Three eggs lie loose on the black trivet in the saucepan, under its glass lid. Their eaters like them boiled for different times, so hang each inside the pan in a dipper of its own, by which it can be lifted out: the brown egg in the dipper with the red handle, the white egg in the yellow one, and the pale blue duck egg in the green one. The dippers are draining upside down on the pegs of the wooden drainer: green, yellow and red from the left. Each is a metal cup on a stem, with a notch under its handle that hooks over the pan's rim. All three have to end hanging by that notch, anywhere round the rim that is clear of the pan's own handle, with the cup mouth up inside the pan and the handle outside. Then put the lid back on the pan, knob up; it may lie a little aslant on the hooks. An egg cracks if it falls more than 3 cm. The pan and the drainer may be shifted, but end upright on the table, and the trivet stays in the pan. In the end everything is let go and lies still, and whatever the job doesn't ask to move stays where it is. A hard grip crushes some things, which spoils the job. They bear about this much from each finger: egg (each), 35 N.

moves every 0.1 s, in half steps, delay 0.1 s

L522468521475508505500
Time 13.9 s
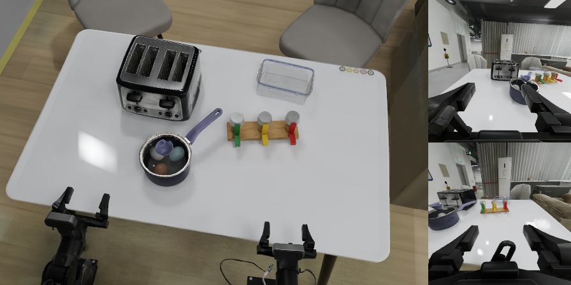C560 R550779347507516598600501493087 L413768368520496598598500480088

L542436540450516514500
L565410563441522516500
L576402580442524517500
L585428592445522520500
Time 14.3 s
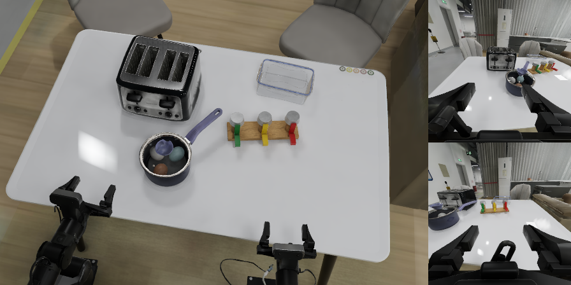C560 R550779347507516598600501493087 L419762374526527593596500473088

L589448596448522520500
L592472596452520518500
L593486594455518517500
L598504585458518517500
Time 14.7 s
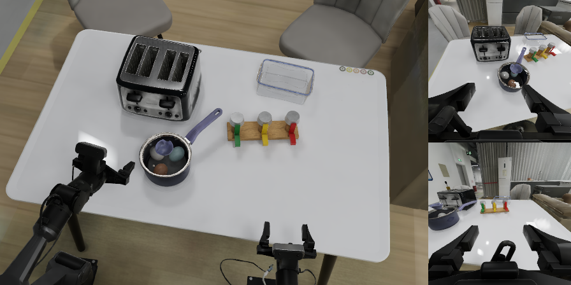C560 R550779347507516598600501493087 L433759391529560574593501462088

L597514577460518517500
L595524567463516517500
L590530560466516516500
L587538548469516516500
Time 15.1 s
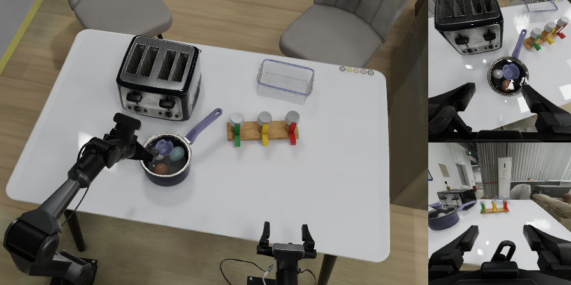C560 R550779347507516598600501493087 L449770406526582551589501453088

L584540540469516516500
L556508517482510509500
L527474499495506503500
L509446489505504497500
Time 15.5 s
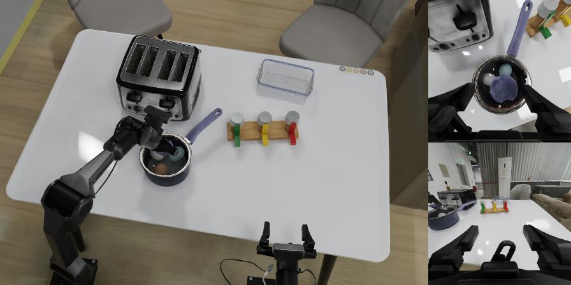C560 R550779347507516598600501493087 L460785414520592533585500448088

L504434488508502494500
L504434488508502494500
L503434487507502495500
L503442490507502495500
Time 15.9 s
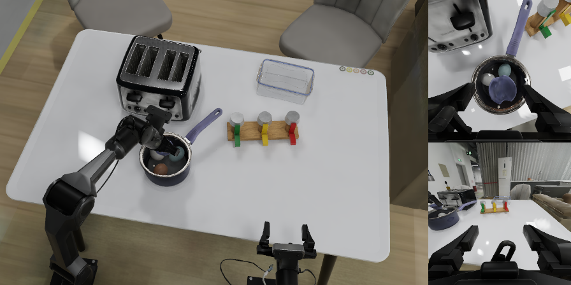C560 R550779347507516598600501493087 L461783414520592533585500448088

L502460491505502497500
L501482496
L500494497
L501500498
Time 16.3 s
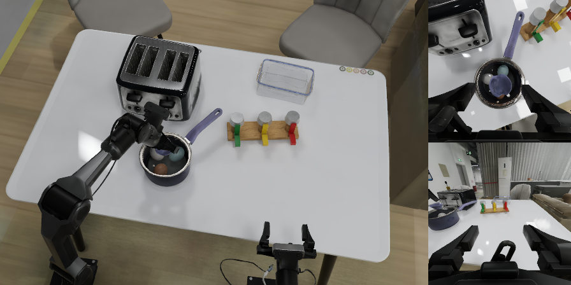C560 R550779347507516598600501493087 L461777413522591535585500447088

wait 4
R498456522490498500500 L507524501
R496412543479496501500 L512550502500502500500
R495376576477496499500 L510562503
R497364598480496499500 L508566506
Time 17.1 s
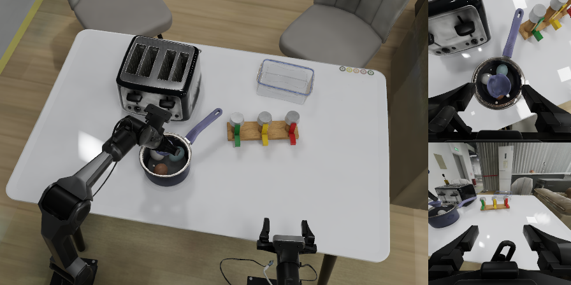C560 R549775350505527596600501494087 L462780412522591535584500446088

R496388618480496499495 L505554507
R496408631480496499495 L503542505
R497430640482496500495 L502526504
R496446644483496499500 L503516503
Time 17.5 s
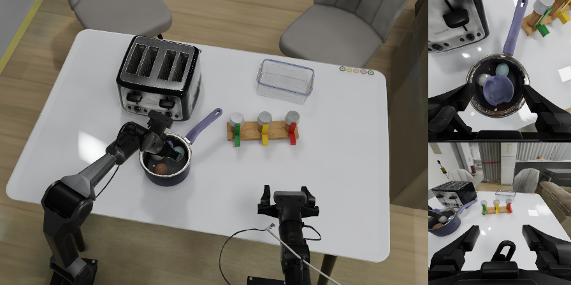C560 R549761369503542591600501497083 L462787412522591535584500446088

R495464646484494497500 L503512503
R493474644486494499500 L503512503
R493488639488494498500 L500512503500500500495
R491496635490496500500 L500512503500500500495
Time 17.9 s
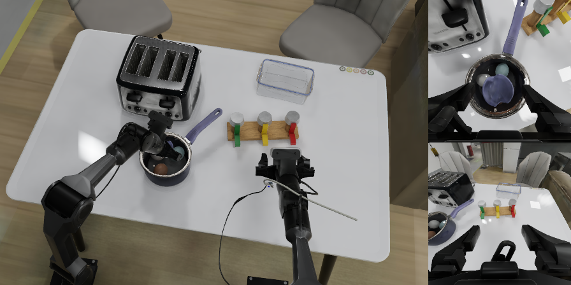C560 R548763394500557582600500500081 L462788412522591535584500446087

R490508629492496501495 L500510503500500500490
R489512625493496499495 L502508501500500500490
R490518613496496499500 L500504500500500500490
R489520605496496499500 L500502500500500500490
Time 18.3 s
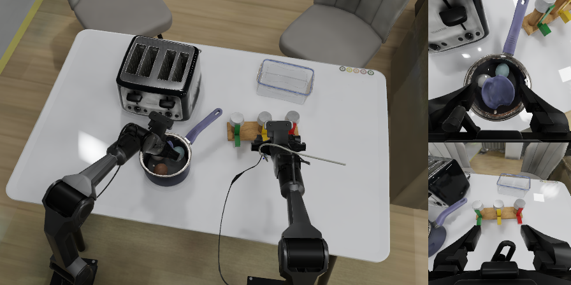C560 R546778418498569573600501502077 L462789413522591535584500446073

R493516585 L500500500500500500490
R493508569506496499500 L500500500500500500490
R495498553513498500500 L500500500500500500490
R496488549518498500500 L500500500500500500490
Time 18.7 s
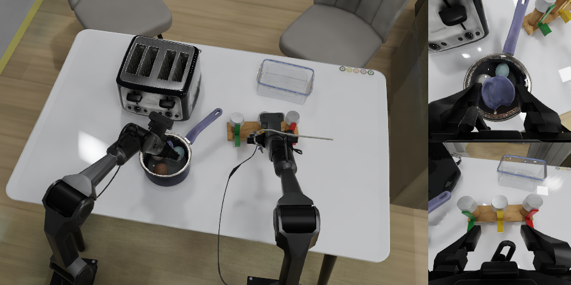C560 R545795429497575566600501503077 L462789412522591535584500446059

R498456537521498499500 L500500500500500500490
R500428526521498499500 L500500500500500500495
R499410517521500499500 L500500500500500500495
R500404516521500499500 L500500500500500500495
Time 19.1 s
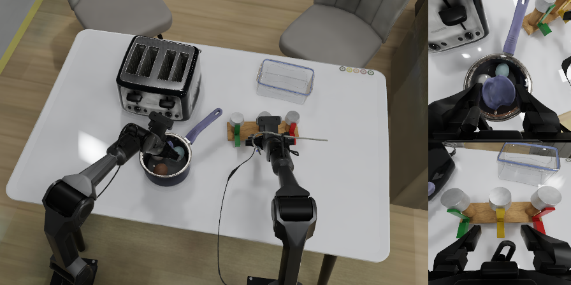C560 R545802431497575566600501504077 L462789412522591535584500446059

R500404516520500501500 L500500500500500500505
R499404514520500501500
R500412510518500500500
R501434506513500500500
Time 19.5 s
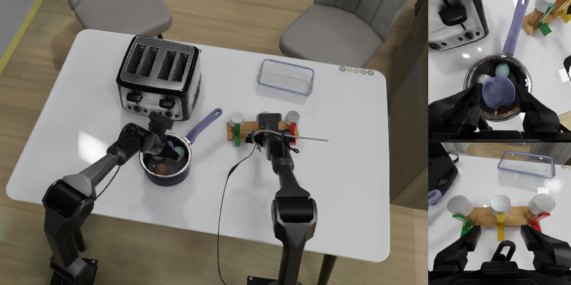C560 R544797433497572569600501504077 L462789412522591535584500446059

R502462501507500501500
R500486500
hold
hold
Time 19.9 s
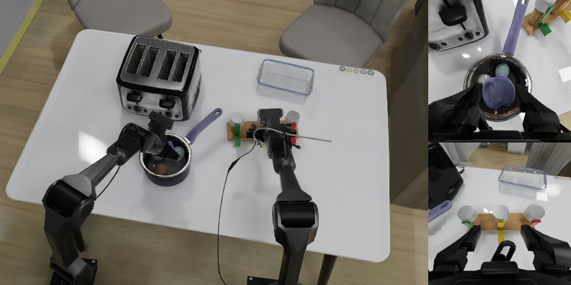C560 R544790434497569572600501504077 L462789412522591535584500446059

hold
R500520528498502499500 L498474499
R500542557498504496500 L498448499
R497558570 L481444505
R497566567 L463446514
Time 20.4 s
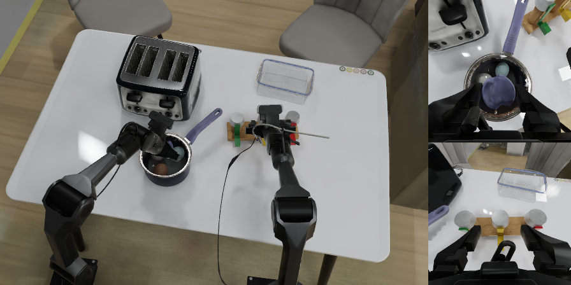C560 R545792440498568573600500503077 L462788412521592533584500446059

R498552547 L419460530504486498500
R499532533 L382468546505470497500
R499514517 L357478551505460497500
R498504509 L350484551505456497500
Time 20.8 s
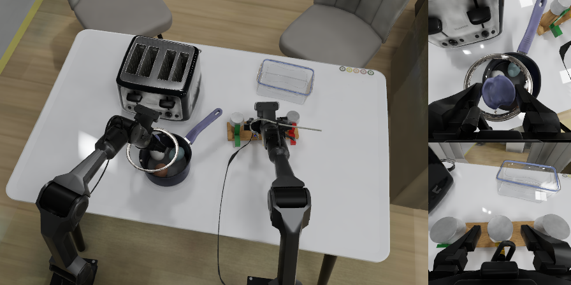C560 R544801447499570572600499502077 L449785416518592534588500453059

L355484552507456498500
L355482555508454496500
R499502502500498500495 L365486552510454498500
R499502502500498500495 L371496550508454499500
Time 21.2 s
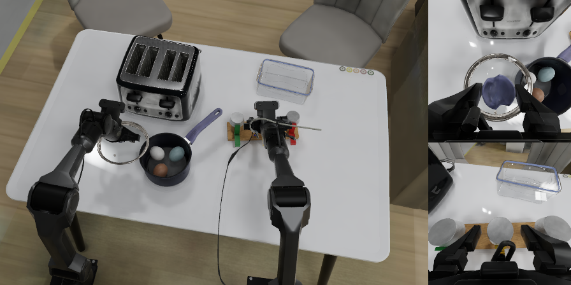C560 R544801448499570572600499502075 L424786423509593537597500477059

R499502502500500500490 L406516542508468499500
R500502500500500500490 L434530534508482499500
R500500500500500500490 L464548525508492499500
R500500500500500500490 L483562517507496501500
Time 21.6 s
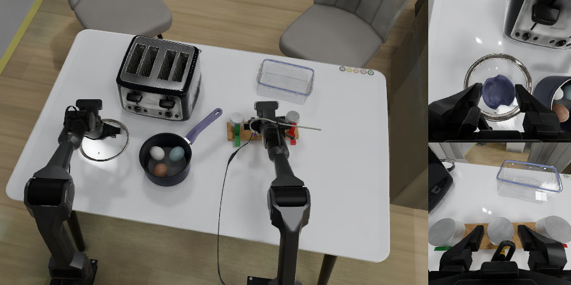C560 R544801448499570572600499502063 L409793428502592538600500494059

R500500500500500500490 L496568515507498501500
R500500500500500500490 L499566514508500499500
R500500500500500500490 L499544514508500499500
R500500500500500500490 L500522516508500499500
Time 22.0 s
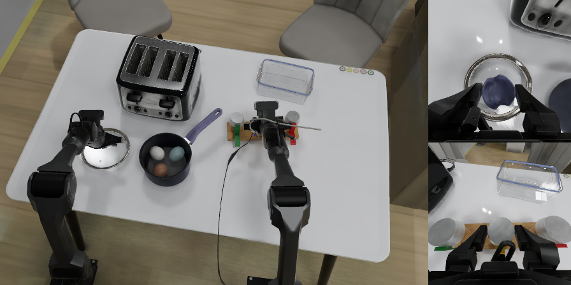C560 R544801448499570572600499502051 L408808428502593538600500495059

R500500500500500500495 L500498516508500499500
R500500500500500500495 L499498507
R500500500500500500495
R500500500500500500505
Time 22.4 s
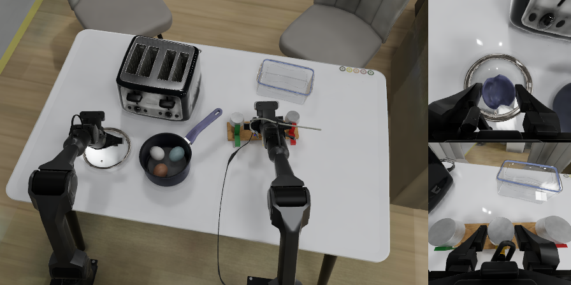C560 R544801448499570572600499502051 L408808430502591541600500494059

hold
hold
L499498502500498500520
L499498502500498500520
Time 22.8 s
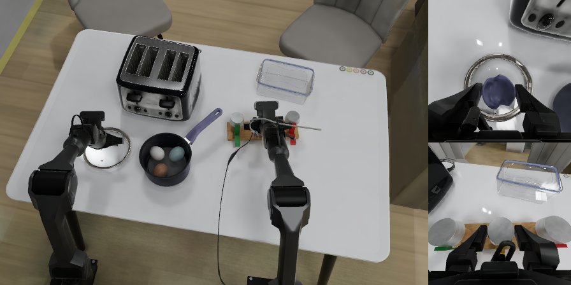C560 R544801448499570572600499502051 L408808430502591541600500494066

R498466499 L498458499500500500511
R500432497 L498416499
R499404473 L500378497
R498382449 L502358494
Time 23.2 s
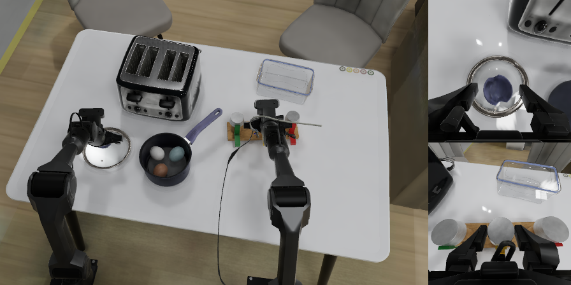C560 R544798447499571570600499502051 L409802430503591541600500494077

R470402426499504520500 L526380475499494486500
R441438411488508540500 L551404456496490473500
R408478404476510561500 L583430439493486455495
R385498404469512573500 L608444428490484446495
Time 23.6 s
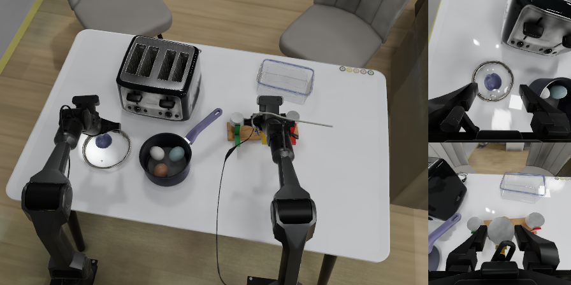C560 R540782436493572569599510499051 L413783427509590542600491497077

R372498404465510577500 L618450418488484439494
R369494404464510579500 L620454412485484436500
R371482402463508581500 L619450411482486434495
R373474402461508579500 L617448410479488434500
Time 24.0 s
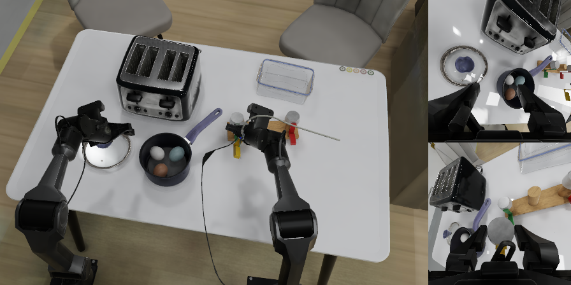C560 R517779420464574557585552487051 L432773414536584541590457509069

R376464399460504581500 L614442405478488433494
R376458396458502580500 L611440402473490432500
R379448396457498581500 L606434398472492430495
R381438396457496581500 L602430397468494428500
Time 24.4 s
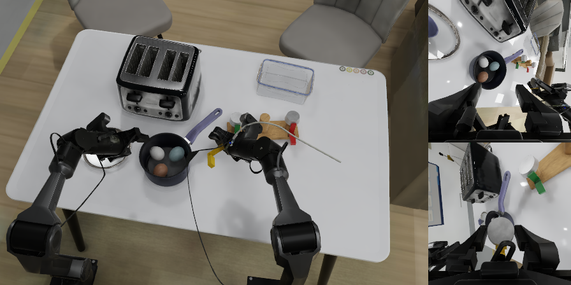C560 R501771407441564549561575474051 L447764401557572539572433519063

R390426395455492584500 L596424395465496425494
R397416393455490584500 L590420393464500424495
R407402393455486587500 L583414389459502423494
R414394391455484590500 L574408387456504421500
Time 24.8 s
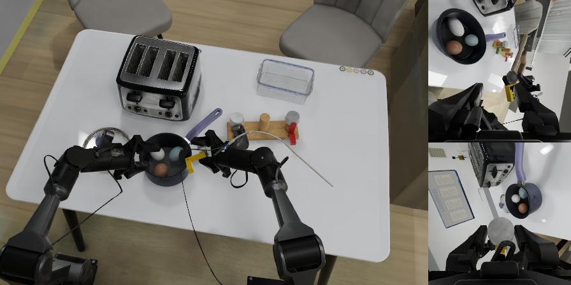C560 R486757393420544541527587459051 L459752386578552536543415531056

R439424422466484567500 L562402386452508417494
R461458453476486542500 L552398385449512414495
R477486474485486524500 L536426421461512437500
R481498476486486517500 L525456456473512463500
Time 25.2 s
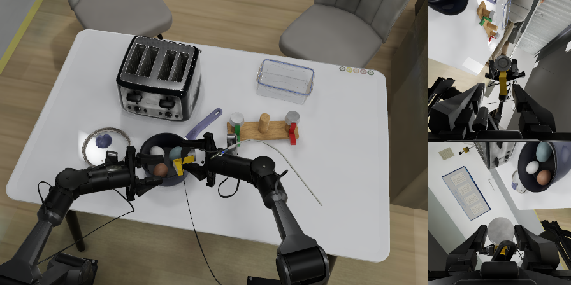C560 R479746384411525537504586450051 L467738369592524532507412546049

R481498476486486517500 L518480481482512480500
R481498476488486518500 L517490488486512486500
R482498480490486515500 L516490490486512486500
R486500486492490509500 L516488490486512486500
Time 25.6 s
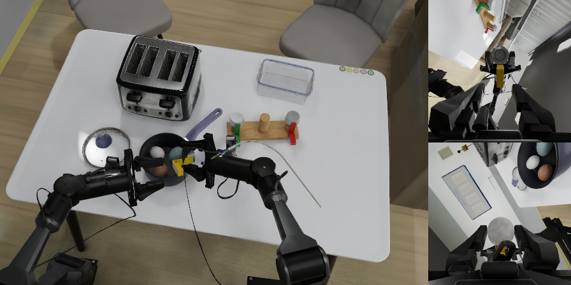C560 R478746383409523535501585447051 L468735366594518530501413549049

R490500490496492505500 L513492493488510490500
R495500493497494503500 L511496496492508494500
R498500496 L507496498495504496500
L503496500
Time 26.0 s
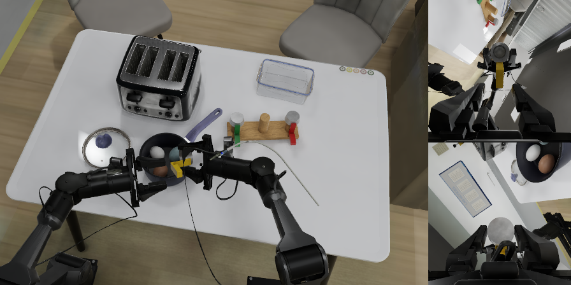C560 R476746381407521530500583445051 L469735366595516526499416554049

L501494498
L501496498
hold
hold
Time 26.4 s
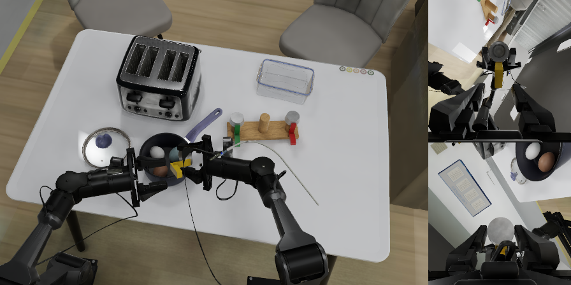C560 R477746381407520530500583444051 L470734365596515525499416554049

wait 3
L523504506498504499500
L547506512497508497500
L549506516498506499500
L542506518
L521502512
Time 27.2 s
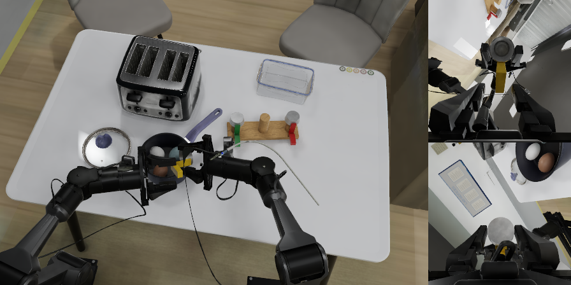C560 R477746381407520530500583444051 L477735366597515520501418557049

L508498506
hold
hold
L498498499504500501495
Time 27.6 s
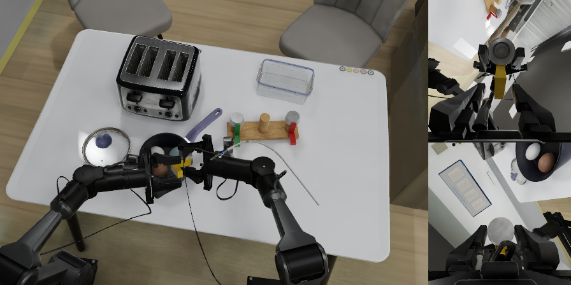C560 R477746381407520530500583444051 L479736368597515520500418558049

L498498499503500500495
L498498499503500500490
L498498499503500500490
L498498499500500500490
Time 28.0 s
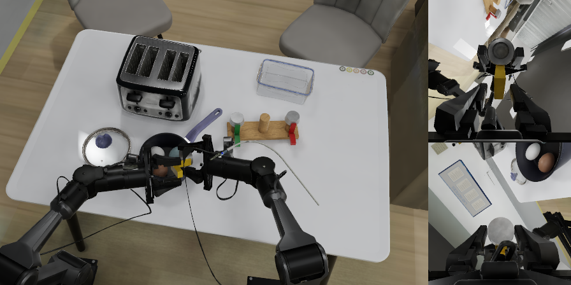C560 R477746381407520530500583444051 L479736368597515520501417556036

L498498499500500500490
L498498499500500500490
L498498499500500500490
L498498499500500500490
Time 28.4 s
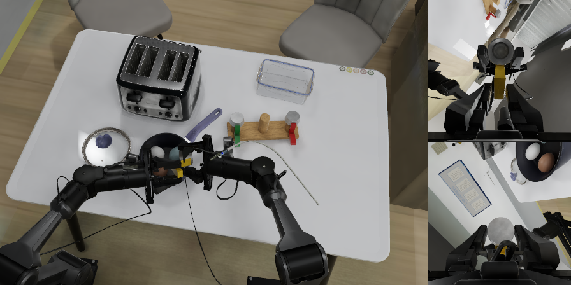C560 R477746381407520530500583444051 L479736368597515520501417556024

L498500499500500500490
L500500500500500500491
L500500500500500500495
L498500499500500500495
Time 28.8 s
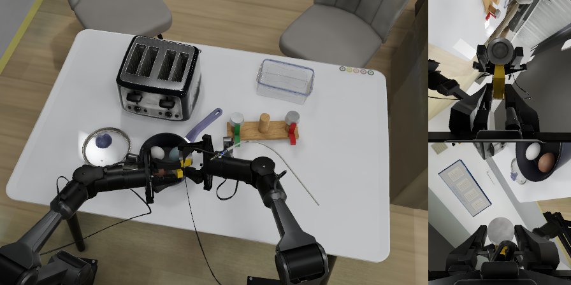C560 R477746381407520530500583444051 L479735368597514521500417556018

L500500500500500500495
L500500500500500500505
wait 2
R500500500500502500523
R500500500500502500523
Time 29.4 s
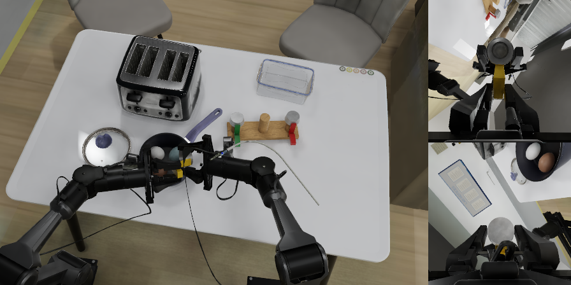C560 R477746381407520530500583445056 L479735368597514521500417556018

R535494492500502500513 L478504492497504503500
R569490482 L455506486495506506500
R585516510515508481500 L483542473482518529500
R582550541527514460500 L523582462470532550500
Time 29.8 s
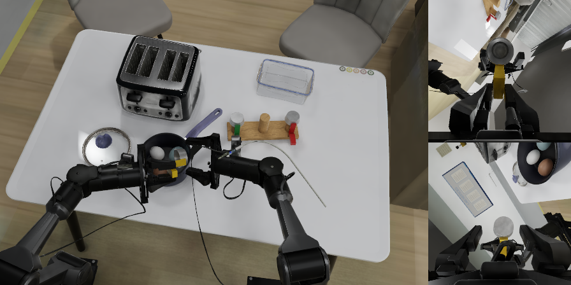C560 R483744382408520533499584446073 L475736367597517519503418557018

R581576571537518445500 L549612465463532568500
R587584589542520439500 L551628472464528576500
R599584596543518434500 L545634485474518582500
R607582597541518430500 L541634497485512585500
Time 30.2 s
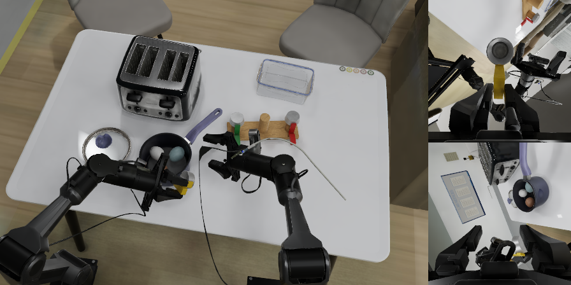C560 R497754392418535546519591463073 L482752361585552496541438567018

R614576591540516429500 L543628517502500587500
R621570586539514426500 L546620529517494586500
R629564582538510422500 L541608536526490573500
R637558578537510419500 L535598539530490558500
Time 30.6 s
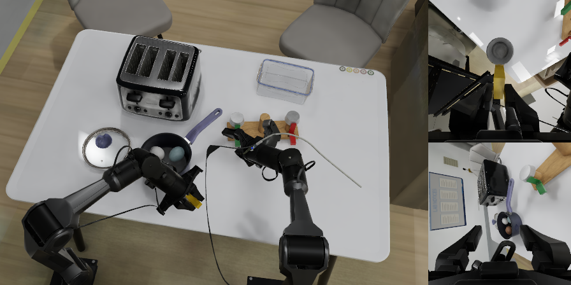C560 R517767408440552561553583482073 L490776361545589491570471566018

R642550572534508417500 L519590531520494542500
R649544567534506414500 L508582525510498532500
R656534562531504412500 L499578520504500527500
R661528559529502407500 L496576517503502525500
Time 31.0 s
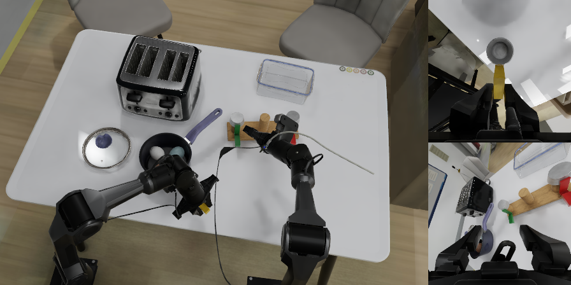C560 R535775417460560569579561493073 L493790363527596493572485567018

R660520553526500405500 L495574516501504524500
R659514549526498402500 L493574515500504526500
R631518545520500421500 L491552514505504517500
R605524545516502439500 L490532512510504510500
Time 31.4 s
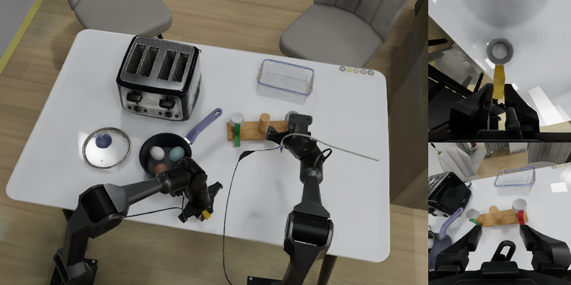C560 R560784426487564575598517503073 L494806363513598486573500568018

R568534543513504462500 L491508514512506504500
R546540542511504473500 L490508515512506504500
R533518529511506480500 L489508514512506504500
R527492517511506483500 L489508514510506503500
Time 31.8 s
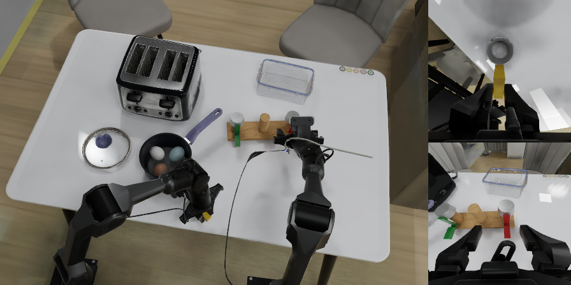C560 R565794431492564576600507505073 L494806363513598486573500568018

R522472511510506485500 L490508515510506503500
R519468505509504486500 L490508515512506504500
R519470505507504485500 L490508512510504503500
R517472504507504485500 L489506514510504503500
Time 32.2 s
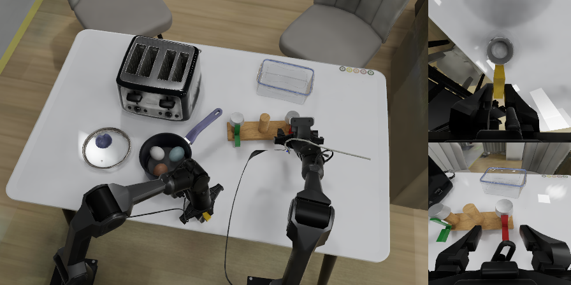C560 R566795432493563577600506504073 L494806363512598487573500568018

R515472504507502488500 L489506514510504503500
R509476502506502492500 L487508513509504505500
R504482501504500495500 L490506512507502504500
R503490500 L490506512506502502500
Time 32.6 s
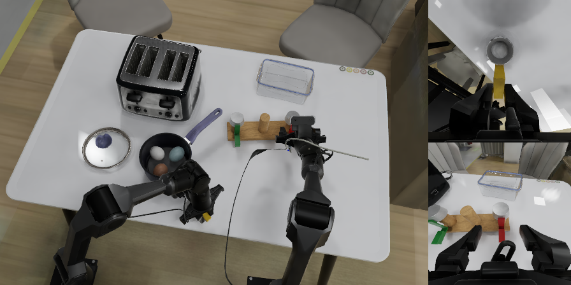C560 R568793433497562579600502502073 L494806363512599488574500567018

L491506511506502502500
L490506510506502502500
L491506511506502502500
L491506511
L491506511
L491506511
L491506511506502502526
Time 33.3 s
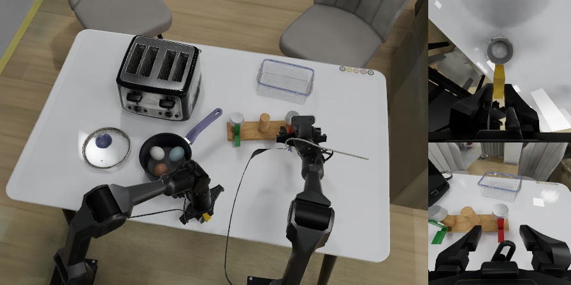C560 R568792433498562579600500503073 L494806363511599488574499567018

L491504511506502502526
L492458509509502492516
L497406503510500482500
L498388512516512477500
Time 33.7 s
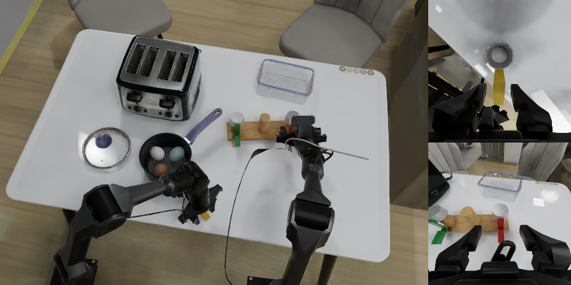C560 R568792433498562579600500503073 L492806364512599492575497566044

L493392518518522478500
L485428534522548489500
L480454550528568497500
L475472562532582502500
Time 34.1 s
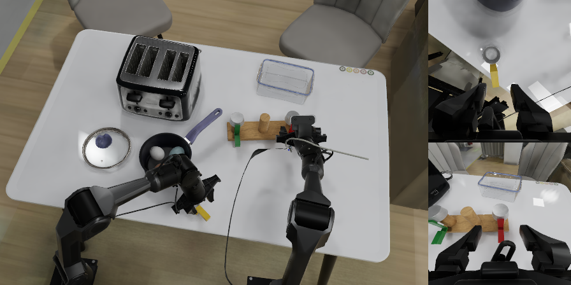C560 R568792433498561579600500503073 L491793368520598498583484553044

L473478565533586504500
L471482567532586508500
L471484567532586511500
L468486567531586512500
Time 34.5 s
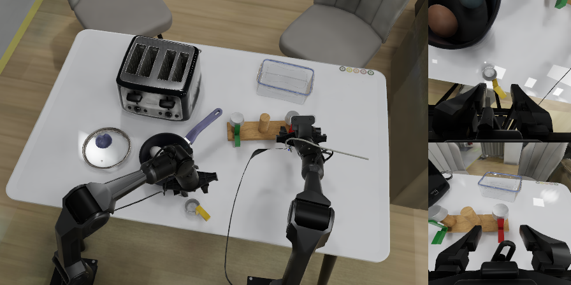C560 R568792433497562579600500503073 L486791378517598505598483506044

L468486567530586514500
L466486567529586516500
L466486567529588516500
L463486568529588518500
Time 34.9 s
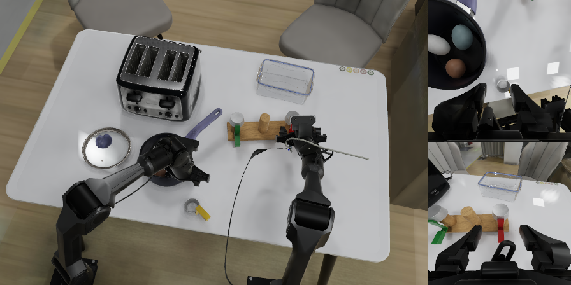C560 R568792433497562579600500503073 L480792388513599510590493458044

L463484568528588520500
L464484569526588521505
L463482571526586521505
L460482568525586523500
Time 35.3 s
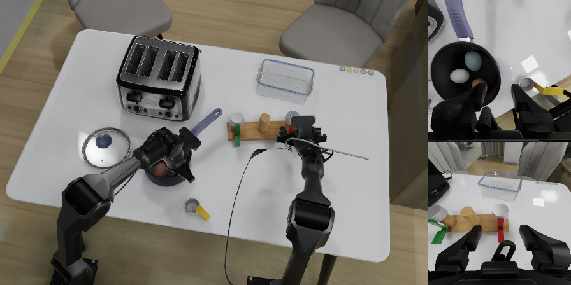C560 R568792433497562579600500503073 L473792397507599515559508420047

L460482568524586525500
L460482568523586526500
L460482568523586526500
L460482568521586528500
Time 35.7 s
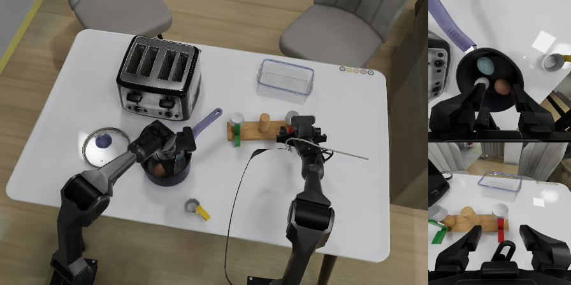C560 R568792433497562579600500503073 L464793407501598520506520402048

L458480567520586529500
L457482566517586530500
L455484564516586531500
L472482550515558520500
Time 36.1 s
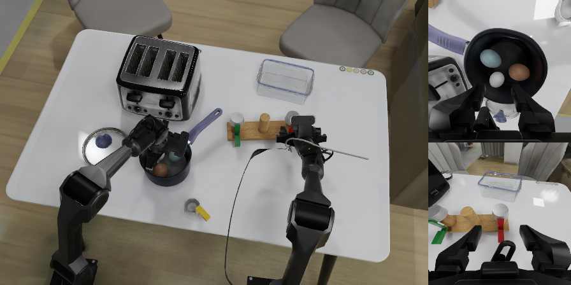C560 R568792433497562579600500503073 L456794414496597524463521410048

L489480532514530509500
L504476521512512502500
L505476517511504499500
L506476515510504498500
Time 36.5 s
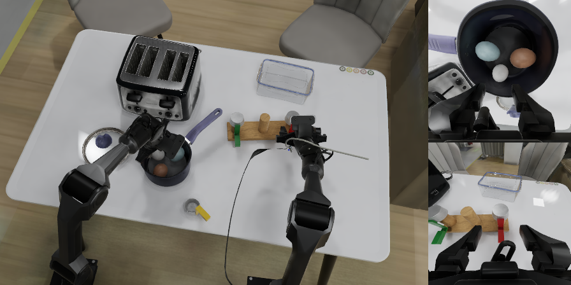C560 R568792433497562579600500503073 L453794417495596526446519418048

L506478515510502498500
L506478512508502496500
L505482509507502498500
L503486505
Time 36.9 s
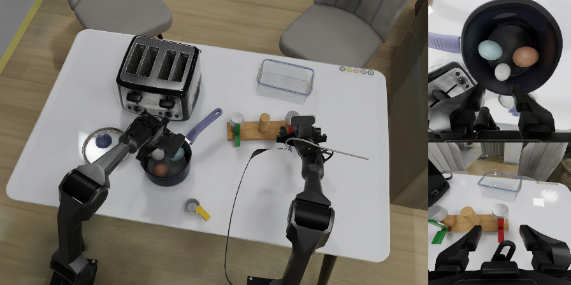C560 R568792433497562579600500503073 L453793418495596528445521419048

L503490503
L502496501
hold
hold
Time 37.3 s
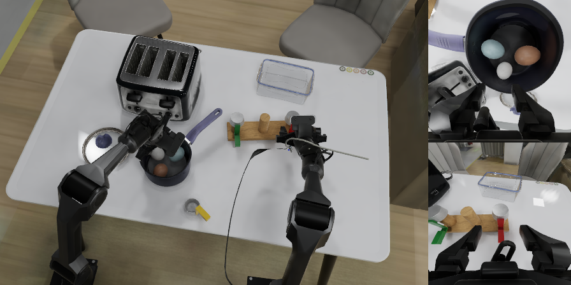C560 R568792433497562579600500503073 L453792419496595530445523420048

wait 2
L498524499495502503500
L496546499488506508500
L496566499484506510500
L494578498481502510500
L494570498482500509500
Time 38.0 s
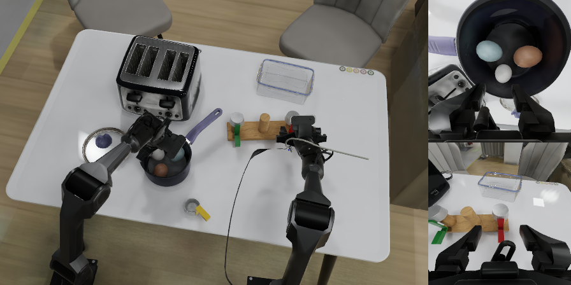C560 R568792433497562579600500503073 L453799419493597525441516421048

L497558497485498506500
L498546499489498504500
L497540497493498502500
L498532496
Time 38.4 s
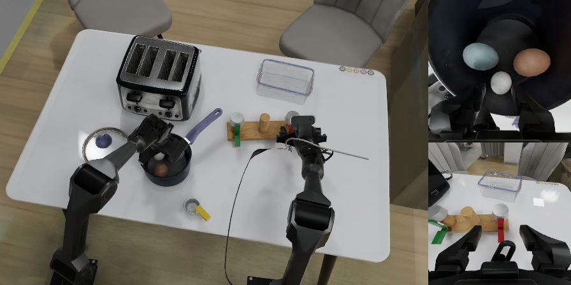C560 R568792433497562579600500503073 L453806420490597521440511420048

L498528496
L495524493494496501500
L494522492493496502500
L492518491493496502500
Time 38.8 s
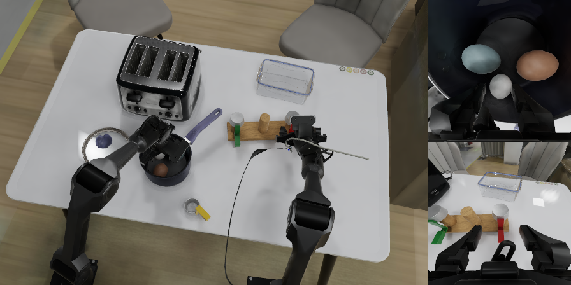C560 R568792433497562579600500503073 L454808421491597521440512421048

L495516491493496502500
L495512491494496501495
L494512492494496501495
L494510492496496502490
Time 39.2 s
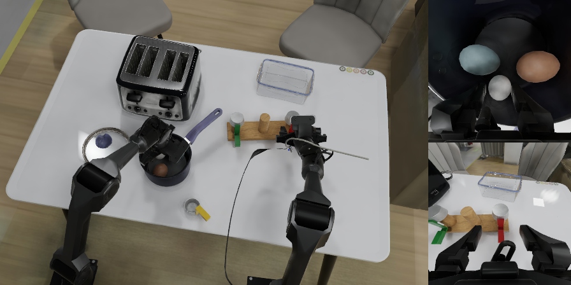C560 R568792433497562579600500503073 L454809420491597521440511421045

L494508492496498502490
L495508493496498502490
L495508493496498502495
L497506495497498500495
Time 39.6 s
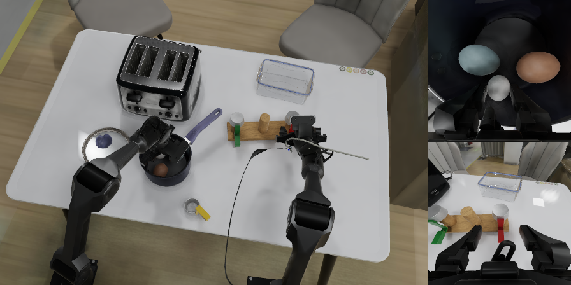C560 R568792433497562579600500503073 L454809420491597521441511420042

L495506496497500500495
L497506497497500500505
L497506497
L497504497
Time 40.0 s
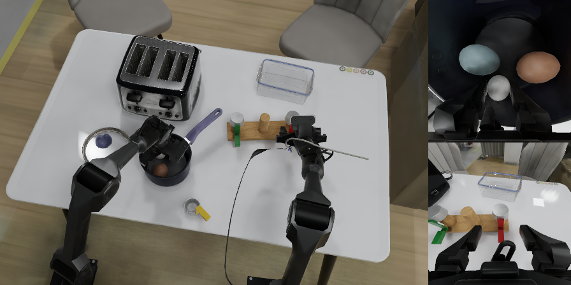C560 R568792433497562579600500503073 L454809420491598520441511420042

L497504497
L497506497
L497504497
L497504497
L495488496
L497470495
L497470495
L498472499
L505472507
L507472511507502498500
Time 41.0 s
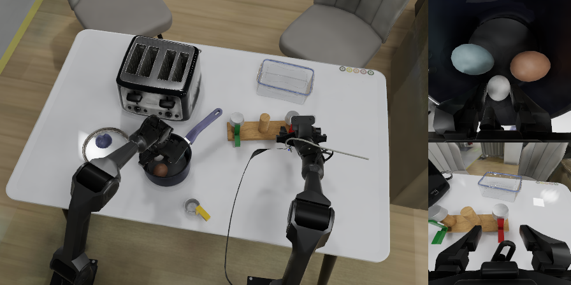C560 R568792433497562579600500503073 L452809418489598516442507419042

L507472511507502498500
L507474511507502498500
L506478508507502498500
L503484505
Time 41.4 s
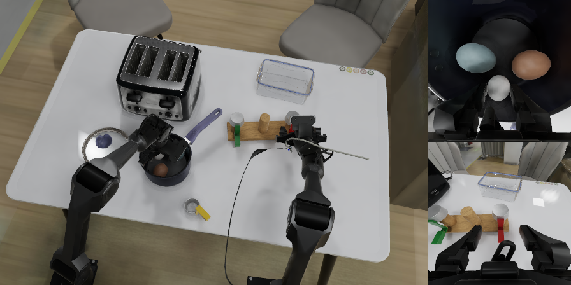C560 R568792433497562579600500503073 L453807419490598518442509419042

L503490503
L503496503
hold
hold
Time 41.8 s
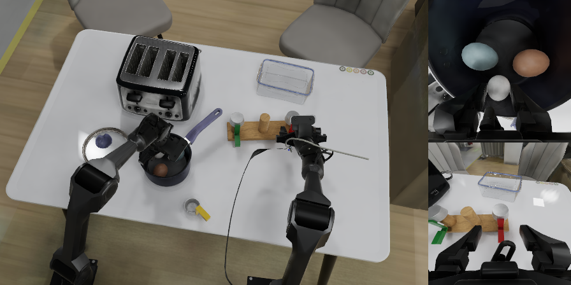C560 R568792433497562579600500503073 L453806419490598519442510419042

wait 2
R499516533 L499478502504500498500
R501532565501498498500 L499452502509500495500
R498548581 L500426500518500491500
R494558577 L498412499522500489500
R493546556 L502428491518500491500
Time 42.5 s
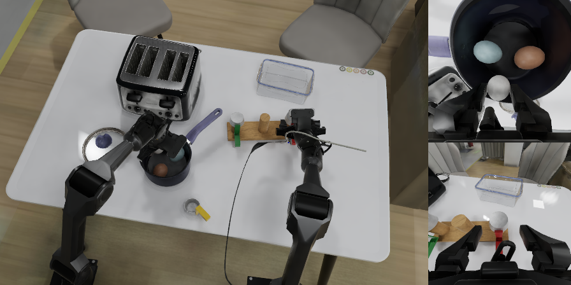C560 R569797444497561579600500504073 L453795420494596527442519421042

R492530538 L509446486511500493500
R492514519 L528476466504500495500
R494502511 L545496449500502497500
R496498505 L566510419497504497500
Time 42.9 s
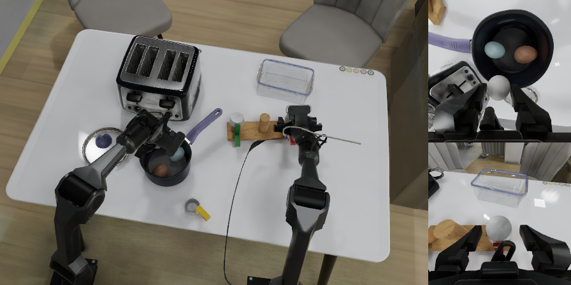C560 R569801448497562579600500504073 L455787417497595532442525422042

R496498505 L580516402495504496500
R497500503503502500495 L583516389495504496500
R497500503503502500495 L579516384495506496500
R497500503501502498490 L569516381494506498500
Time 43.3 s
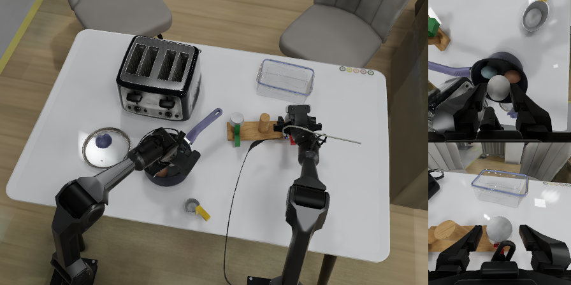C560 R568801449497561579600500504070 L468787400500595530439524424042

R500502500500500500490 L561518377494506498500
R501502498500500500490 L536516418
R503502500500500500490 L514516460
R503500500500500500490 L500514490
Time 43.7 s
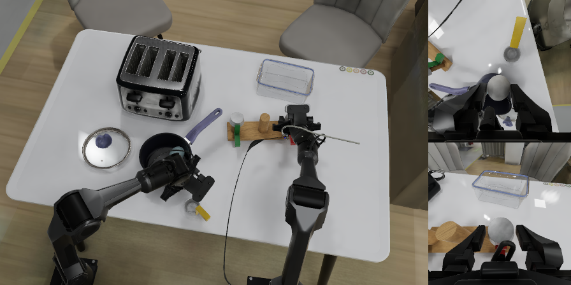C560 R568801449497561579600500504056 L478788383504596528436524427042

R503500500500502500490 L497514500
R503500500500502500490 L496514502
R503500500500500500495 L496514502
R501500498500500500495 L497514500
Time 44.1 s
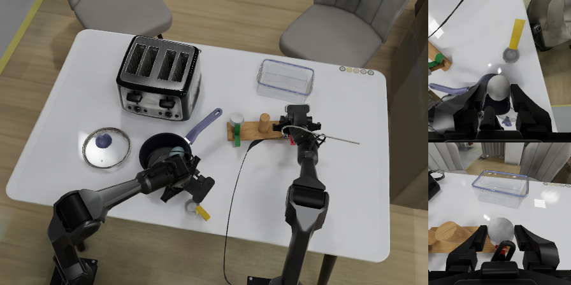C560 R568801449497561579600500504051 L477788382503596528437524426042

R501500498500500500495 L500512500
R501500498500500500505 L502510501
L502506501
L502504501
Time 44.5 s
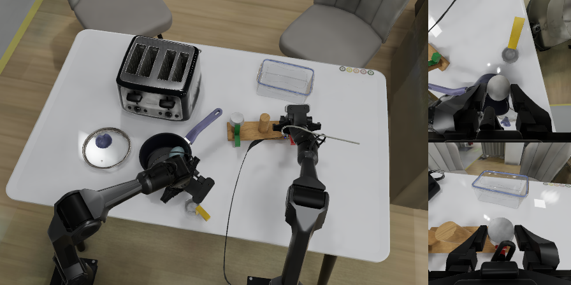C560 R568801449497561579600500504051 L477789382502596528437523426042

hold
hold
hold
hold
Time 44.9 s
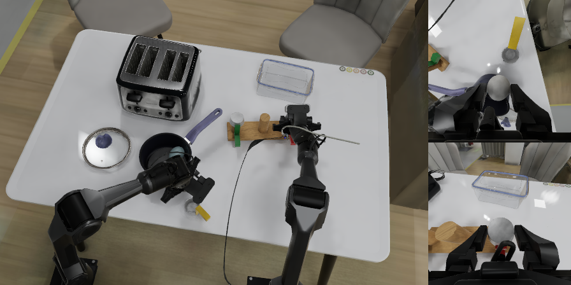C560 R568801449497561579600500504051 L477789382502596528437523426042

L515516481499504502500
L529530462496508505500
L530548460492508509500
L521558468490506512500
L511562483489502514500
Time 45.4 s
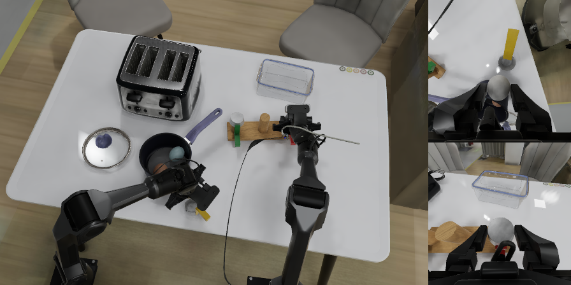C560 R568801449497561579600500504051 L480795378499597525434519427042

L506560489489500514500
L508550491492500506500
L509540489
L510528488
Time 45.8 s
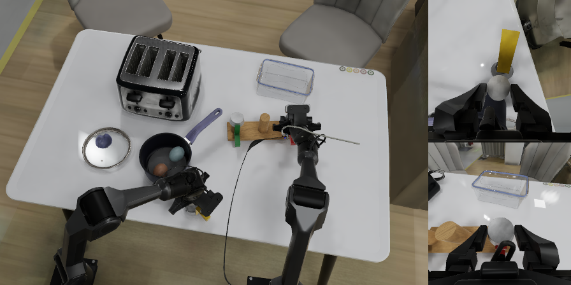C560 R568801449497561579600500504051 L481806377493597521432510427042

L506522487
L503512487
L500508487
L499508489
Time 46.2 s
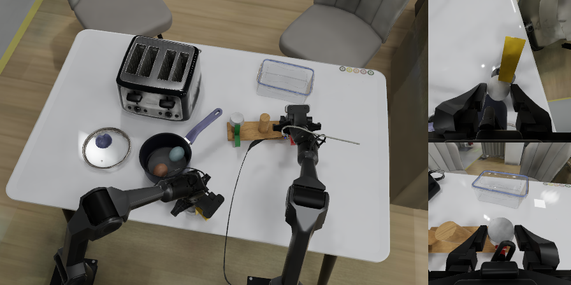C560 R568801449497561579600500504051 L482808377494598521433512427042

L496508489
L496508489
L497508487
L498508490
L498508490
L496506492
L495504496
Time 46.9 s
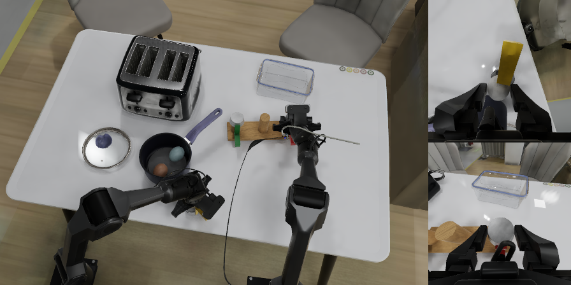C560 R568801449497561579600500504051 L482808376494598521432512428042

L494504498
L496502499
hold
hold
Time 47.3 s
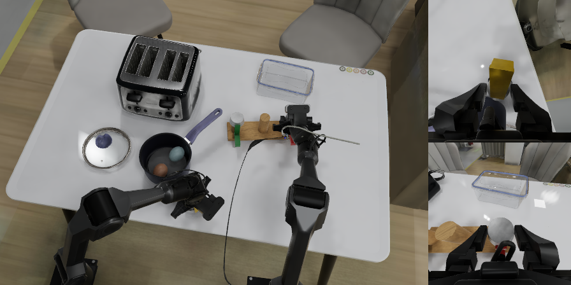C560 R568801449497561579600500504051 L482809376493598520432511427042

L503496500
L505496497
L507496495
L509496492
L508496494
L508496494
L508496494
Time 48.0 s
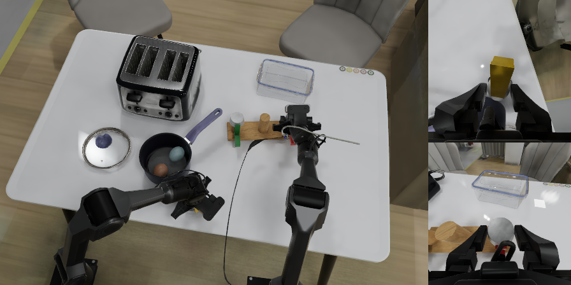C560 R568801449497561579600500504051 L482809375494598520432511427042

L505496497
L505494497
L506494499
L502494501
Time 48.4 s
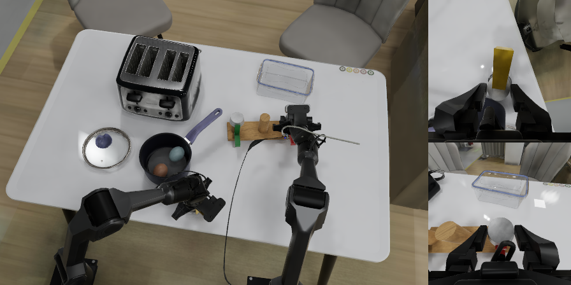C560 R568801449497561579600500504051 L483810375494598520432511427042

L502494501
L502494501
L502494501
L502496501
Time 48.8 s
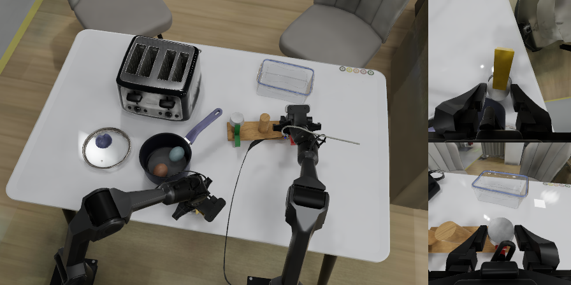C560 R568801449497561579600500504051 L483809375493598520432510427042

hold
hold
L500498500500500500514
L500498500500500500511
R500466500 L500470500501500498505
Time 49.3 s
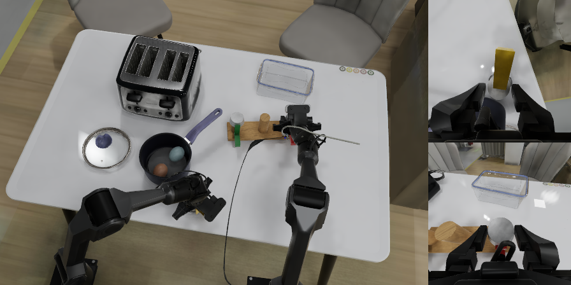C560 R568801449497561579600500504051 L483809375494598520432510427050

R498432499 L500440500504500495500
R499402476 L500406500510500485500
R498378455 L498388499516502477500
R463390447505504517500 L491412492506482471500
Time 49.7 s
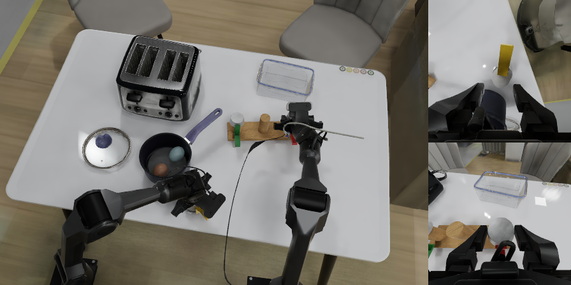C560 R568793446496564577600501504051 L484799375499597523434517427053

R428420446499504536500 L480442484488462470500
R387454452493506556500 L475476477471442469500
R359472457487504570500 L473490473463432467500
R344476460485504575500 L477492471458426466500
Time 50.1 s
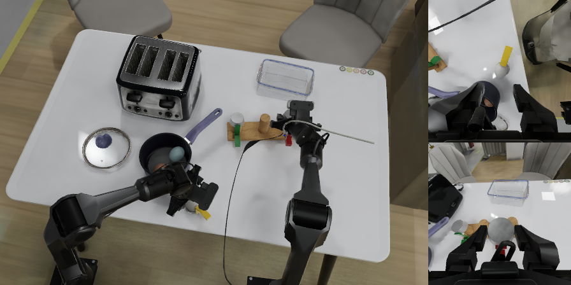C560 R558781436487564576598520501051 L481787371510598519454522414053

R342474456482504576500 L484490472457426465500
R346468449479502576500 L493484474457426465500
R349466444476502576500 L500482474455426463500
R350462437472500575500 L506476477453424462500
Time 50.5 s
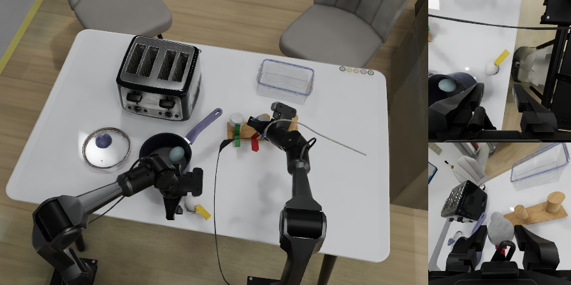C560 R531775426461561569580560493051 L476783366524597502501502400053

R351460433469496576500 L509472479453424462500
R355456425465494575500 L514466483452424461500
R357452419463492573500 L519462487449424461500
R360448412459490572500 L520458491448426460500
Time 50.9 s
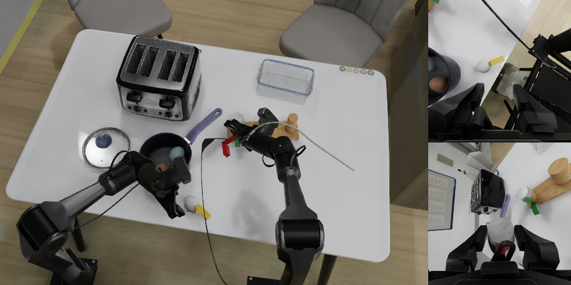C560 R509768415440552561552583480051 L475777361542590493539475411053

R364444407458486574500 L522454495448426460500
R370438399455482574500 L522450502446426459500
R374436395452480575500 L523446506444428457500
R384428390448478574500 L521440512441430455500
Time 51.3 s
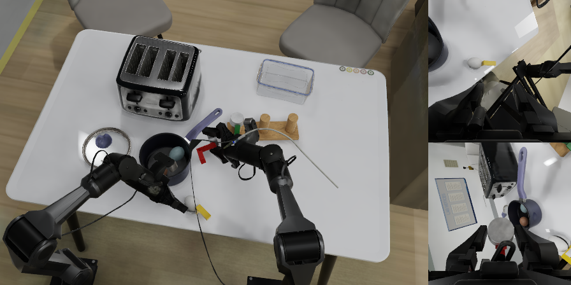C560 R491758400422539549521590463051 L476769359561578491560446442053

R389424386446474572500 L521436515440430454500
R421446420461478554500 L518432522438432452500
R450470454476484532500 L515428525437432451500
R471488479488488518500 L510424532435434447500
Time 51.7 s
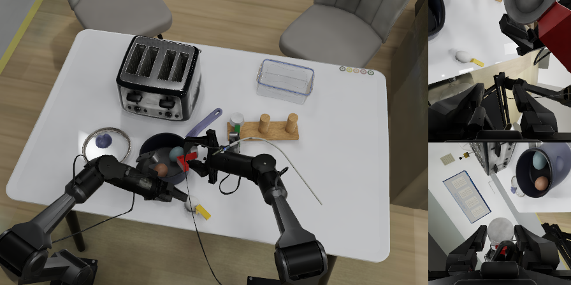C560 R480748388411525539501584446051 L476758360579561496560422484053

R477496487491488514500 L507422536435436444500
R477496487491488514500 L500418541433440443500
R477496487491488514500 L495416545433442440500
R480500489492490509500 L486416548432446437495
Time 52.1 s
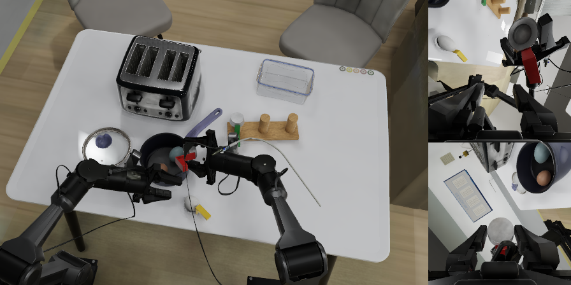C560 R479747387410524537499584445051 L475748362590542506540411521053

R487504494495494506500 L478414552431448433495
R493504499 L486438545451464450500
L495464537468478466500
L503484531482488480500
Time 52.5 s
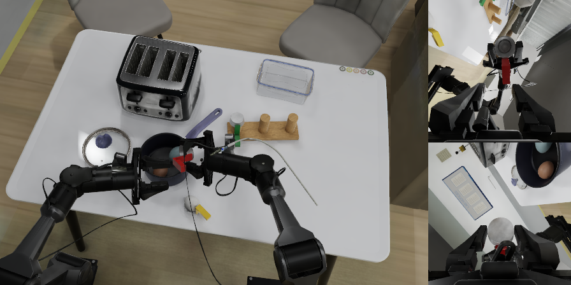C560 R477748386408521534498582443051 L471736366595521521508414551049

L504492529486492486500
L504492529487492487500
L506492528487492487500
L507494523487494487500
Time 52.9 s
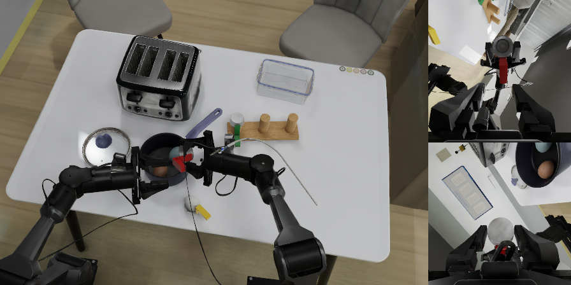C560 R477748386408521534498582443051 L471736367595520522506415552049

L503494518490496490500
L502496510495498493500
L502496501
hold
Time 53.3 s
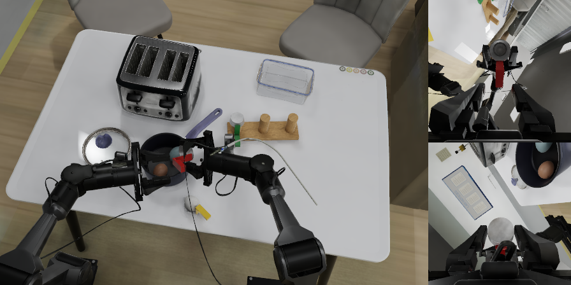C560 R477748386408521534498582443051 L472736370596517524500417556049

hold
hold
L523504506500506497500
L548508514500512497500
L553508515500512497500
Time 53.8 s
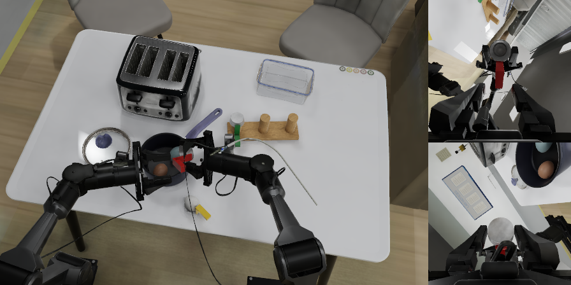C560 R477748386408521534498582443051 L475737371596516521501418558049

L544500510503508497500
L526492500504506498500
L514488496506504499500
L508488491506504499500
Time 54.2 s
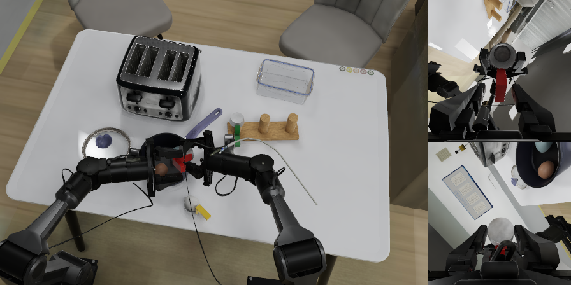C560 R477748386408521534498582443051 L480739374597516519502419559049

L506488489506504499500
L503488490506504499495
L503488490504504498495
L502490491504504498490
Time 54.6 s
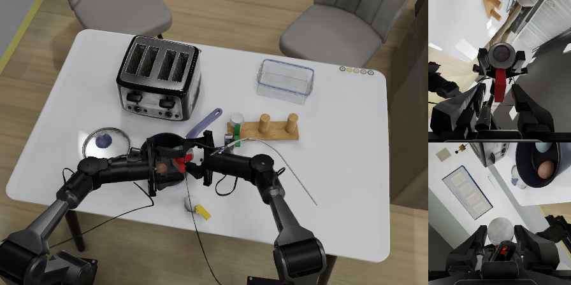C560 R477748386408521534498582443051 L480738374597516519502419558044

L502492491504504498490
L502494491503504500490
L501494493501504498490
L501496493501502498490
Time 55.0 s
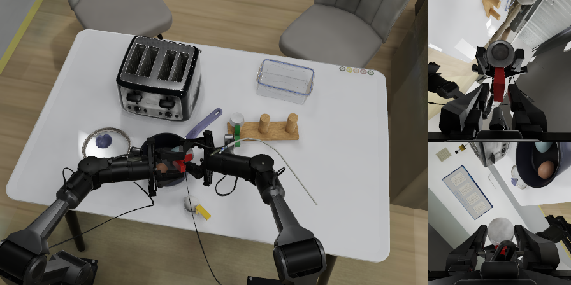C560 R477748386408521534498582443051 L480738373597516519502418557031

L498498496500502500490
L498500499500500500490
L498500499500500500490
L499500502500500500491
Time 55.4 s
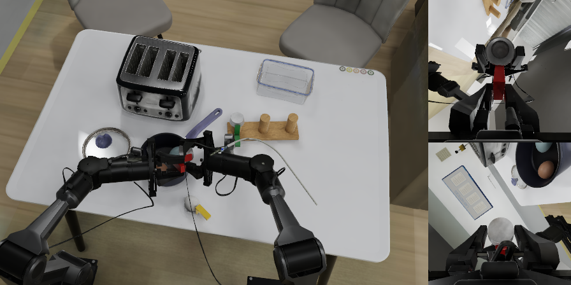C560 R477748386408521534498582443051 L481737372597515518503418557018

L499500502500500500495
L499500502500500500495
L500500500500500500495
L500500500500500500505
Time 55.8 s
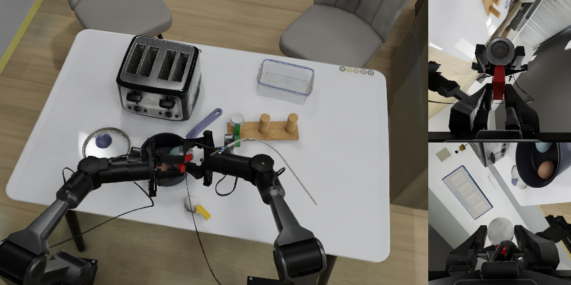C560 R477748386408521534498582443051 L481737372597515518503418557018

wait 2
R500500500500500500523
R500500500500500500523
R533496488500500500514 L474500497503500503500
R565492478 L448500494506502505500
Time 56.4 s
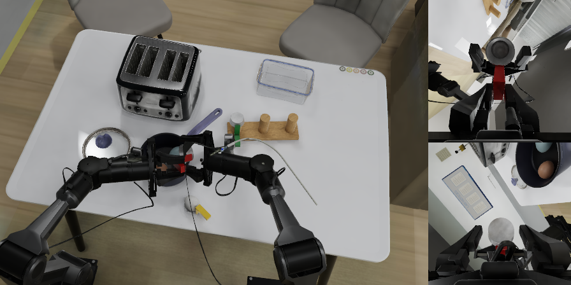C560 R478748386408521534498582443073 L480737372597515517503417556018

R569522494511496473500 L457520499529510521500
R555556514522492448500 L479544504548518536500
R548584539531490427500 L493558515563524546500
R550596559536490421500 L496564527568526550500
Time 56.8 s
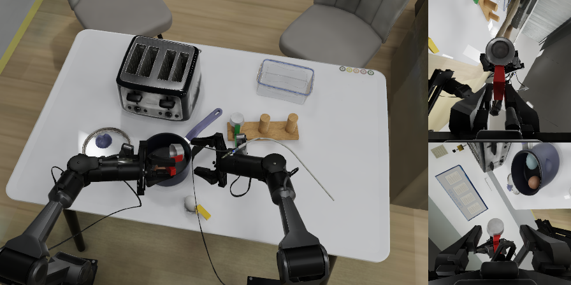C560 R487751385411532532513585449074 L474740371596524514517410540018

R562598579540492419500 L492566535569528551500
R570592588544490417500 L490566538570530550500
R576578593547488417500 L486564540569534548500
R582564598549488418500 L483562543569538548500
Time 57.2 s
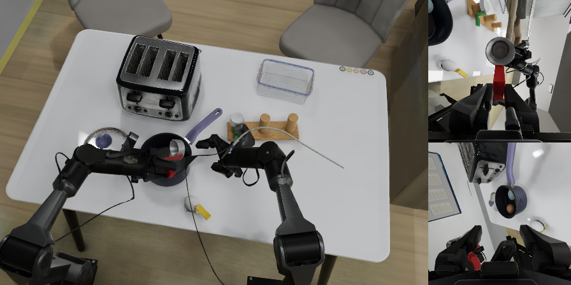C560 R495766394428561533553579470074 L472749375589545510546411500018

R589548606551488418500 L479560548569540548500
R594536610554486418500 L475558552569542548500
R593518614557484417500 L472554557568544550500
R594504618559482419500 L469550560568544550500
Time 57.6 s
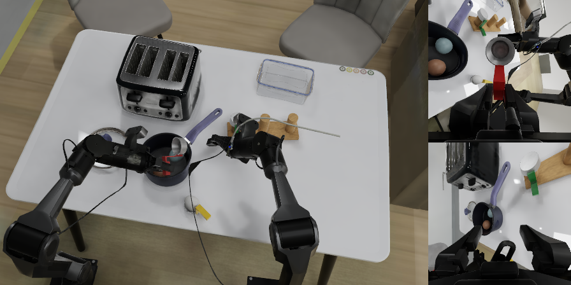C560 R507777407452578540584554493074 L469758381576564508561433457018

R589488619560480417500 L465546565565546550500
R582478618563478417500 L463544568565548550500
R563486606553482438500 L459538572565552550500
R547494595544488459500 L458534577564554552500
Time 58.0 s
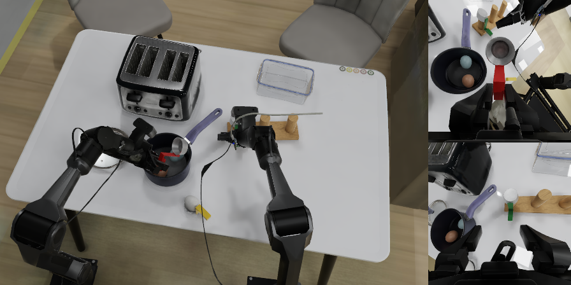C560 R520783422480583552598513517074 L463767389558581511554472420018

R530510581535494477500 L456526580561554552500
R522520572530498486500 L453522583559556554500
R519498559530500488500 L453516586558558555500
R520474548529500490500 L451510589558558555500
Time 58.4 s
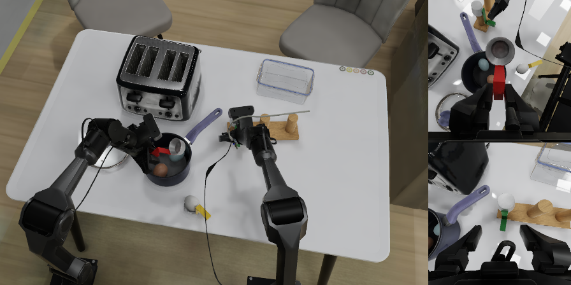C560 R520792428483583554598507520074 L457772398541590515530502405018

R520456539529500490500 L450504590556560558500
R521452535528500492500 L450496593554560560500
R521452535528500492500 L450488596553562561500
R519452534526500490500 L450482596552562563500
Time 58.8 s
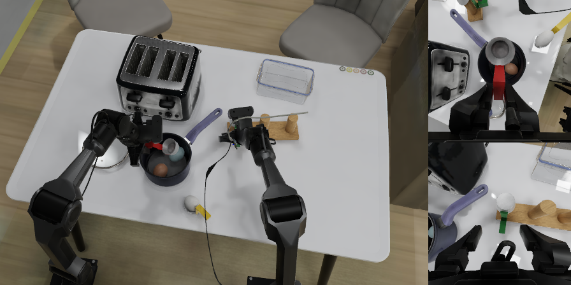C560 R521794430483582555598506520074 L449775410519595525486528405018

R517456530525500492500 L450478596549562566500
R512462523519500495500 L453474596548562568500
R506470518514500499500 L464502579530548552500
R502482510508500499500 L475532562511530537500
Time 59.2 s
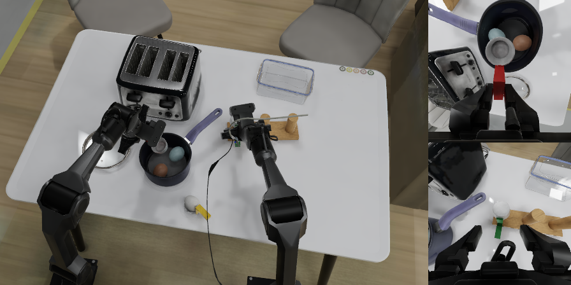C560 R523790433486578561598501521074 L442777419502594533450529418018

R501492506 L486522545508516522500
R499494504 L487498535511508514500
L486474530518506510500
L486464530522506508500
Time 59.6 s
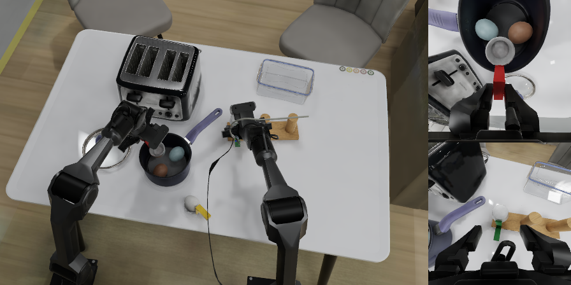C560 R523789434486576563598500521074 L442785422496596527441520422018

L486466530522504508500
L486466530522504508500
L489468527521504506500
L492474519516502503500
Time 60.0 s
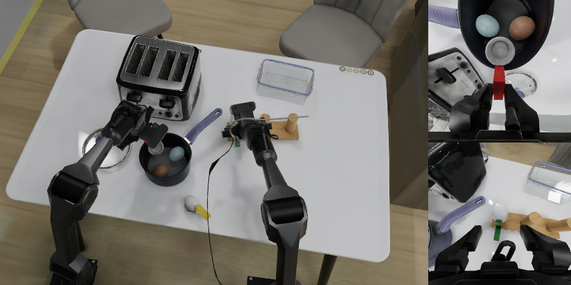C560 R523789434486576563598500521074 L441783423494595531440521423018

L496484512509502502500
L499494504
hold
hold
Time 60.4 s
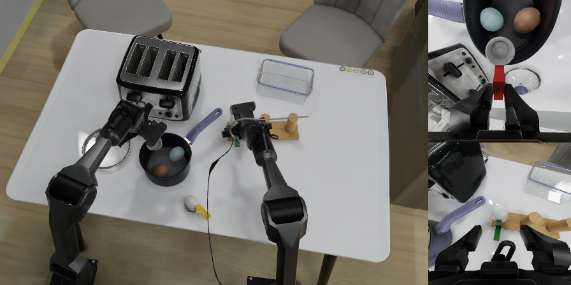C560 R523789434486576563598500521074 L440781425494593536439525425018

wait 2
L499532504493500502500
L495566509485498503500
L494576511488496511500
L495572509495496519500
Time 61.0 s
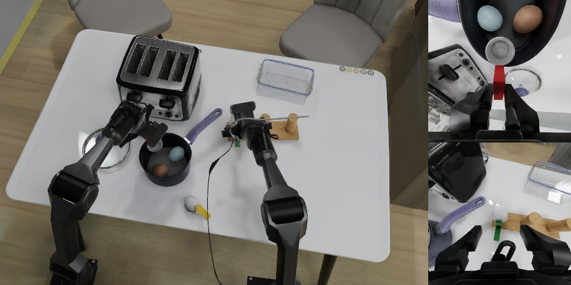C560 R523788434486576563598500521074 L440786426492594533438522424018

L492554509497496516500
L494542511494498511500
L491534508492498506500
L492526506495500503500
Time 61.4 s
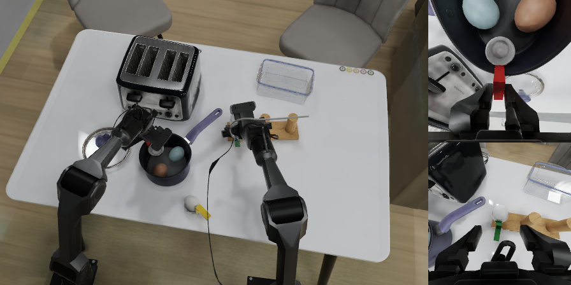C560 R523788434486576563598500521074 L441795428486594531438516423018

L490522502493500505500
L490522502491498505500
L493524502492498504500
L494526501493498505500
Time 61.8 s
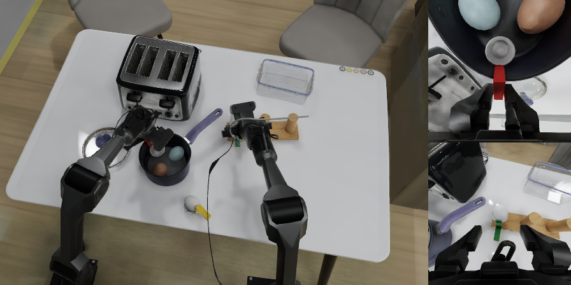C560 R523788434486576563598500521074 L441797429485594529437514423018

L493520496495498503500
L493518496495498503500
L491518495495498503500
L491518495495498503500
L490518497495498503500
L490518497495498503500
L493518496495498503500
L494516495495498503500
L494516495495498503500
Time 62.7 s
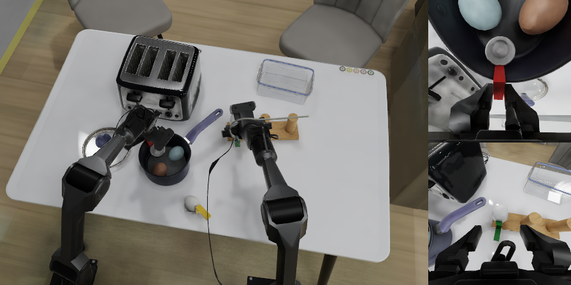C560 R523788434486576563598500521074 L441797429485594530437514423018

L494516495495498503500
L492516494495498503500
L487508494
L481500495499498504500
L475492495501498506500
L471484494502496507500
L473486496501496506500
L477488497
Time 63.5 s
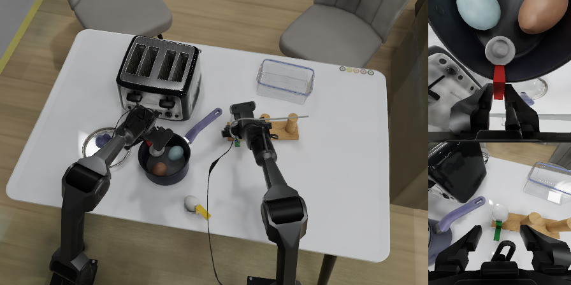C560 R523788434486576563598500521074 L440797429483594530437514423018

L480492499
L482496500
L482502500499498504500
L480508499495498506500
L484514500495498506500
L487520503496498505500
L487520500496498505500
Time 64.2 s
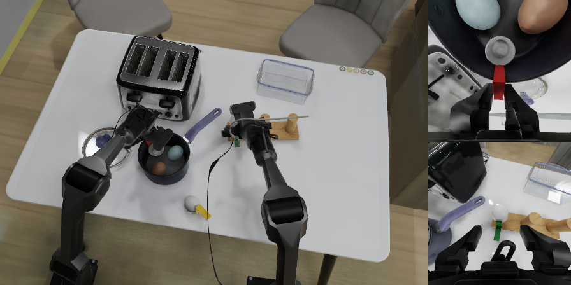C560 R523788434486576563598500521074 L440797430483594530437513423018

L487518500495498503500
L487518500495498503500
L488518498495498503500
L487518497495498503500
L487518497495498503500
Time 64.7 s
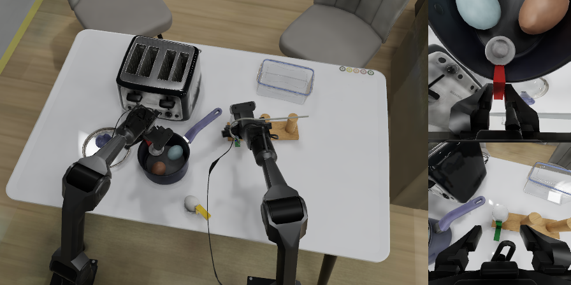C560 R523788434486576563598500521074 L440797430483594531437514423018

L487518497495498503500
L487518497495498503500
L481510498495498503500
L477500499496498502500
L472492500
L469484500499498502500
L472486500
L478488498
L483492499
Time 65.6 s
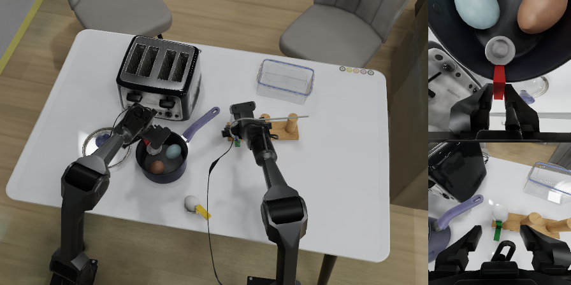C560 R523788434486576563598500521074 L438797431483594530437513423018

L487496500
L487502500496498502500
L487508500493498502500
L490514500493498502500
L493520499493498502500
L494518498
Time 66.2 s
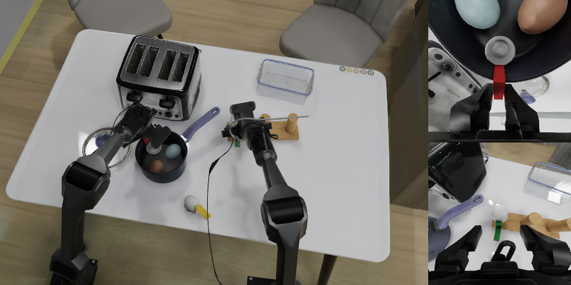C560 R523788434486576563598500521074 L438797431483594530437513423018

L493518496
L491518495
L492518494
L492518494
L492518494
L492518494
L492518494
L491514495493498496500
L491510495492500491500
L490506497490500487500
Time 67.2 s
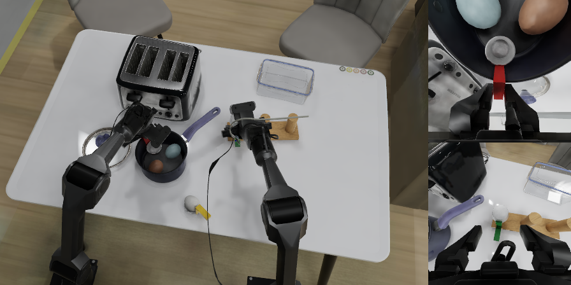C560 R523788434486576563598500521074 L438797432484594529438513423018

L490500497490502487500
L486502499490502490500
L482502500494502492500
L487494500497500495500
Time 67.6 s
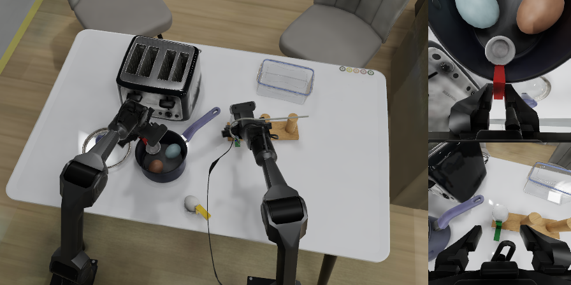C560 R523788434486576563598500521074 L437799432489596525438513423018

L490490500
L493492499
L494496498498500499500
L494500498
L494502498
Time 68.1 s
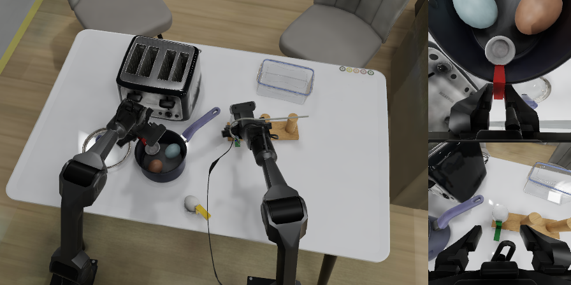C560 R523788434486576563598500521074 L436800432490597523438512423018

L496500499500500503500
L496502499501498506500
hold
L497502497
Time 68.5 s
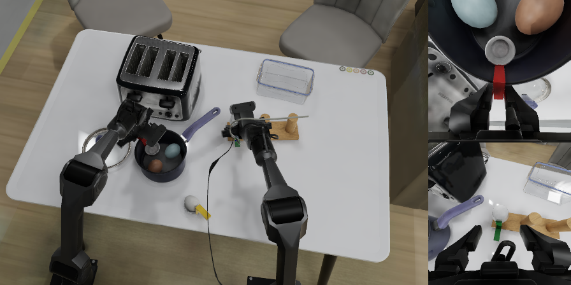C560 R523788434486576563598500521074 L436800432488596524438512423018

L497502497
L497502497
L497502497
L497502497
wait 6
L498502499497500500526
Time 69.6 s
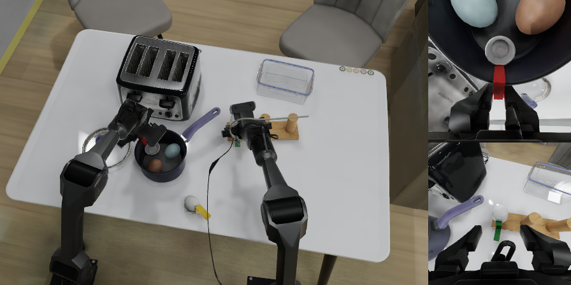C560 R523788434486576563598500521074 L436800432488596524438512422018

L498502499498500499526
L503460500508502496516
L506412499519502492500
L517410488520478482500
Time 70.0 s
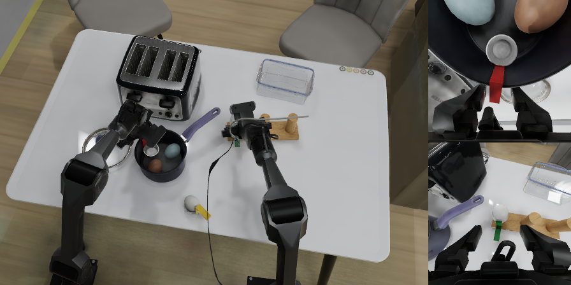C560 R523788434486576563598500521074 L435801432488596524439511422044

L525426479514452473500
L532458467507432467500
L541478459502424463500
L549486455500422459500
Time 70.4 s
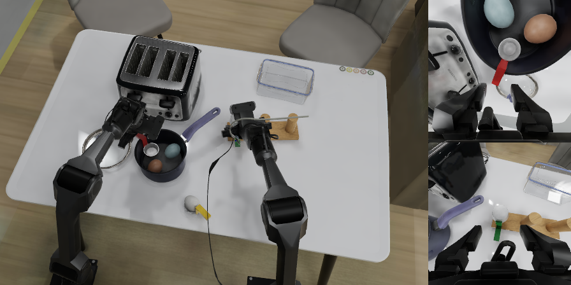C560 R523788434486576563598500521074 L437791428491596527470523407044

L549488455499420460500
L548488454499418460505
L548488454496418461505
L546490453495418462500
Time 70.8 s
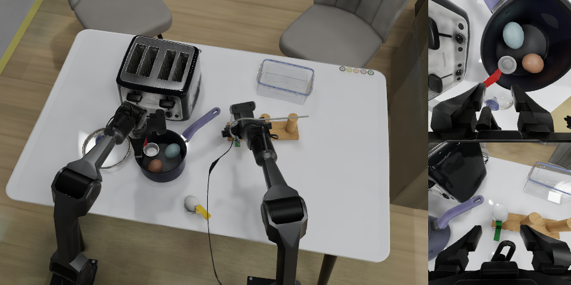C560 R523788434486576563598500521074 L442791422495597523514524404047

L547492455495418462500
L545496454493418464500
L547496455493418464500
L548500457492416465500
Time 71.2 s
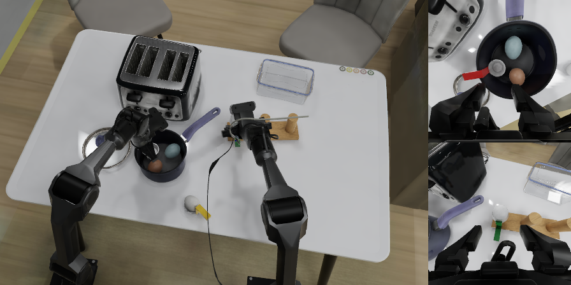C560 R523788434486576563598500521074 L446792413501598518566513426048

L550502458491416464500
L540500473495444475500
L530496486498472483500
L524492496503494490500
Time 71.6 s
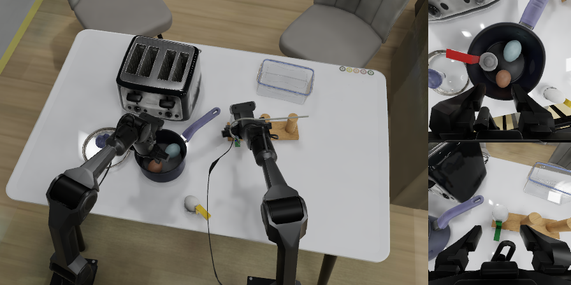C560 R523788434486576563598500521074 L450793408505599515589502454048

L521490499505500491500
L521490499504502493500
L521492499504502493500
L516494500502502494500
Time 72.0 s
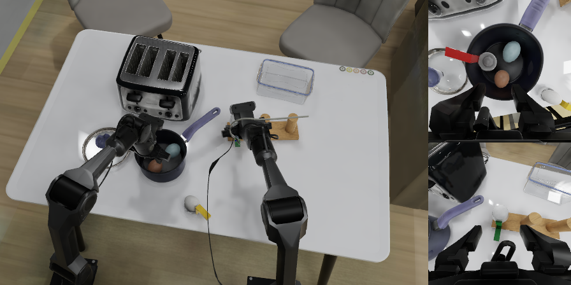C560 R523788434486576563598500521074 L451793408506599516590501456048

L510494500
L504496501
hold
hold
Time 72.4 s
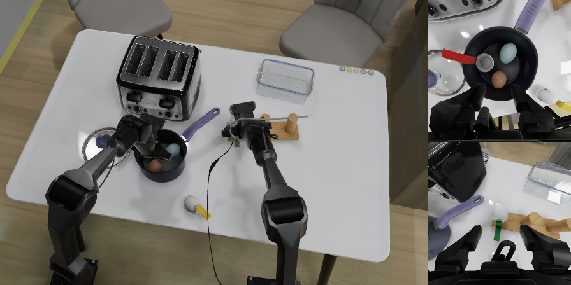C560 R523788434486576563598500521074 L453792408509598516590500455048

hold
L501522498492500504500
L501546496484500507500
L499566494481500510500
L496576489477500512500
L495566491481500510500
L495554493485500509500
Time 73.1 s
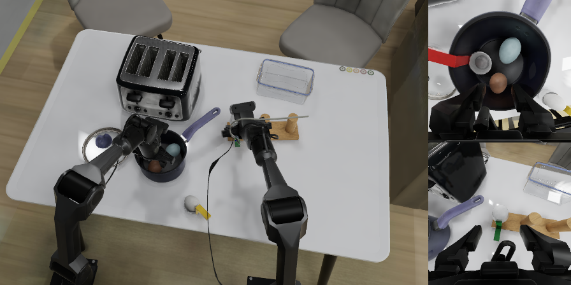C560 R523788434486576563598500521074 L453801408505600508590500455048

L497542495487500507500
L498534496488500508500
L498528496491500505500
L497522495493500505500
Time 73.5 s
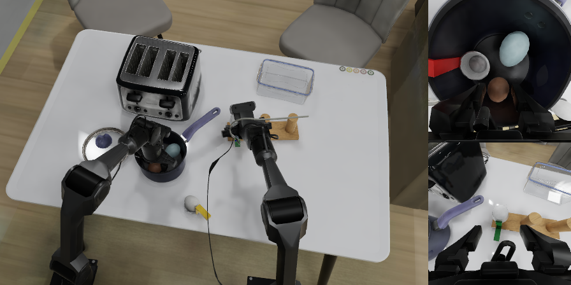C560 R523788434486576563598500521074 L453808408502600504589500455048

L495514496495500503500
L495510493495500503500
L494506495
L494504495
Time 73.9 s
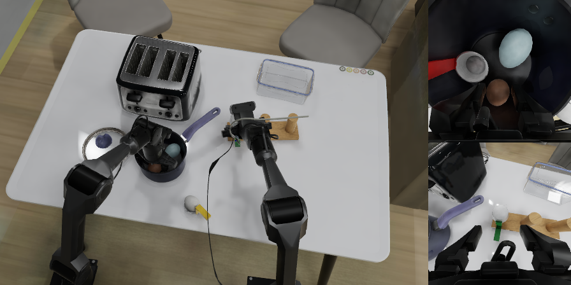C560 R523788434486576563598500521074 L453809408501600502589500455048

L494504495496500502495
L495504493496500502495
L494504495496498502490
L495504496497498503490
L497504497497500503495
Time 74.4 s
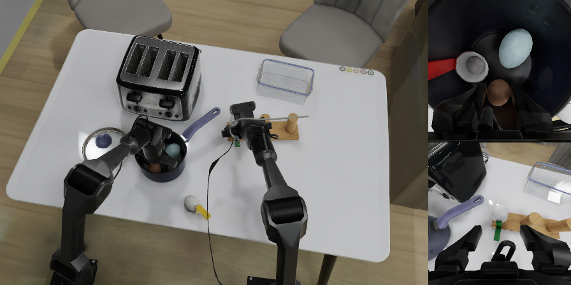C560 R523788434486576563598500521074 L453810408501600502589500455044

L497504497499500502495
L497504497499500502495
L497504497499500502505
L497504497
L497502497
L497504497
L497502497
L497502497
L497502497
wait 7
R494526526498502499500 L500476497504498498500
R490550551 L500450497509498495500
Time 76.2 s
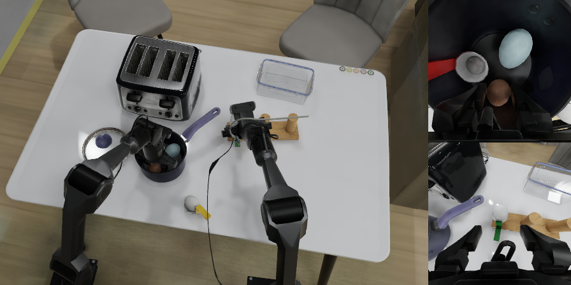C560 R523788435486576564598500521074 L453810408501600502590500455044

R485568563 L502418501519500490500
R488572562 L505390509528500484500
R491548546 L505404517527526489500
R493524533 L504430524524554496500
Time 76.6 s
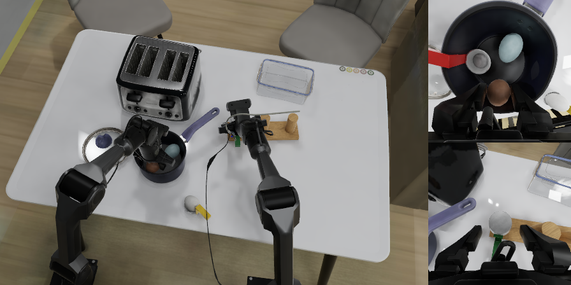C560 R521800443487577562598500520074 L453800407505600508589500455044

R496504517 L504458529520578504500
R498494509 L504470537521588506500
R499492504 L506470543522592508500
R500492503 L507472545521594509500
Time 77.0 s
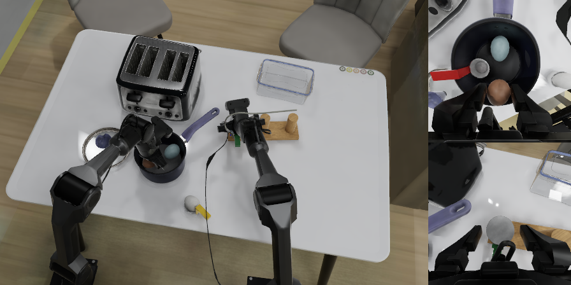C560 R520802446487577562598500520074 L452796408506599511564505423044

R499492502501502498495 L509474546521594509500
R499494502501502498495 L507476545521594509500
R499494502501500498490 L506476543521592509500
R500498500500500500490 L507474542522592511500
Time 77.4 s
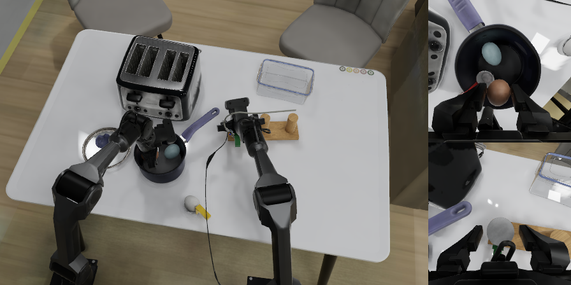C560 R520802447488577563598500519068 L451796412506599513515512402044

R500498500500500500490 L509474543522592511500
R501498498500500500490 L509474543522592511500
R501498498500500500490 L508488540516578508500
R501498498500500500490 L508500538509562508500
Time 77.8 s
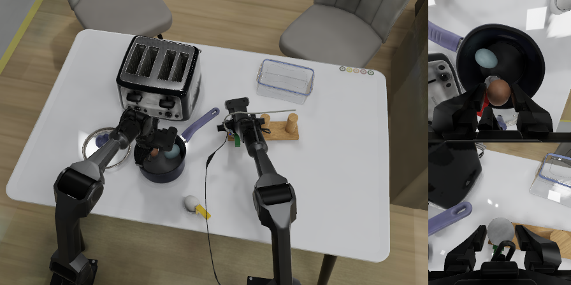C560 R520802447488577563598500519052 L451797416506599514458515410044

R501500498500500500490 L508516532503536505500
R500500500500500500495 L505526525500518503500
R501500498500500500495 L504520524503506500500
R501500498500500500495 L504508524505502497500
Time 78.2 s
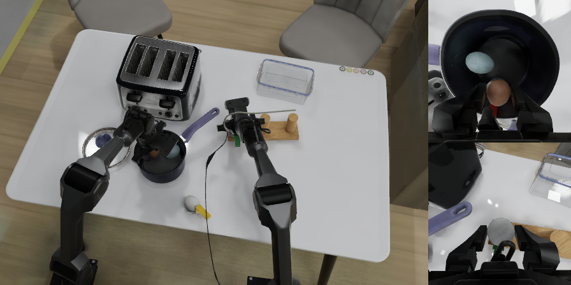C560 R520802447488577563598500519052 L451803418504599510445511417044

R500500500500500500505 L506502521507502495500
R500500500 L507498516507502495500
L510498513504502495500
L511494512504500495500
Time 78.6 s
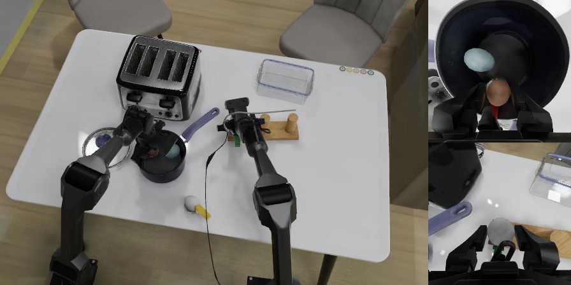C560 R520802447488577563598500519052 L449804419504599511445511418044

L510494510504500495500
L511494512505500494500
L510494510504500495500
L511494509504500495500
L509494508
L506494505
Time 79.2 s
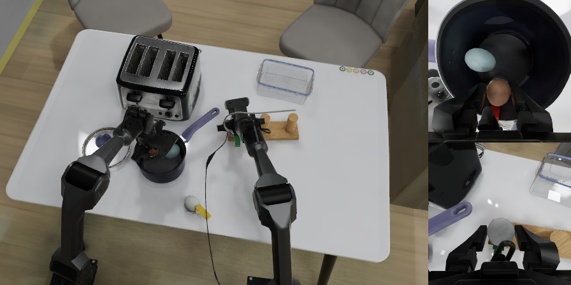C560 R520802447488577563598500519052 L450805420505599511445512418044

L503494505
L503494505
L503494503
L502494501
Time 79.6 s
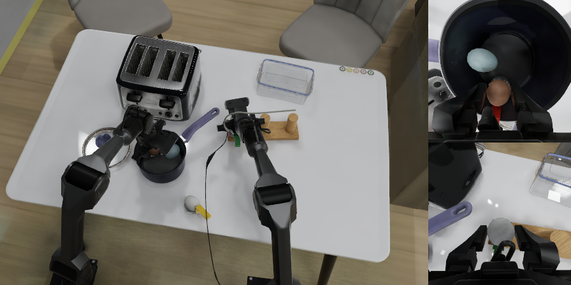C560 R520802447488577563598500519052 L450805420506599512445513418044

L500494500
L500496500
L500496500
L500496500
L500496500
L500496500
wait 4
L500496500502500501514
L500498500502500501509
L500470500507500498500
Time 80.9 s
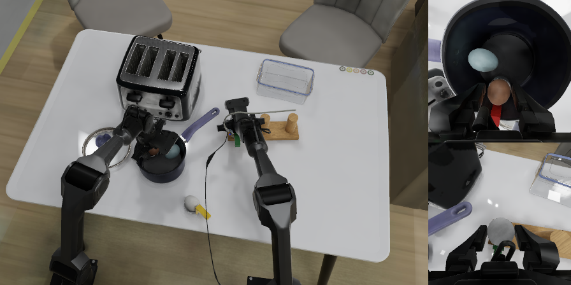C560 R520802447488577563598500519052 L451804420506599512445514418054

L500446500511500496500
L501422496516496490500
L502412491517492485500
R501466498 L510434475503468474500
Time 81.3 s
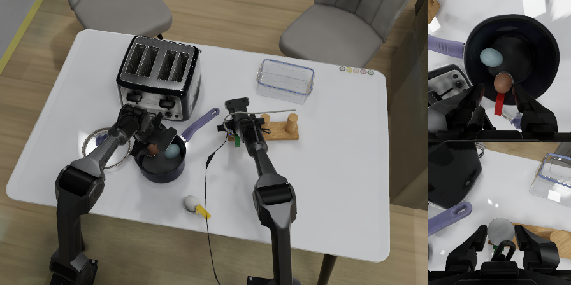C560 R520802447488577563598500519052 L451794421510597520446522419053

R501434496 L522460464488448461500
R501404473 L528478456475434454500
R501382452 L530482457470430452500
R480404430496504520500 L530478460467428452500
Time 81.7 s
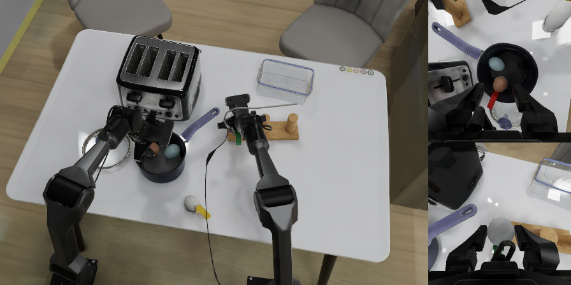C560 R521790443488577562598500520052 L456784413525595520480525405053

R459440415484510539500 L532476461465428451500
R432478409472516563500 L534474461462430451500
R415494408464520576500 L536472462460430452500
R409488413461520582500 L536468465457432452500
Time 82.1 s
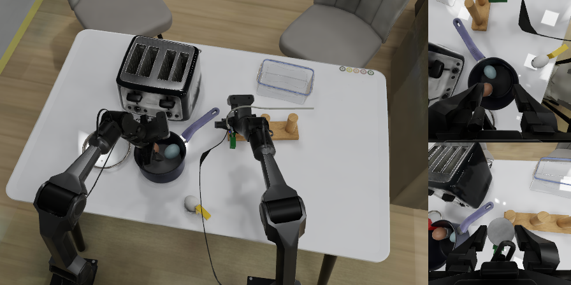C560 R515780431475578558597521513052 L460779407540590516518510402053

R406478416462522585500 L535466467454432452500
R409466418460522586500 L535464469451434452500
R412456421459522588500 L534464471450434451500
R419446426456520588500 L534460471447436451500
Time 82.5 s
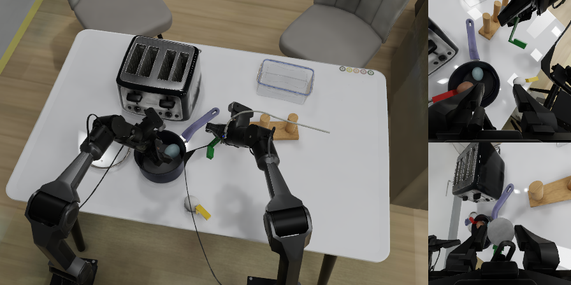C560 R501775417449571549578562493052 L465771400555582514551481416053

R423438430455518590500 L533458473445438450500
R434428436455518593500 L533456475442440450500
R438422439455516593500 L530454478441442449500
R451414447457514594500 L529452480436444448500
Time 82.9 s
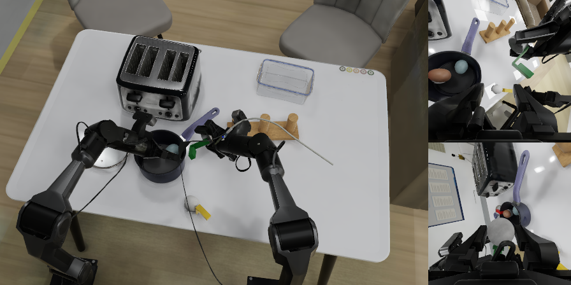C560 R489761406426548547535588467052 L469762394570570515567443451053

R459408449459512595500 L528450482435446447500
R471436466469506570500 L524448483435450447500
R478466479480498543500 L523448485433452446500
R480490486488492524500 L520446488429454445500
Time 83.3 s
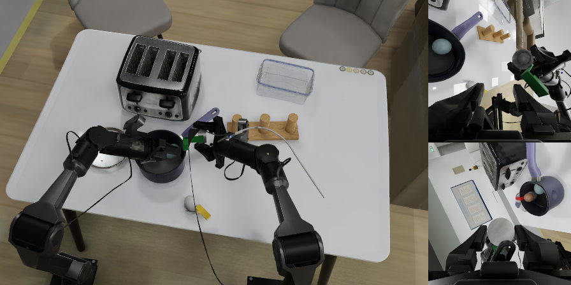C560 R487749402419528551502589455052 L471754390580557517559421487053

R482502488489490517500 L518446491427456443500
R482502488490490515500 L513444493426460442495
R480502489490490515500 L511444493426462442495
R483502489491490514500 L507442495424466441500
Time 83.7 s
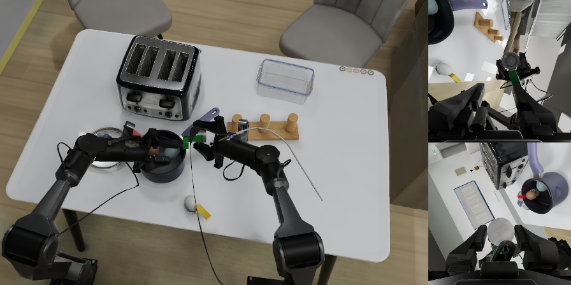C560 R486748401418525551498588453052 L473744386589541521534410528050

R486506491492490509500 L504442498423468440500
R489508494495492506500 L505462504443480456500
R495506496 L506482512465490474500
R498500499 L507498516481496485500
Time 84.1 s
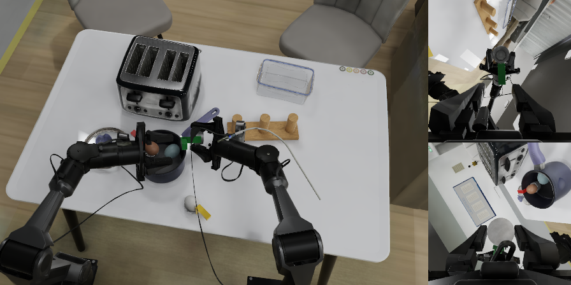C560 R484749400414523547495586450052 L472735384593525527505419559049

L507504516486498489500
L509504515486500489500
L507504513488500490500
L507506513489500491500
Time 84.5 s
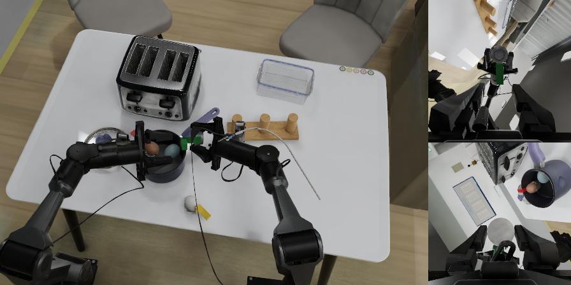C560 R484749400414522546495586449052 L473735384593524528502420560049

L505506507492502494500
L503504503495502496500
hold
L501500496
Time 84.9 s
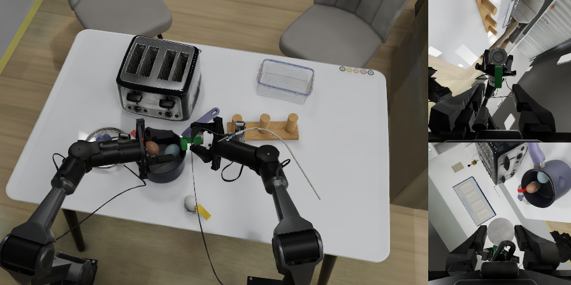C560 R484749400414522546495586450052 L473735386594522527500423564049

L501500496
hold
hold
hold
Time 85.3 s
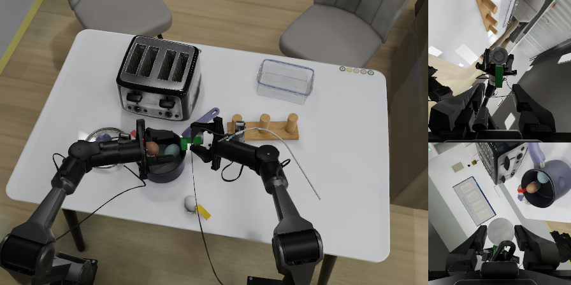C560 R484749400414522546495586450052 L473736386594522526500423564049

hold
L525506507499502502500
L548512514499506502500
L553510517
L545504518
L525496513
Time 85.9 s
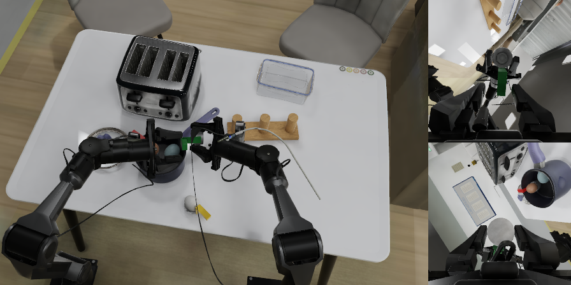C560 R484749400414522546495586450052 L479739387594524523503424565049

L513492506
L506490502
L503488500
L503488500504500501495
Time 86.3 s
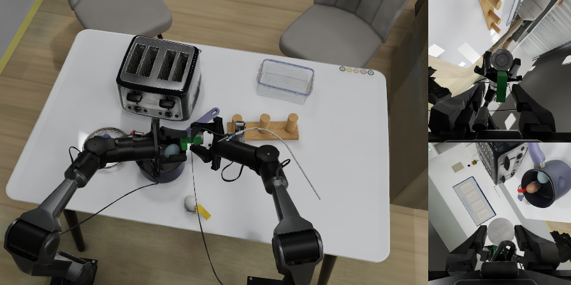C560 R484749400414522546495586450052 L481739388594524523503424565049

L503490500504500501495
L503492500503500500490
L500496500502500501490
L500498500502500501490
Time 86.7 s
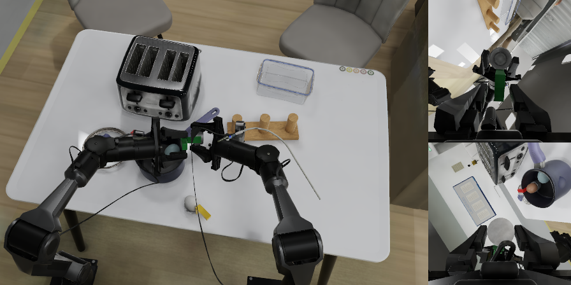C560 R484749400414522546495586450052 L482738388594523524502424564039

L500498500502500501490
L498500499500500500490
L498500499500500500490
L498500499500500500490
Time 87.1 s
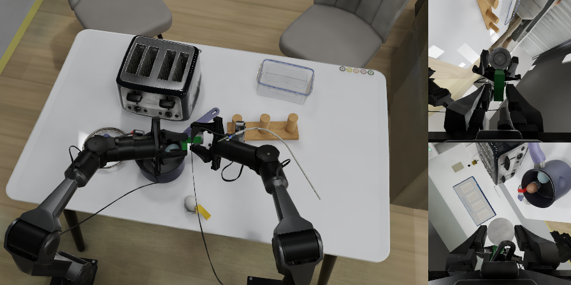C560 R484749400414522546495586450052 L482738388594523524503423564024

L498500499500500500490
L498500499500500500491
L498500499500500500495
L498500499500500500495
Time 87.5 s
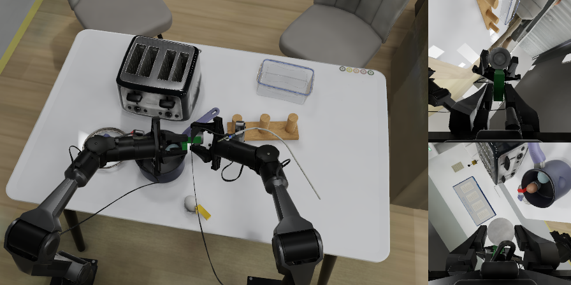C560 R484749400414522546495586450052 L482738389594523524503423564018

L500500500500500500495
L500500500500500500505
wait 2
R500500500500500500523
R500500500501500498523
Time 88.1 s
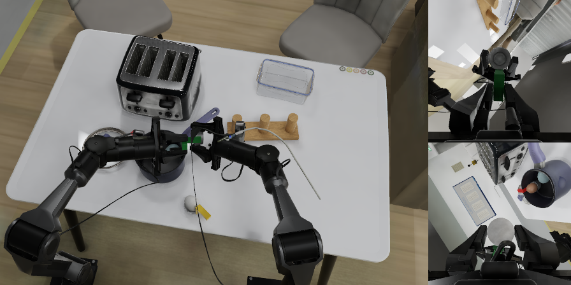C560 R484748400414522546495586450056 L482738389594523524503423564018

R533496485501500498513 L474500491502502504500
R564490469 L449500484505502507500
R587502475503510487500 L454532478520514526500
R590520488506518474500 L473564473533526548500
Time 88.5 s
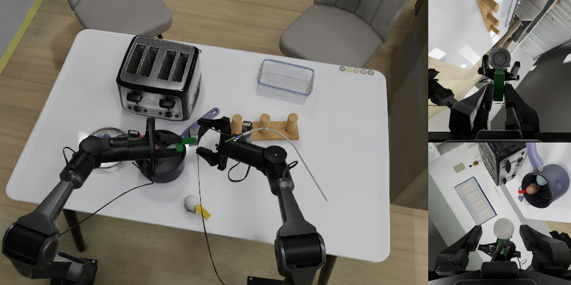C560 R491747399415522548495587451073 L477738387594526524506422562018

R591536502508524465500 L482588478543534561500
R595544513509528461500 L479592485548538568500
R601544518509530458500 L473592496548540568500
R606542519509532458500 L465590502548542568500
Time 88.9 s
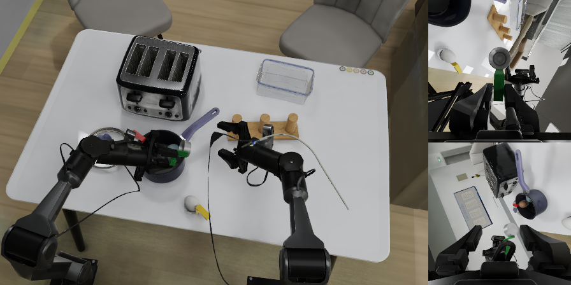C560 R506749399425532558505590456073 L473751383585551516542418539018

R610540514509532458500 L454586512548542568500
R612538511509532458500 L448580520549542566500
R579530508507522469500 L441570532548544568500
R546522507502514481500 L436562541550544569500
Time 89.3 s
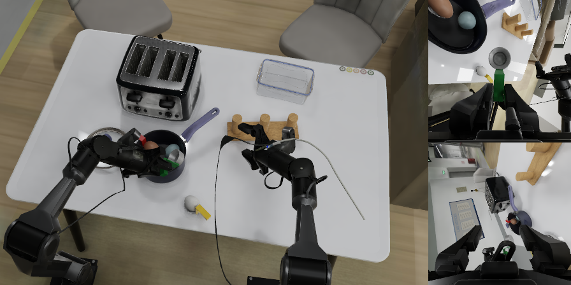C560 R523754400443543570519590460073 L464765382562578512578438501018

R523518506500510490500 L430552548550546569500
R518516507501508493500 L425544555548546570500
R515516507499508494500 L424534562548548570500
R515516507499508494500 L424526567549548573500
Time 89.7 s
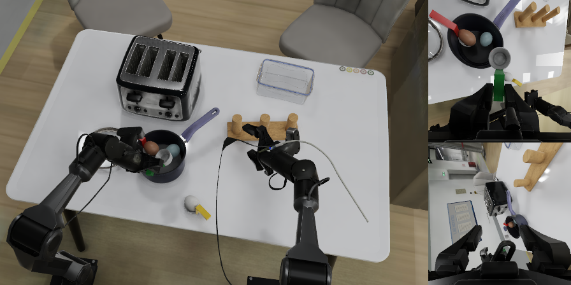C560 R524754400445544571520590461073 L455771387538591518590467472018

R513512506498506496500 L442548556523538560500
R507508504 L459572544499524548500
R504506501 L476558532493512531500
R502504501 L484532526500508518500
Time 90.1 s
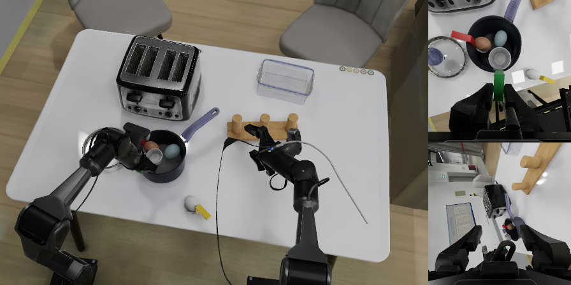C560 R525755401447545572521589460073 L447781392514598515589494454018

L487506523510508510500
L487498523512506510500
L487498523512506510500
L488498521511506509500
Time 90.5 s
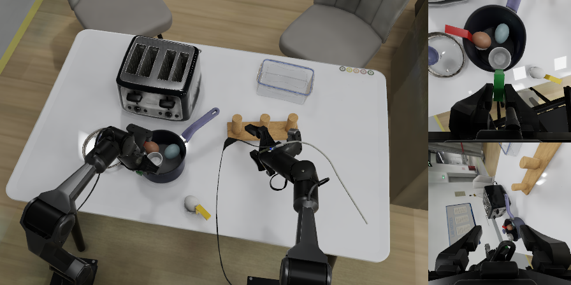C560 R525756401448545572521589460073 L447782392513598514588495453018

L491498521511504506500
L495498516507502504500
L500500510
L501500506
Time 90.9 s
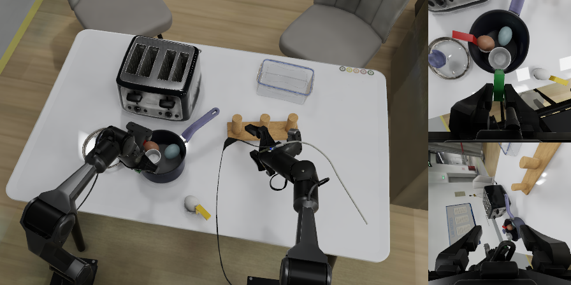C560 R525756401448545572521589460073 L445782394511598518587499451018

hold
hold
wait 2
L495526493
L492552488
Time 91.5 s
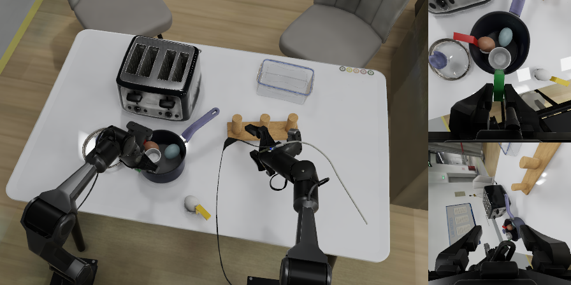C560 R525756401448545572521589460073 L445782394510598519587500451018

L490568487504500498500
L492566488508500496500
L494550492512500494500
L495536493513500493500
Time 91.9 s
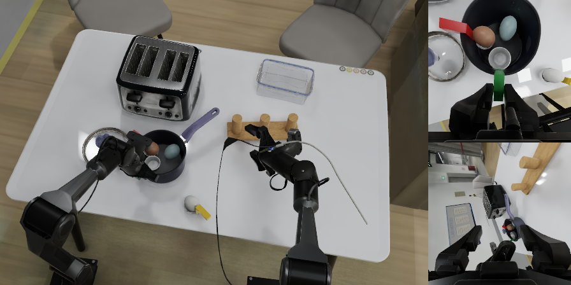C560 R525756401448545572521589459073 L444794393512597521587500451018

L495524493508500496500
L496520492
L496518492
L496518492
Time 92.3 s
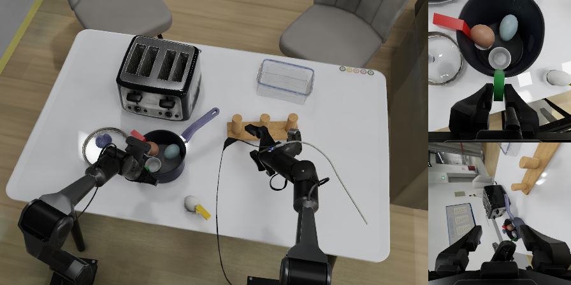C560 R525756401448545572521589459073 L444797393514596526587501451018

L498522496496500502500
L500524500492500504500
L498522499492500504500
L498512499
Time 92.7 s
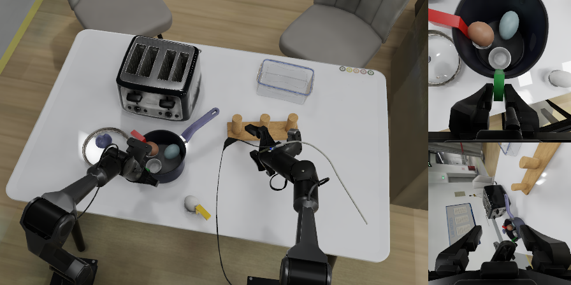C560 R525756401448545572521589459073 L444800393513596524587501451018

L497504497
L497504495
L497504495
L497506495
L497504495
L497504495
L497504495
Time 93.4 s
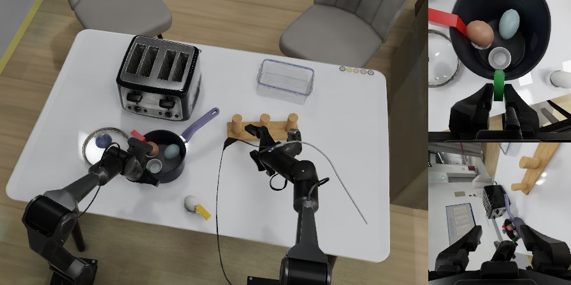C560 R525756401448545572521589459073 L444800393513596524587501451018

L495504496
L497504497
L498504496
L498504496
L498504496
L498504496
L498504496
L498502496
L498504496
L500502497
L500502497
hold
L498502499500500500526
L498502499500500500526
L503462505503500500516
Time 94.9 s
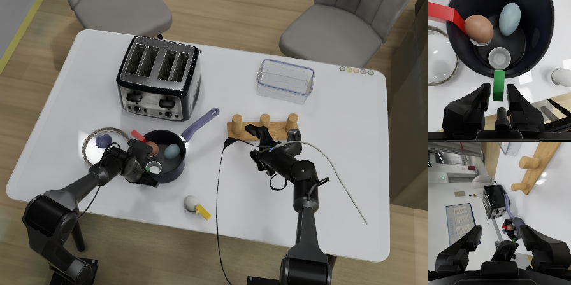C560 R525756401448545572521589459073 L443802391511597521587501451042

L507418513505500497500
L532412547507510495500
L553424577509520495500
L574454602509530495505
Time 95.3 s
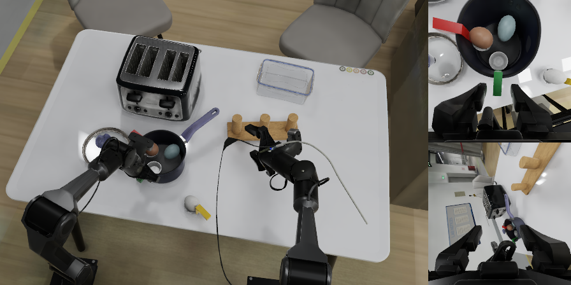C560 R525756401448545572521589459073 L446793395512597520586500448044

L583476614507534495505
L587490618508536494506
L589494616509538492500
L561486578511526493500
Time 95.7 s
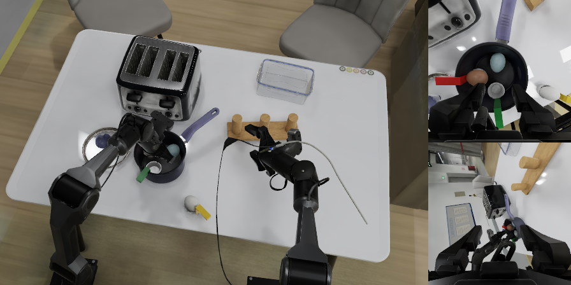C560 R525756401448545572521589459073 L462794416518597517572499431052

L530476540511514493500
L511464514509504492500
L510456510509502492500
L507456511511500493500
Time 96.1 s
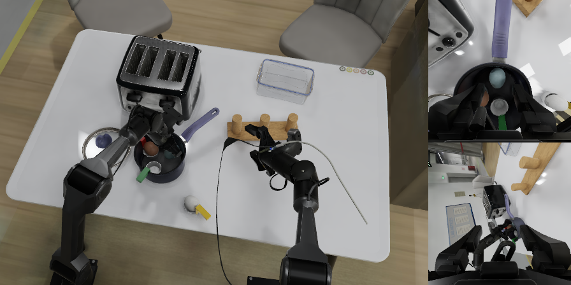C560 R525756401448545572521589459073 L465796419519597515568498426052

L507458511511500493500
L504464508508500494500
L504470508507500495500
L502482504505500497500
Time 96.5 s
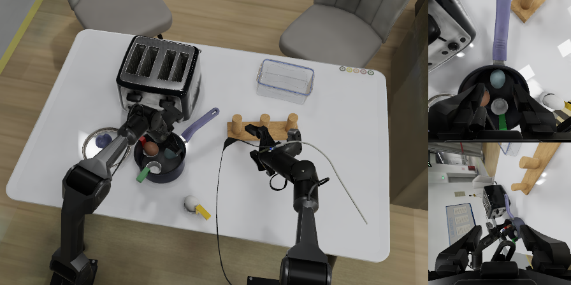C560 R525756401448545572521589459073 L465792420522596519568499426052

L502492501
hold
hold
hold
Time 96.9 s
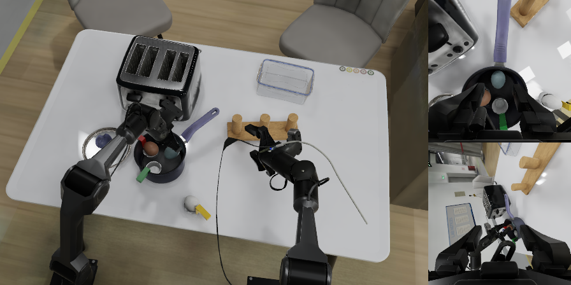C560 R525756401448545572521589459073 L465791420522596519568499426052

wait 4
L499502502506518508500
L499502502513536519500
L496500505517548527500
L496498505520554529500
L497498503514538521500
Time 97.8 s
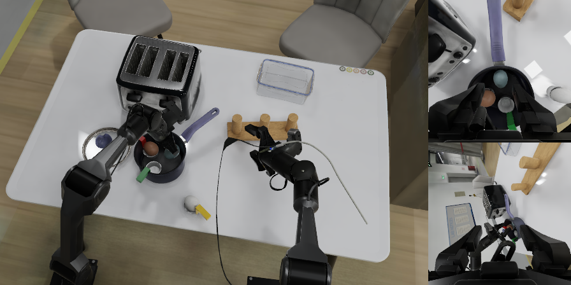C560 R525756401448545572521589459073 L465791421518596522553509416052

L497498503507520513500
L497498503502506507500
hold
hold
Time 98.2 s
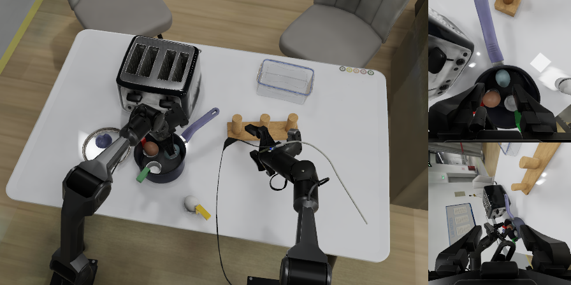C560 R525756401448545572521589459073 L465791421516596524542515410052

L498504499
L498504499
hold
hold
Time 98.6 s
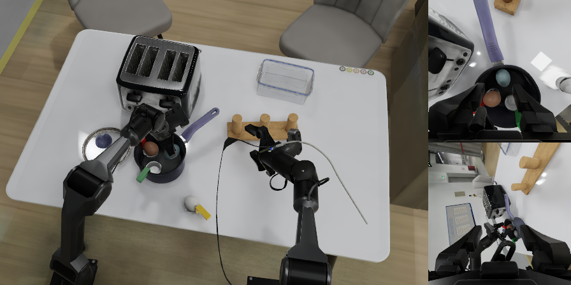C560 R525756401448545572521589459073 L465791421514596523540516410052

hold
hold
L504526498494490501500
L507552495487480500500
L507568495489482501500
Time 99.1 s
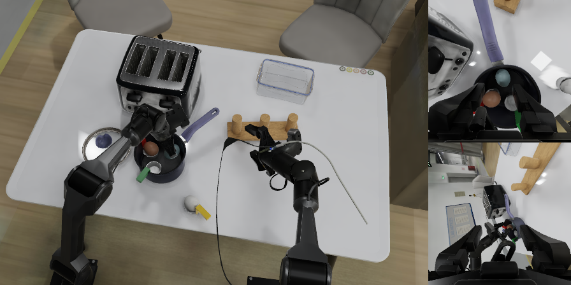C560 R525756401448545572521589459073 L465794421513597521544514411052

L504570498493488499500
L503560503
L502550504
L502540504
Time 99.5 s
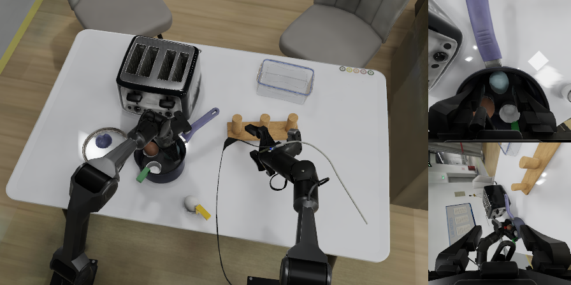C560 R525756401448545572521589459073 L465805420511598518547511413052

L502532504
L503526503
L503520503
L502514501
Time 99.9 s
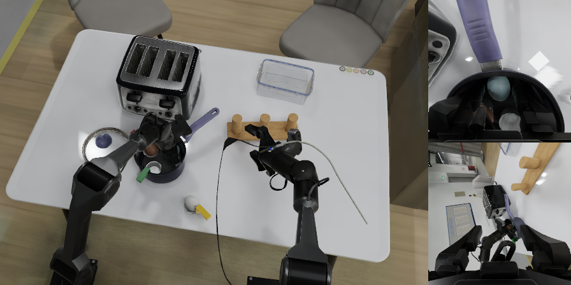C560 R525756401448545572521589459073 L465809421511598519547511413052

L502508501
L500504500
hold
L501502498501498498495
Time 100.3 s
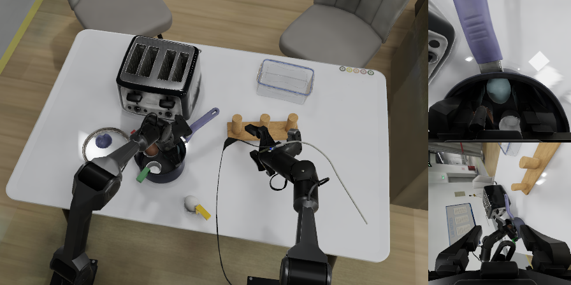C560 R525756401448545572521589459073 L465810421511598519547511413052

L501502498501498498495
L501500498501498498490
L502498501501500498490
L502496501501500498490
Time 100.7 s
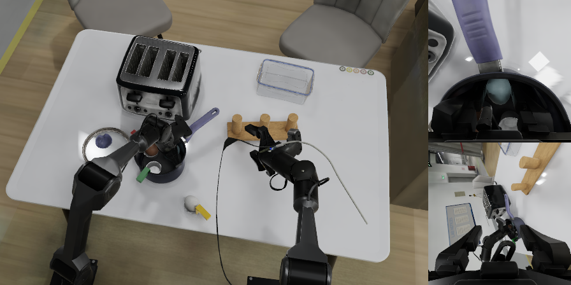C560 R525756401448545572521589459073 L465810421511598519548511413045

L500496500500500500495
L500498500500500500495
L500498500500500500495
L502498501500500500505
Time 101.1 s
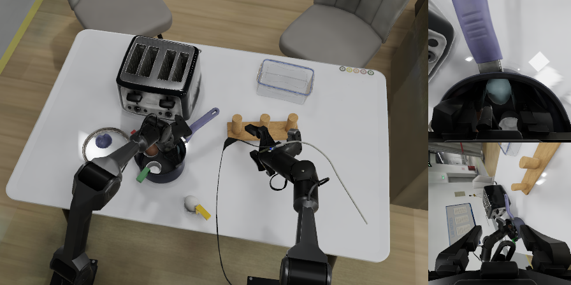C560 R525756401448545572521589459073 L465810421511598519548511413045

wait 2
L501474498
L501452498
L500424497504500498500
L498406499508500494500
L487420487505484494500
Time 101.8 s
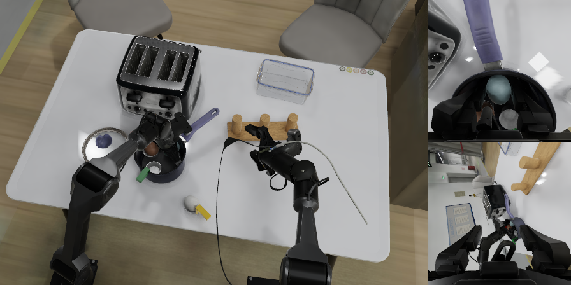C560 R525756401448545572521589459073 L466801421512597521548512413045

L476438475500468497500
L459470459493444499500
L443494446489430504500
L436506443491422505500
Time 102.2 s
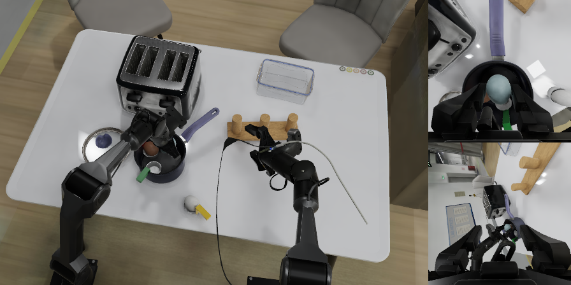C560 R525756401448545572521589459073 L463793417511597523565510425045

L433510443491418505500
L449530458488442511500
L463548472482466516500
L475560483482488516500
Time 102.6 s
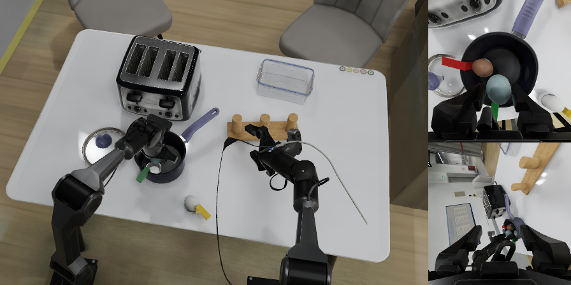C560 R525756401448545572521589459073 L454795408500598519590509457045

L480566486482496516500
L483556489486498514500
L485546490487500513500
L486532491490500512500
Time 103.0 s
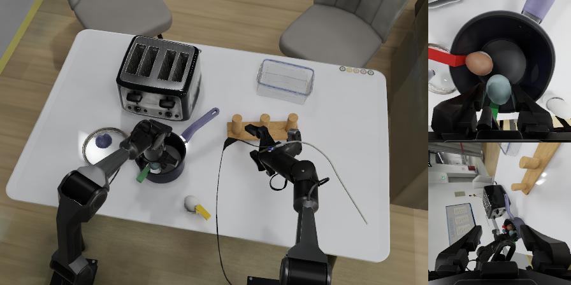C560 R525756401448545572521589459073 L453801407496599513591509459045

L485524493492502509500
L487518494494502508500
L485514496495502509500
L485514496495502509500
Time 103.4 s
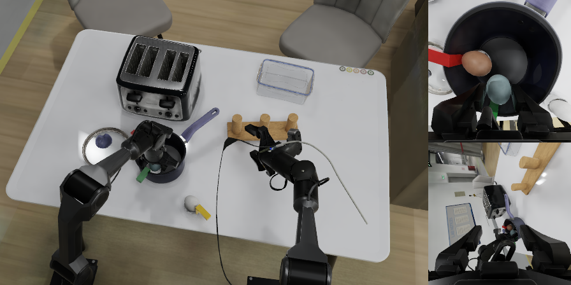C560 R525756401448545572521589459073 L453803407495599512590510458045

L487514494495502509500
L488512496495500506500
L491508495496500505500
L493506496
L494502498
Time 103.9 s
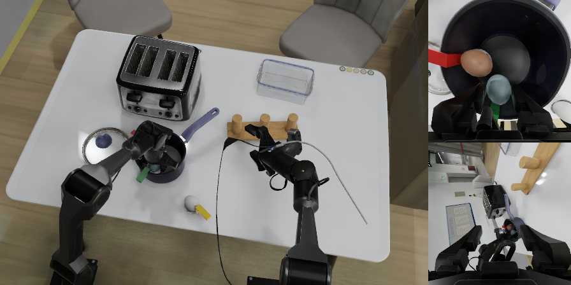C560 R525756401448545572521589459073 L452804407493599511590511458045

L496502499
hold
hold
hold
L500500500500500500514
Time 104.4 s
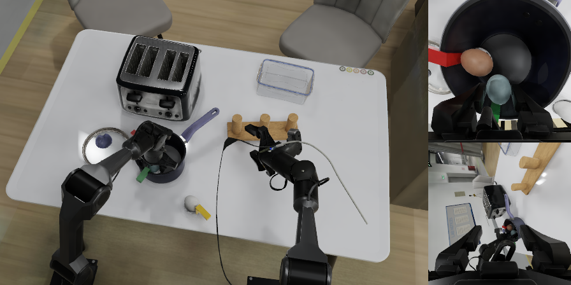C560 R525756401448545572521589459073 L452805406492599510590511458045

L500500500500500500509
L500472500508500496500
L500444500515500491500
L508414496520496485500
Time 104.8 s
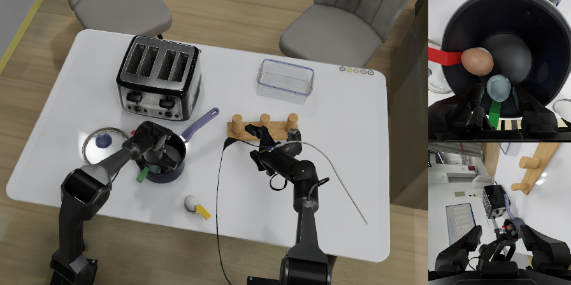C560 R525756401448545572521589459073 L452803406492599511590512458054

L519398495525492479500
L555428465508468471500
L590462437489446463500
L612490413473432457500
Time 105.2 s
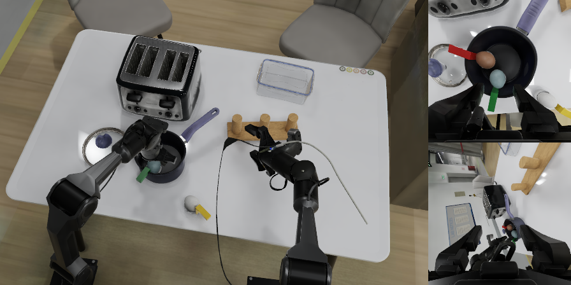C560 R525756401448545572521589459073 L457790402502598518596503471054

L623496406468426453500
L621498402463424457500
L617498397458424460500
L613500393453424469495
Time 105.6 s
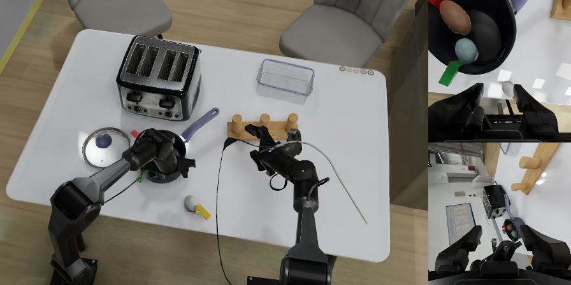C560 R525756401448545572521589459073 L474790386517599503598483513054

L608502389446424477495
L604508386441424483500
L600514383439426486500
L573508420458448489500
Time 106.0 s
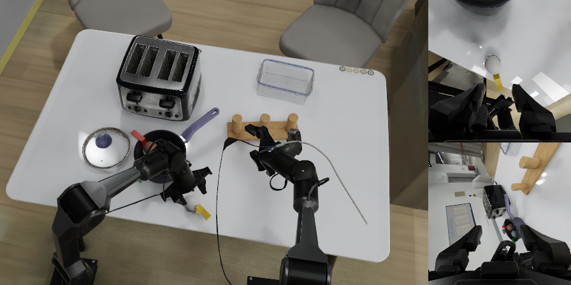C560 R525756401448545572521589459073 L489792368527595486582485555050

L545502454475470493500
L527498483488486493500
L520498491492492494500
L519498492492492494500
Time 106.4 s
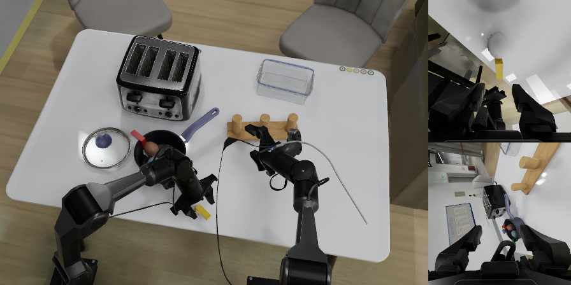C560 R525756401448545572521589459073 L492792364529594482576489564050

L519498492492492494500
L516498493495494493500
L511498496497498495500
L505498497
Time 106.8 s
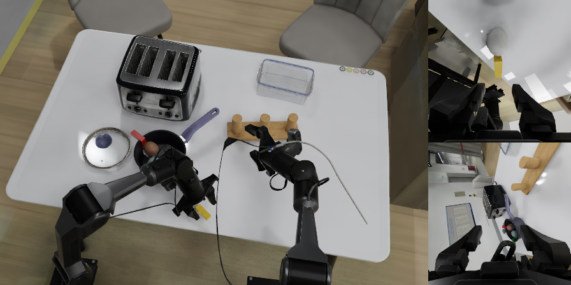C560 R525756401448545572521589459073 L494792363531593481574489567050

hold
hold
hold
hold
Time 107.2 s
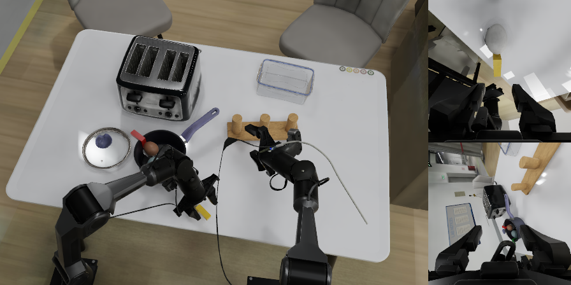C560 R525756401448545572521589459073 L494792363532592480573489567050

L499526502496498507500
L497552503494496513500
L497568503492494516500
L497570503493496515500
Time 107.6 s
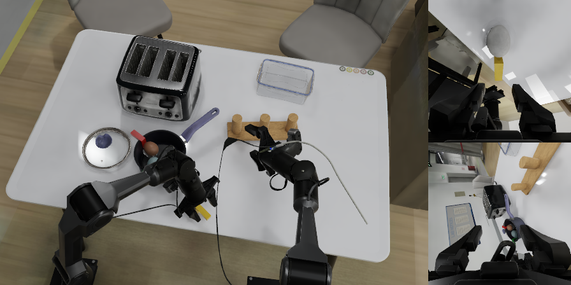C560 R525756401448545572521589459073 L494797363529593478573494568050

L497554503497498510500
L496540502499500507500
L496520499
L496508499
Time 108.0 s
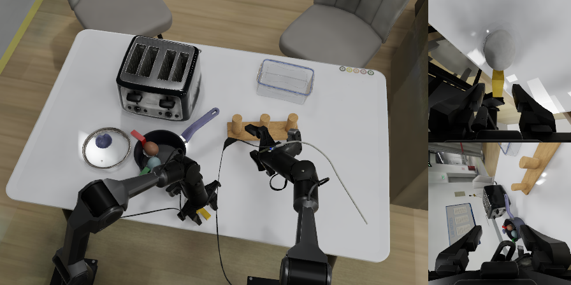C560 R525756401448545572521589459073 L495806364525594476572498570050

L496502499
L496502499
L496500499502502501495
L496500499502502501495
L496500499502500501490
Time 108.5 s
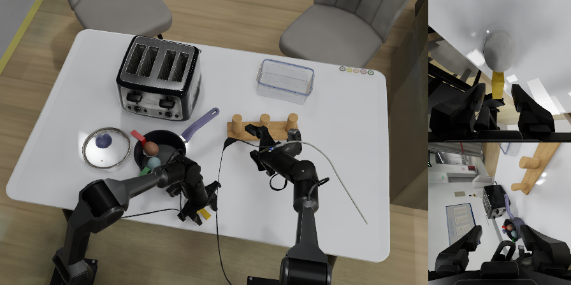C560 R525756401448545572521589459073 L495807363525594476572498569047

L497498500502500501490
L500498500500500500490
L500496500500500500490
L500496500500498500490
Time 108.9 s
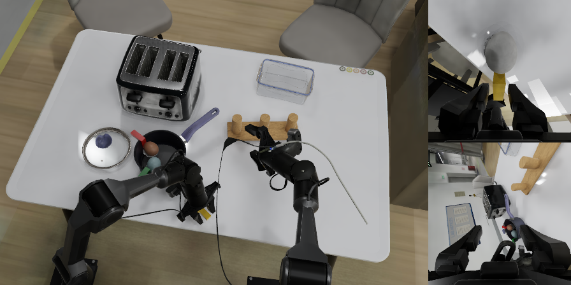C560 R525756401448545572521589459073 L494807363524594476572499569032

L500496500500498500490
L500496500500500500490
L500498500500500500490
L500498500500500500491
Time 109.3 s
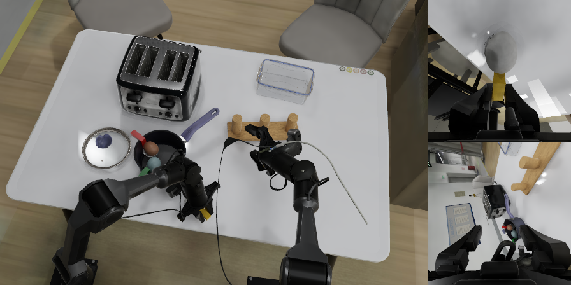C560 R525756401448545572521589459073 L494807363524594476572499569019

L500498500500500500491
L500498500500500500495
L500498500500500500495
L500498500500500500495
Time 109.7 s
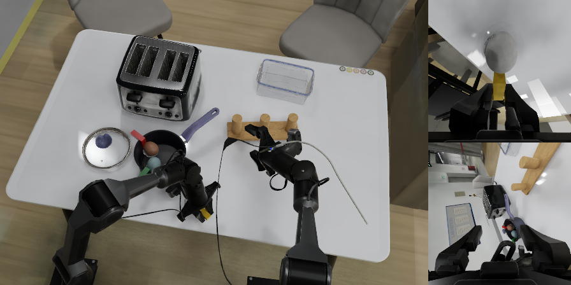C560 R525756401448545572521589459073 L494807363524594476572499569018

L500498500500500500505
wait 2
L498464496507500495500
L495428493512500489500
L492404491517500485500
L490398490517500485500
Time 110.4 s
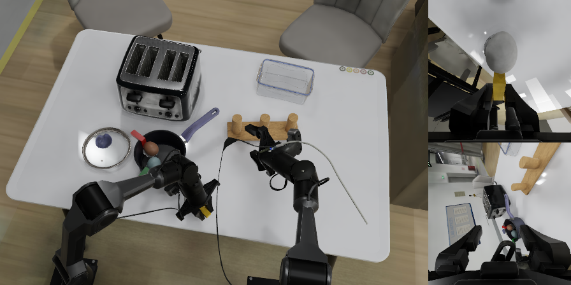C560 R525756401448545572521589459073 L494797363529594482572491569018

L491404492517500485500
L490412497517498485500
L494442521513490490500
L495472545507482495500
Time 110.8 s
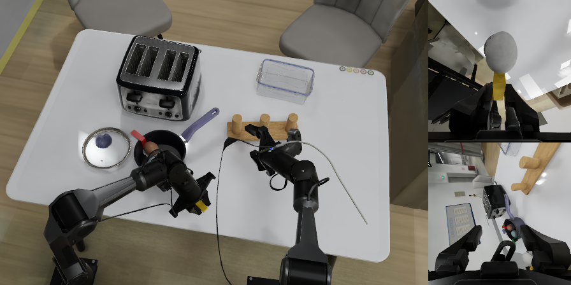C560 R525756401448545572521589459073 L492783362536593490571480568018

L494494577503472497500
L489502602501464496500
L489506618501458496500
L487508621501458496500
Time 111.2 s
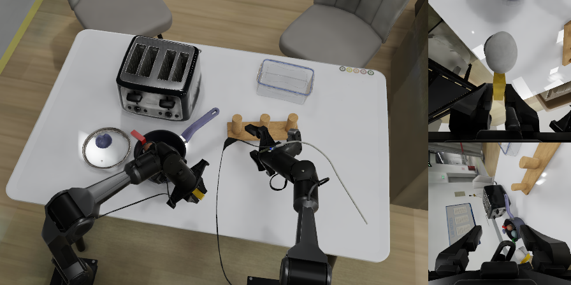C560 R525756401448545572521589459073 L489780373538593496558480579018

L488506622501458496500
L485506622502458494500
L484504618502458494500
L482504617504460495500
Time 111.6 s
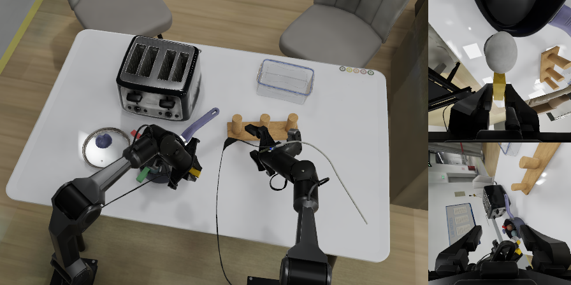C560 R525756401448545572521589459073 L486780388539592503541480589018

L480504610504464498500
L477508605504468498500
L483506571504478498500
L491502542504488498500
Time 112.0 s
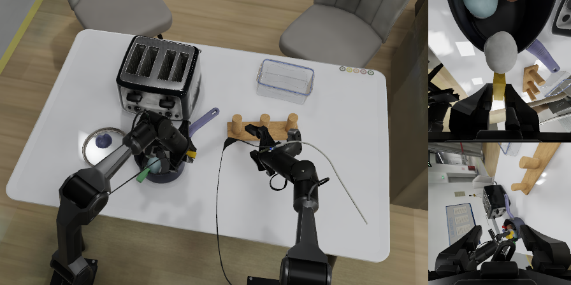C560 R525756401448545572521589459073 L482781404537592510523481595018

L498498524507494498500
L503496518507498498500
L503496518507498498500
L505494517505498497500
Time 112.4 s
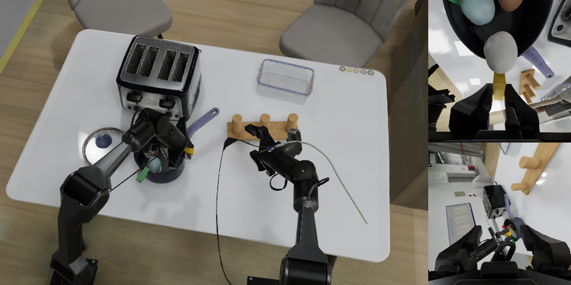C560 R525756401448545572521589459073 L481782406536593511520481596018

L503496515505498497500
L503498513
L504498508
L502500504
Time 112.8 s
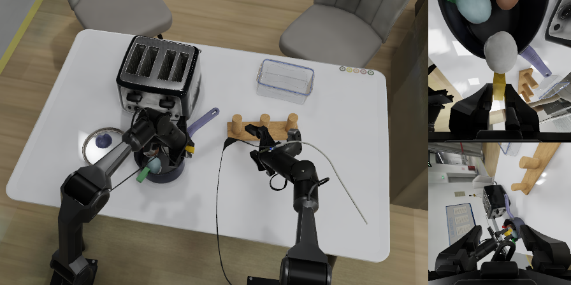C560 R525756401448545572521589459073 L482782407537592513520479596018

hold
hold
hold
hold
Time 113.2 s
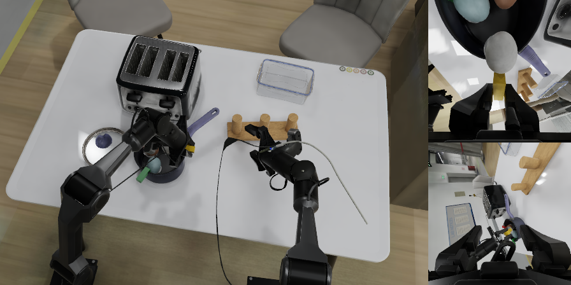C560 R525756401448545572521589459073 L482781408537592513519478596018

L501530506493500505500
L501562508488500508500
L505574507486500511500
L507570504488500511500
L509548502496500512500
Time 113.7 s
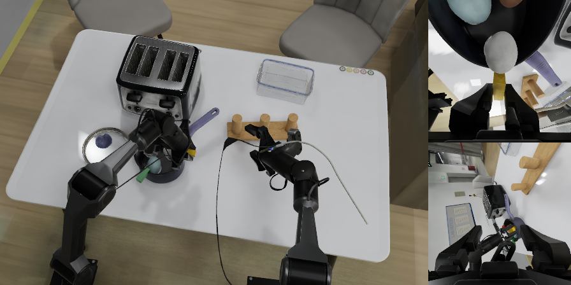C560 R525756401448545572521589459073 L482791409533594508520485597018

L508532499501498511500
L508520496501498508500
L507514495499500504500
L504512495496500502500
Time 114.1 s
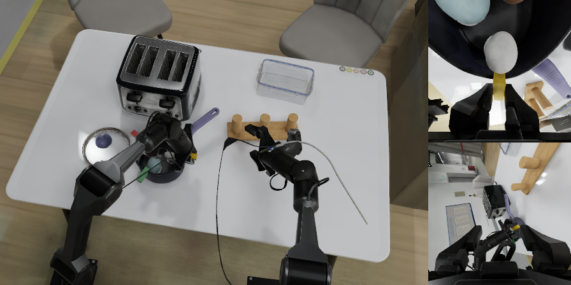C560 R525756401448545572521589459073 L483798410528596507520487597018

L502510494
L504512495493500499500
L503512497490502497500
L503508497491502495500
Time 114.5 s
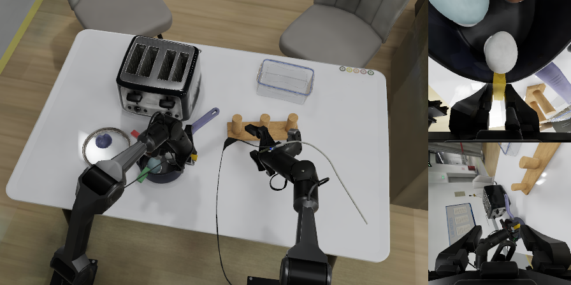C560 R525756401448545572521589459073 L483801410527596506520488597018

L502502491493502496500
L502500488493502499500
L502500488494502501500
L502500488
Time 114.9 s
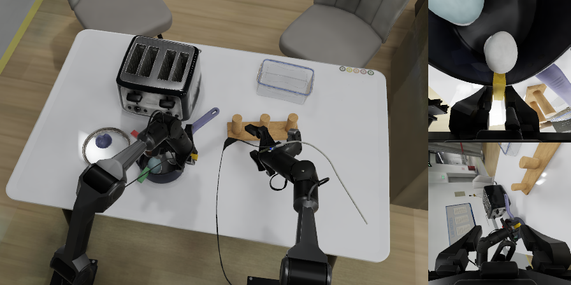C560 R525756401448545572521589459073 L483801411529596505520489597018

L500500487
L500500490
L499500492
L499500492
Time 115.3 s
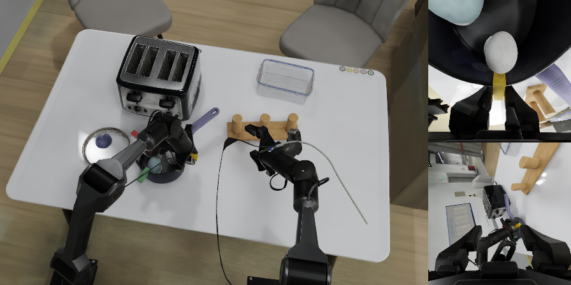C560 R525756401448545572521589459073 L483801411529595504520490597018

L501500493
L499500494
L501500496
L501500496
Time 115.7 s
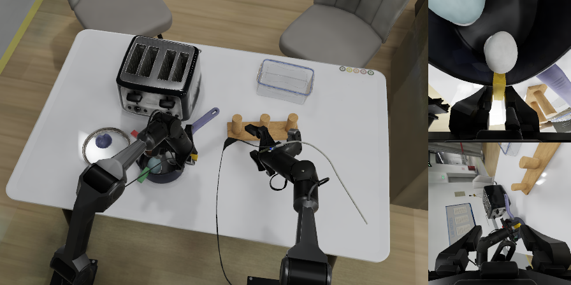C560 R525756401448545572521589459073 L483801410529596503520491598018

hold
hold
hold
L501500498500500500526
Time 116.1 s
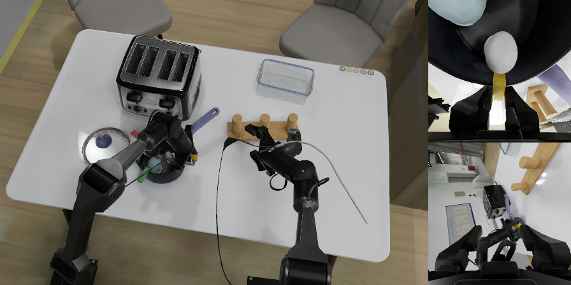C560 R525756401448545572521589459073 L483801410529596503520491598018

L501500498500500500526
L497462500507498495516
L491424505514498489500
L446426518526522500500
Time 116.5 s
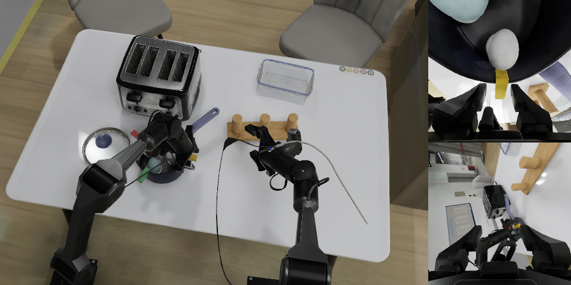C560 R525756401448545572521589459073 L484799409531595503520490597044

L405446531535546513500
L364478544537564530500
L341494549538572542500
L335498551535574546500
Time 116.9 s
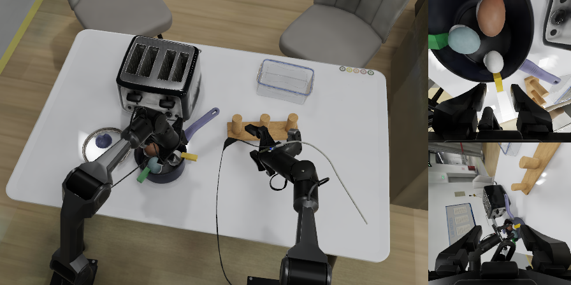C560 R525756401448545572521589459073 L471789412527596511544477587044

L333498550533576548500
L333498550533578548500
L335498551536578547500
L342500554539576544505
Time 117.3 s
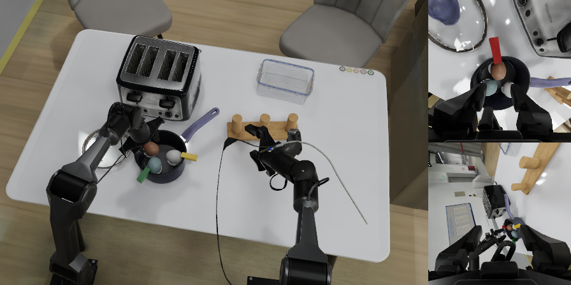C560 R525756401448545572521589459073 L446789417512598517580480556044

L351504556540574543505
L365516555535562536520
L376526554530554532518
L385534553528546528527
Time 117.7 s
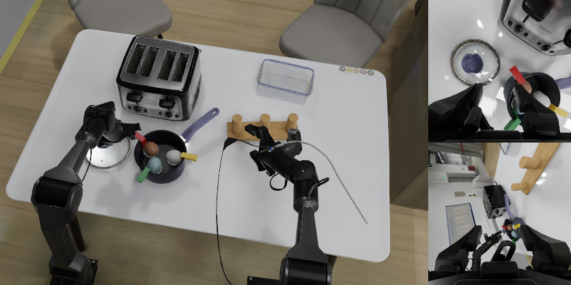C560 R525756401448545572521589459073 L424790422505595530598489519061

L389536551527544527519
L426522540522532518509
L459510531516518513500
L480504525512506507500
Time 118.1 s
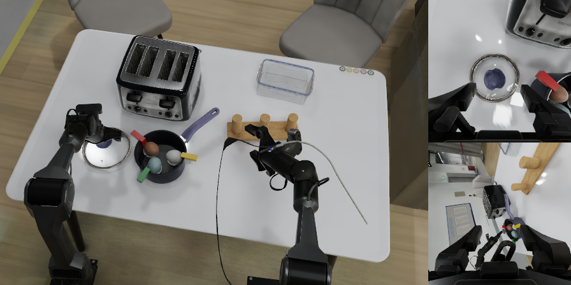C560 R525756401448545572521589459073 L410795426503593537600498497084

L485502521509502505500
L486502520509502505500
L486502520509502505500
L489504517506502505500
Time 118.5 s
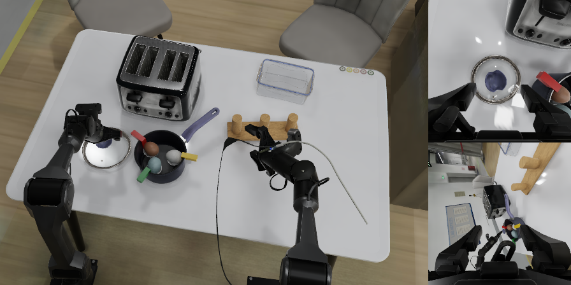C560 R525756401448545572521589459073 L410795428503592540600498496084

L491504511
L491504505
L493500505
L496498502
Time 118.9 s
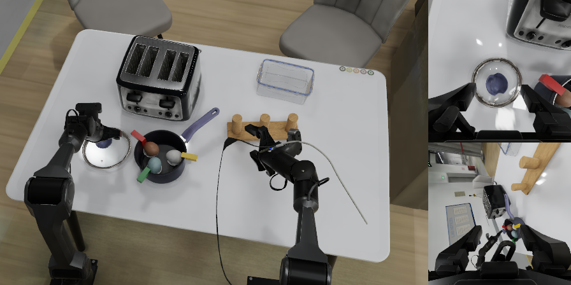C560 R525756401448545572521589459073 L409796429502591541600500495084

hold
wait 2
L499522504
L496548507
L496562507
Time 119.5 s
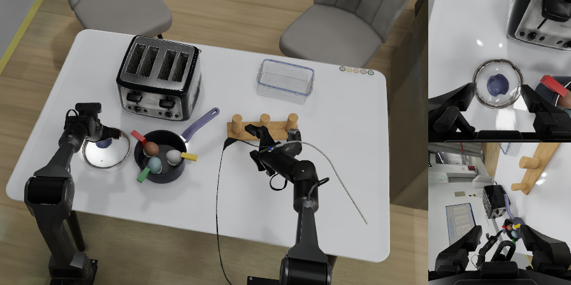C560 R525756401448545572521589459073 L408798430502591542600500495084

L497564503
L500546500
L501530498
L501516498
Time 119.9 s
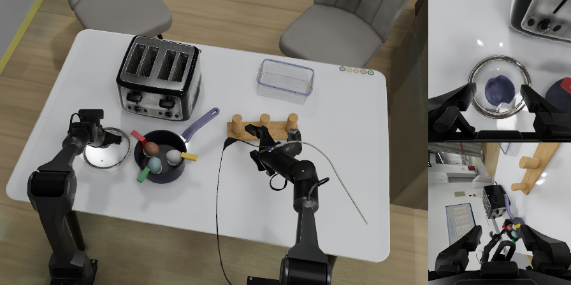C560 R525756401448545572521589459073 L407806430501591541600501495084

L503508500
L503504497
L503502497
L503502497500498497495
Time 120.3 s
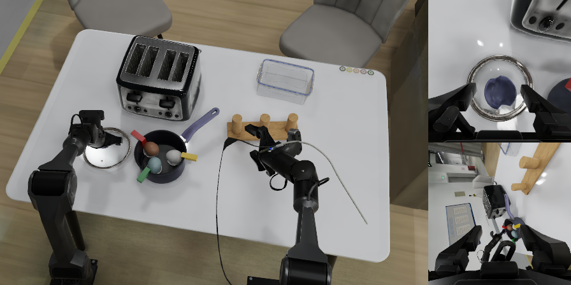C560 R525756401448545572521589459073 L407807430501591542600501494084

L503502497500498497495
L503502497500498497490
L501500498500498497490
L501498498500498500490
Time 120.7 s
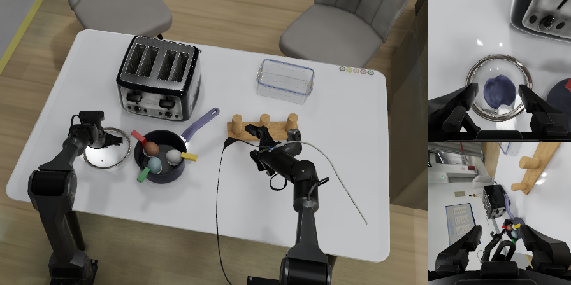C560 R525756401448545572521589459073 L408808430502591541600500495074

L500498500500500500490
L500498500500500500490
L500498500500500500490
L500498500500500500490
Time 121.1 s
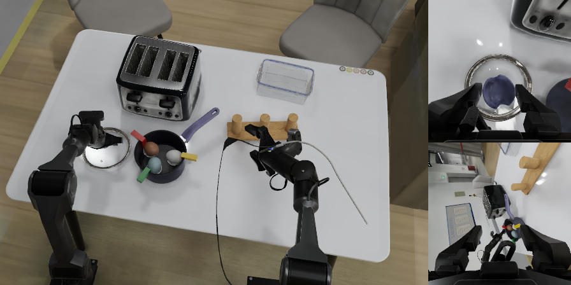C560 R525756401448545572521589459073 L408808430502591541600500496060

L500498500500500500490
L500498500500500500495
L500498500500500500495
L500498500500500500495
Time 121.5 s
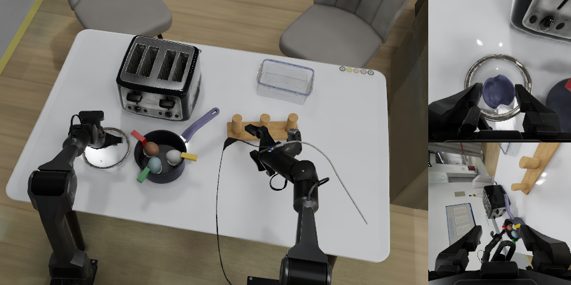C560 R525756401448545572521589459073 L408808430502591541600500496059

L500500500500500500505
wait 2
L501448498
L500396497
L501354498
L499328504507500501500
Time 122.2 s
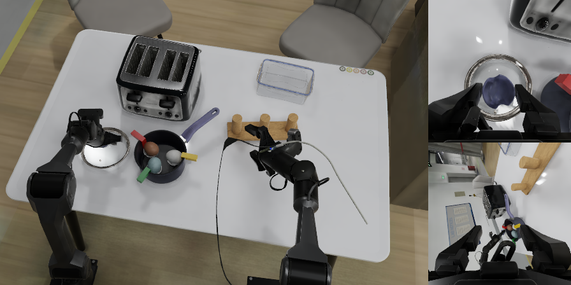C560 R525756401448545572521589459073 L408801429502592538600499495059

L513356500507500501500
L525390492
L562438481502508501500
L600470473502520501500
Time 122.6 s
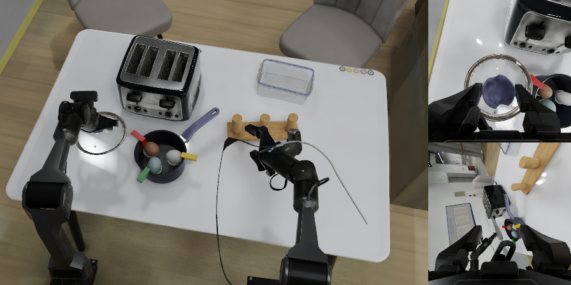C560 R525756401448545572521589459073 L410780429502592540600500495059

L630486467503532500500
L643494464504540498500
L647496462506544499500
L650494462507548498500
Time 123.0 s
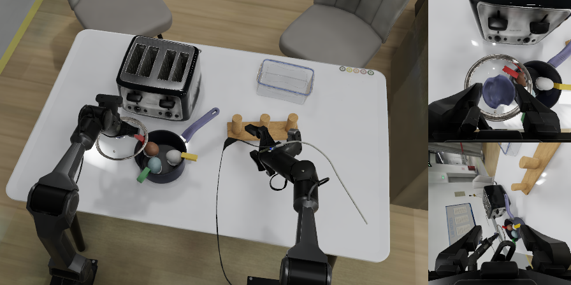C560 R525756401448545572521589459073 L430780422508592537597500477059

L603490478507532498500
L555488493508516496500
L518486507505504497500
L507486511507502498500
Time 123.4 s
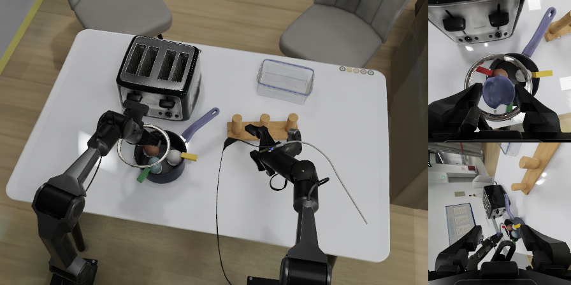C560 R525756401448545572521589459073 L445780417515592535592500461059

L507486511507502498500
L507488511505500497500
L505488509505500497500
L504490508
L503494505
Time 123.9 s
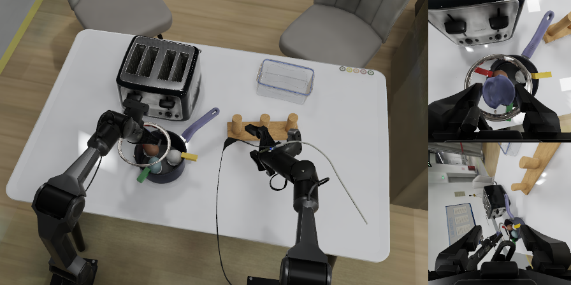C560 R525756401448545572521589459073 L446780418516592537592500461059

L503496503
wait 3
L525502495500506500500
L549506488500514500500
L565512483500518500500
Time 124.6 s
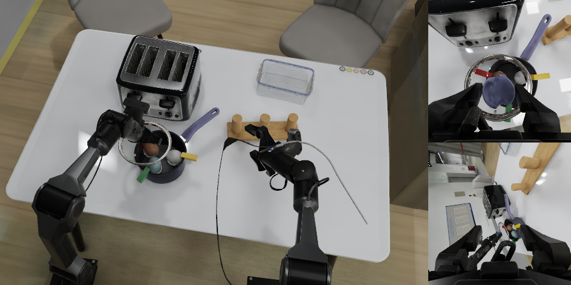C560 R525756401448545572521589459073 L447779418517591538591500460059

L570520480500520500500
L549530488499512502500
L525536495499506502500
L508538496
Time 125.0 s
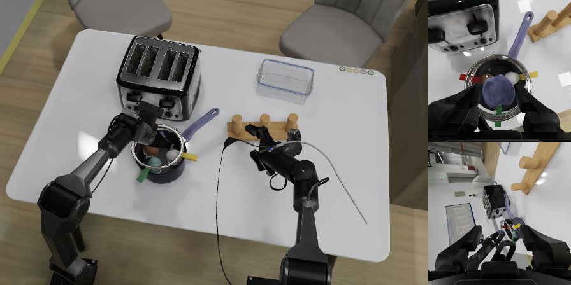C560 R525756401448545572521589459073 L457781416521591537588500452059

L501538496
L501528496
L501518496
L501512496
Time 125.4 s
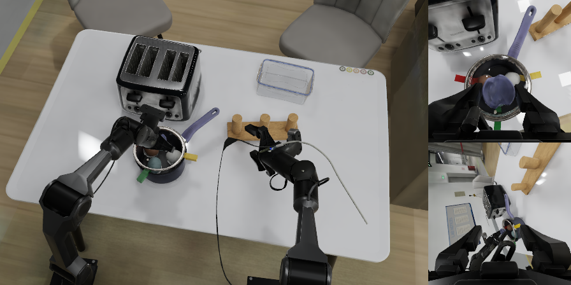C560 R525756401448545572521589459073 L457785416520591537587500452059

L501512496
L502512494
L501510496
L500506497
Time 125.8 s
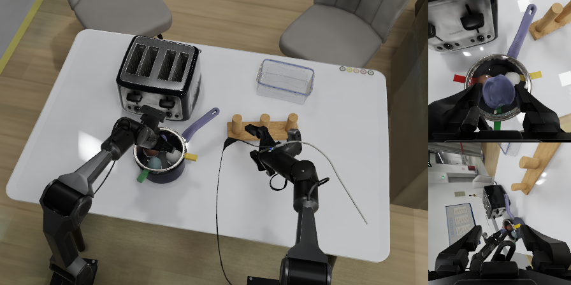C560 R525756401448545572521589459073 L458786416520591536587500451059

L500504497
L500504497
L498504499
L498504499
hold
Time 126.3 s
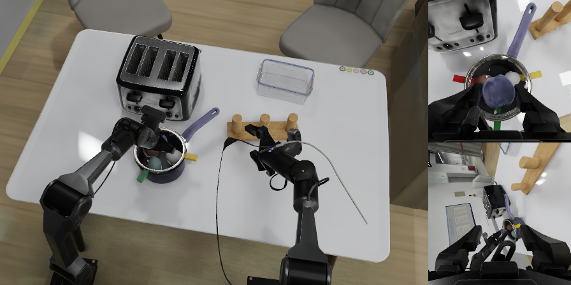C560 R525756401448545572521589459073 L458786416520591536587500451059

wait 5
L498502499500500500526
L498502499500500500526
L497466495498500499515
L495430491
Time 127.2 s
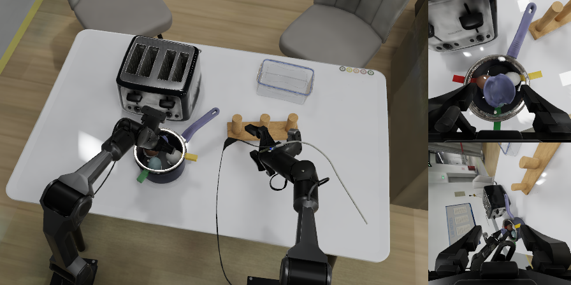C560 R525756401448545572521589459073 L458786416520591537587500451083

L480414468508500496500
L469416443518500491500
L453436418530500483500
L442452406538500479500
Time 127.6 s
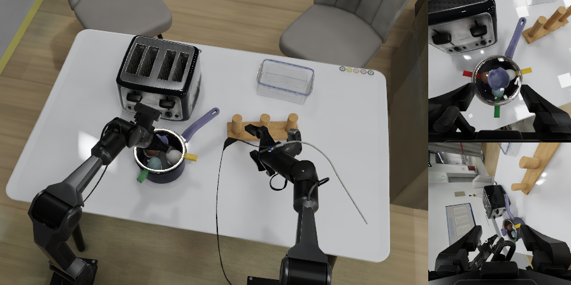C560 R525756401448545572521589459073 L455773410523588542587500451084

L461472440528502484500
L485484477516502490500
L500496503505502497500
L501504508
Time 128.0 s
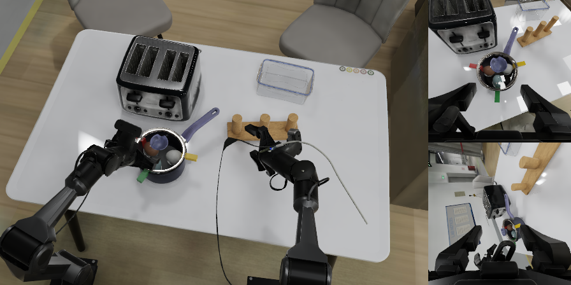C560 R525756401448545572521589459073 L449768399531579554587500450084

L501506508
L501506508
L502504507
L502506507
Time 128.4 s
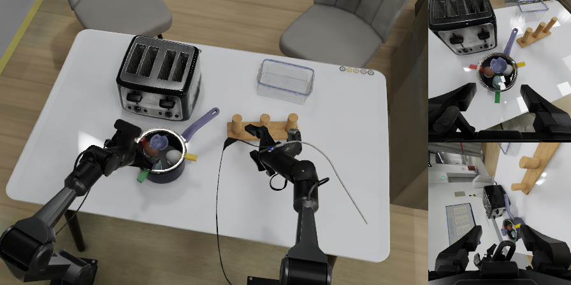C560 R525756401448545572521589459073 L449768399531578554587500450084

L502506504
L502504504
L502500501
hold
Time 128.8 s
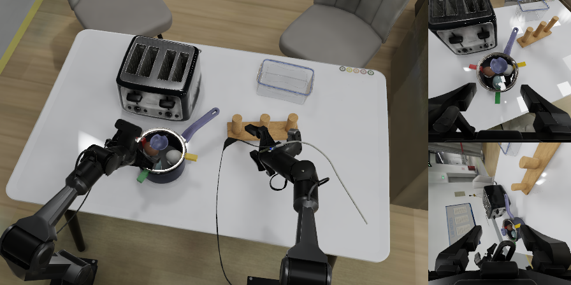C560 R525756401448545572521589459073 L449768400531579554587500450084

hold
hold
hold
hold
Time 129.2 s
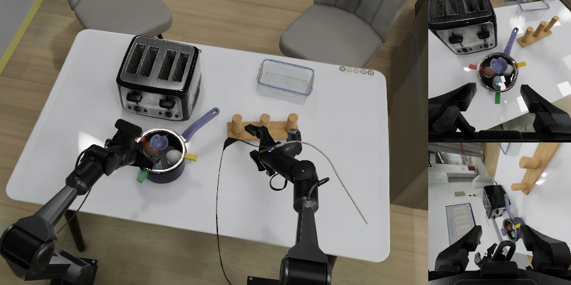C560 R525756401448545572521589459073 L449769400531579554587500450084

hold
hold
hold
hold
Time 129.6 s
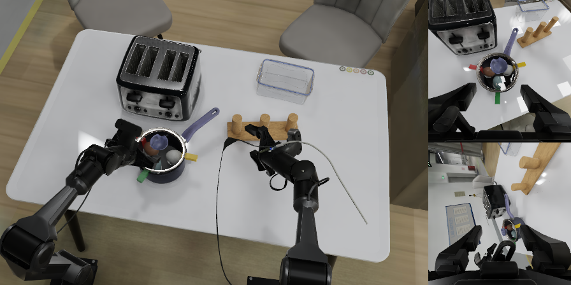C560 R525756401448545572521589459073 L449768400531578554587500450084

hold
hold
hold
hold
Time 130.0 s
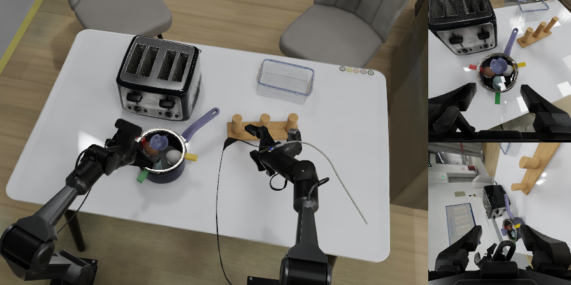C560 R525756401448545572521589459073 L449768400531578554587500450084

done
